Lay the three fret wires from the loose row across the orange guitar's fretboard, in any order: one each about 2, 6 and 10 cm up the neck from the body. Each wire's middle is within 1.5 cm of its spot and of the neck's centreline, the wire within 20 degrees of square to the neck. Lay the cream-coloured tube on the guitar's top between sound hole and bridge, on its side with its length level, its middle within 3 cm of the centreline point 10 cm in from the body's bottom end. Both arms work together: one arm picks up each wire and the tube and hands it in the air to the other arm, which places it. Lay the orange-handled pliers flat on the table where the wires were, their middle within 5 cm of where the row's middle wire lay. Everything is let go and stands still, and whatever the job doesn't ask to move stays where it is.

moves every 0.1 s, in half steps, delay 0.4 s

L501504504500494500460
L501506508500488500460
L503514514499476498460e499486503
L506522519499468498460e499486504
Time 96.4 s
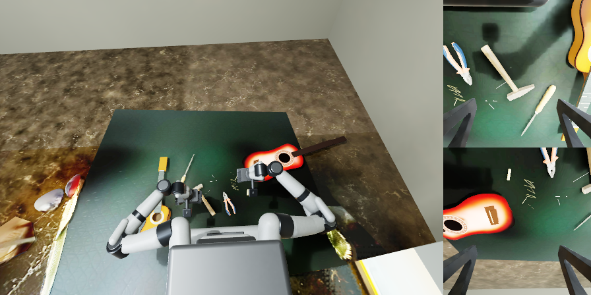C557 R528774380498595530400499495089e597737312 L450798353502600500400502493089e392740289

L503526527499456498476
L502528537499448498492
L510540537498440494500
L515552533496434493500e515532506
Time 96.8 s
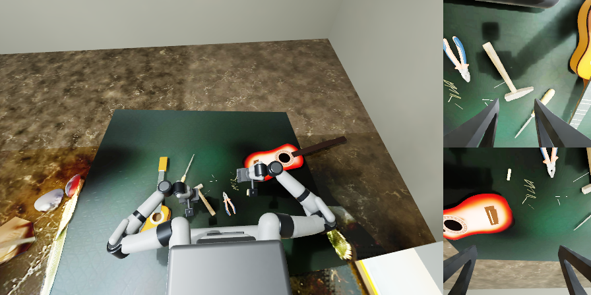C557 R528774380498595530400499495089e597737312 L451801354504600499402503481031e393741289

L513558533496428493500e519532513
L512552547499426496500
L515552556501424496500
L524566540495422491500e547570520
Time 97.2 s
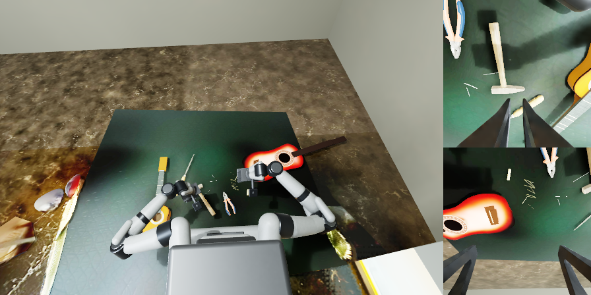C557 R528774380498595530400499495089e597737312 L452807361506600500417505445013e395746289

L523578537494422489500e553564524
L517572549499424492500
L517564557502424493500
L524572547499428492500
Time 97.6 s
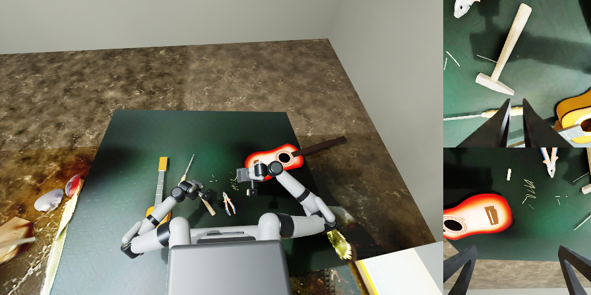C557 R528774380498595530400499495089e597737312 L454819370509600502459505409013e401757291

L529578535497434492500
L526574533497438492500e585550528
L522560533498446494500e580538526
L518552530498454494500
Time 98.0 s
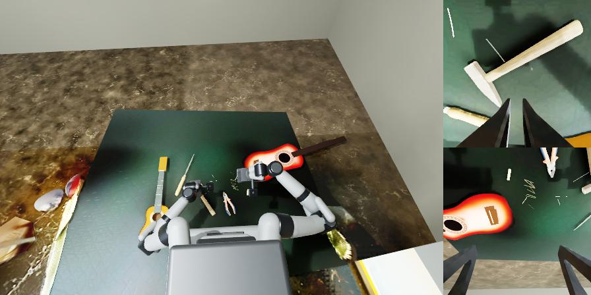C557 R528774380498595530400499495089e597737312 L456834379511599506513504401013e414771296

L511540528501464496500
L510534516501472496500
L504522507499484498500
L501510502500492500500
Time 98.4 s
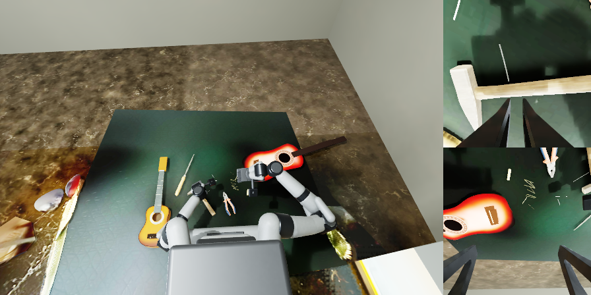C557 R528774380498595530400499495089e597737312 L460850384512599508552501415013e430781301

L497502503
L494500502
L494500502
L494500502
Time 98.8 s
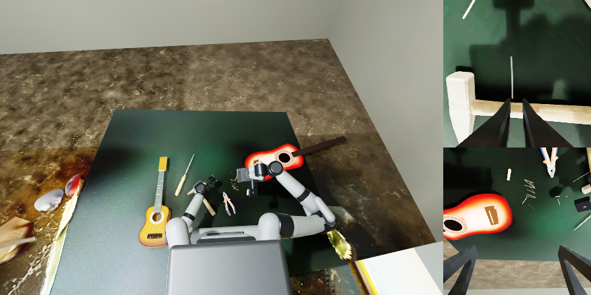C557 R528774380498595530400499495089e597737312 L462855387513599510565499424013e439784303

L494500502
L496502499
L496502499
hold
hold
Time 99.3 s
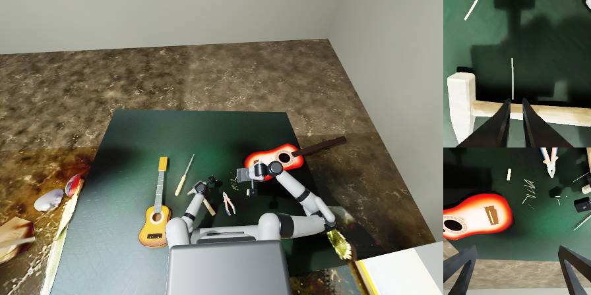C557 R528774380498595530400499495089e597737312 L462855388513599511565500424013e439784303

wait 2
L501502504
L504504505
L507504508
L506502511
L506502511
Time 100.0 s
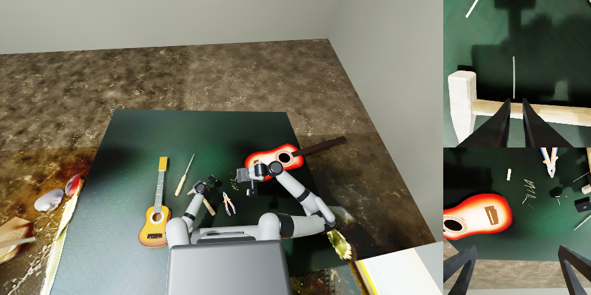C557 R528774380498595530400499495089e597737312 L461856387513599511566500425013e440784303

L506500511
L506498513
L505498515
L505498515
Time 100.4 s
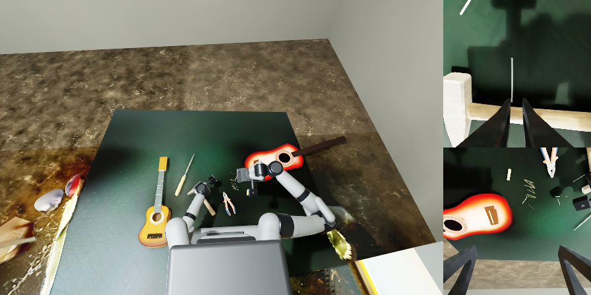C557 R528774380498595530400499495089e597737312 L461858387512599510567499426013e441785303

L507498515
L507498515
L507500515
L506500517
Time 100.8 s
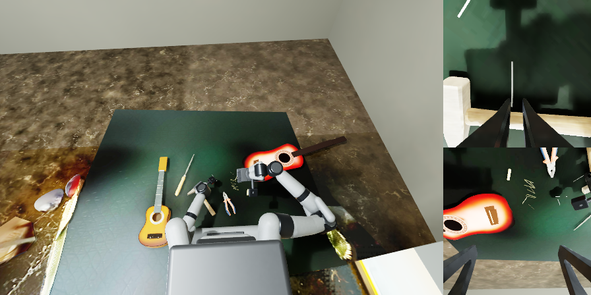C557 R528774380498595530400499495089e597737312 L462859388512599509567499426013e442785304

L506500517
L508498516
L507496515
L504498511
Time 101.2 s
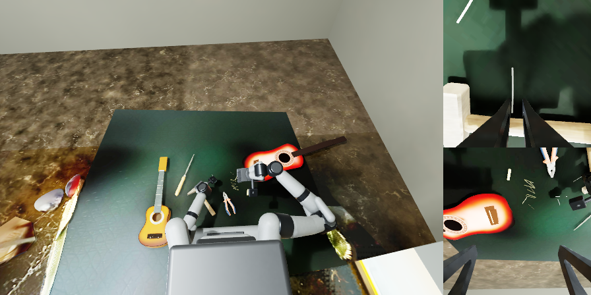C557 R528774380498595530400499495089e597737312 L463860389512599509567499426013e444784305

L501502510
L503504508
L504500507
L504500507
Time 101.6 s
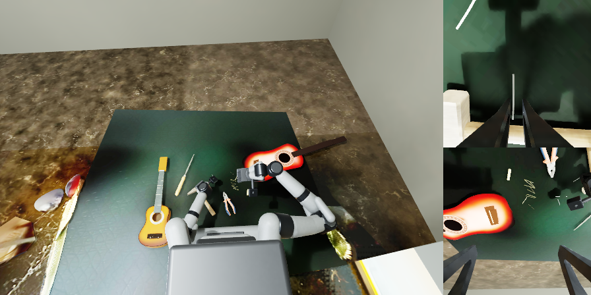C557 R528774380498595530400499495089e597737312 L464861390512599509567499426013e446784307

L502502506
L502502506
L500500500500500500500
L500500500
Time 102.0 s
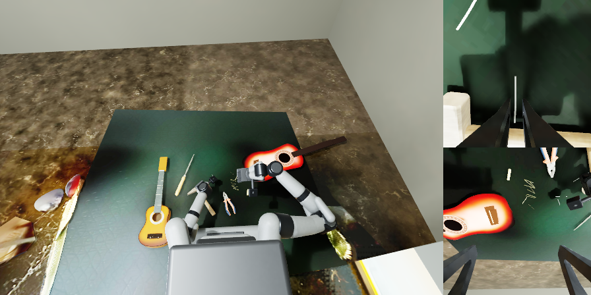C557 R528774380498595530400499495089e597737312 L464862391512599510567499426013e446784307

hold
hold
hold
L504500499
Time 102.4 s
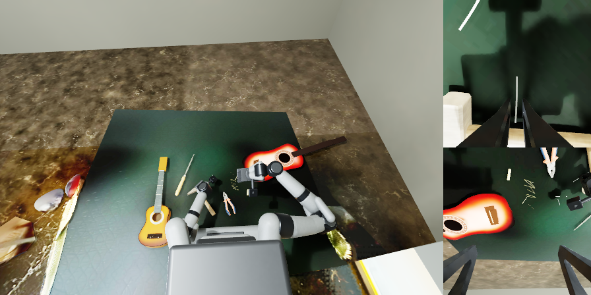C557 R528774380498595530400499495089e597737312 L463862391512599510567499426013e446784307

L501502496
L501504496
L501506496
L501504496498500501495
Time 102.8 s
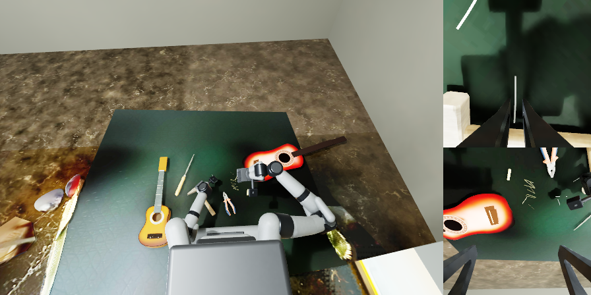C557 R528774380498595530400499495089e597737312 L464863390512599510567499426013e446784307

L503504495498500501495
L501504496498500501495
L503504497497500499495
L503504497
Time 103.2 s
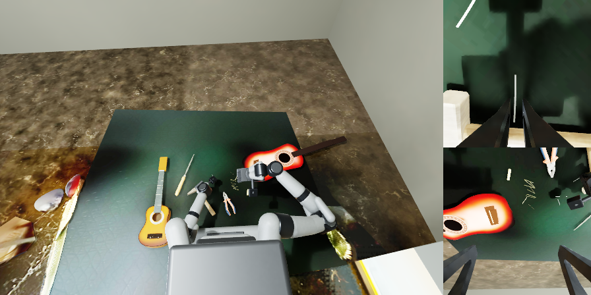C557 R528774380498595530400499495089e597737312 L463863390512599511567500426012e446785306

L501504496
L499504496
L499504496
L499496496500500500508
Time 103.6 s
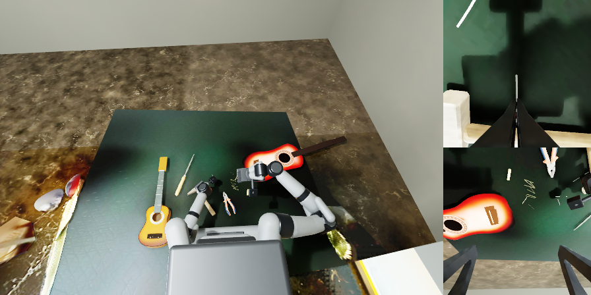C557 R528774380498595530400499495089e597737312 L463863390512599511567500426001e446785306

L499488496
L508478493500508500500
L518470492499516498500
L535476486500536500500
L545486478501554502500
L559490476500566500500
L557490476500568500500
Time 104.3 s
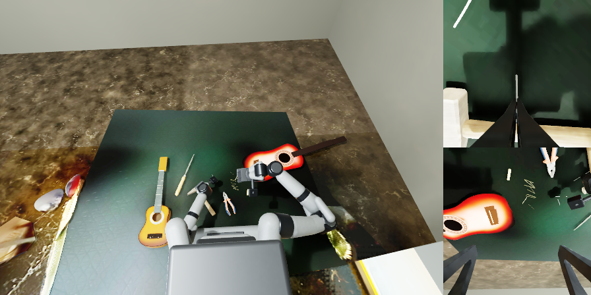C557 R528774380498595530400499495089e597737312 L465861389513599510565499424001e444785305

L547490484502558499500
L540490487502546499500
L520498496503524501500
L505506503501508502500
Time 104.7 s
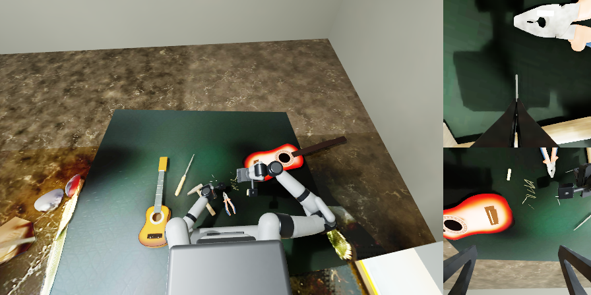C557 R528774380498595530400499495089e597737312 L476859383516599503531498405001e438783304

L497510505
L499510504
L507504508
L504502507
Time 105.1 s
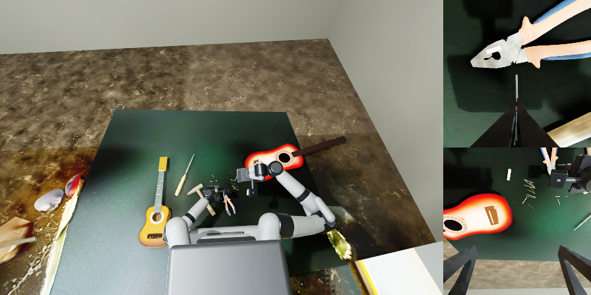C557 R528774380498595530400499495089e597737312 L482859380517599500506499400001e436781305

L503498508502500499514
L501496508502500499513
L501496508502500499508
L501496508
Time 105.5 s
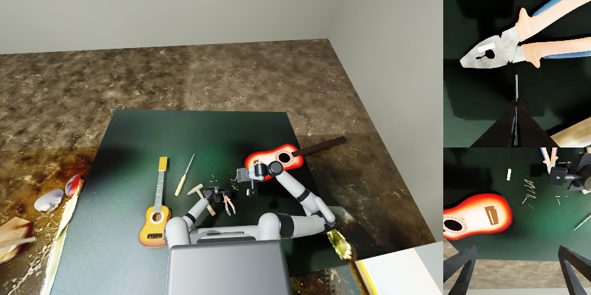C557 R528774380498595530400499495089e597737312 L482862379516599499505498400001e436781305

L501496508
L502496506
L501488502
L501480502
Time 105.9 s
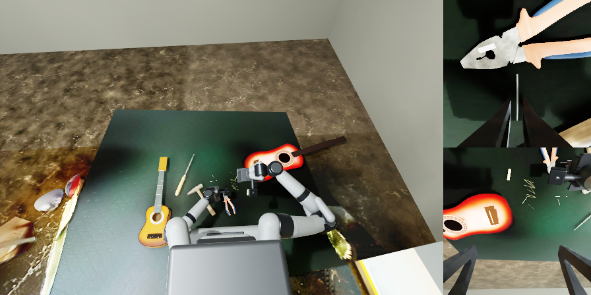C557 R528774380498595530400499495089e597737312 L482862379516599499505498400012e436781305

L496460501
L487448498
L482446498
L481450494
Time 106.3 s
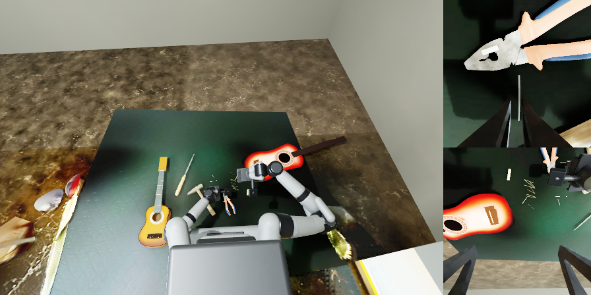C557 R528774380498595530400499495089e597737312 L483861380517599500505499400012e436781305

L482468491
L487482492
L495494491
L497496492
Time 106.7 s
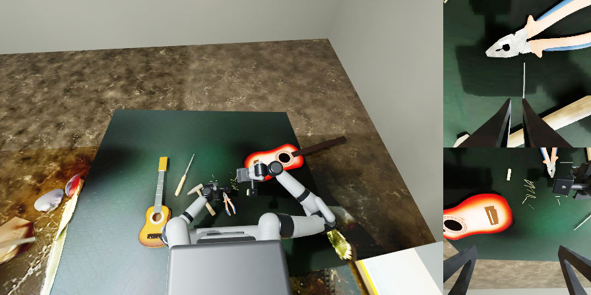C557 R528774380498595530400499495089e597737312 L481851382517599501505500400012e432779305

L500496494
L501498496
L503498495
L503498495
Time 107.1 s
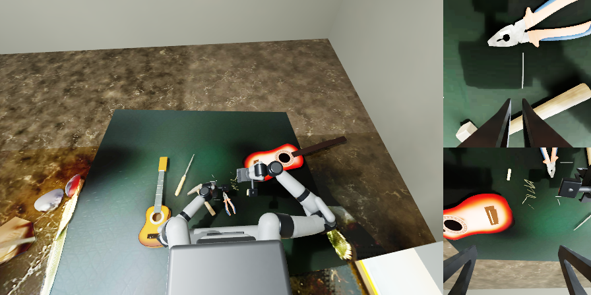C557 R528774380498595530400499495089e597737312 L478848381516599501505500400012e429777305

L501498496
hold
hold
hold
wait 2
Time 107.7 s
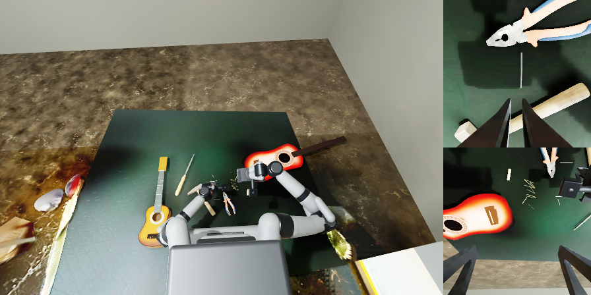C557 R528774380498595530400499495089e597737312 L478848381516599500505499400012e429777305

L498500520509502501495
L496498539516502505495
L492500577530502509495
L491502604542504511500
L494510620548504511500
L490516628551502512500
L494526614544502511500
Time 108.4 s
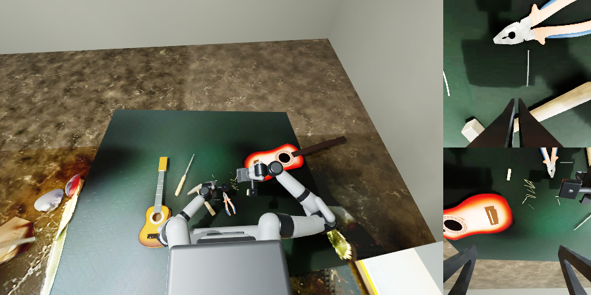C557 R528774380498595530400499495089e597737312 L477848385514599507504506400003e430777306

L502530599539504510500
L503522566525504506500
L510514535513502502500
L509502520508502499500
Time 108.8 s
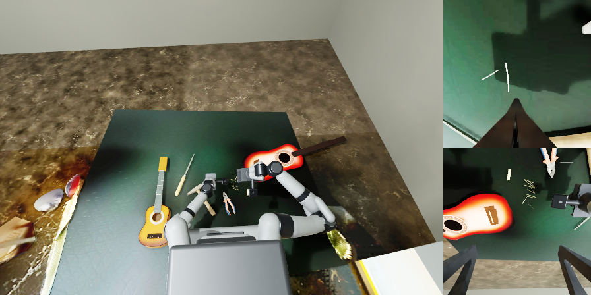C557 R528774380498595530400499495089e597737312 L474852408505593538500538407000e438778311

L505500509
L501500504
L499500504
L499498504
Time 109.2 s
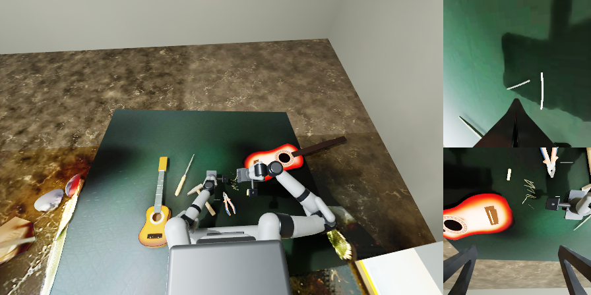C557 R528774380498595530400499495089e597737312 L474856419502586551497551414000e447777317

L499498504
hold
hold
hold
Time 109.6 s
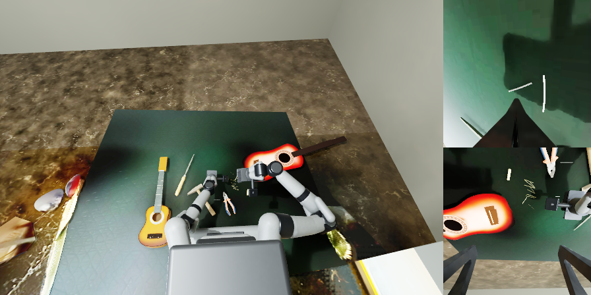C557 R528774380498595530400499495089e597737312 L474856419502586552497552414000e448777317

L502504499
L503508495
L504508494
L504510494
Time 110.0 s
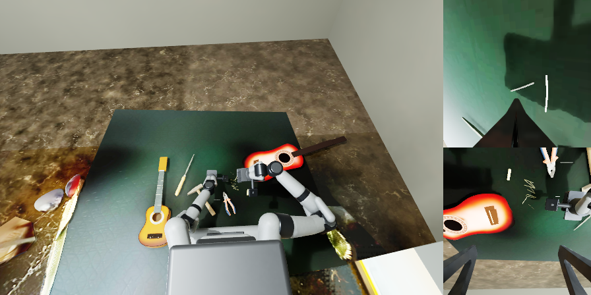C557 R528774380498595530400499495089e597737312 L474856419502585552496552415000e448777317

L504512492
L502512493
L504512492
L505514490
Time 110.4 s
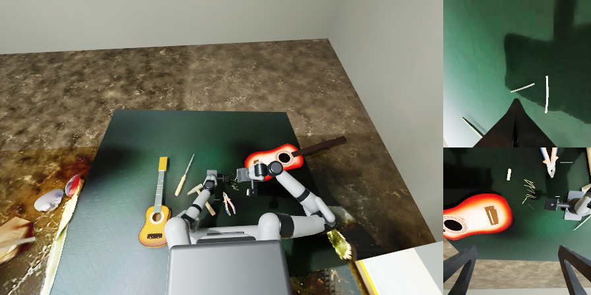C557 R528774380498595530400499495089e597737312 L475856420502585553496553415000e448777317

L504514488
L502514487
L502516487
L502516487
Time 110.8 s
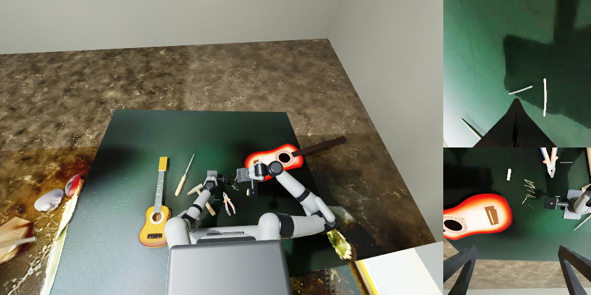C557 R528774380498595530400499495089e597737312 L475857419502585553496553415000e449777317

L501512491
L503510491
L504508492
L501510491
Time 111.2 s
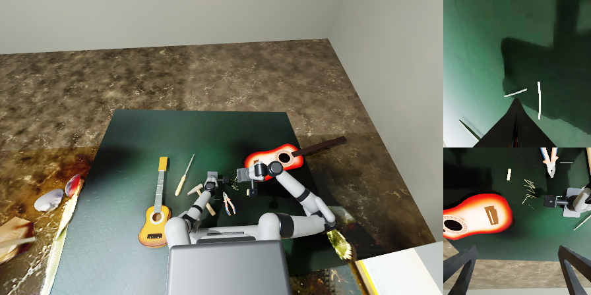C557 R528774380498595530400499495089e597737312 L475859418502585553496553415000e449777317

L501510491
L501510491
L501510491
L502510489
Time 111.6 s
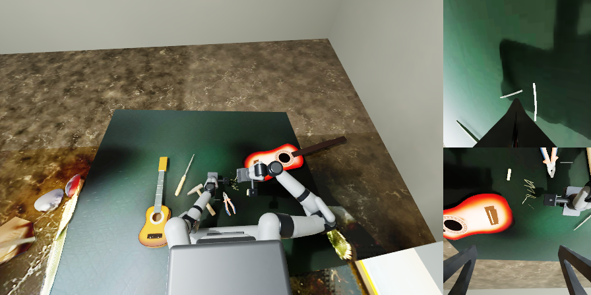C557 R528774380498595530400499495089e597737312 L475860418502585553496553415000e450778317

L502512489
L501512489
L501510491
L501510491
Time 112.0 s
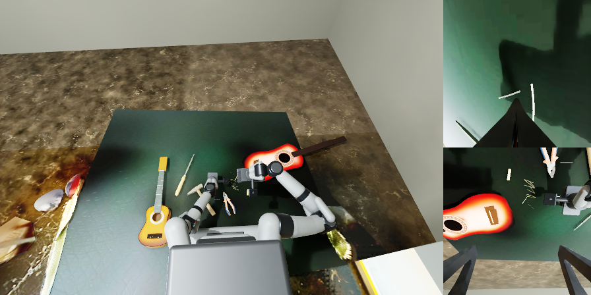C557 R528774380498595530400499495089e597737312 L475861417502585553496553415000e450778316

L501512489
L502510489
L502512489
L501510491
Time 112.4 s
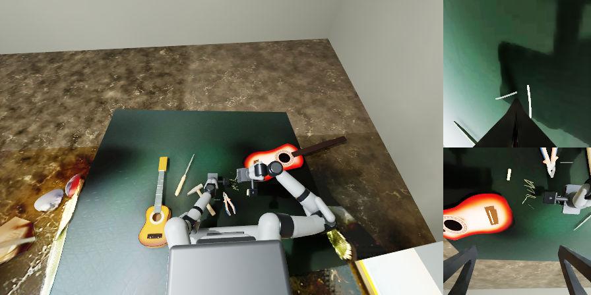C557 R528774380498595530400499495089e597737312 L476861416502585553496553415000e450778316

L501510491
L503510491
L502512489
L500500500500500500500
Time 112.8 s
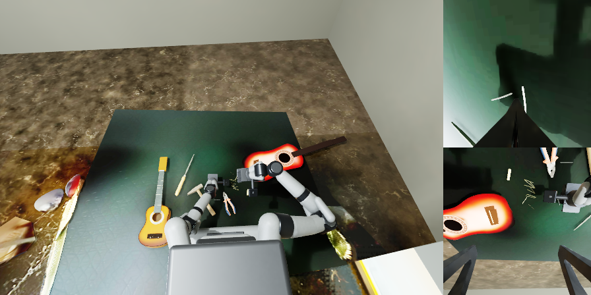C557 R528774380498595530400499495089e597737312 L476862416502585553496553415000e450778316

hold
hold
L501502497
L501504496
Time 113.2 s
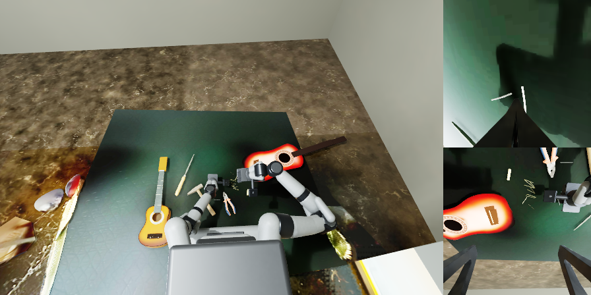C557 R528774380498595530400499495089e597737312 L476862416502584554496554416000e450778316

L499506496495500497500
L499508496
L497508492
L498512488
L496510489
L499510485
L500512481
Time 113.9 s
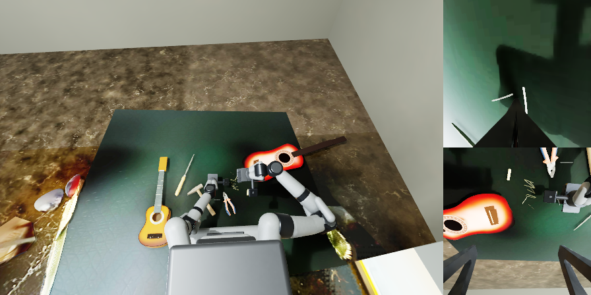C557 R528774380498595530400499495089e597737312 L476862416503585553496553415000e450778316

L501514478498498501500
L507518477
L513518468498494501500
L518518460497492499500
L519520462496496499500
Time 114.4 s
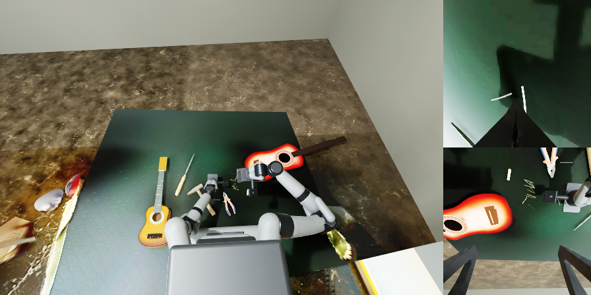C557 R528774380498595530400499495089e597737312 L476862416503584554497554416000e450779315

L514518461494494500500
L515518457494490500500
L514524455494492500500
L511526456494494500500
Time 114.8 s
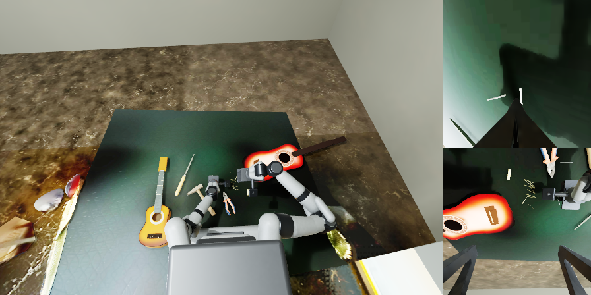C557 R528774380498595530400499495089e597737312 L477862413501583555500555417000e450781312

L513526451493494498500
L513526445493494498500
L507528453494496500500
L503530453492498501500
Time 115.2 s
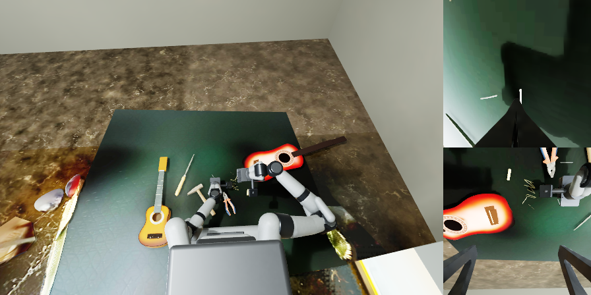C557 R528774380498595530400499495089e597737312 L479862409498583555504555417000e451783309

L503530446492498501500
L503530440492498501500
L500532449491500499500
L499532448489500499500
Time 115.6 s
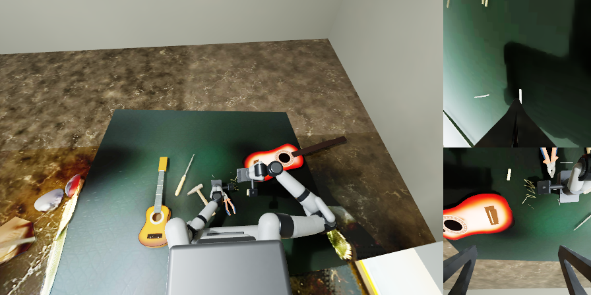C557 R528774380498595530400499495089e597737312 L482862406497583556507556418000e451785306

L501532441490500501500
L501534447490500501500
L499534454489500499500
L499534454489498499500
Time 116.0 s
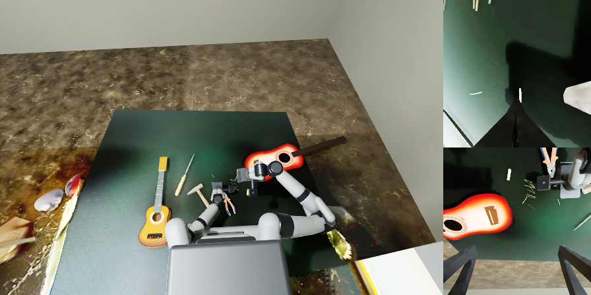C557 R528774380498595530400499495089e597737312 L483862402497582557508557418000e450786303

L498526456489498499500
L499518460489500499500
L494496464489500499500
L490474472492498501500
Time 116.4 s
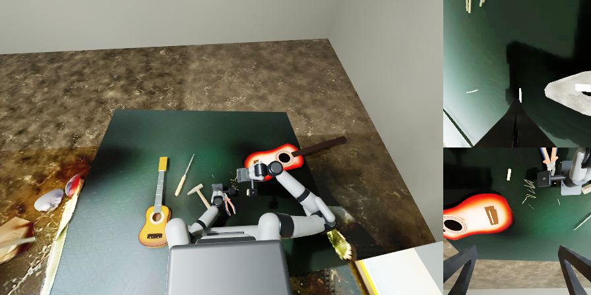C557 R528774380498595530400499495089e597737312 L483862399497582557507557418000e448787301

L479456482
L472448491
L475470496
L489494498
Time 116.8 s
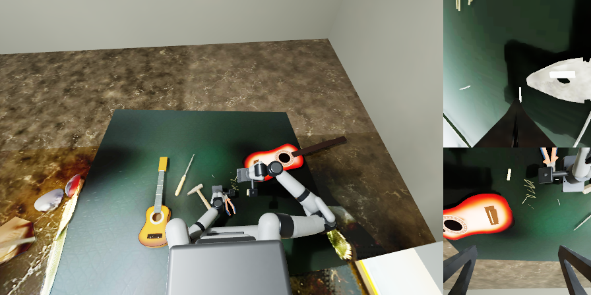C557 R528774380498595530400499495089e597737312 L483861394497584554508554416000e445787298

L501510491
L501512491
L500500500500500500500
L500500500
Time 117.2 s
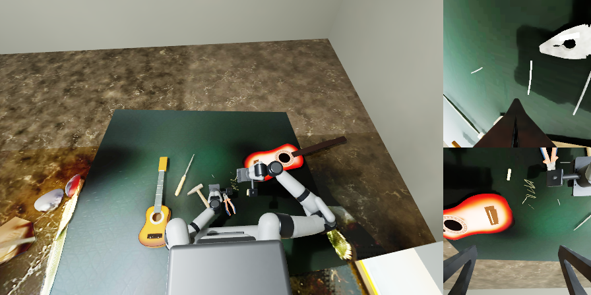C557 R528774380498595530400499495089e597737312 L479853393496584554508554416000e439786297

L501502497
L503502497
L503502497
L503502497
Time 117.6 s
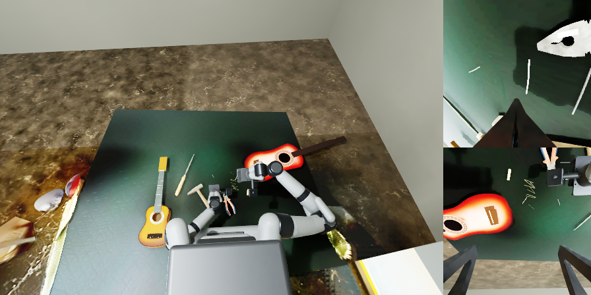C557 R528774380498595530400499495089e597737312 L478854393495585553508553416000e439786297

hold
hold
R501512502 L500496519500506500500
R501524504500502500500 L498492539502510499500
R502554506498504501460e499504496 L488486578504516501500
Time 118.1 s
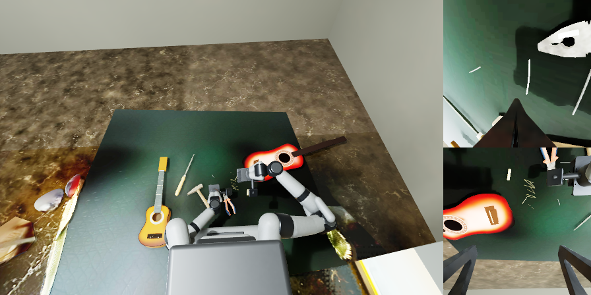C557 R528774380498595530400499495089e597737312 L478854393496584553508554416000e439786297

R502578506494506502460e497508497 L485478611507522502500
R508598510494508500460 L485482625509526501500
R510606516496510501470 L492488627508526499500
R499628509492510503486 L495498603506522498500
R497640505492508503500e471570495 L502498586506518498500
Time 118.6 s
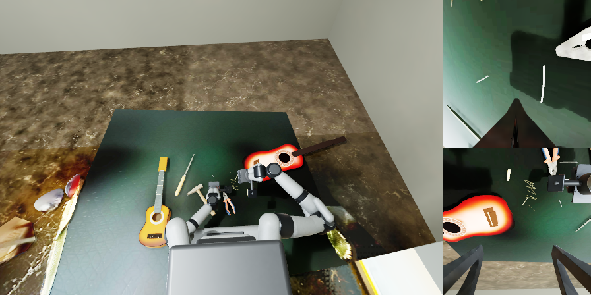C557 R528781380498596529400499496065e597740311 L478855402501585553499553415000e439783303

R499642509492508503500e465570495 L508498550504510501500
R499640511492510503500 L518494521
R497634509495510504500 L520492510
R494630506495508504500 L504500501
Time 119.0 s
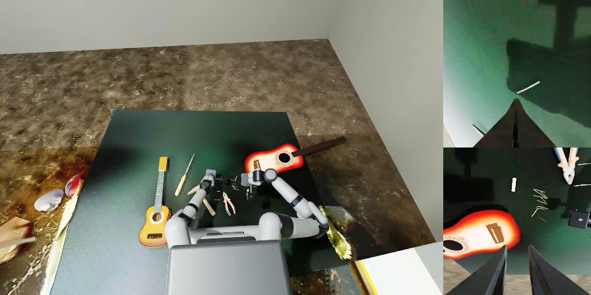C557 R531804384502596527400500504023e593750310 L473856423511582556485557419000e446774319

R492616503492506503500 L496502499
R491600503494506502500 L494500500
R489572504 L496500499
R491552503497502503500 L494502500
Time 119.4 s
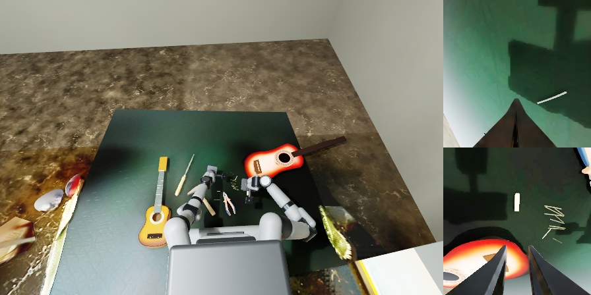C557 R534831388504597524401501512023e585764310 L477855428513581557483558421000e453768327

R492526501
R492508501
R492498501
R494498500
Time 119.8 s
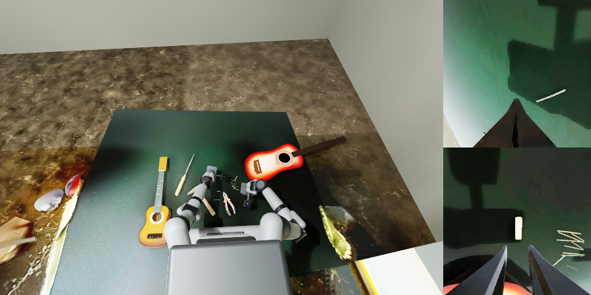C557 R534850389504598521401501516023e577771310 L476856428512581557483558420000e453768327

R496500499
R494500500
R496500501
hold
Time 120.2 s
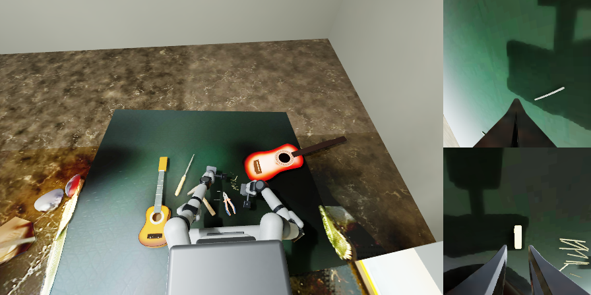C557 R534853389504598520401501517023e575772311 L475856428512582557483558420000e453768327

hold
hold
hold
L502502499502498499500
L503506497504496499500
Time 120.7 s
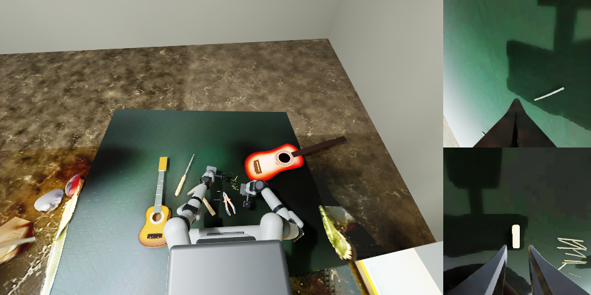C557 R533852389504598520401500516023e575772311 L475856428512582556483558420000e453768327

L503510495504494499500
L500514494504494499500
L499514492
L501514491502496499500
L504514492502494499500
L503516491502492499500
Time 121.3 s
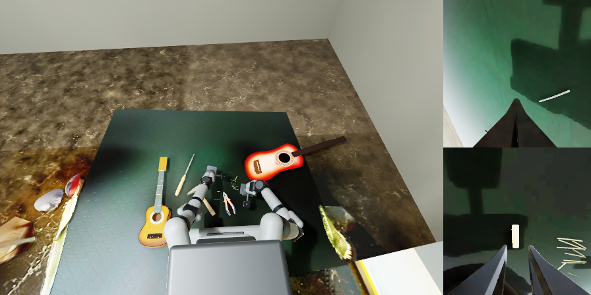C557 R533852389503598520401500516023e575772311 L476855429512580559484561422000e454768327

L502516489502494499500
L499514492
L497514491500496500500
L501514489
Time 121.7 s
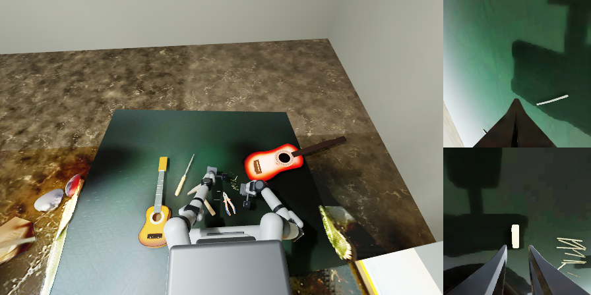C557 R533852389503598520401500516023e575772311 L476857429511578562487562423000e456769327

L503514491502496499500
L505514490
L504514488
L501512489
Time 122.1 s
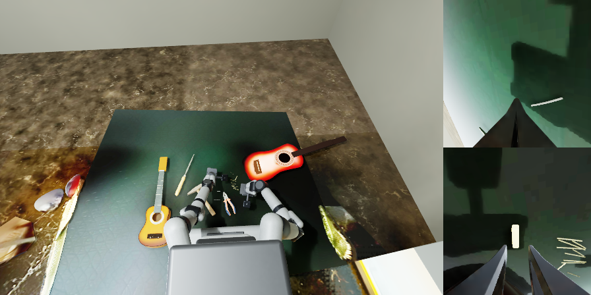C557 R533852389503598520401500516023e575772311 L475858428509577563489563423000e457770327

L499512490
L497512491
L497514491
L499512490
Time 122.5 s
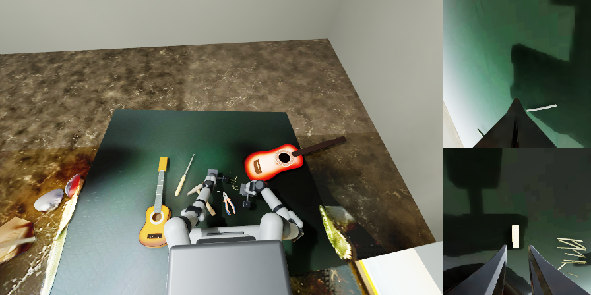C557 R533852389503598520401500516023e575772311 L477859427509577564489564424000e458770326

L504512488
L502512489
L499512490
L499512490
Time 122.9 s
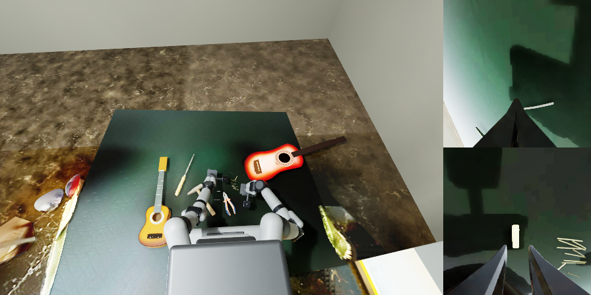C557 R533852389503598520401500516023e575772311 L476860427508577564490564424000e459771326

L496512489
L499512490
L499512490
L498514488
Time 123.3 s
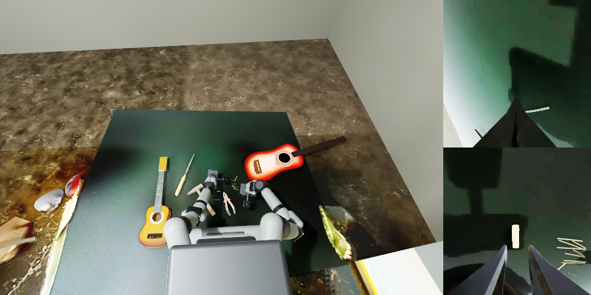C557 R533852389503598520401500516023e575772311 L477861426508577564490564424000e459771326

L502512489
L501512489
L501512489
L501512489
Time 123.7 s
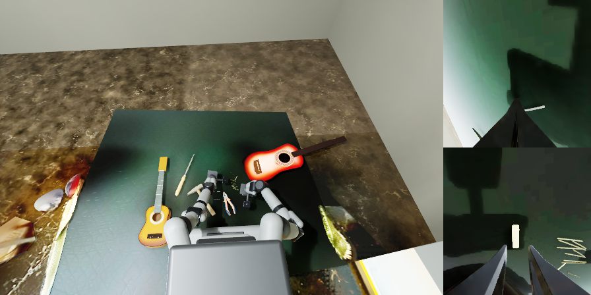C557 R533852389503598520401500516023e575772311 L476862425508577564490564424000e459771326

L502514489
L500500500500500500500
L500500500
hold
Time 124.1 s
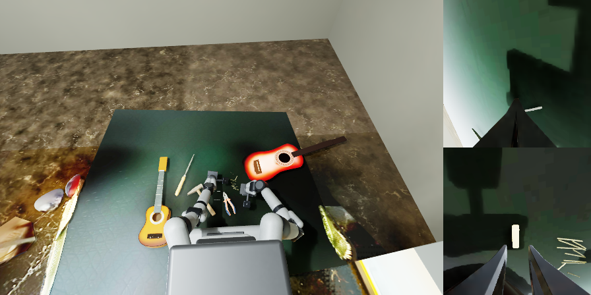C557 R533852389503598520401500516023e575772311 L476862425508576564490565424000e459771325

L499504498
L499504496
L501502497
L497502497
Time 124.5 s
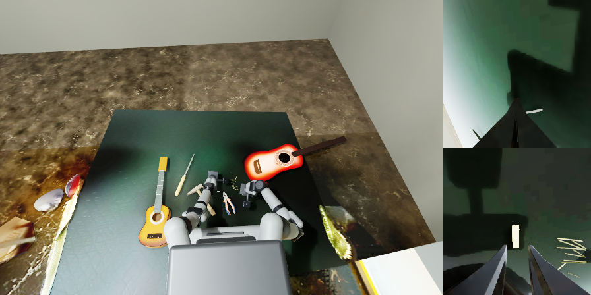C557 R533852389503598520401500516023e575772311 L477862425508576564490565425000e460772325

L496502499
L494502500
hold
L505502496
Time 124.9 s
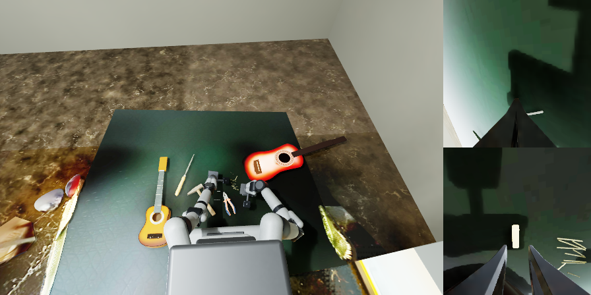C557 R533852389503598520401500516023e575772311 L477862425509576564490565425000e460772325

L501504496497498497500
L497506497
L492510496
L496512493
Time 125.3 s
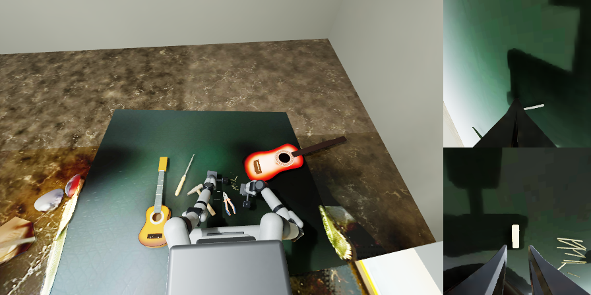C557 R533852389503598520401500516023e575772311 L476862425508576565490565425000e460772325

L501516485
L501516483
L500514481
L497514480
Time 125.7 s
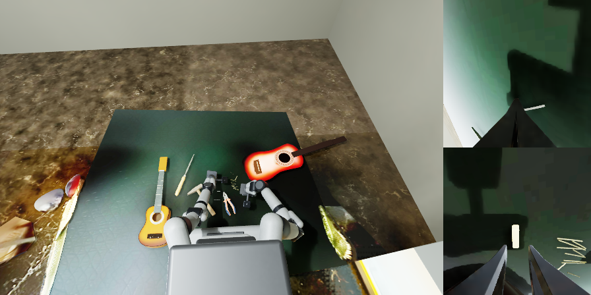C557 R533852389503598520401500516023e575772311 L475862426508576565491565425000e460772325

L494514481494500502500
L489516479491496503500
L487520475489492504500
L484520472488488502500e484520478
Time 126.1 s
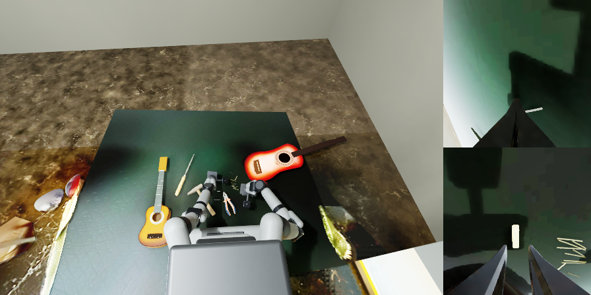C557 R533852389503598520401500516023e575772311 L476862425509575565492566425000e459772325

L483520470488484502500e484524472
L482526466490480501500
L487524467490480501500
L488526464487478500500
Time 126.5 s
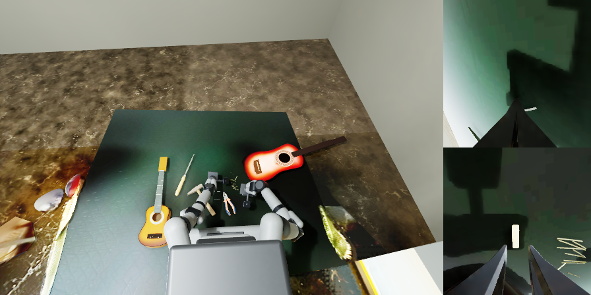C557 R533852389503598520401500516023e575772311 L476862423507577563493563423000e456772324

L490526463487478500500
L490526463487474498500
L494528462487474498500
L495528460487472498500
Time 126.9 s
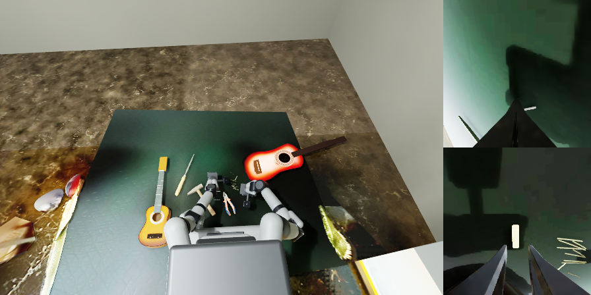C557 R533852389503598520401500516023e575772311 L475862421499579561503561421000e456775321

L497530459486472496500
L494532458488470496500
L493532454491468497500
L492532450491468499500
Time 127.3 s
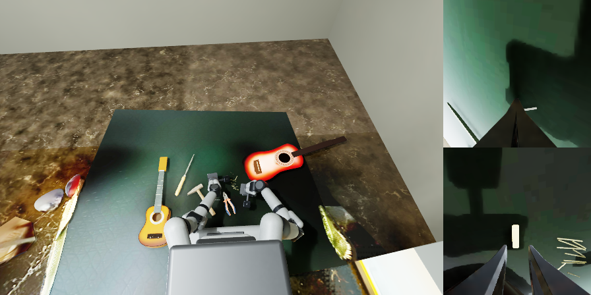C557 R533852389503598520401500516023e575772311 L474862418490581557516558420000e459776320

L493534448491468499500
L490534444491470499500
L490534438489472499500
L489536442489478499500
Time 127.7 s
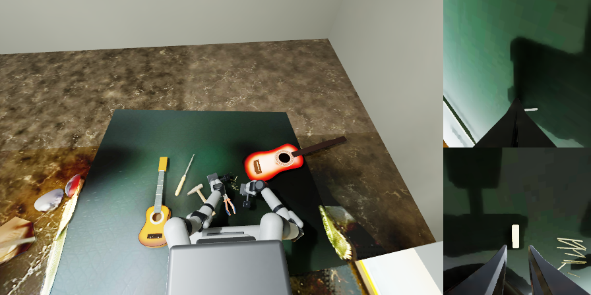C557 R533852389503598520401500516023e575772311 L473862416480583553533556424000e464775321

L489536442491486497500
L487538437491492497500
L481540432489496499500
L485540442487496500500
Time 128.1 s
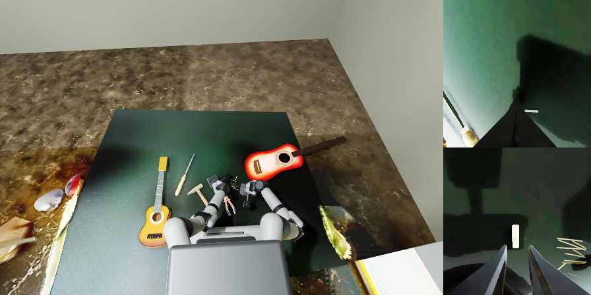C557 R533852389503598520401500516023e575772311 L472862411471582549545557431000e469776320

L482540441487496500500
L482540434487496500500
L478542427487496500500
L481542439487496500500
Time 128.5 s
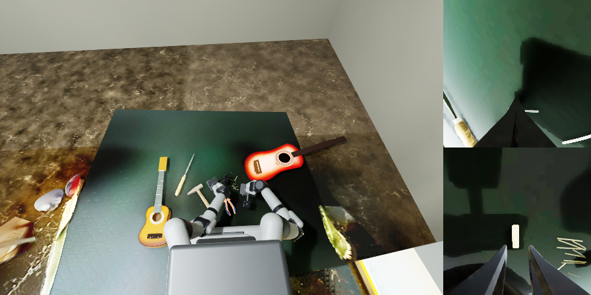C557 R533852389503598520401500516023e575772311 L472862407471582549548557433000e467780315

L481542439487496500500
L483542432487496500500
L479544425487496500500
L480544435487496500500
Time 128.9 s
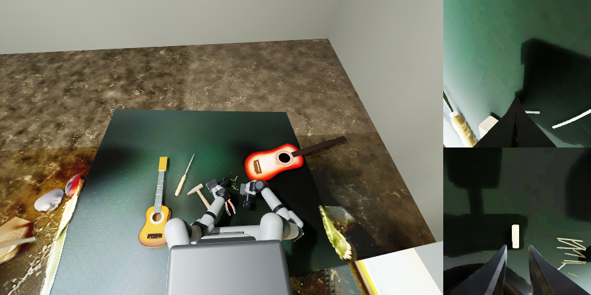C557 R533852389503598520401500516023e575772311 L471862403471582549548557433000e463784310

L480544435485496501500
L477554413483496499500e480522452
L480548427487496500500
L483548436485496501500
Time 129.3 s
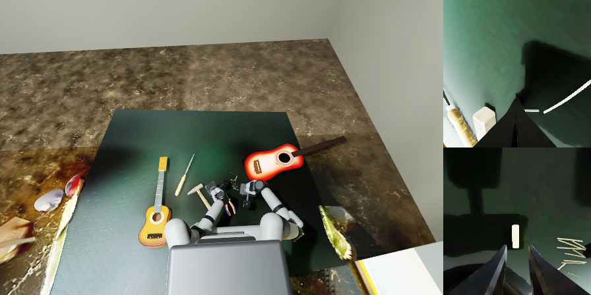C557 R533852389503598520401500516023e575772311 L470862399470582550548558434000e461787305

L487538443485496499500
L486530446485496499500
L483506449485496501500
L483484455488496502500
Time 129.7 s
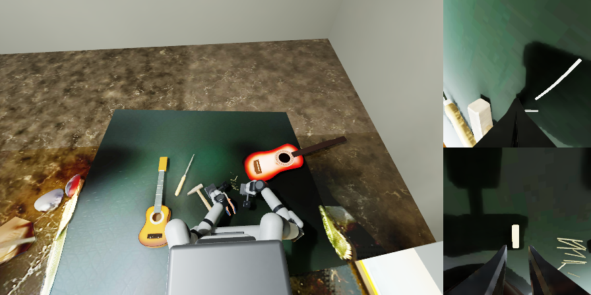C557 R533852389503598520401500516023e575772311 L469862396471582550548558434000e459788301

L478462465494498500500
L473444482
L476464491
L483490499
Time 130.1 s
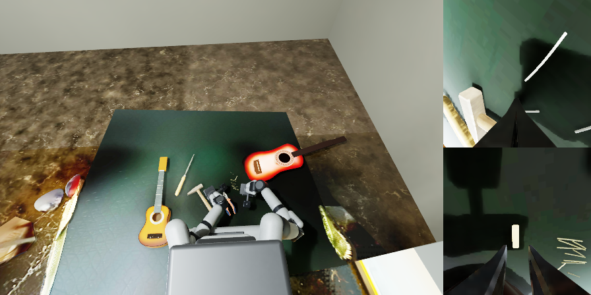C557 R533852389503598520401500516023e575772311 L467862389470584544550554432000e455789299

L496506499
L498506501
L500500500
L500500500
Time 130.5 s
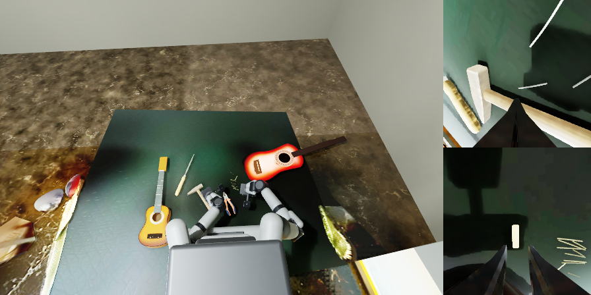C557 R533852389503598520401500516023e575772311 L464855385471585543551552431000e447789296

hold
hold
hold
hold
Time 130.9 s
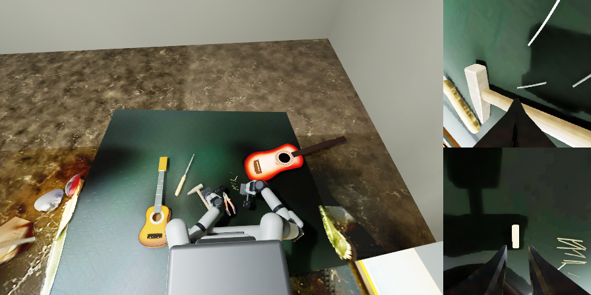C557 R533852389503598520401500516023e575772311 L464856385470585542550552431000e447789296

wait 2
R501508502
R503518501
R503528501
R501534504
R499532503
R496526501
R497516503
R499510503
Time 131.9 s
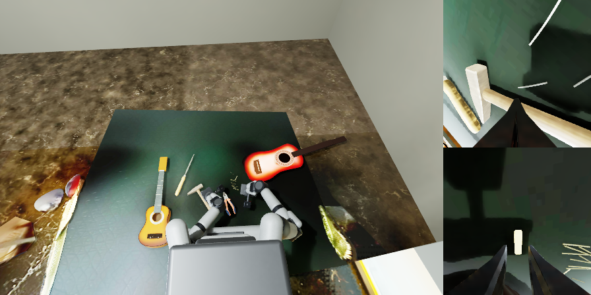C557 R534857389504598520401501516023e573773312 L464856385470585543550552431000e447789296

R499504504503500501495
R499502503503500501495
R498502501501502502495
R500502500500500500495
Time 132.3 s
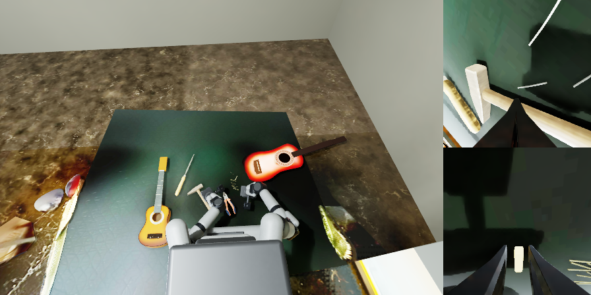C557 R534861389504598519401500515024e571774313 L464856385470585543550552431000e447789296

R500502500500500500495
R497502499500500500495
R497502499500500500495
R497502499500500500495
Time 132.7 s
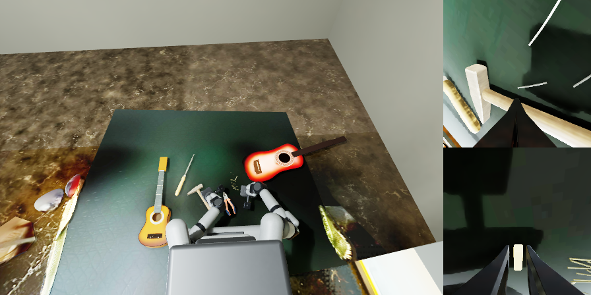C557 R534861390503598520401500515017e570774313 L464856385470585543550552431000e447789296

R498500501500500500495
R498500501500500500495
R497500499500500500495
R499502498500500500508
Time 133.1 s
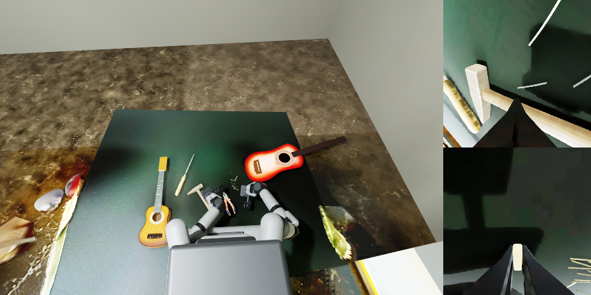C557 R534861390503598520401500515009e570774313 L464856385470585543550552431000e447789296

R500492500 L500498500494498496527
R500482500 L501494497491496492527
R497466499 L501486497480492486517e493488523
R501456497500500500500 L499476503475488481500e488480540
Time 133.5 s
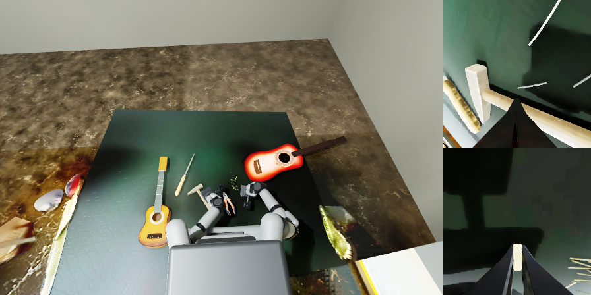C557 R534861390503598520401500515008e570774313 L464856385470585543550552431000e447789296

R488456489500498506500 L498464507470484479500
R471458482498496513500 L500460506465484478500
R444462477499494522500 L497458505461484479500
R430464475501492527500 L494456500459482480500
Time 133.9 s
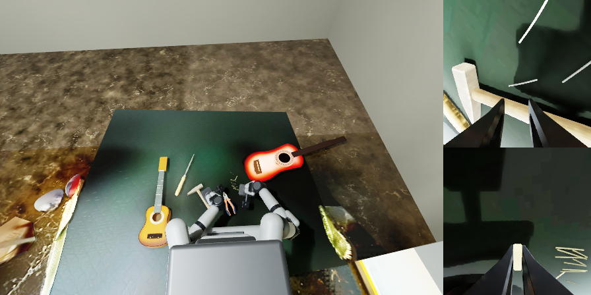C557 R531857390501598521401498515009e571774312 L464856383476592532556540428026e446787299

R409462469499490536500 L492450501461480484500
R396456466499490540500 L491446503464482487500
R384452461500488542500 L492446503469484489500
R375450460500486544500 L496444501472484491500
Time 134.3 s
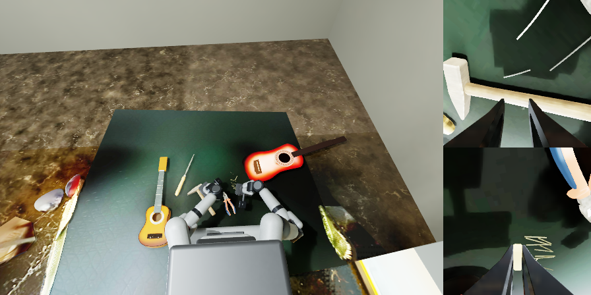C557 R520848387488597521402485512009e574773310 L466850382490599504569510428026e442778312

R365448457500486549500 L496446499477486493500
R365444457500486549500 L491444499484486495500
R374448458500488544500 L489446498491486497500e484408535
R379450461501488542500 L477446499496486501500e477414525
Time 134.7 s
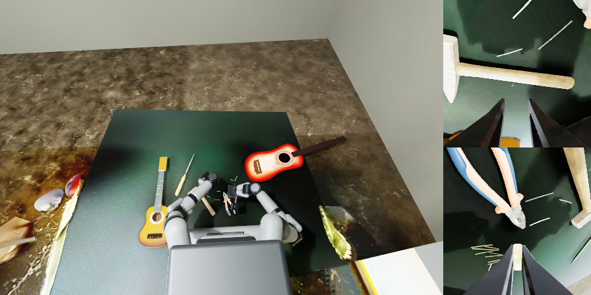C557 R500840381460590519409459506009e573776307 L463842381500597477577485437026e440763325

R394454466500488538500 L465444497500484500500e463428510
R406460472499490534500 L460448501503482497500
R426468474499492528500 L475454496503480491500
R439474474499492522500 L489456491505478484500
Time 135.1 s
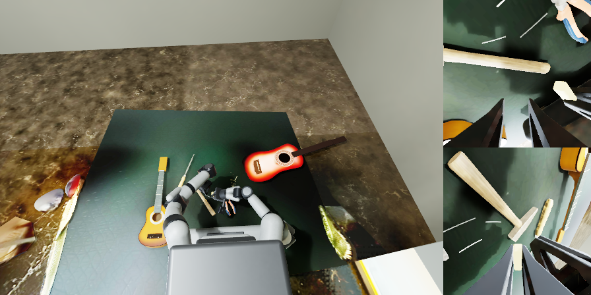C557 R474829372432572515428431499009e565782305 L464833378508593464579472446026e439750332

R459482480500494513500 L497456491504474475500
R475490481500494506500 L501460489504472469500
R491500486 L492472484502466470500
R499502492 L477480480501462472500
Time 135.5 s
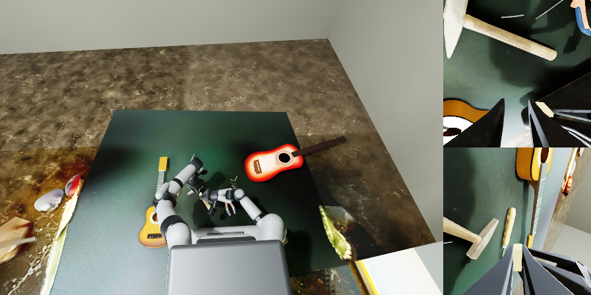C557 R459823369418556512443418495009e558785304 L453826377512594468587474457026e429741331

R504502499 L463490479499460473500e438486447
R504502499 L466492482499460473500e441460450
R504502499 L476490491500462475500
R504502499 L481492500501462477500
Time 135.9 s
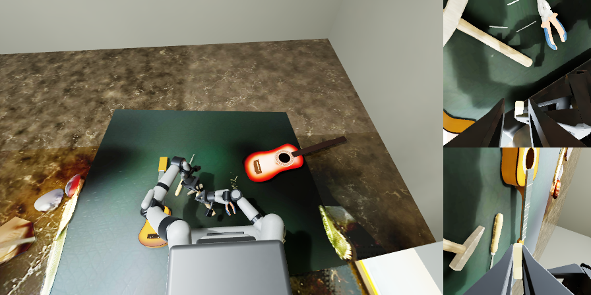C557 R454820367415552510448415494009e555786304 L454817377538590478587457475026e416742323

L497508492500470481500
L507520489499476484500
L511520490497488491500
L512514492498496494500e500498500
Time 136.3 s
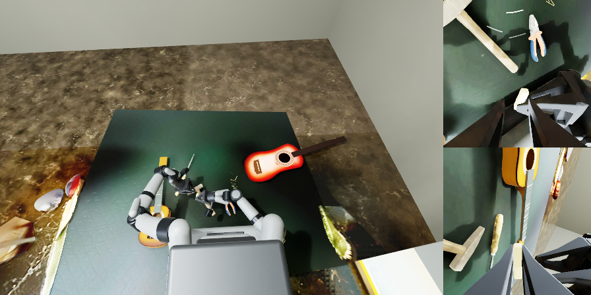C557 R454820366415552509448415494009e555786304 L449815375560580492580440499026e406740314

L508504497e501494504
L503496501
L501490508
L501492508
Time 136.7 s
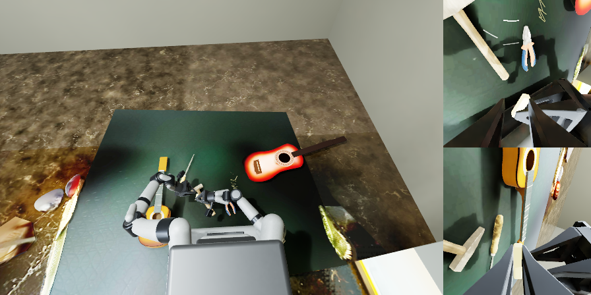C557 R454820366415552509448415494009e555786304 L450819373567574501574433510026e403741309

L500492506
L498492507
L500494506
L501496504
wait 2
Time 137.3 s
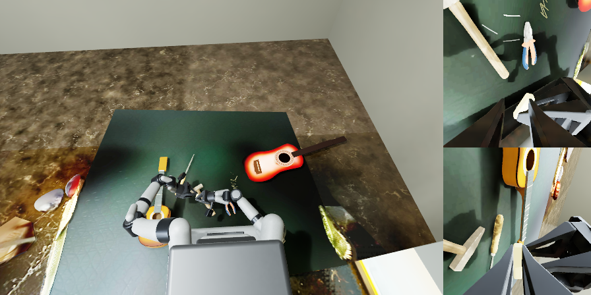C557 R454820366415552509448415494009e555786304 L451820372567574500573433511026e403741309

L508500497
L518502496
L524506496
L531514492
L527516493
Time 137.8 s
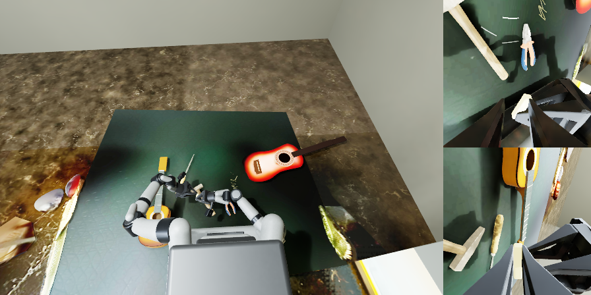C557 R454820366415552509448415494009e555786304 L451819373568573501573432511026e403740309

L523516494
L515512493500500500495
L508510491498500501495e501494504
L505508490498502501495e501494504
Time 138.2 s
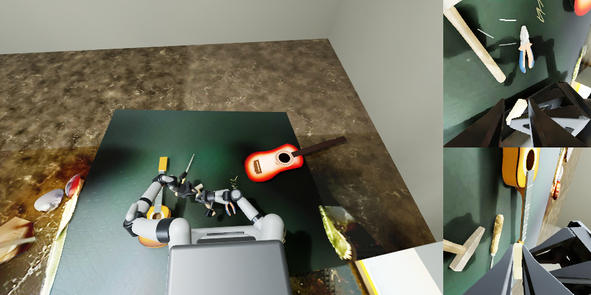C557 R454820366415552509448415494009e555786304 L454820373568574502573433511026e404741309

L501502497500500500495
L501500502500500500495
L503500501500500500495
L500500500501500502495
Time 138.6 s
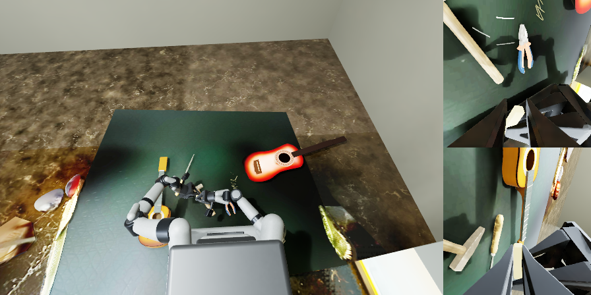C557 R454821366415552509448415494009e555786304 L456822372568574501573433511021e404741310

L500502500500500500495
L500502500501500502495
R500500500500500500516 L500500500500500500508
R500500500500500500516
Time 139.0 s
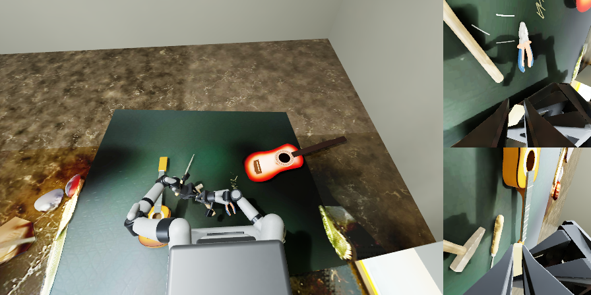C557 R454821366415552509447415494009e555786304 L457822372568573501573432511016e404741310

R500500500500500500510 L502500499500500500495
L501500497500500500495
L500500500500500500495
L500500500500500500495
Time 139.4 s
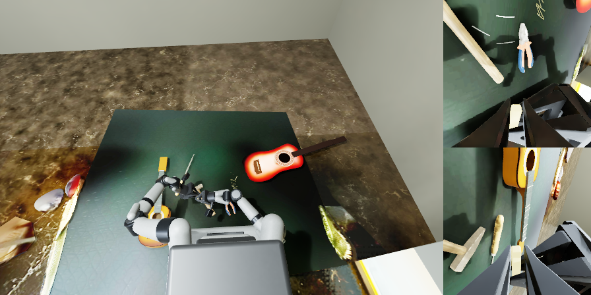C557 R454821366415552509447415494019e555786304 L456822372568573501573432511013e404741310

L502500499500500500495
R506494498 L499500498500500500508
R514490497
R523484501497504499500 L491492497501504502500
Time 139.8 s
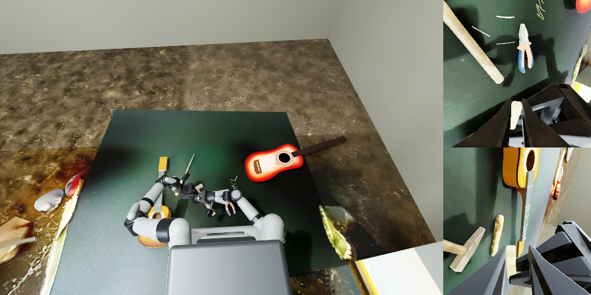C557 R454821366415552509447415494024e555786304 L456822372568573502573432511011e404741310

R532482502495506497500 L478488492501506504500
R535498505489516491500 L457486479505520509500
R537520509480526486500 L444488470510530511500
R536534507471536482495 L432500460513540515500
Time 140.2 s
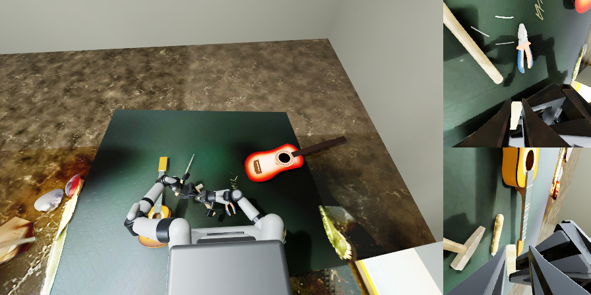C557 R455819366415552509448415494024e557786304 L457822372568573502573432510011e404740310

R538542513468544479495 L430512450513550519500
R543548515463550477495 L422522438515556525500
R545552514458554474495 L418528433517562526500
R546556516455558473500 L410534427519566525500
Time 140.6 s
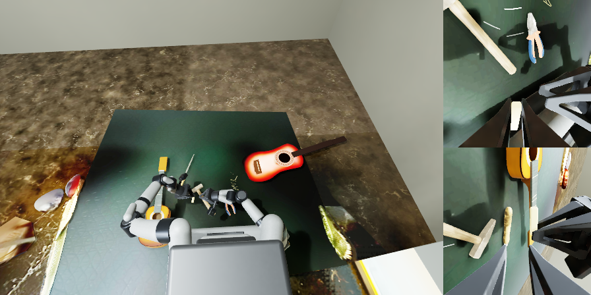C557 R462819368420558515443418510023e560786299 L448820368562578496578438493011e402737308

R542554518456558475500 L404530433522568526500
R542552518456558475500 L401532432520568529500
R539556516456558475500 L404536429520566529500
R536558513458554476500 L411538431517562526500
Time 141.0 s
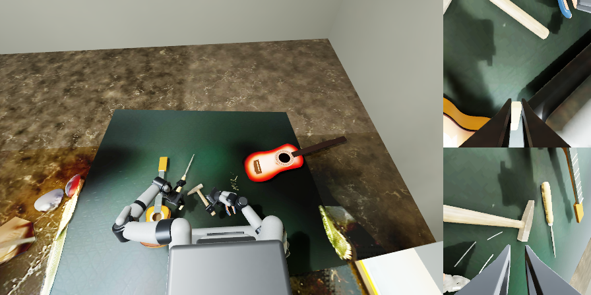C557 R472830372440577523441439553015e558790291 L432826357543589484576455452011e397730301

R529556511459550480500 L413538435517560526500
R523546511465544482500 L424540437517552524500
R522536514471538482500 L436538441513546519500
R518522517479528488500 L451530455509536514500
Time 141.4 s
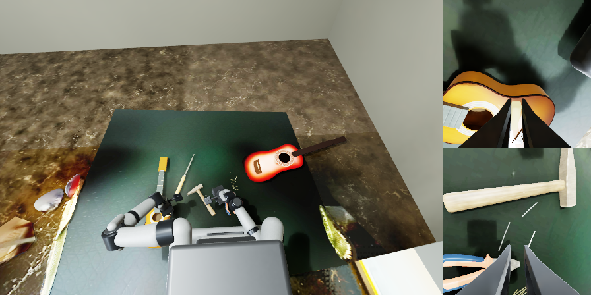C557 R483842377465592517463470588014e548793289 L413833345516598486548480415011e394721292

R512518511485520492500e486490534 L456526464506526513500
R506510504492512496500e499492523 L470518474503512509500
L486512484
R492498496 L495506491
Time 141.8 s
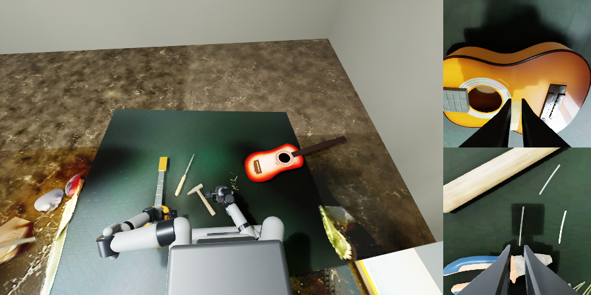C557 R488853378481598502489496599014e537793294 L400839336497600497515497401011e393718286

R495498497 L494504494
R497498497 L493504492
L493504492
L496502493
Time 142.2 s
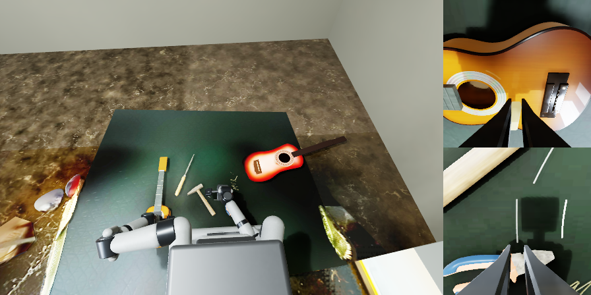C557 R490854380484599499497500600014e536791298 L396842333493600500506500400011e393718285

L498502494
L497502497
L497500497
hold
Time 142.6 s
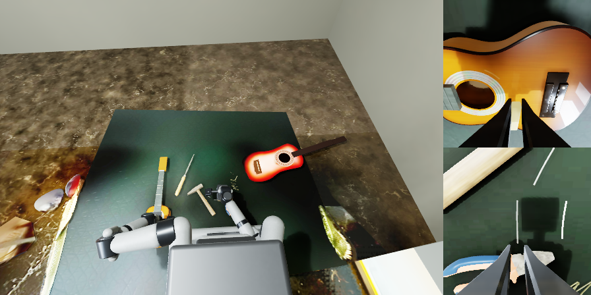C557 R489854380484599499497500600014e536791298 L396842333493600500506500400011e393718285

hold
hold
hold
R498504501 L501504502
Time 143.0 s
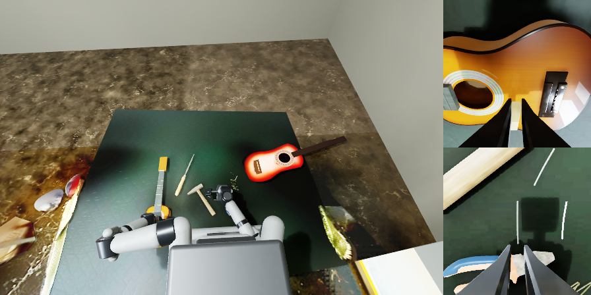C557 R489854379484599499497500600014e536791298 L395842332492600499507500400011e393718285

R496506501 L500508500
R497510503 L500510500
R497508503 L500510500
R496506506 L503510503
R496506506e508494512 L503512503
R497508505502498499500e509494514 L503512503
R498506507 L503512503
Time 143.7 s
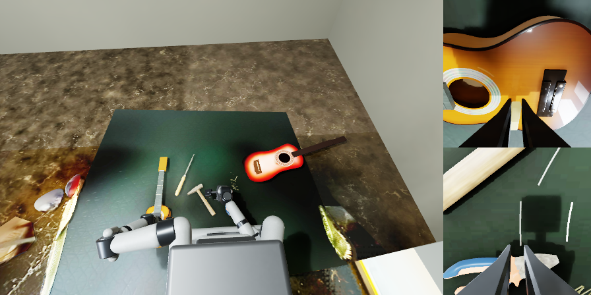C557 R489856379484599498496502600014e536791299 L394843331492600499507499400011e393719285

R506512504 L503510503
R503512503 L501512504
R502510506 L502512506
R500510506 L502510506
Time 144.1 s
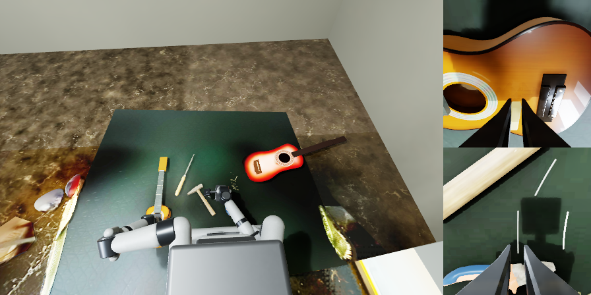C557 R487856379483599498496501600014e536790301 L395845330492600498507499400011e393720286

R500510506 L503508508
R500508506e508496510 L501508508
R501508508e508496510 L503508509
R503504508 L503504509
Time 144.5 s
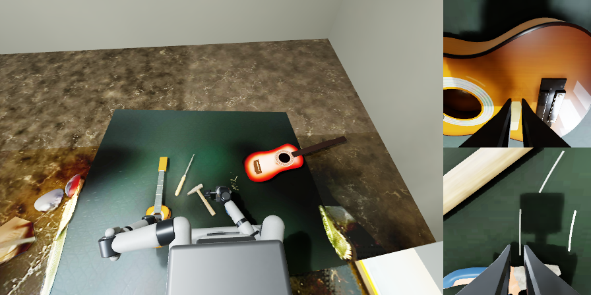C557 R488859379485599497496502600014e536790301 L395848329492600498507498400011e393722286

R507508502 L503502509
R504508501 L501500508
R504510501 L501500508
R504510501 L501500508
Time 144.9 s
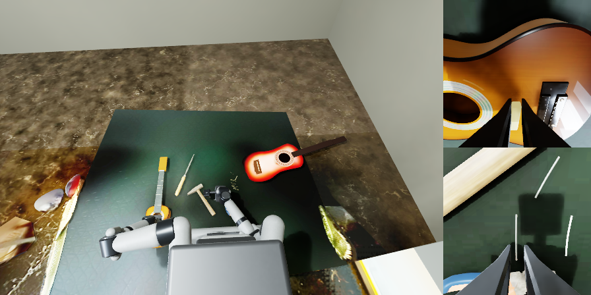C557 R486859380483599498495501600014e536790303 L395849329492600498507498400011e393723286

R503508501 L501500508
R503508503 L500500506
R503510503
R503510503
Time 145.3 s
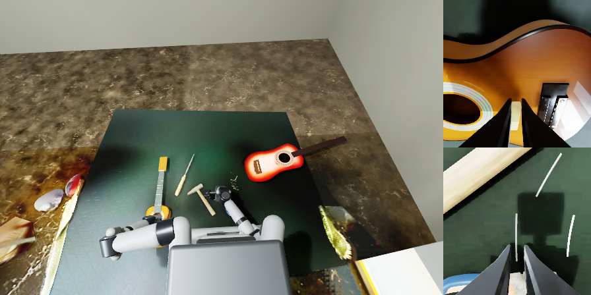C557 R487860380484599498495501600014e536790303 L395849330492600498507499400011e393723286

R503508503
R500500500
hold
hold
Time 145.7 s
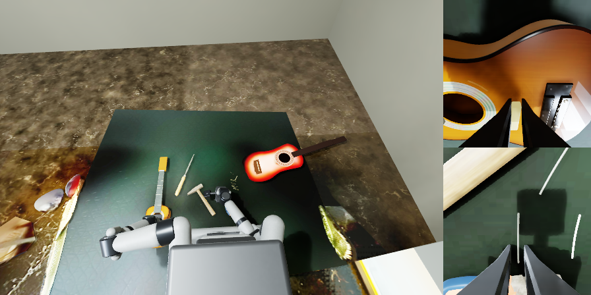C557 R487862379485599498496502600014e536790303 L395849330492600499507499400011e393723287

hold
R503502501
R503504497
R503506495
R501506497
R501504497500500500495 L499500498500502500514
R502504499500500500495 L500500500500502500510
R502504499500500500495 L499500498500500500505
R502504499500500500495
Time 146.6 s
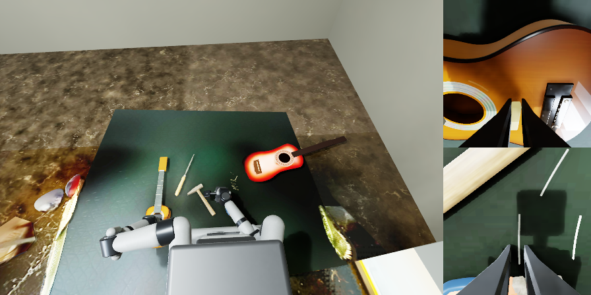C557 R487862379484599498496501600014e536790302 L395849331492600499507499400011e393723287

R502504499500500500495
hold
hold
hold
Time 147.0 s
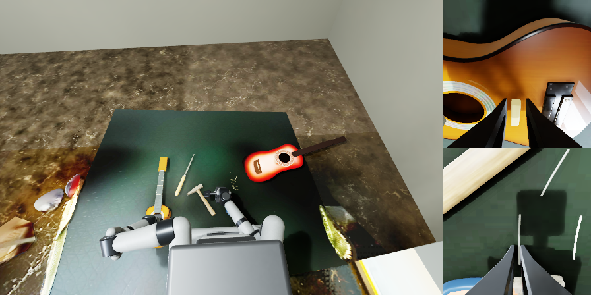C557 R487862379484599498496501600004e536790302 L395849331492600499506499400021e393723287

R502494499 L502492499
R502484499 L502482499
R502468499 L503466501
R499458496500498500500 L501452502
R494458496505494503500 L504448507495496497500
R492464494509494503500e530498496 L511450513492492496500
R486474490515490506500e535500490 L527452525489486491500
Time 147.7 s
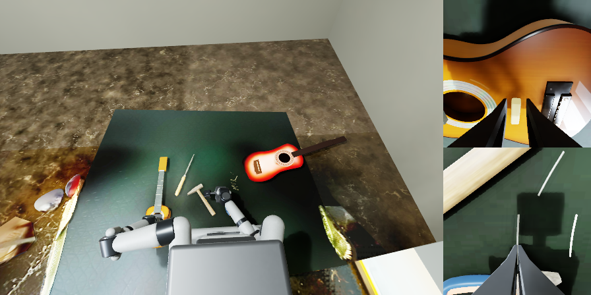C557 R487860379483599499496501600001e536790302 L395847331492600500506500400021e393722286

R480478492518486509500 L536456530486480490500
R477474495525482511500 L541452545484476489500
R468474487525478513500 L553448552480474484500
R459472480528476514500 L566446558478470480500
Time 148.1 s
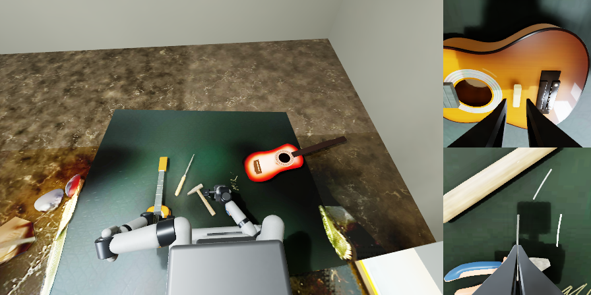C557 R485852379481598503492496600001e540790300 L397839331495600495510495401021e393716285

R461468486530476515500 L566448558477468480500
R459466484533474516500 L564452559475466481500
R458466482534474518500 L568454559472466480500
R456464481534472518500 L571460560472466480500
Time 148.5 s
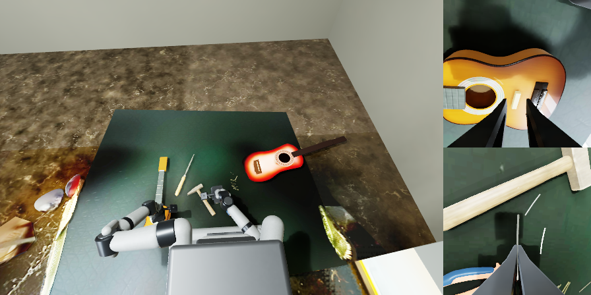C557 R479846378471594517481476595001e546791295 L406830338507598481526480406021e394716288

R456464481534472518500 L573464560474466479500
R456462483533474516500 L571470554476468479500e524546553
R456462483533474516500 L568474551476470479500e528544552
R457462485533474516500 L559482543477472482500
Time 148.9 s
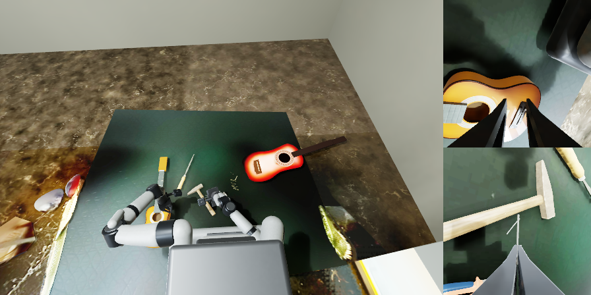C557 R471838376455583533470451582001e551791291 L418821349526591467544458421021e396721297

R463466489532476514500 L555490532477476482500
R468472492529478511500 L549492528485482486500
R471476489527480510500 L542496524488484489500
R476480491522484508500 L536508507491490492500
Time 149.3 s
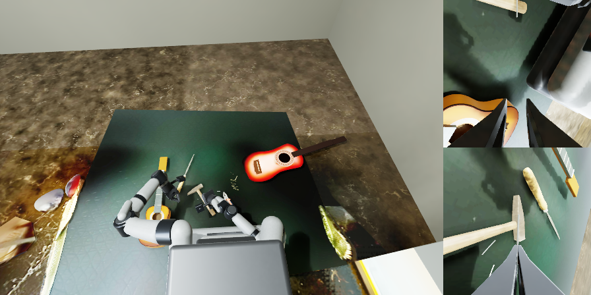C557 R461829373438566542465429561001e555790289 L430816361546580462554441441021e401728307

R478484492517486507500 L532516495496496495500e512506511
R484490495512490504500 L528520489e506504504
R488492496509492503500 L519520487
R492496496504496501500 L513508496
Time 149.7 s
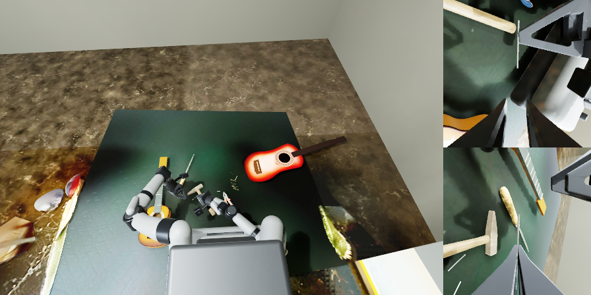C557 R455823372426551545466415540001e557790291 L438816365557572460555431454021e405734314

R497498497 L509502497
L508498499
L506498500
L506498500
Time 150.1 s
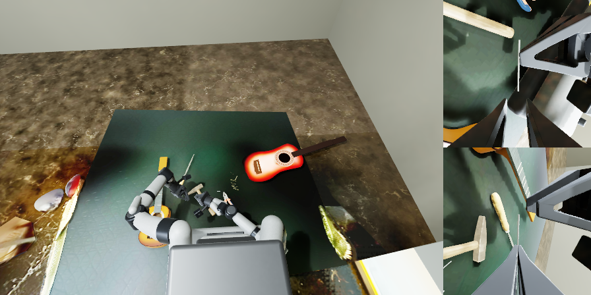C557 R452821371422545544466411531001e557789293 L441820363558571460556429456021e407735315

L506498500
L506498500
L504498501
hold
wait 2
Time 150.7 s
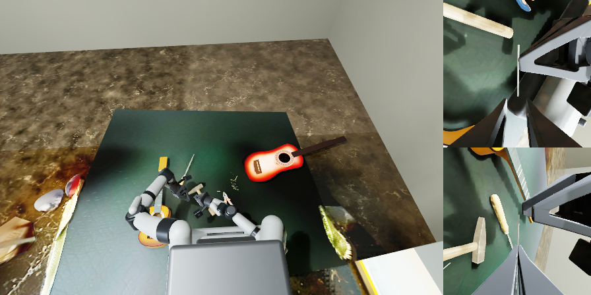C557 R452821370422545543466411531001e557789293 L442820363558571460555429456021e407735315

L504502501
L509504503499502503500
L515510501
L515514501499502503500
L504514499
L501514496
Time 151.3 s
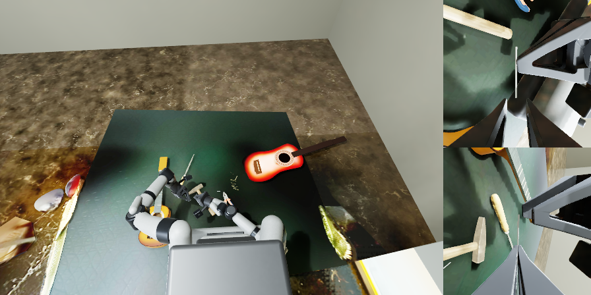C557 R452821370422545543466411531001e557789293 L443820363558570459555429456021e407736315

L496510495499500503495
L494506496499500503495
L495504497499500503495
L495504497499500503495
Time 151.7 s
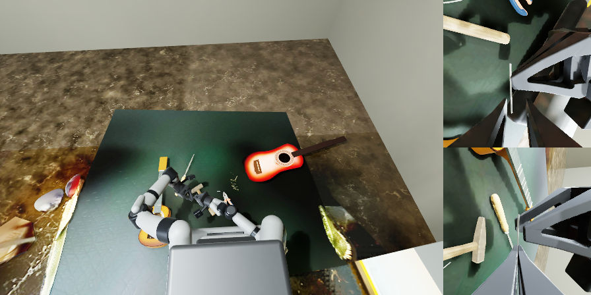C557 R452821370422545543466411531000e557789293 L447821364558570459554429455021e409737316

L495504497499500503495
L493504498499500503495
L493504498500500500495
L497502499500500500495
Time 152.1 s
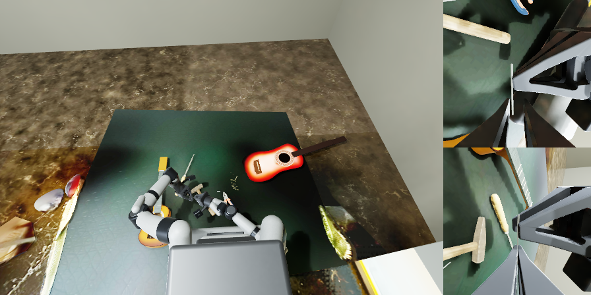C557 R452821370422545543466411531000e557789293 L447822364558570459554429455014e409737316

hold
hold
hold
hold
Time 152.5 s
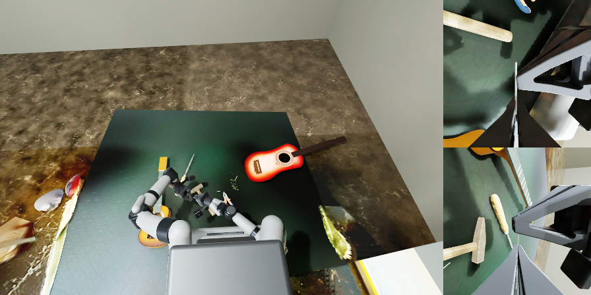C557 R452821370422545543466411530001e557789293 L446822363557571458555430456001e409738316

R501502502500500500514
R501502502500500500514
R500500500500500500510
hold
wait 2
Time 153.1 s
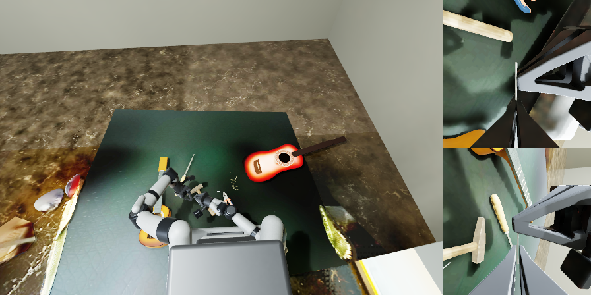C557 R452821370422545543466411530008e557789293 L446822363557571458555430456000e409738316

R507498496
R513494494
R522490490497502499500 L487492504503504501500
R530492488493506498500 L473486509505506503500e497474503
R531506498480516496500 L439488514515516508500
R528522507471524495500 L408490522525522513500
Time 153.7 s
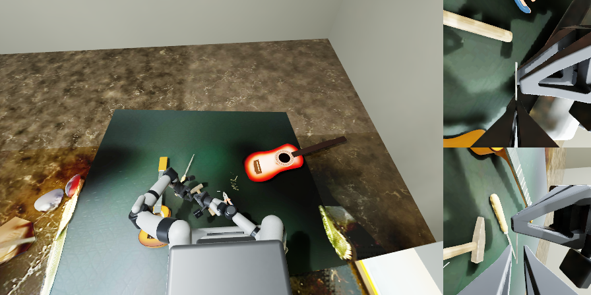C557 R452820370422544544466411530013e558789293 L446822363557571458555430456000e409737316

R524534515462534494500 L385506516532532519500
R522540520456540494500 L379522505536538519500
R517542526449546494500 L371536505541542520500
R519546532447550493500 L362542504544544523500
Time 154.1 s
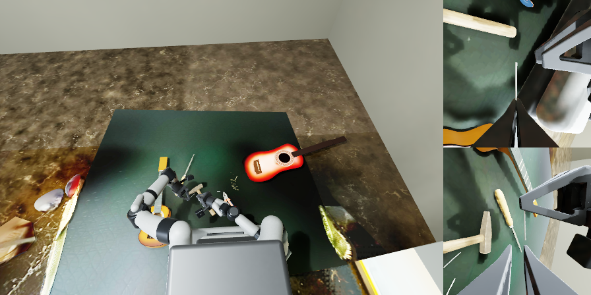C557 R457820369426550545466415540013e560789290 L440822365552575459552434445000e408734316

R519556532442552492500 L365550499541542522500
R521562531442552490500 L367550500539540523500
R519558532446550491500 L380550500534534520500
R515554531449548492500 L393546502531530517500
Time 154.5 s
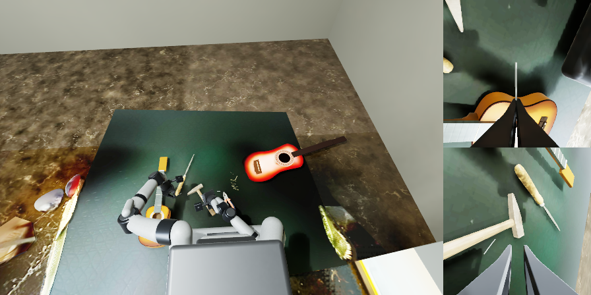C557 R463829374444570544478436573013e552792286 L416826369531591471538460416000e402729309

R513546532456544494500 L425536502523522511500
R511540532460538494500 L448528496513514508500
R505530521469528496500 L475514500508508506500
R504522518478522497500 L487504504
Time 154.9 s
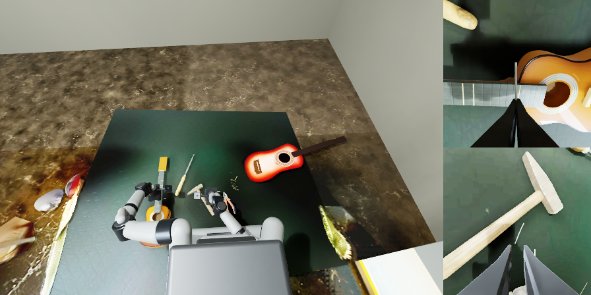C557 R469844378465590527506473596013e535793291 L392836370512599491514490402000e398730303

R498508511489512499500 L495500504
R498502507496504501500 L497500503
R497500503
hold
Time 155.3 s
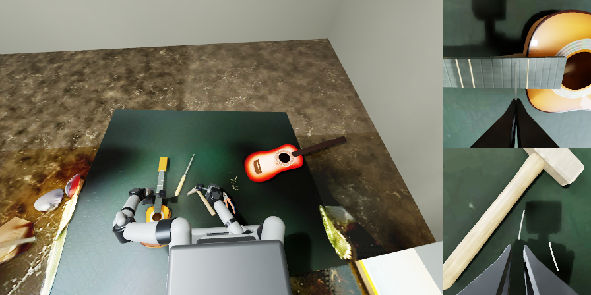C557 R472853383475596510529498596013e523789301 L383840369506600499506499400000e398733302

hold
hold
hold
hold
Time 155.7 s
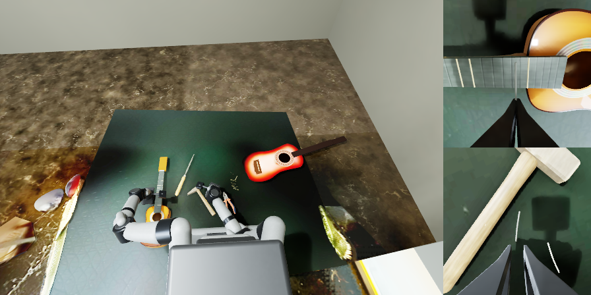C557 R472854384475597508532501595013e521787304 L383840369506600499506499400000e398733302

R496502501499502498500 L500504500
R494506502497504497500 L503506501
R495504504498506494500 L504510501
R498504507500508494500 L503510501
R497504505501506496500 L502508499
R499506504499506496500 L502508499
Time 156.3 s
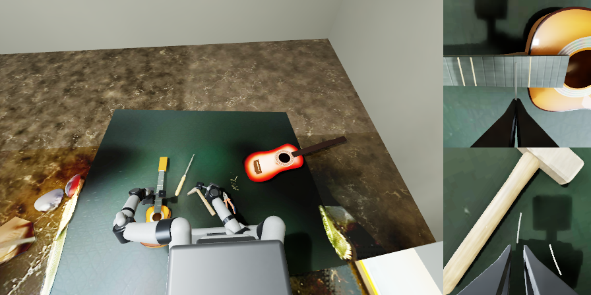C557 R471855384475597507532502595013e520787304 L383840369505600500505500400000e398733302

R502506506498508494500 L503508501
R500506506500508494500 L503510501
R496504506500506494500 L503510501
R499504503499506496500 L502508499
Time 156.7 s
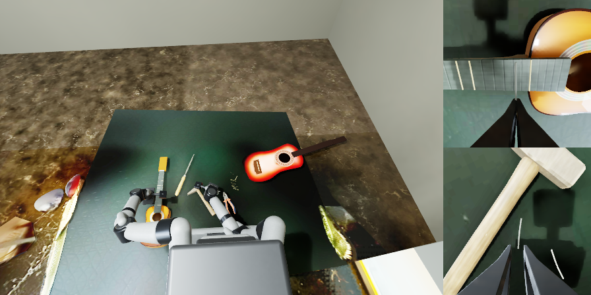C557 R470856384478597506535502593013e517785306 L383842369505600500505500400000e398735302

R499504504499506496500 L502510499
R499506504500506494500 L500510500
R497506503500506494500 L502510499
R497504505499506496500 L504510501
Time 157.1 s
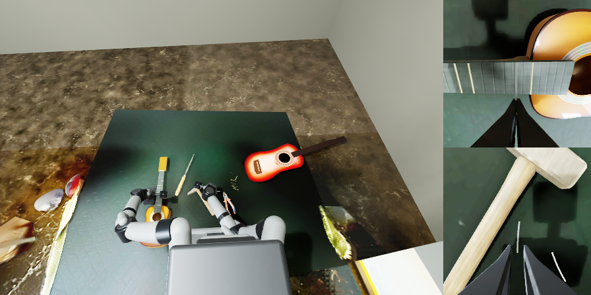C557 R469857385481598506539502592013e514783309 L384843370505600500505500400000e399736303

R502502506499504496500 L503508501
R503504503 L502508499
R503506503 L500508500
R504510501 L500508500
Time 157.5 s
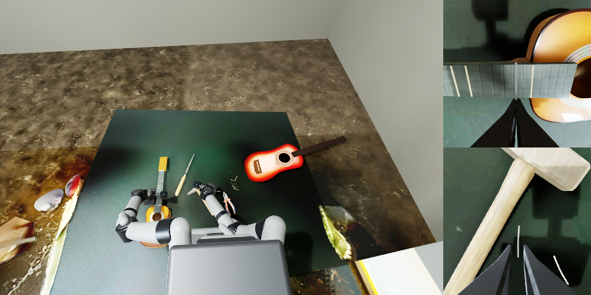C557 R468859385484599505542502591013e511781311 L384845370505600500505500400000e399737303

R500506500e508496512 L500506500
R499504503e510496511
R504502505
R510510499
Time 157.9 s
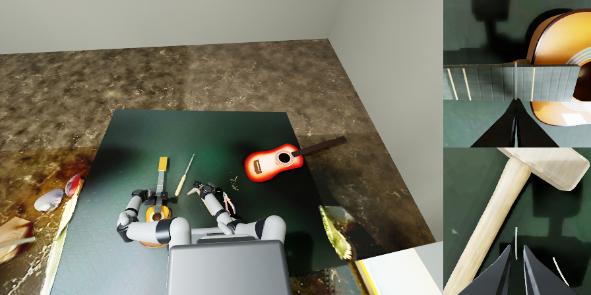C557 R469860385485599505543502590013e510779312 L384846370505600500505500400000e400738303

R509512495
R506508498
R504508499
R504510499
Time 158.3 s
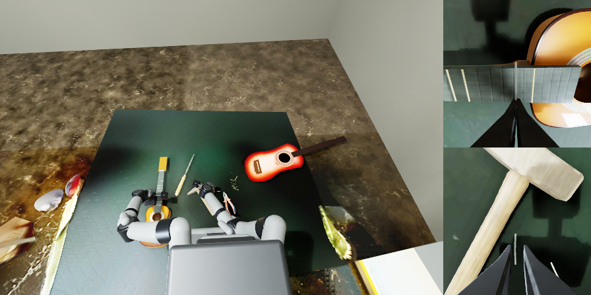C557 R467860386484599506543502590013e511778314 L384847370505600500505500400000e400738304

R504508499
R500500500
hold
hold
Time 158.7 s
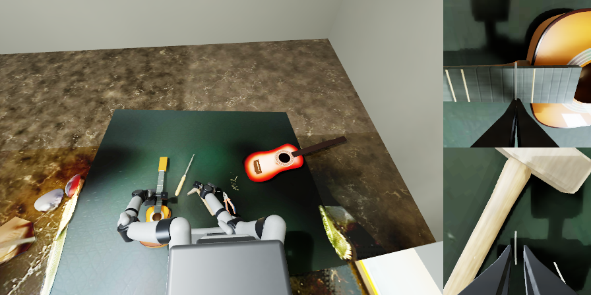C557 R468862386485599505543502590013e511778314 L384847370505600500505500400000e400739304

hold
R503504497
R504506494 L503500501
R504506494
R503506495
R501504496500500500495 L500500500500500500511
R501504496500500500495 L500500500500500500511
R503502497500500500495 L500500500500500500509
R503504497500500500495
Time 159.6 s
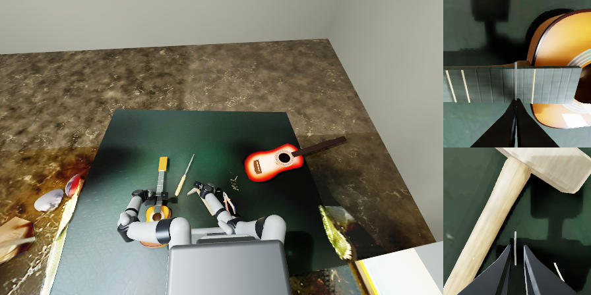C557 R468862386485599506543501590014e511778314 L384847370505600500505500400000e400739304

R503504497500500500495
R501504497
R501504497
hold
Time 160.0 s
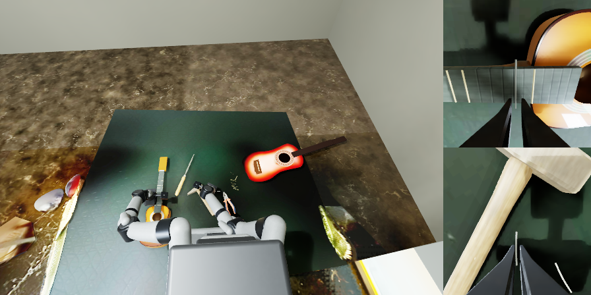C557 R468862386485599506544502590003e511778314 L384847370505600500505500400010e400739304

R501492497500500500508 L500490500
R501484497 L500482500
R501470497 L501466502
R503458501500500500500 L493452498
R500456500507494502500e533514491 L502446499496494499500
R501462497511490501500e539520485 L510448499491490497500
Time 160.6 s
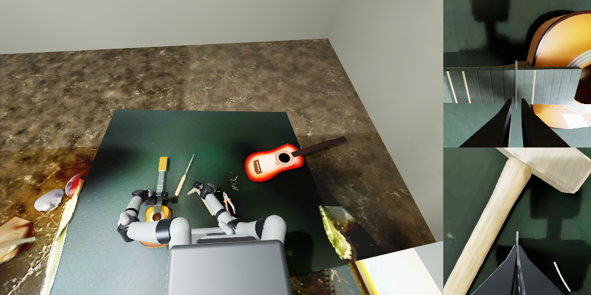C557 R468861385485599506543501590001e512779313 L385847370506600500505500400010e400738303

R503474491515484501500 L528454497485486494507
R500476494522480503500 L541458497483482493507
R490478484527472506500 L556454498480478490500
R492478484529470505500 L563450498477476487500
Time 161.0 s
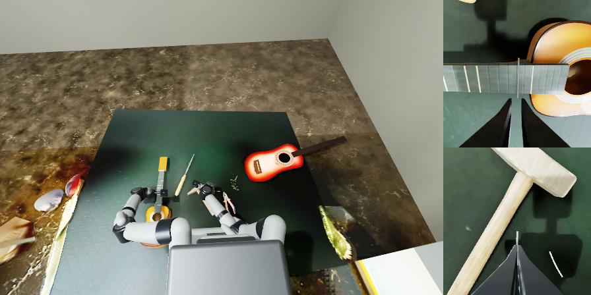C557 R466853385483598508540499592001e516782310 L386839370507600499507499400010e398732302

R490472484534466506500 L574448500474474486500
R488468483536464507500 L581450502472470486500
R487466479539462508500 L594454502469470483500
R487468479541460507500 L593456500469470483500
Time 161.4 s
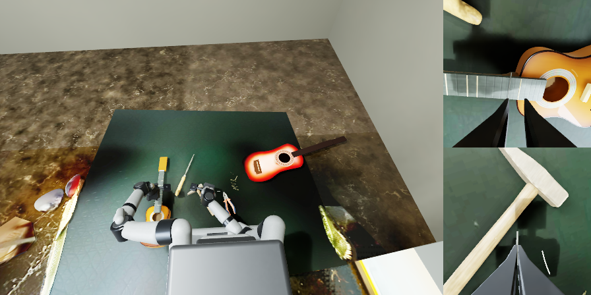C557 R465847383477595521524484596001e525787303 L394830370514598488521485403016e398728303

R487466479541458507500 L591462501469470483500
R487464479541458507500 L589466502471470482500
R485462482541460507500 L585472503473470482500e520516529
R484460484541462507500 L578476499471470484500
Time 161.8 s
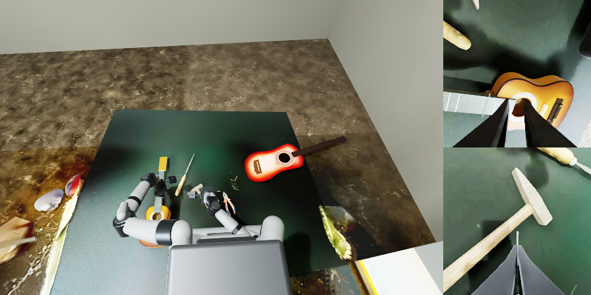C557 R461840380463585538501459591001e537791295 L410821369528592473540463416016e400726307

R485458488538464506500 L568482502477474487500
R485460488536464507500 L563488500478478486500
R486464490534466506500 L552492499482482489500
R489466493532470506500 L544498498485484492500
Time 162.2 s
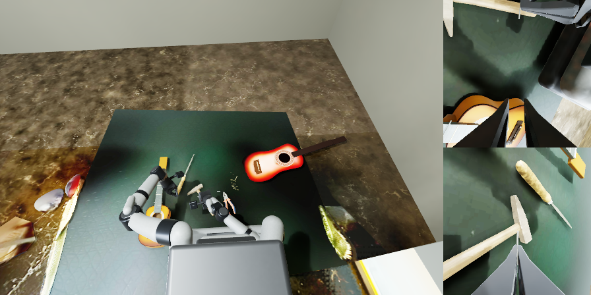C557 R457833375445569547480435573001e550791292 L427816369545582463551443436016e404728313

R492472494527476504500 L537510492492490494500
R494482496523480501500 L532522487496496495500e508506506
R494490496517486501500 L523528482e505504503
R496492501511490501500 L520522485
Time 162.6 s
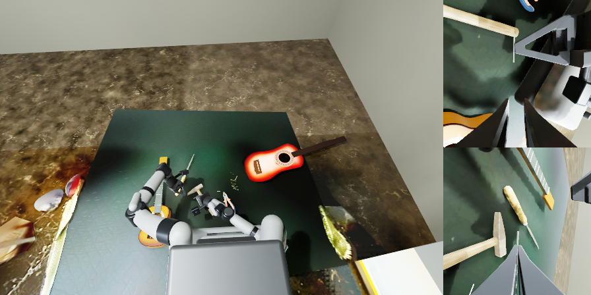C557 R453825371429554546469418548001e558788295 L438814369555573460555432452016e408731317

R499496503506496500500 L511508494
R501496504 L506500498
L503500497
R501500504 L503500497
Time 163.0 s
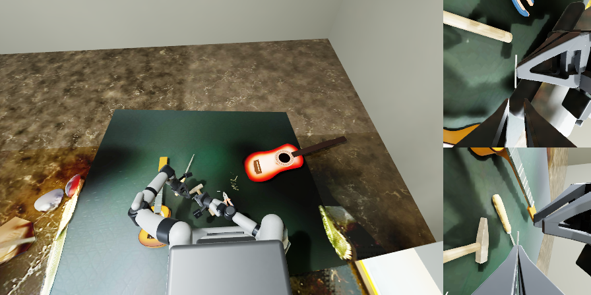C557 R452821369422546544467412533001e561786298 L443818367558571460555429456016e410733318

R499498504 L503500497
R499496504 L503500497
R499498503 L503500497
R499498504
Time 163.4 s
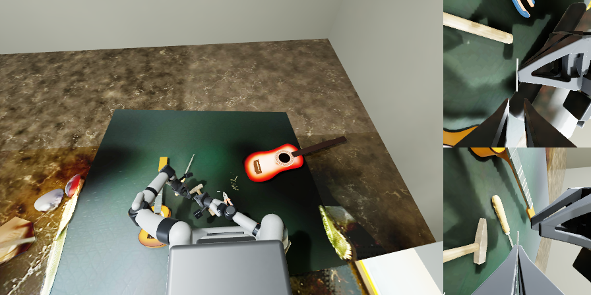C557 R452821369422545543466411531001e561785298 L444819367558571460555430456016e410733318

R499498504
hold
hold
hold
hold
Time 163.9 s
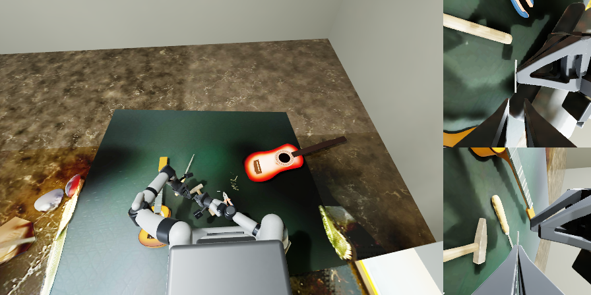C557 R452821369422545543466411531001e561785299 L444819366559570460555429456016e410733318

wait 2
L504506499
L508510497499500503500
L513518494
L519520494499502503500
L516520490
L512514492
L504508494499500503495
L501504497498500501495
L498502501501498502495
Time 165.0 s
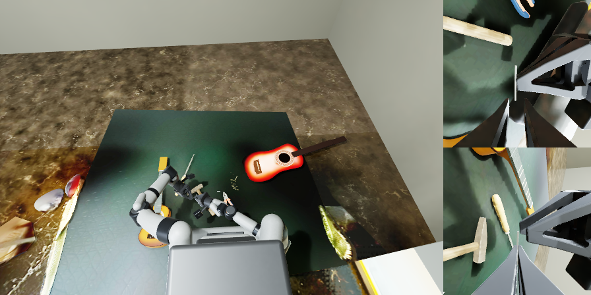C557 R452821370422545543466411530001e561785299 L447821366558571459555429455016e410735318

L496502499501498502495
L495502497498500501495
L497500497498500501495
hold
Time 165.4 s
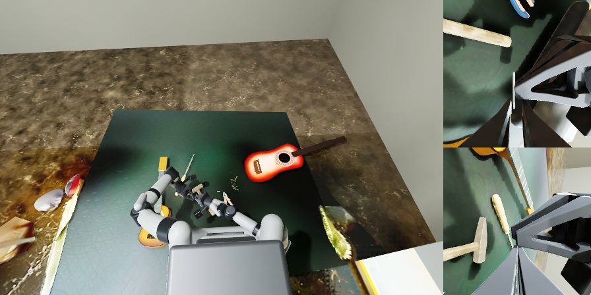C557 R452821370422545543466411530001e561785299 L448823365558571459555429455011e411736318

hold
hold
R500500500500500500514 L501498502500500500508
R500498500500500500514
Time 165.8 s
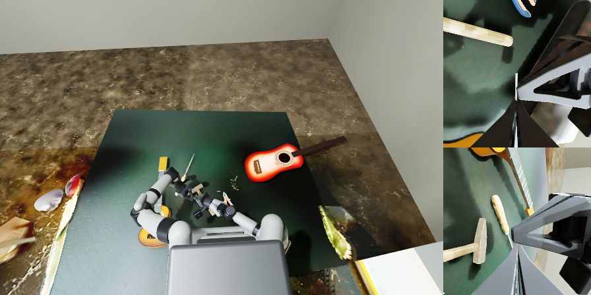C557 R452821369422545543466411530001e561785299 L448823365557571459555430455000e411736318

R500500500500500500508
hold
hold
hold
R507496496
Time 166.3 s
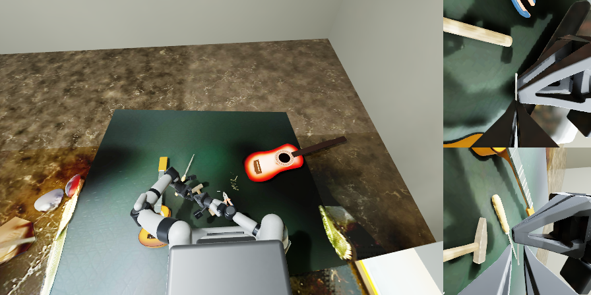C557 R452821369422545543466411530013e561785299 L448823365558571459555429455000e411736318

R513492494
R525488492495502497500 L487492506503502501500
R535494492490506495500 L475486513508504504500
R545512508480514490500 L446488527520512510500
R547530520470522485500 L421490535531520517500
R552546535459530478500 L404502541543528521500
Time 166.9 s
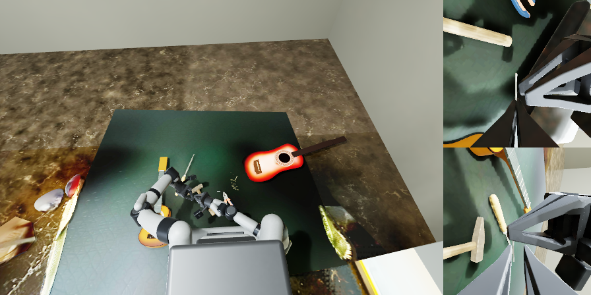C557 R453819369422544543466411530013e562785298 L448823364558571459555429456000e410736318

R552552542452536476500 L396514543551532525500
R555560551447540474500 L383528541556534528500
R551564552443540475500 L378534539558536529500
R555568555442542473500 L377544535556538530500
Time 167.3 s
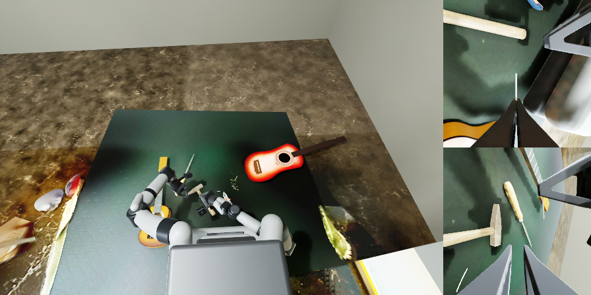C557 R462823372432559543463421548013e565784297 L438822369548580465554441440000e408732316

R553564558447542474500 L377542537557538531500
R542558549450538477500 L384544537556534528500
R539554546455534479500 L385542535553532524500
R525542538465526484500 L403540526543526521500
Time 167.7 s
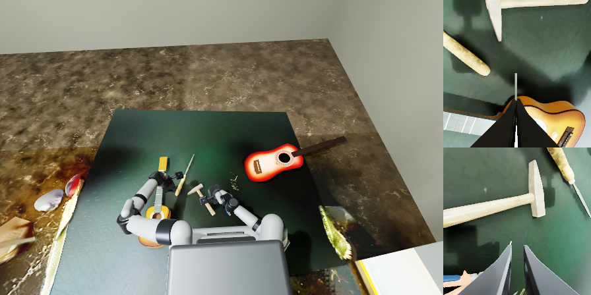C557 R475838381458586530468455583013e558785302 L415826380525597492541482411000e402729309

R517532530473520488500 L425538521535522518500
R503516516485510494500 L455528517525516511500
R498504507493504498500 L483520512516510503500
R494498502 L501508510508506499500
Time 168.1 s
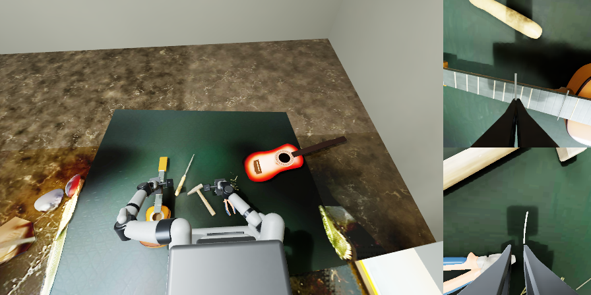C557 R486851391480598507488491599013e545782314 L392834388508596526517524404000e399733304

L502502506
L502498506
L502498506
L502498506
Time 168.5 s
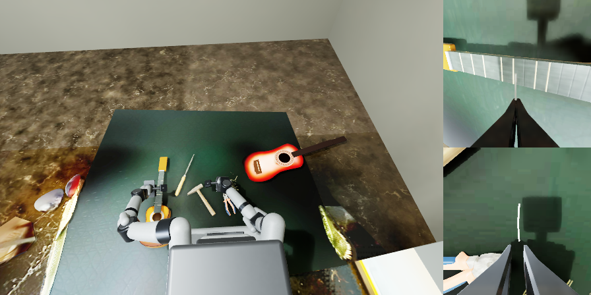C557 R488855394484599498494501600013e539779320 L382839390504592539505539408000e400739304

L502498506
hold
hold
hold
hold
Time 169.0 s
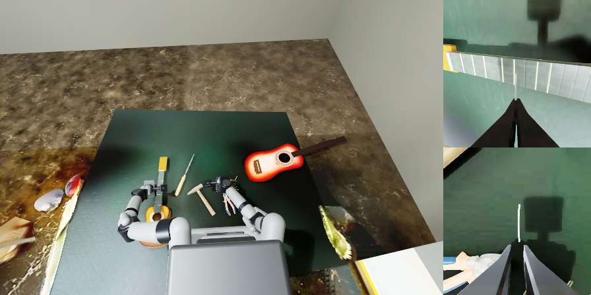C557 R488855394484599498494501600013e538779320 L382839390504592540505540408000e400739304

hold
R498504501 L498502501
R498506501 L498506501
R494506502 L500510500
R492506503 L500512500
R495504504 L500508500
R495504504 L500508500
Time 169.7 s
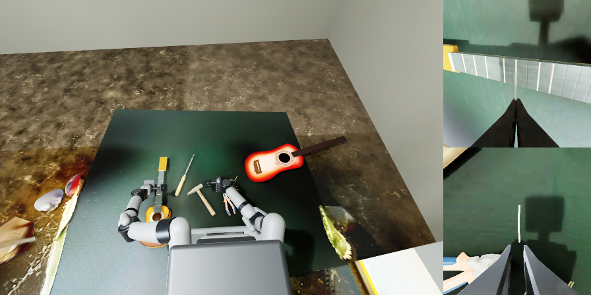C557 R488855394485599497495502600013e538778321 L382839391504591540505540409000e400740304

R493504504 L498508501
R491506505 L498510501
R491504505 L500510500
R494502506 L502508499
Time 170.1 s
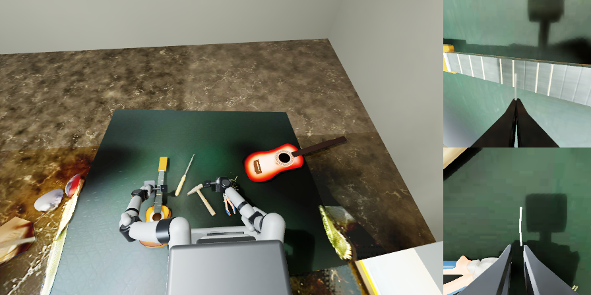C557 R487857394485599496496503600013e537778321 L382841391504591540505540409000e401741305

R493504504 L500508500
R493504504 L498508501
R493504504 L500510500
R494504506 L503510501
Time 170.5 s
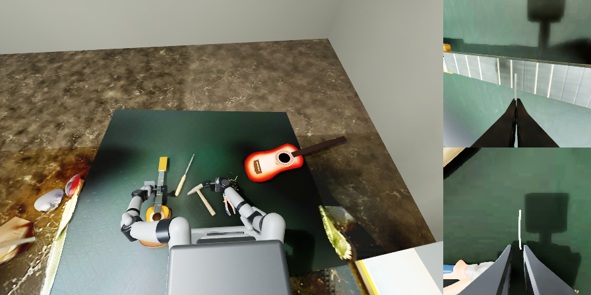C557 R487858394485599496496503600013e535778321 L382843391504591540505540409000e402743305

R496504506 L503508501
R495504504 L500508500
R495506504 L500508500
R497508503 L500510500
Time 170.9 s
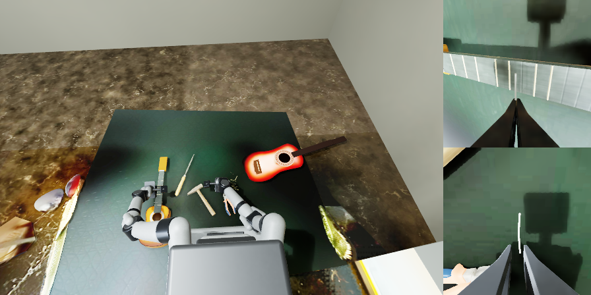C557 R486859394485599496496503600013e534777322 L382844391504591540504540409000e403744306

R497506503 L502506499
R496502506
R496502506
R496502506
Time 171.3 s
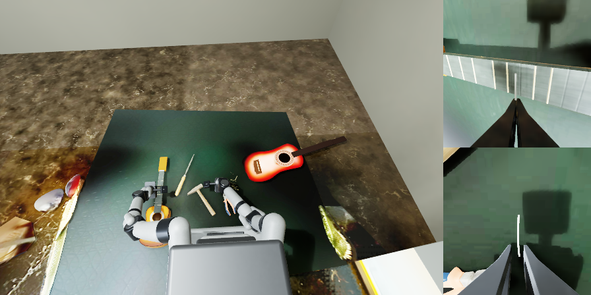C557 R486860394485599496496503600013e533777322 L381846391504591540504540409000e403746307

R497504503
R497504503
R497504503
R497506503
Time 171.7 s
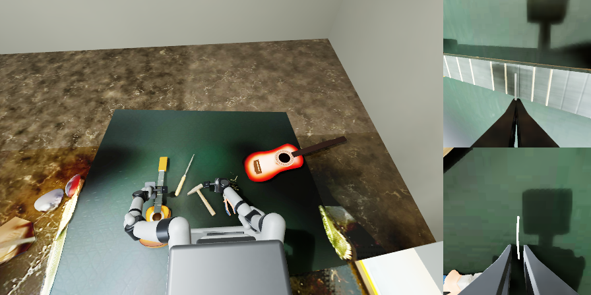C557 R486861394485599496496503600013e533777323 L381846391504591540505540409000e404746307

R500500500500500500500
R500500500
hold
hold
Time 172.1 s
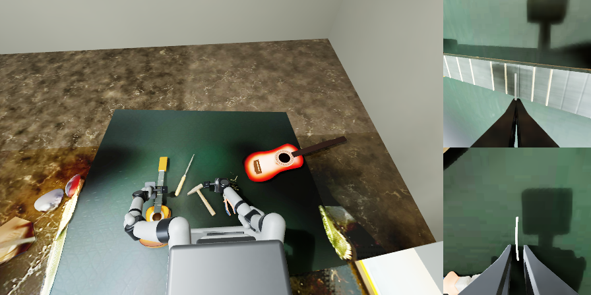C557 R486862395485599496496503600013e532777323 L381846391504591540505540409000e404746307

R499502498
R500506494
R502506493
R502506493
R500504494500500500495 L501500502500500500514
R503504495500500500495 L501500502500500500511
R501504496500498500495 L499500498500500500506
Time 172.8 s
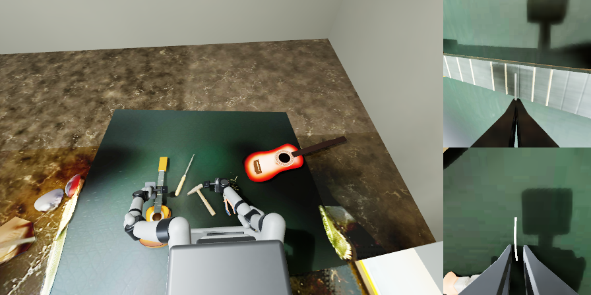C557 R486862395485599497496503600013e532776323 L382846391504591540504540409000e404746307

R501504497500498500495
R501504497
hold
hold
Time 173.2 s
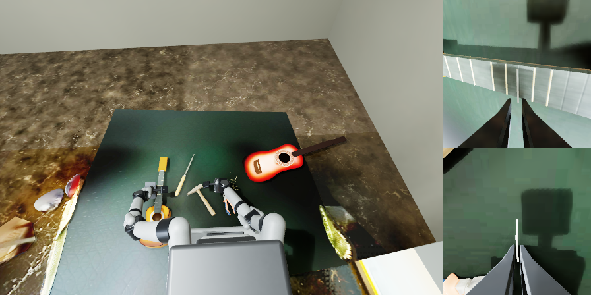C557 R485862395484599497496503600005e532777323 L382846391504591541504540409011e404746307

hold
R501494497500500500508 L501490502
R501484497 L500482500
R499470498 L495468497
R499460498 L489454498
R494460494505496503500 L497446499494494502500
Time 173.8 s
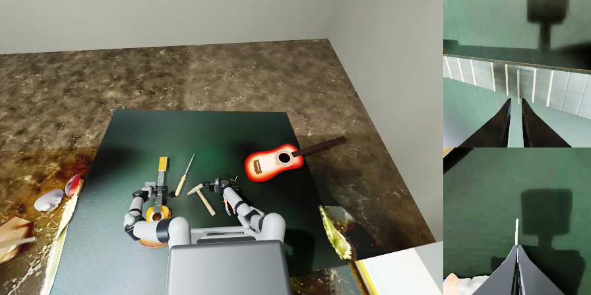C557 R485862395484599497495502600001e532777322 L382846391505591541504541409011e403746306

R490464491510492505500 L506448492487492498500
R487476481513490508500 L527454487480488492506
R483484476516488509500 L532456483475482489506
R477482474523484511500 L549454477468480486500
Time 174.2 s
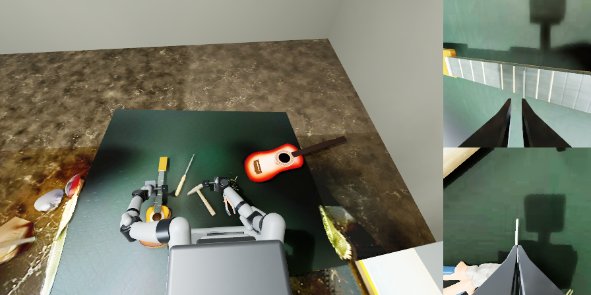C557 R485855395484599498494501600001e536778321 L384840391505591541505540409011e401741304

R470476474526480514500 L557450475463478485500
R465472472529476518500 L567446473460474482500
R465470472531476517500 L575448471457472479500
R461468467534476518500 L581452471454472477500
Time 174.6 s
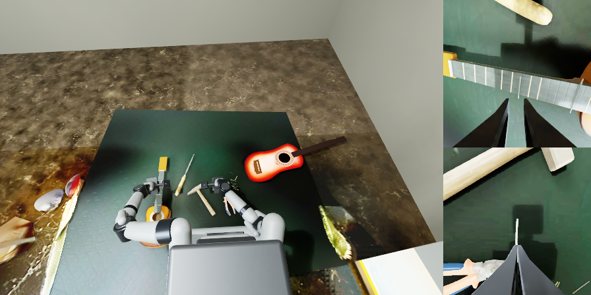C557 R481849392478597508487489598001e543782315 L391832388509596527517525405016e399732303

R459466465535474518500 L589456470454472477500
R461466467535474518500 L596464472454472475500e516508528
R461464467535474518500 L594468471454472475500e518514530
R462462469535474518500 L588476473458472476500
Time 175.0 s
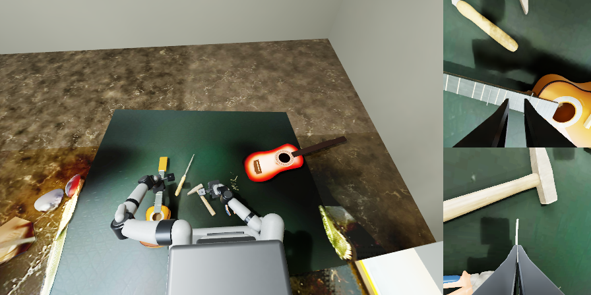C557 R473842387464590524474465590001e550785307 L403823381519598501538493408016e399726305

R459462467535474518500 L583482472459474478500
R463464472534476518500 L566484478464476481500
R463464472531476517500 L561486481467478484500
R468468475530478513500 L551496481474482486500
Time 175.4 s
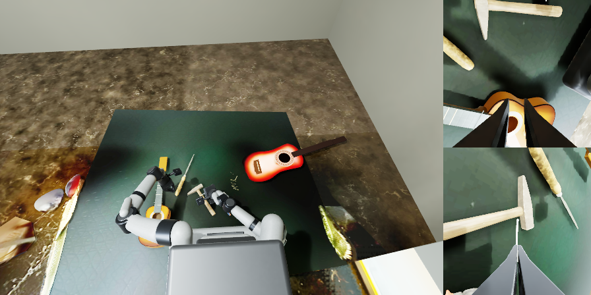C557 R465834380447576538465440572001e557786301 L422816375538589476552458425016e402726310

R469470477528480514500 L545502483479488488500
R475474483523484511500 L534516482487492494500
R481480487518488509500 L530526482492496496500
R486488490513490506500 L523530482e505510503
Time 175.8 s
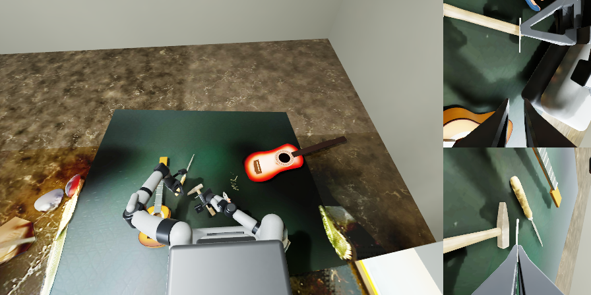C557 R457827374432559543463421549001e560785299 L435814370553576463556436447016e407730315

R491494492509492503500 L522524484e505504503
R495496497504496501500 L510512492
hold
L499498503
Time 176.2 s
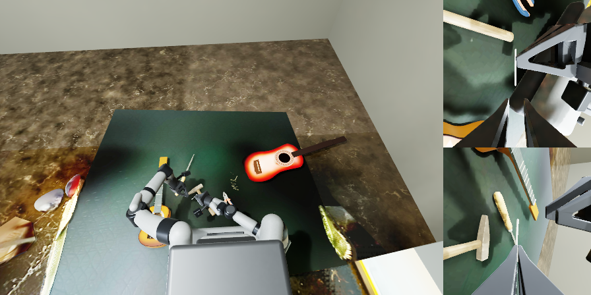C557 R452821370423547544466412533001e561785299 L441816367558571460555430455016e408732317

L499498503
L497500505
L499500504
L498500501
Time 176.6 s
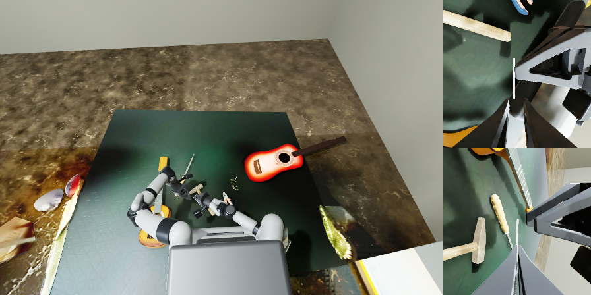C557 R452821370422545543466411530001e561785300 L444819365559570459555429456016e409733317

L500498500
hold
L502504499
L505508496
L509516490499500503500
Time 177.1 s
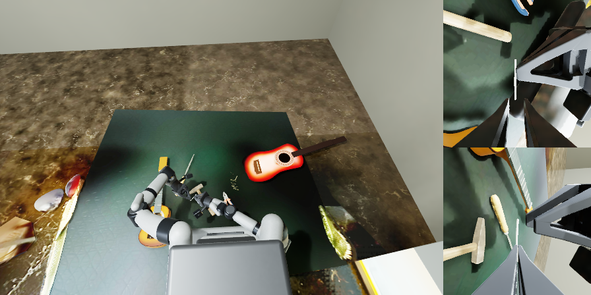C557 R451821370422545543466411530001e561785300 L444819365559570460555429456016e409733317

L517520488
L520520485
L518518485
L509510489496500499495
L508504491496500499495
L504502494498500501495
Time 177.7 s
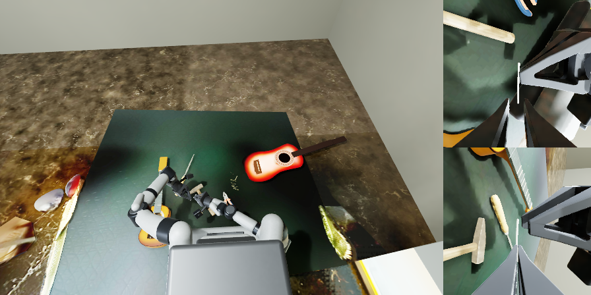C557 R451821370422545543465411530001e561785300 L445821365558572461556430455016e409734317

L503502495498500501495
L500502494498500501495
L500502494497500499495
L501502496
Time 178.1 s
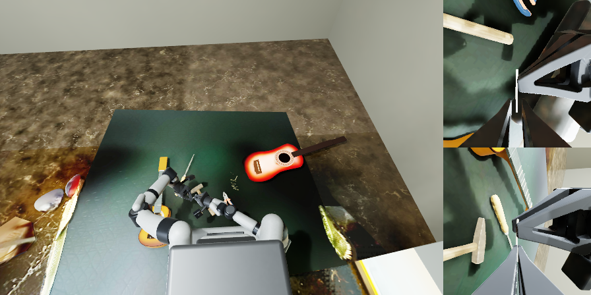C557 R451821370422545543465411530001e561785300 L446822364558571460555430455011e409735317

L501502496
L501502496
R501500502500500500514 L501502496498500501508
R501500502500500500514 L501502496
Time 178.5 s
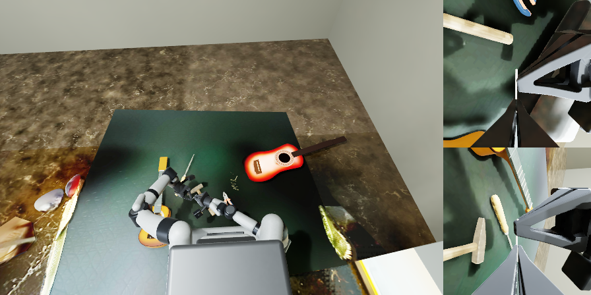C557 R451821370422545543465411530001e561785300 L446822364558571460555430455000e409735317

R501500502500500500508
hold
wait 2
R508496497
R515492493
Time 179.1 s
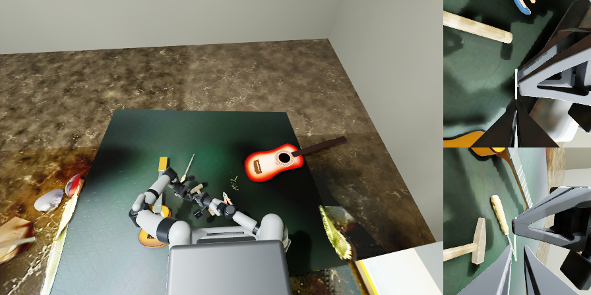C557 R451821370422545543465411530013e562784300 L446823363558571459555429456000e409735317

R528488489501498497500 L485492507504502501500
R539490485502498493500 L471486514508506504500
R554506486505490477500 L442488522520516510500
R564520489507482464500 L414490533532524514500
R577532495511474452540 L391504533542532519500
R583540497515468444540 L380520532548538524500
R594550496517466437540 L372532528551542527500
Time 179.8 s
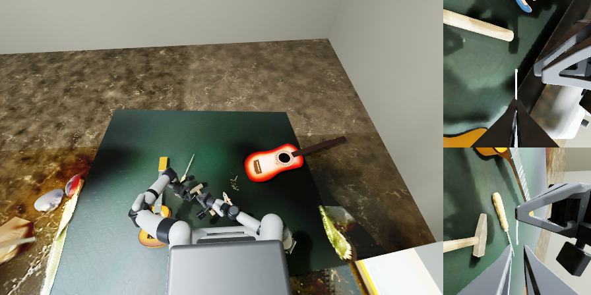C557 R457819367422547542462412527013e567782300 L444822364555573459555431452000e409734317

R601554498518464435529 L369540530554542528500
R602560497517464433517 L370550521551542527500
R604564501517466433505 L374550519551542525500
R593558500516468440500 L382548519546536523500
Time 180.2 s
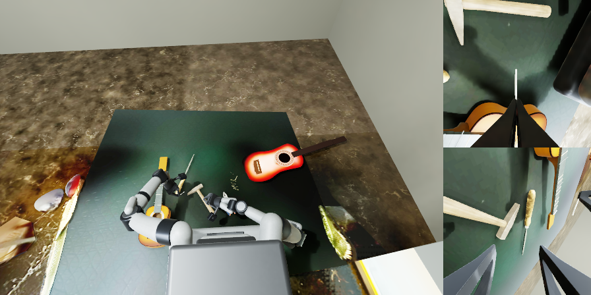C557 R471826365435569532430429510053e577772306 L423824372535590473546459422000e404729311

R584554499515470444500 L393542519541530520500
R568544500513478456500 L425532517530524513500
R551536500508482468500 L449526511522516509500
R522518503505490484500 L478514510514508504500e497522492
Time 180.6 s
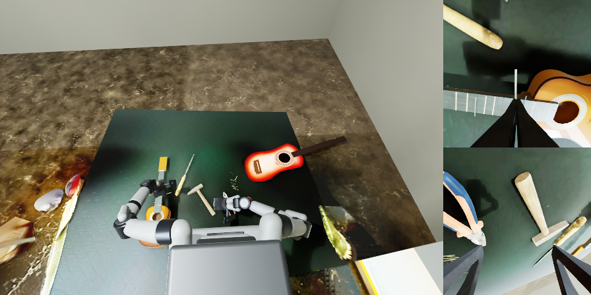C557 R489838364463589528407468481075e581762312 L399834378513599501521499402000e399730305

R508508504504496492500e495510497 L498506507506504498500e498514494
Re496510495 L505502503
hold
R494498500 L499496503
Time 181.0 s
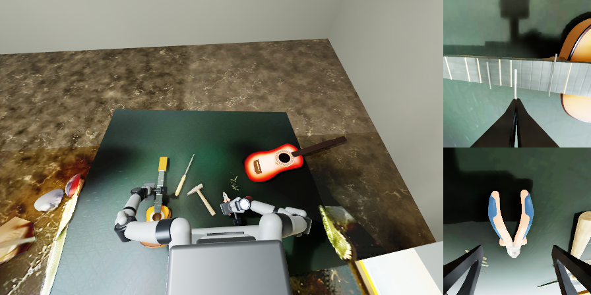C557 R503847363485594531406496465075e581759315 L383840380504598519506519402000e399734303

R494496500 L501496502
R496496499 L499496503
hold
hold
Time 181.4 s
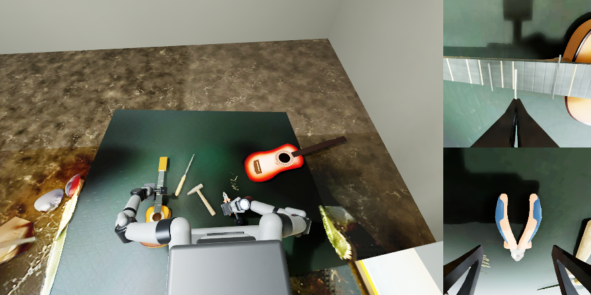C557 R504849363487594531407499464075e580760315 L383840381505598520505520402000e399736302

hold
hold
R499512504504500501500 L500506500
R499522509509500503500 L500514500
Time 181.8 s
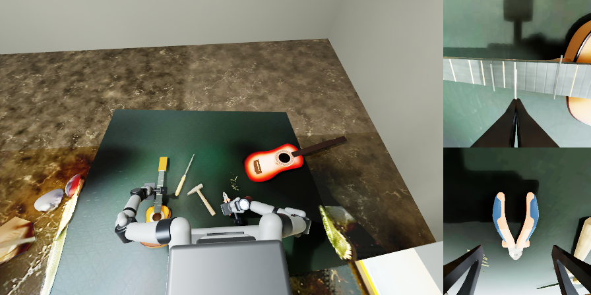C557 R503848363487594531407499464075e580760315 L384840381505598521505521402000e399736302

R494536508511502507500 L502522499
R495546504511502507500 L507528502
R496546499506500504500 L507526502
R494540496501500504500 L505524503
R493524498 L506516504
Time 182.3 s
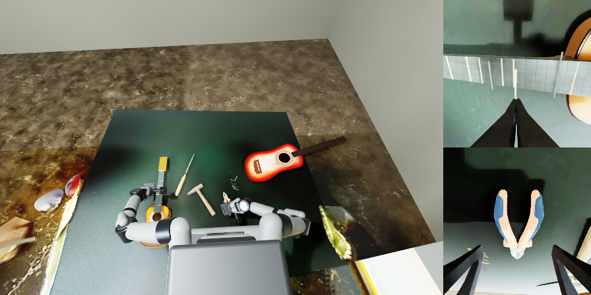C557 R504850365487592537407501464075e580762314 L382841381505598520505520402000e399737303

R492516496 L504510505
R494506500501500504495 L504504507503500501514
R496504499501500502495 L503500508503500501511
R497502499499500503495e498494507 L502500506503500501506
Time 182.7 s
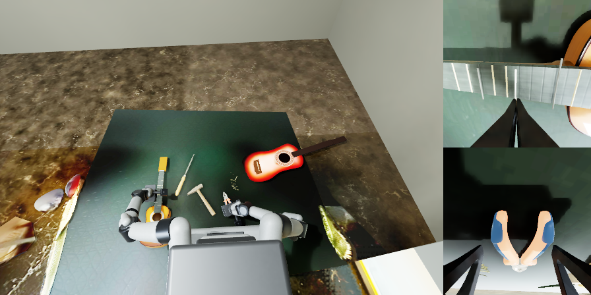C557 R504858366485590540407501464075e578766312 L383846380505598519505519402000e400741304

R499502498499500503495e500494506 L502498506
R499500498501500502495 L502498506
R498500501501500502495 L501498504
R499502498498500501495 L502498506
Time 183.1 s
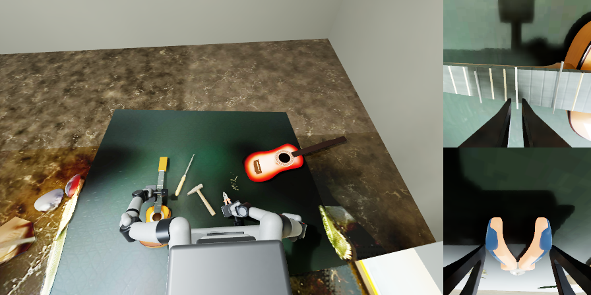C557 R503860366485590541406500465070e577767312 L383847380505598519505519402011e401742304

R499502498498500501495
R499502498500500500495
R499500498500500500495
R500500500500500500495
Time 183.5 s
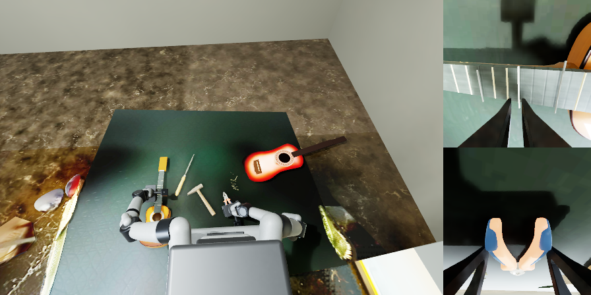C557 R503860366484590541406500465062e577766312 L383847381505598520505520402011e401742304

R501498502500500500495
R501500502500500500495
R500500500500500500495
R500500500500500500495
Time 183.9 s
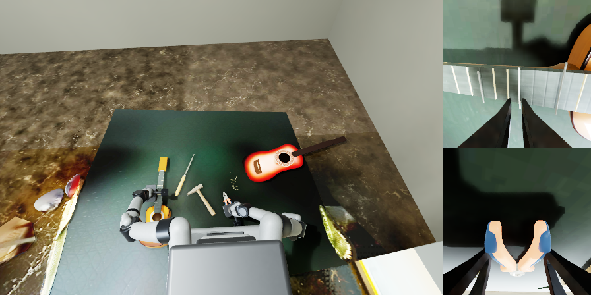C557 R503860365484590541406500465055e577766312 L383847381505598520505520402011e401742304

R501500502500500500508
hold
R500500500
hold
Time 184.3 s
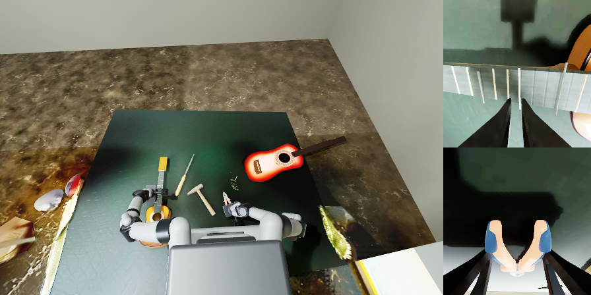C557 R503860365484590541406500465054e577766312 L383847381505598520505520402011e401742304

R500500500500500500490 L500490500
L500482500
R500492500 L501466497
R500484500 L494452496
R501466502 L491448486496500501500
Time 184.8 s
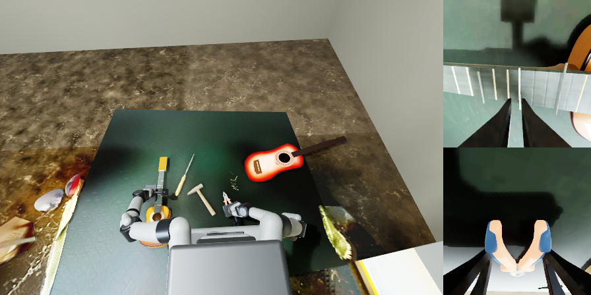C557 R503860365484590541406499465054e577766312 L383847381505598521505520402011e401741304

R499452503 L494450475492500503500
R496444514 L497456459488498502500
R487440525501502497490 L497460453488498502500
R463446553502506499490 L495458447486498503500
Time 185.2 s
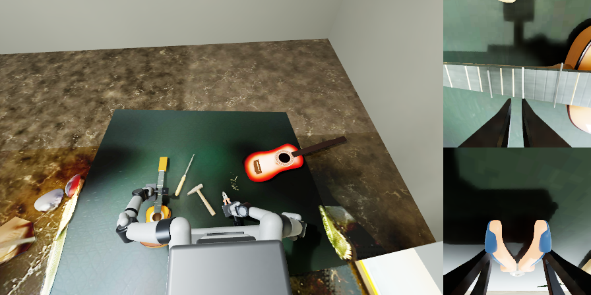C557 R502858365483590540406498465053e577765313 L385841381505598521504521402011e399737302

R448454577502508499490 L495456442484498503500
R426472594504510501490 L496454444486500503500
R416490594503510501490 L497456446487500504500
R418510589501510502490 L497462448487498504500
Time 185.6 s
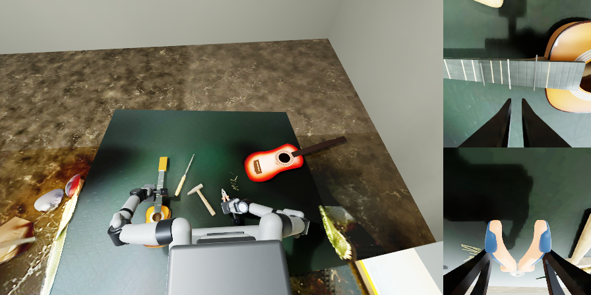C557 R500849368484591539406499466053e577762315 L386833373504599514504514401011e396727298

R419514586501508502490 L500466456488498502500
R428516573503506501490 L498472469492498501500
R435516558503504503490 L496480476494498500500
R455512530 L499490484
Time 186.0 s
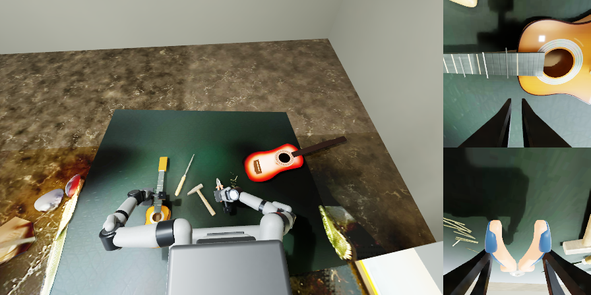C557 R489847386489590541404500473053e563765323 L386826363502600505504505400011e394718292

R476504517 L501496489
R491498510 L502500493
R496496508e494490506 L502498493
R496494508e498492507 L500498494
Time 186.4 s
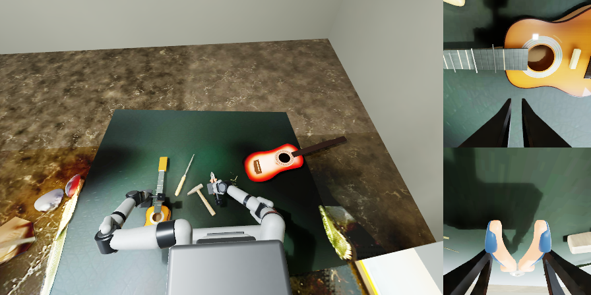C557 R478852398491590542403500478053e545767330 L386821358501600501504501400011e394713289

R496492506
R495494504
R495496504
R494496502
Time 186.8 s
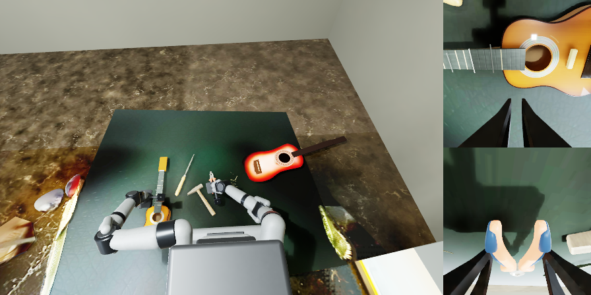C557 R477853400491590542402500478053e541766331 L386821357501600500505500400011e394712289

R496496501
hold
hold
R501506502
R501512502
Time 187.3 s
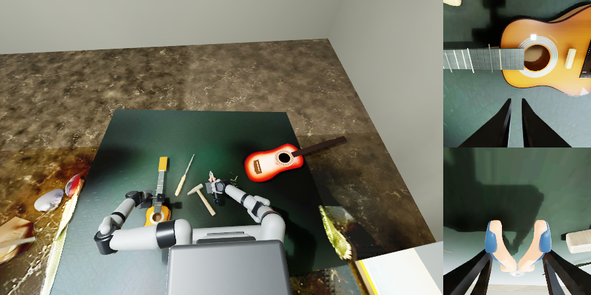C557 R476853400490590542402500478053e541766331 L386821357501600500505500400011e394712289

R500522500
R499528498
R499526496
R497524497e475486508
R499518498e479482511
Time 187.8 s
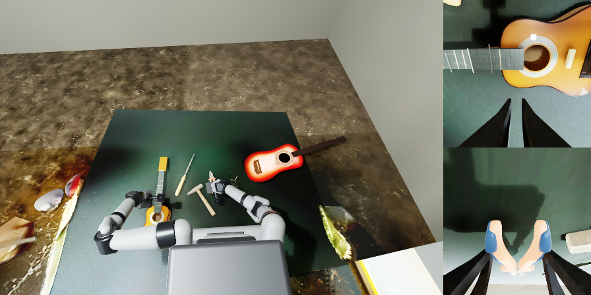C557 R476854401490590543403500478053e540766331 L386821357501600500505500400011e394712289

R498506501
R495498504500500500516
R496500499498500501516
R501502497498502501512
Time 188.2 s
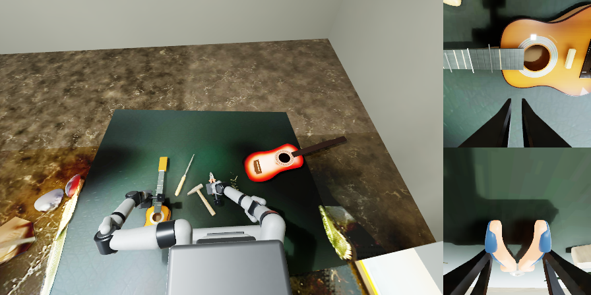C557 R477859400490590543402500478053e536765332 L386821357501600500505500400011e394712289

R508506497
R509508497
R505506496
R508506497
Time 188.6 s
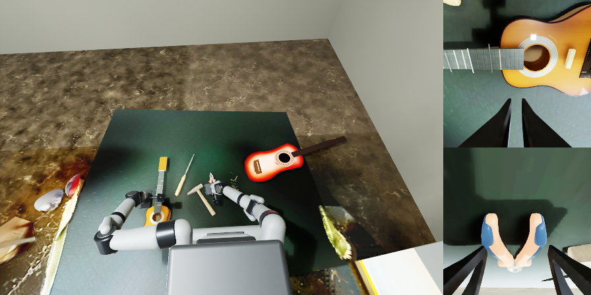C557 R475859401489590543403499478067e534764332 L386821357501600500505500400011e394712289

R506492498
R504480499
R503460497
R508450493
R515440482
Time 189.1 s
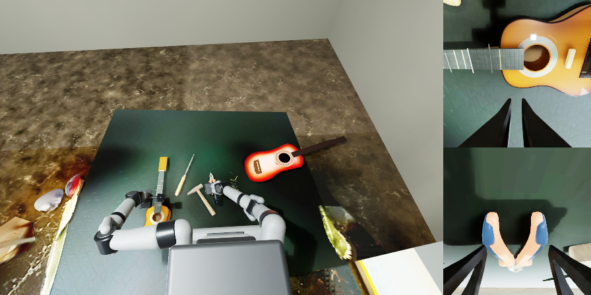C557 R475858401489590543402498478068e535763333 L386821357501600500505500400011e394712289

R524438471
R532452458
R538464451
R538474449
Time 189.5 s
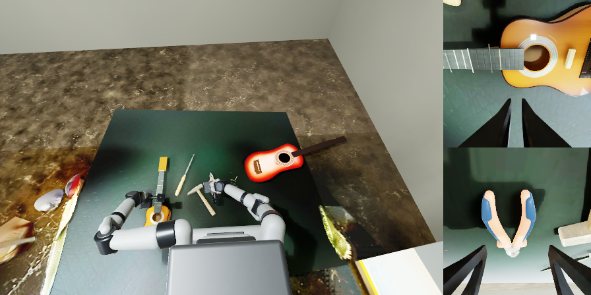C557 R474849400488590543402497479068e542763332 L386821357501600500505500400011e394712289

R533474453
R525480466
R519488475
R513496487
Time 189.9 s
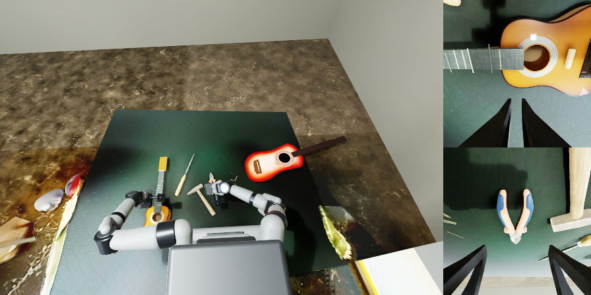C557 R478839391488590542402497478068e556760331 L386821357501600500505500400011e394712289

R506498494
hold
hold
hold
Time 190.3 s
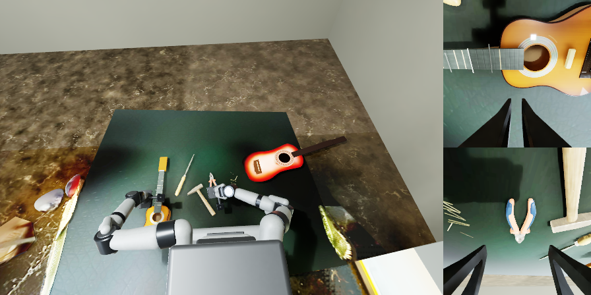C557 R482835385489590542402498478068e563759328 L386821357501600500505500400011e394712289

hold
hold
hold
hold
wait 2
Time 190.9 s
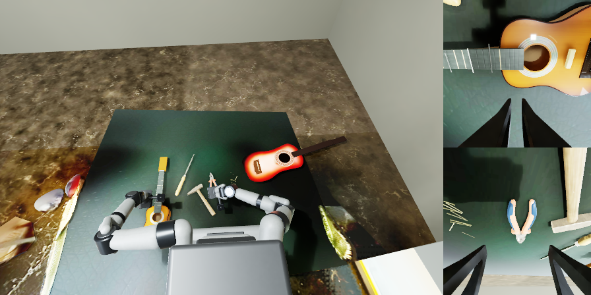C557 R482835385489590542402498478068e564759328 L386821357501600500505500400011e394712289

hold
hold
hold
hold
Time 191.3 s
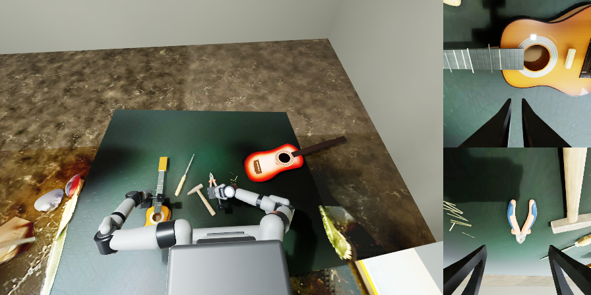C557 R482835384489590542402498478068e564759328 L386821357501600500505500400011e394712289

hold
hold
hold
hold
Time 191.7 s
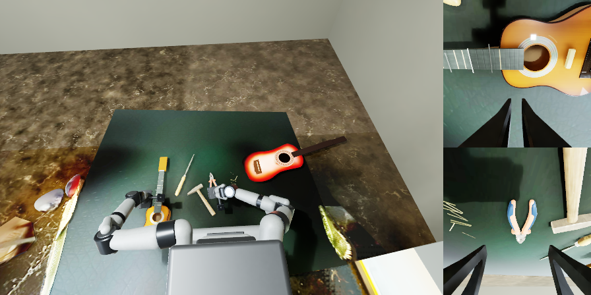C557 R482835384489590542402498478068e564759328 L386821357501600500505500400011e394712289

hold
hold
hold
hold
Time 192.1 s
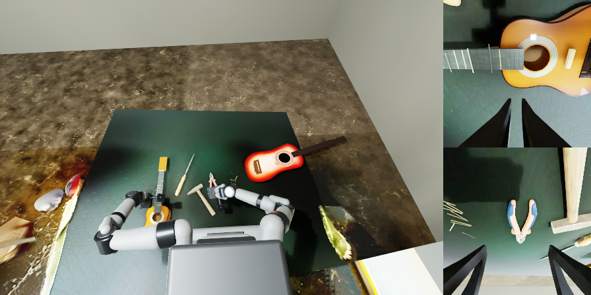C557 R482835384489590542402498478068e564759328 L386821357501600500505500400011e394712289

done
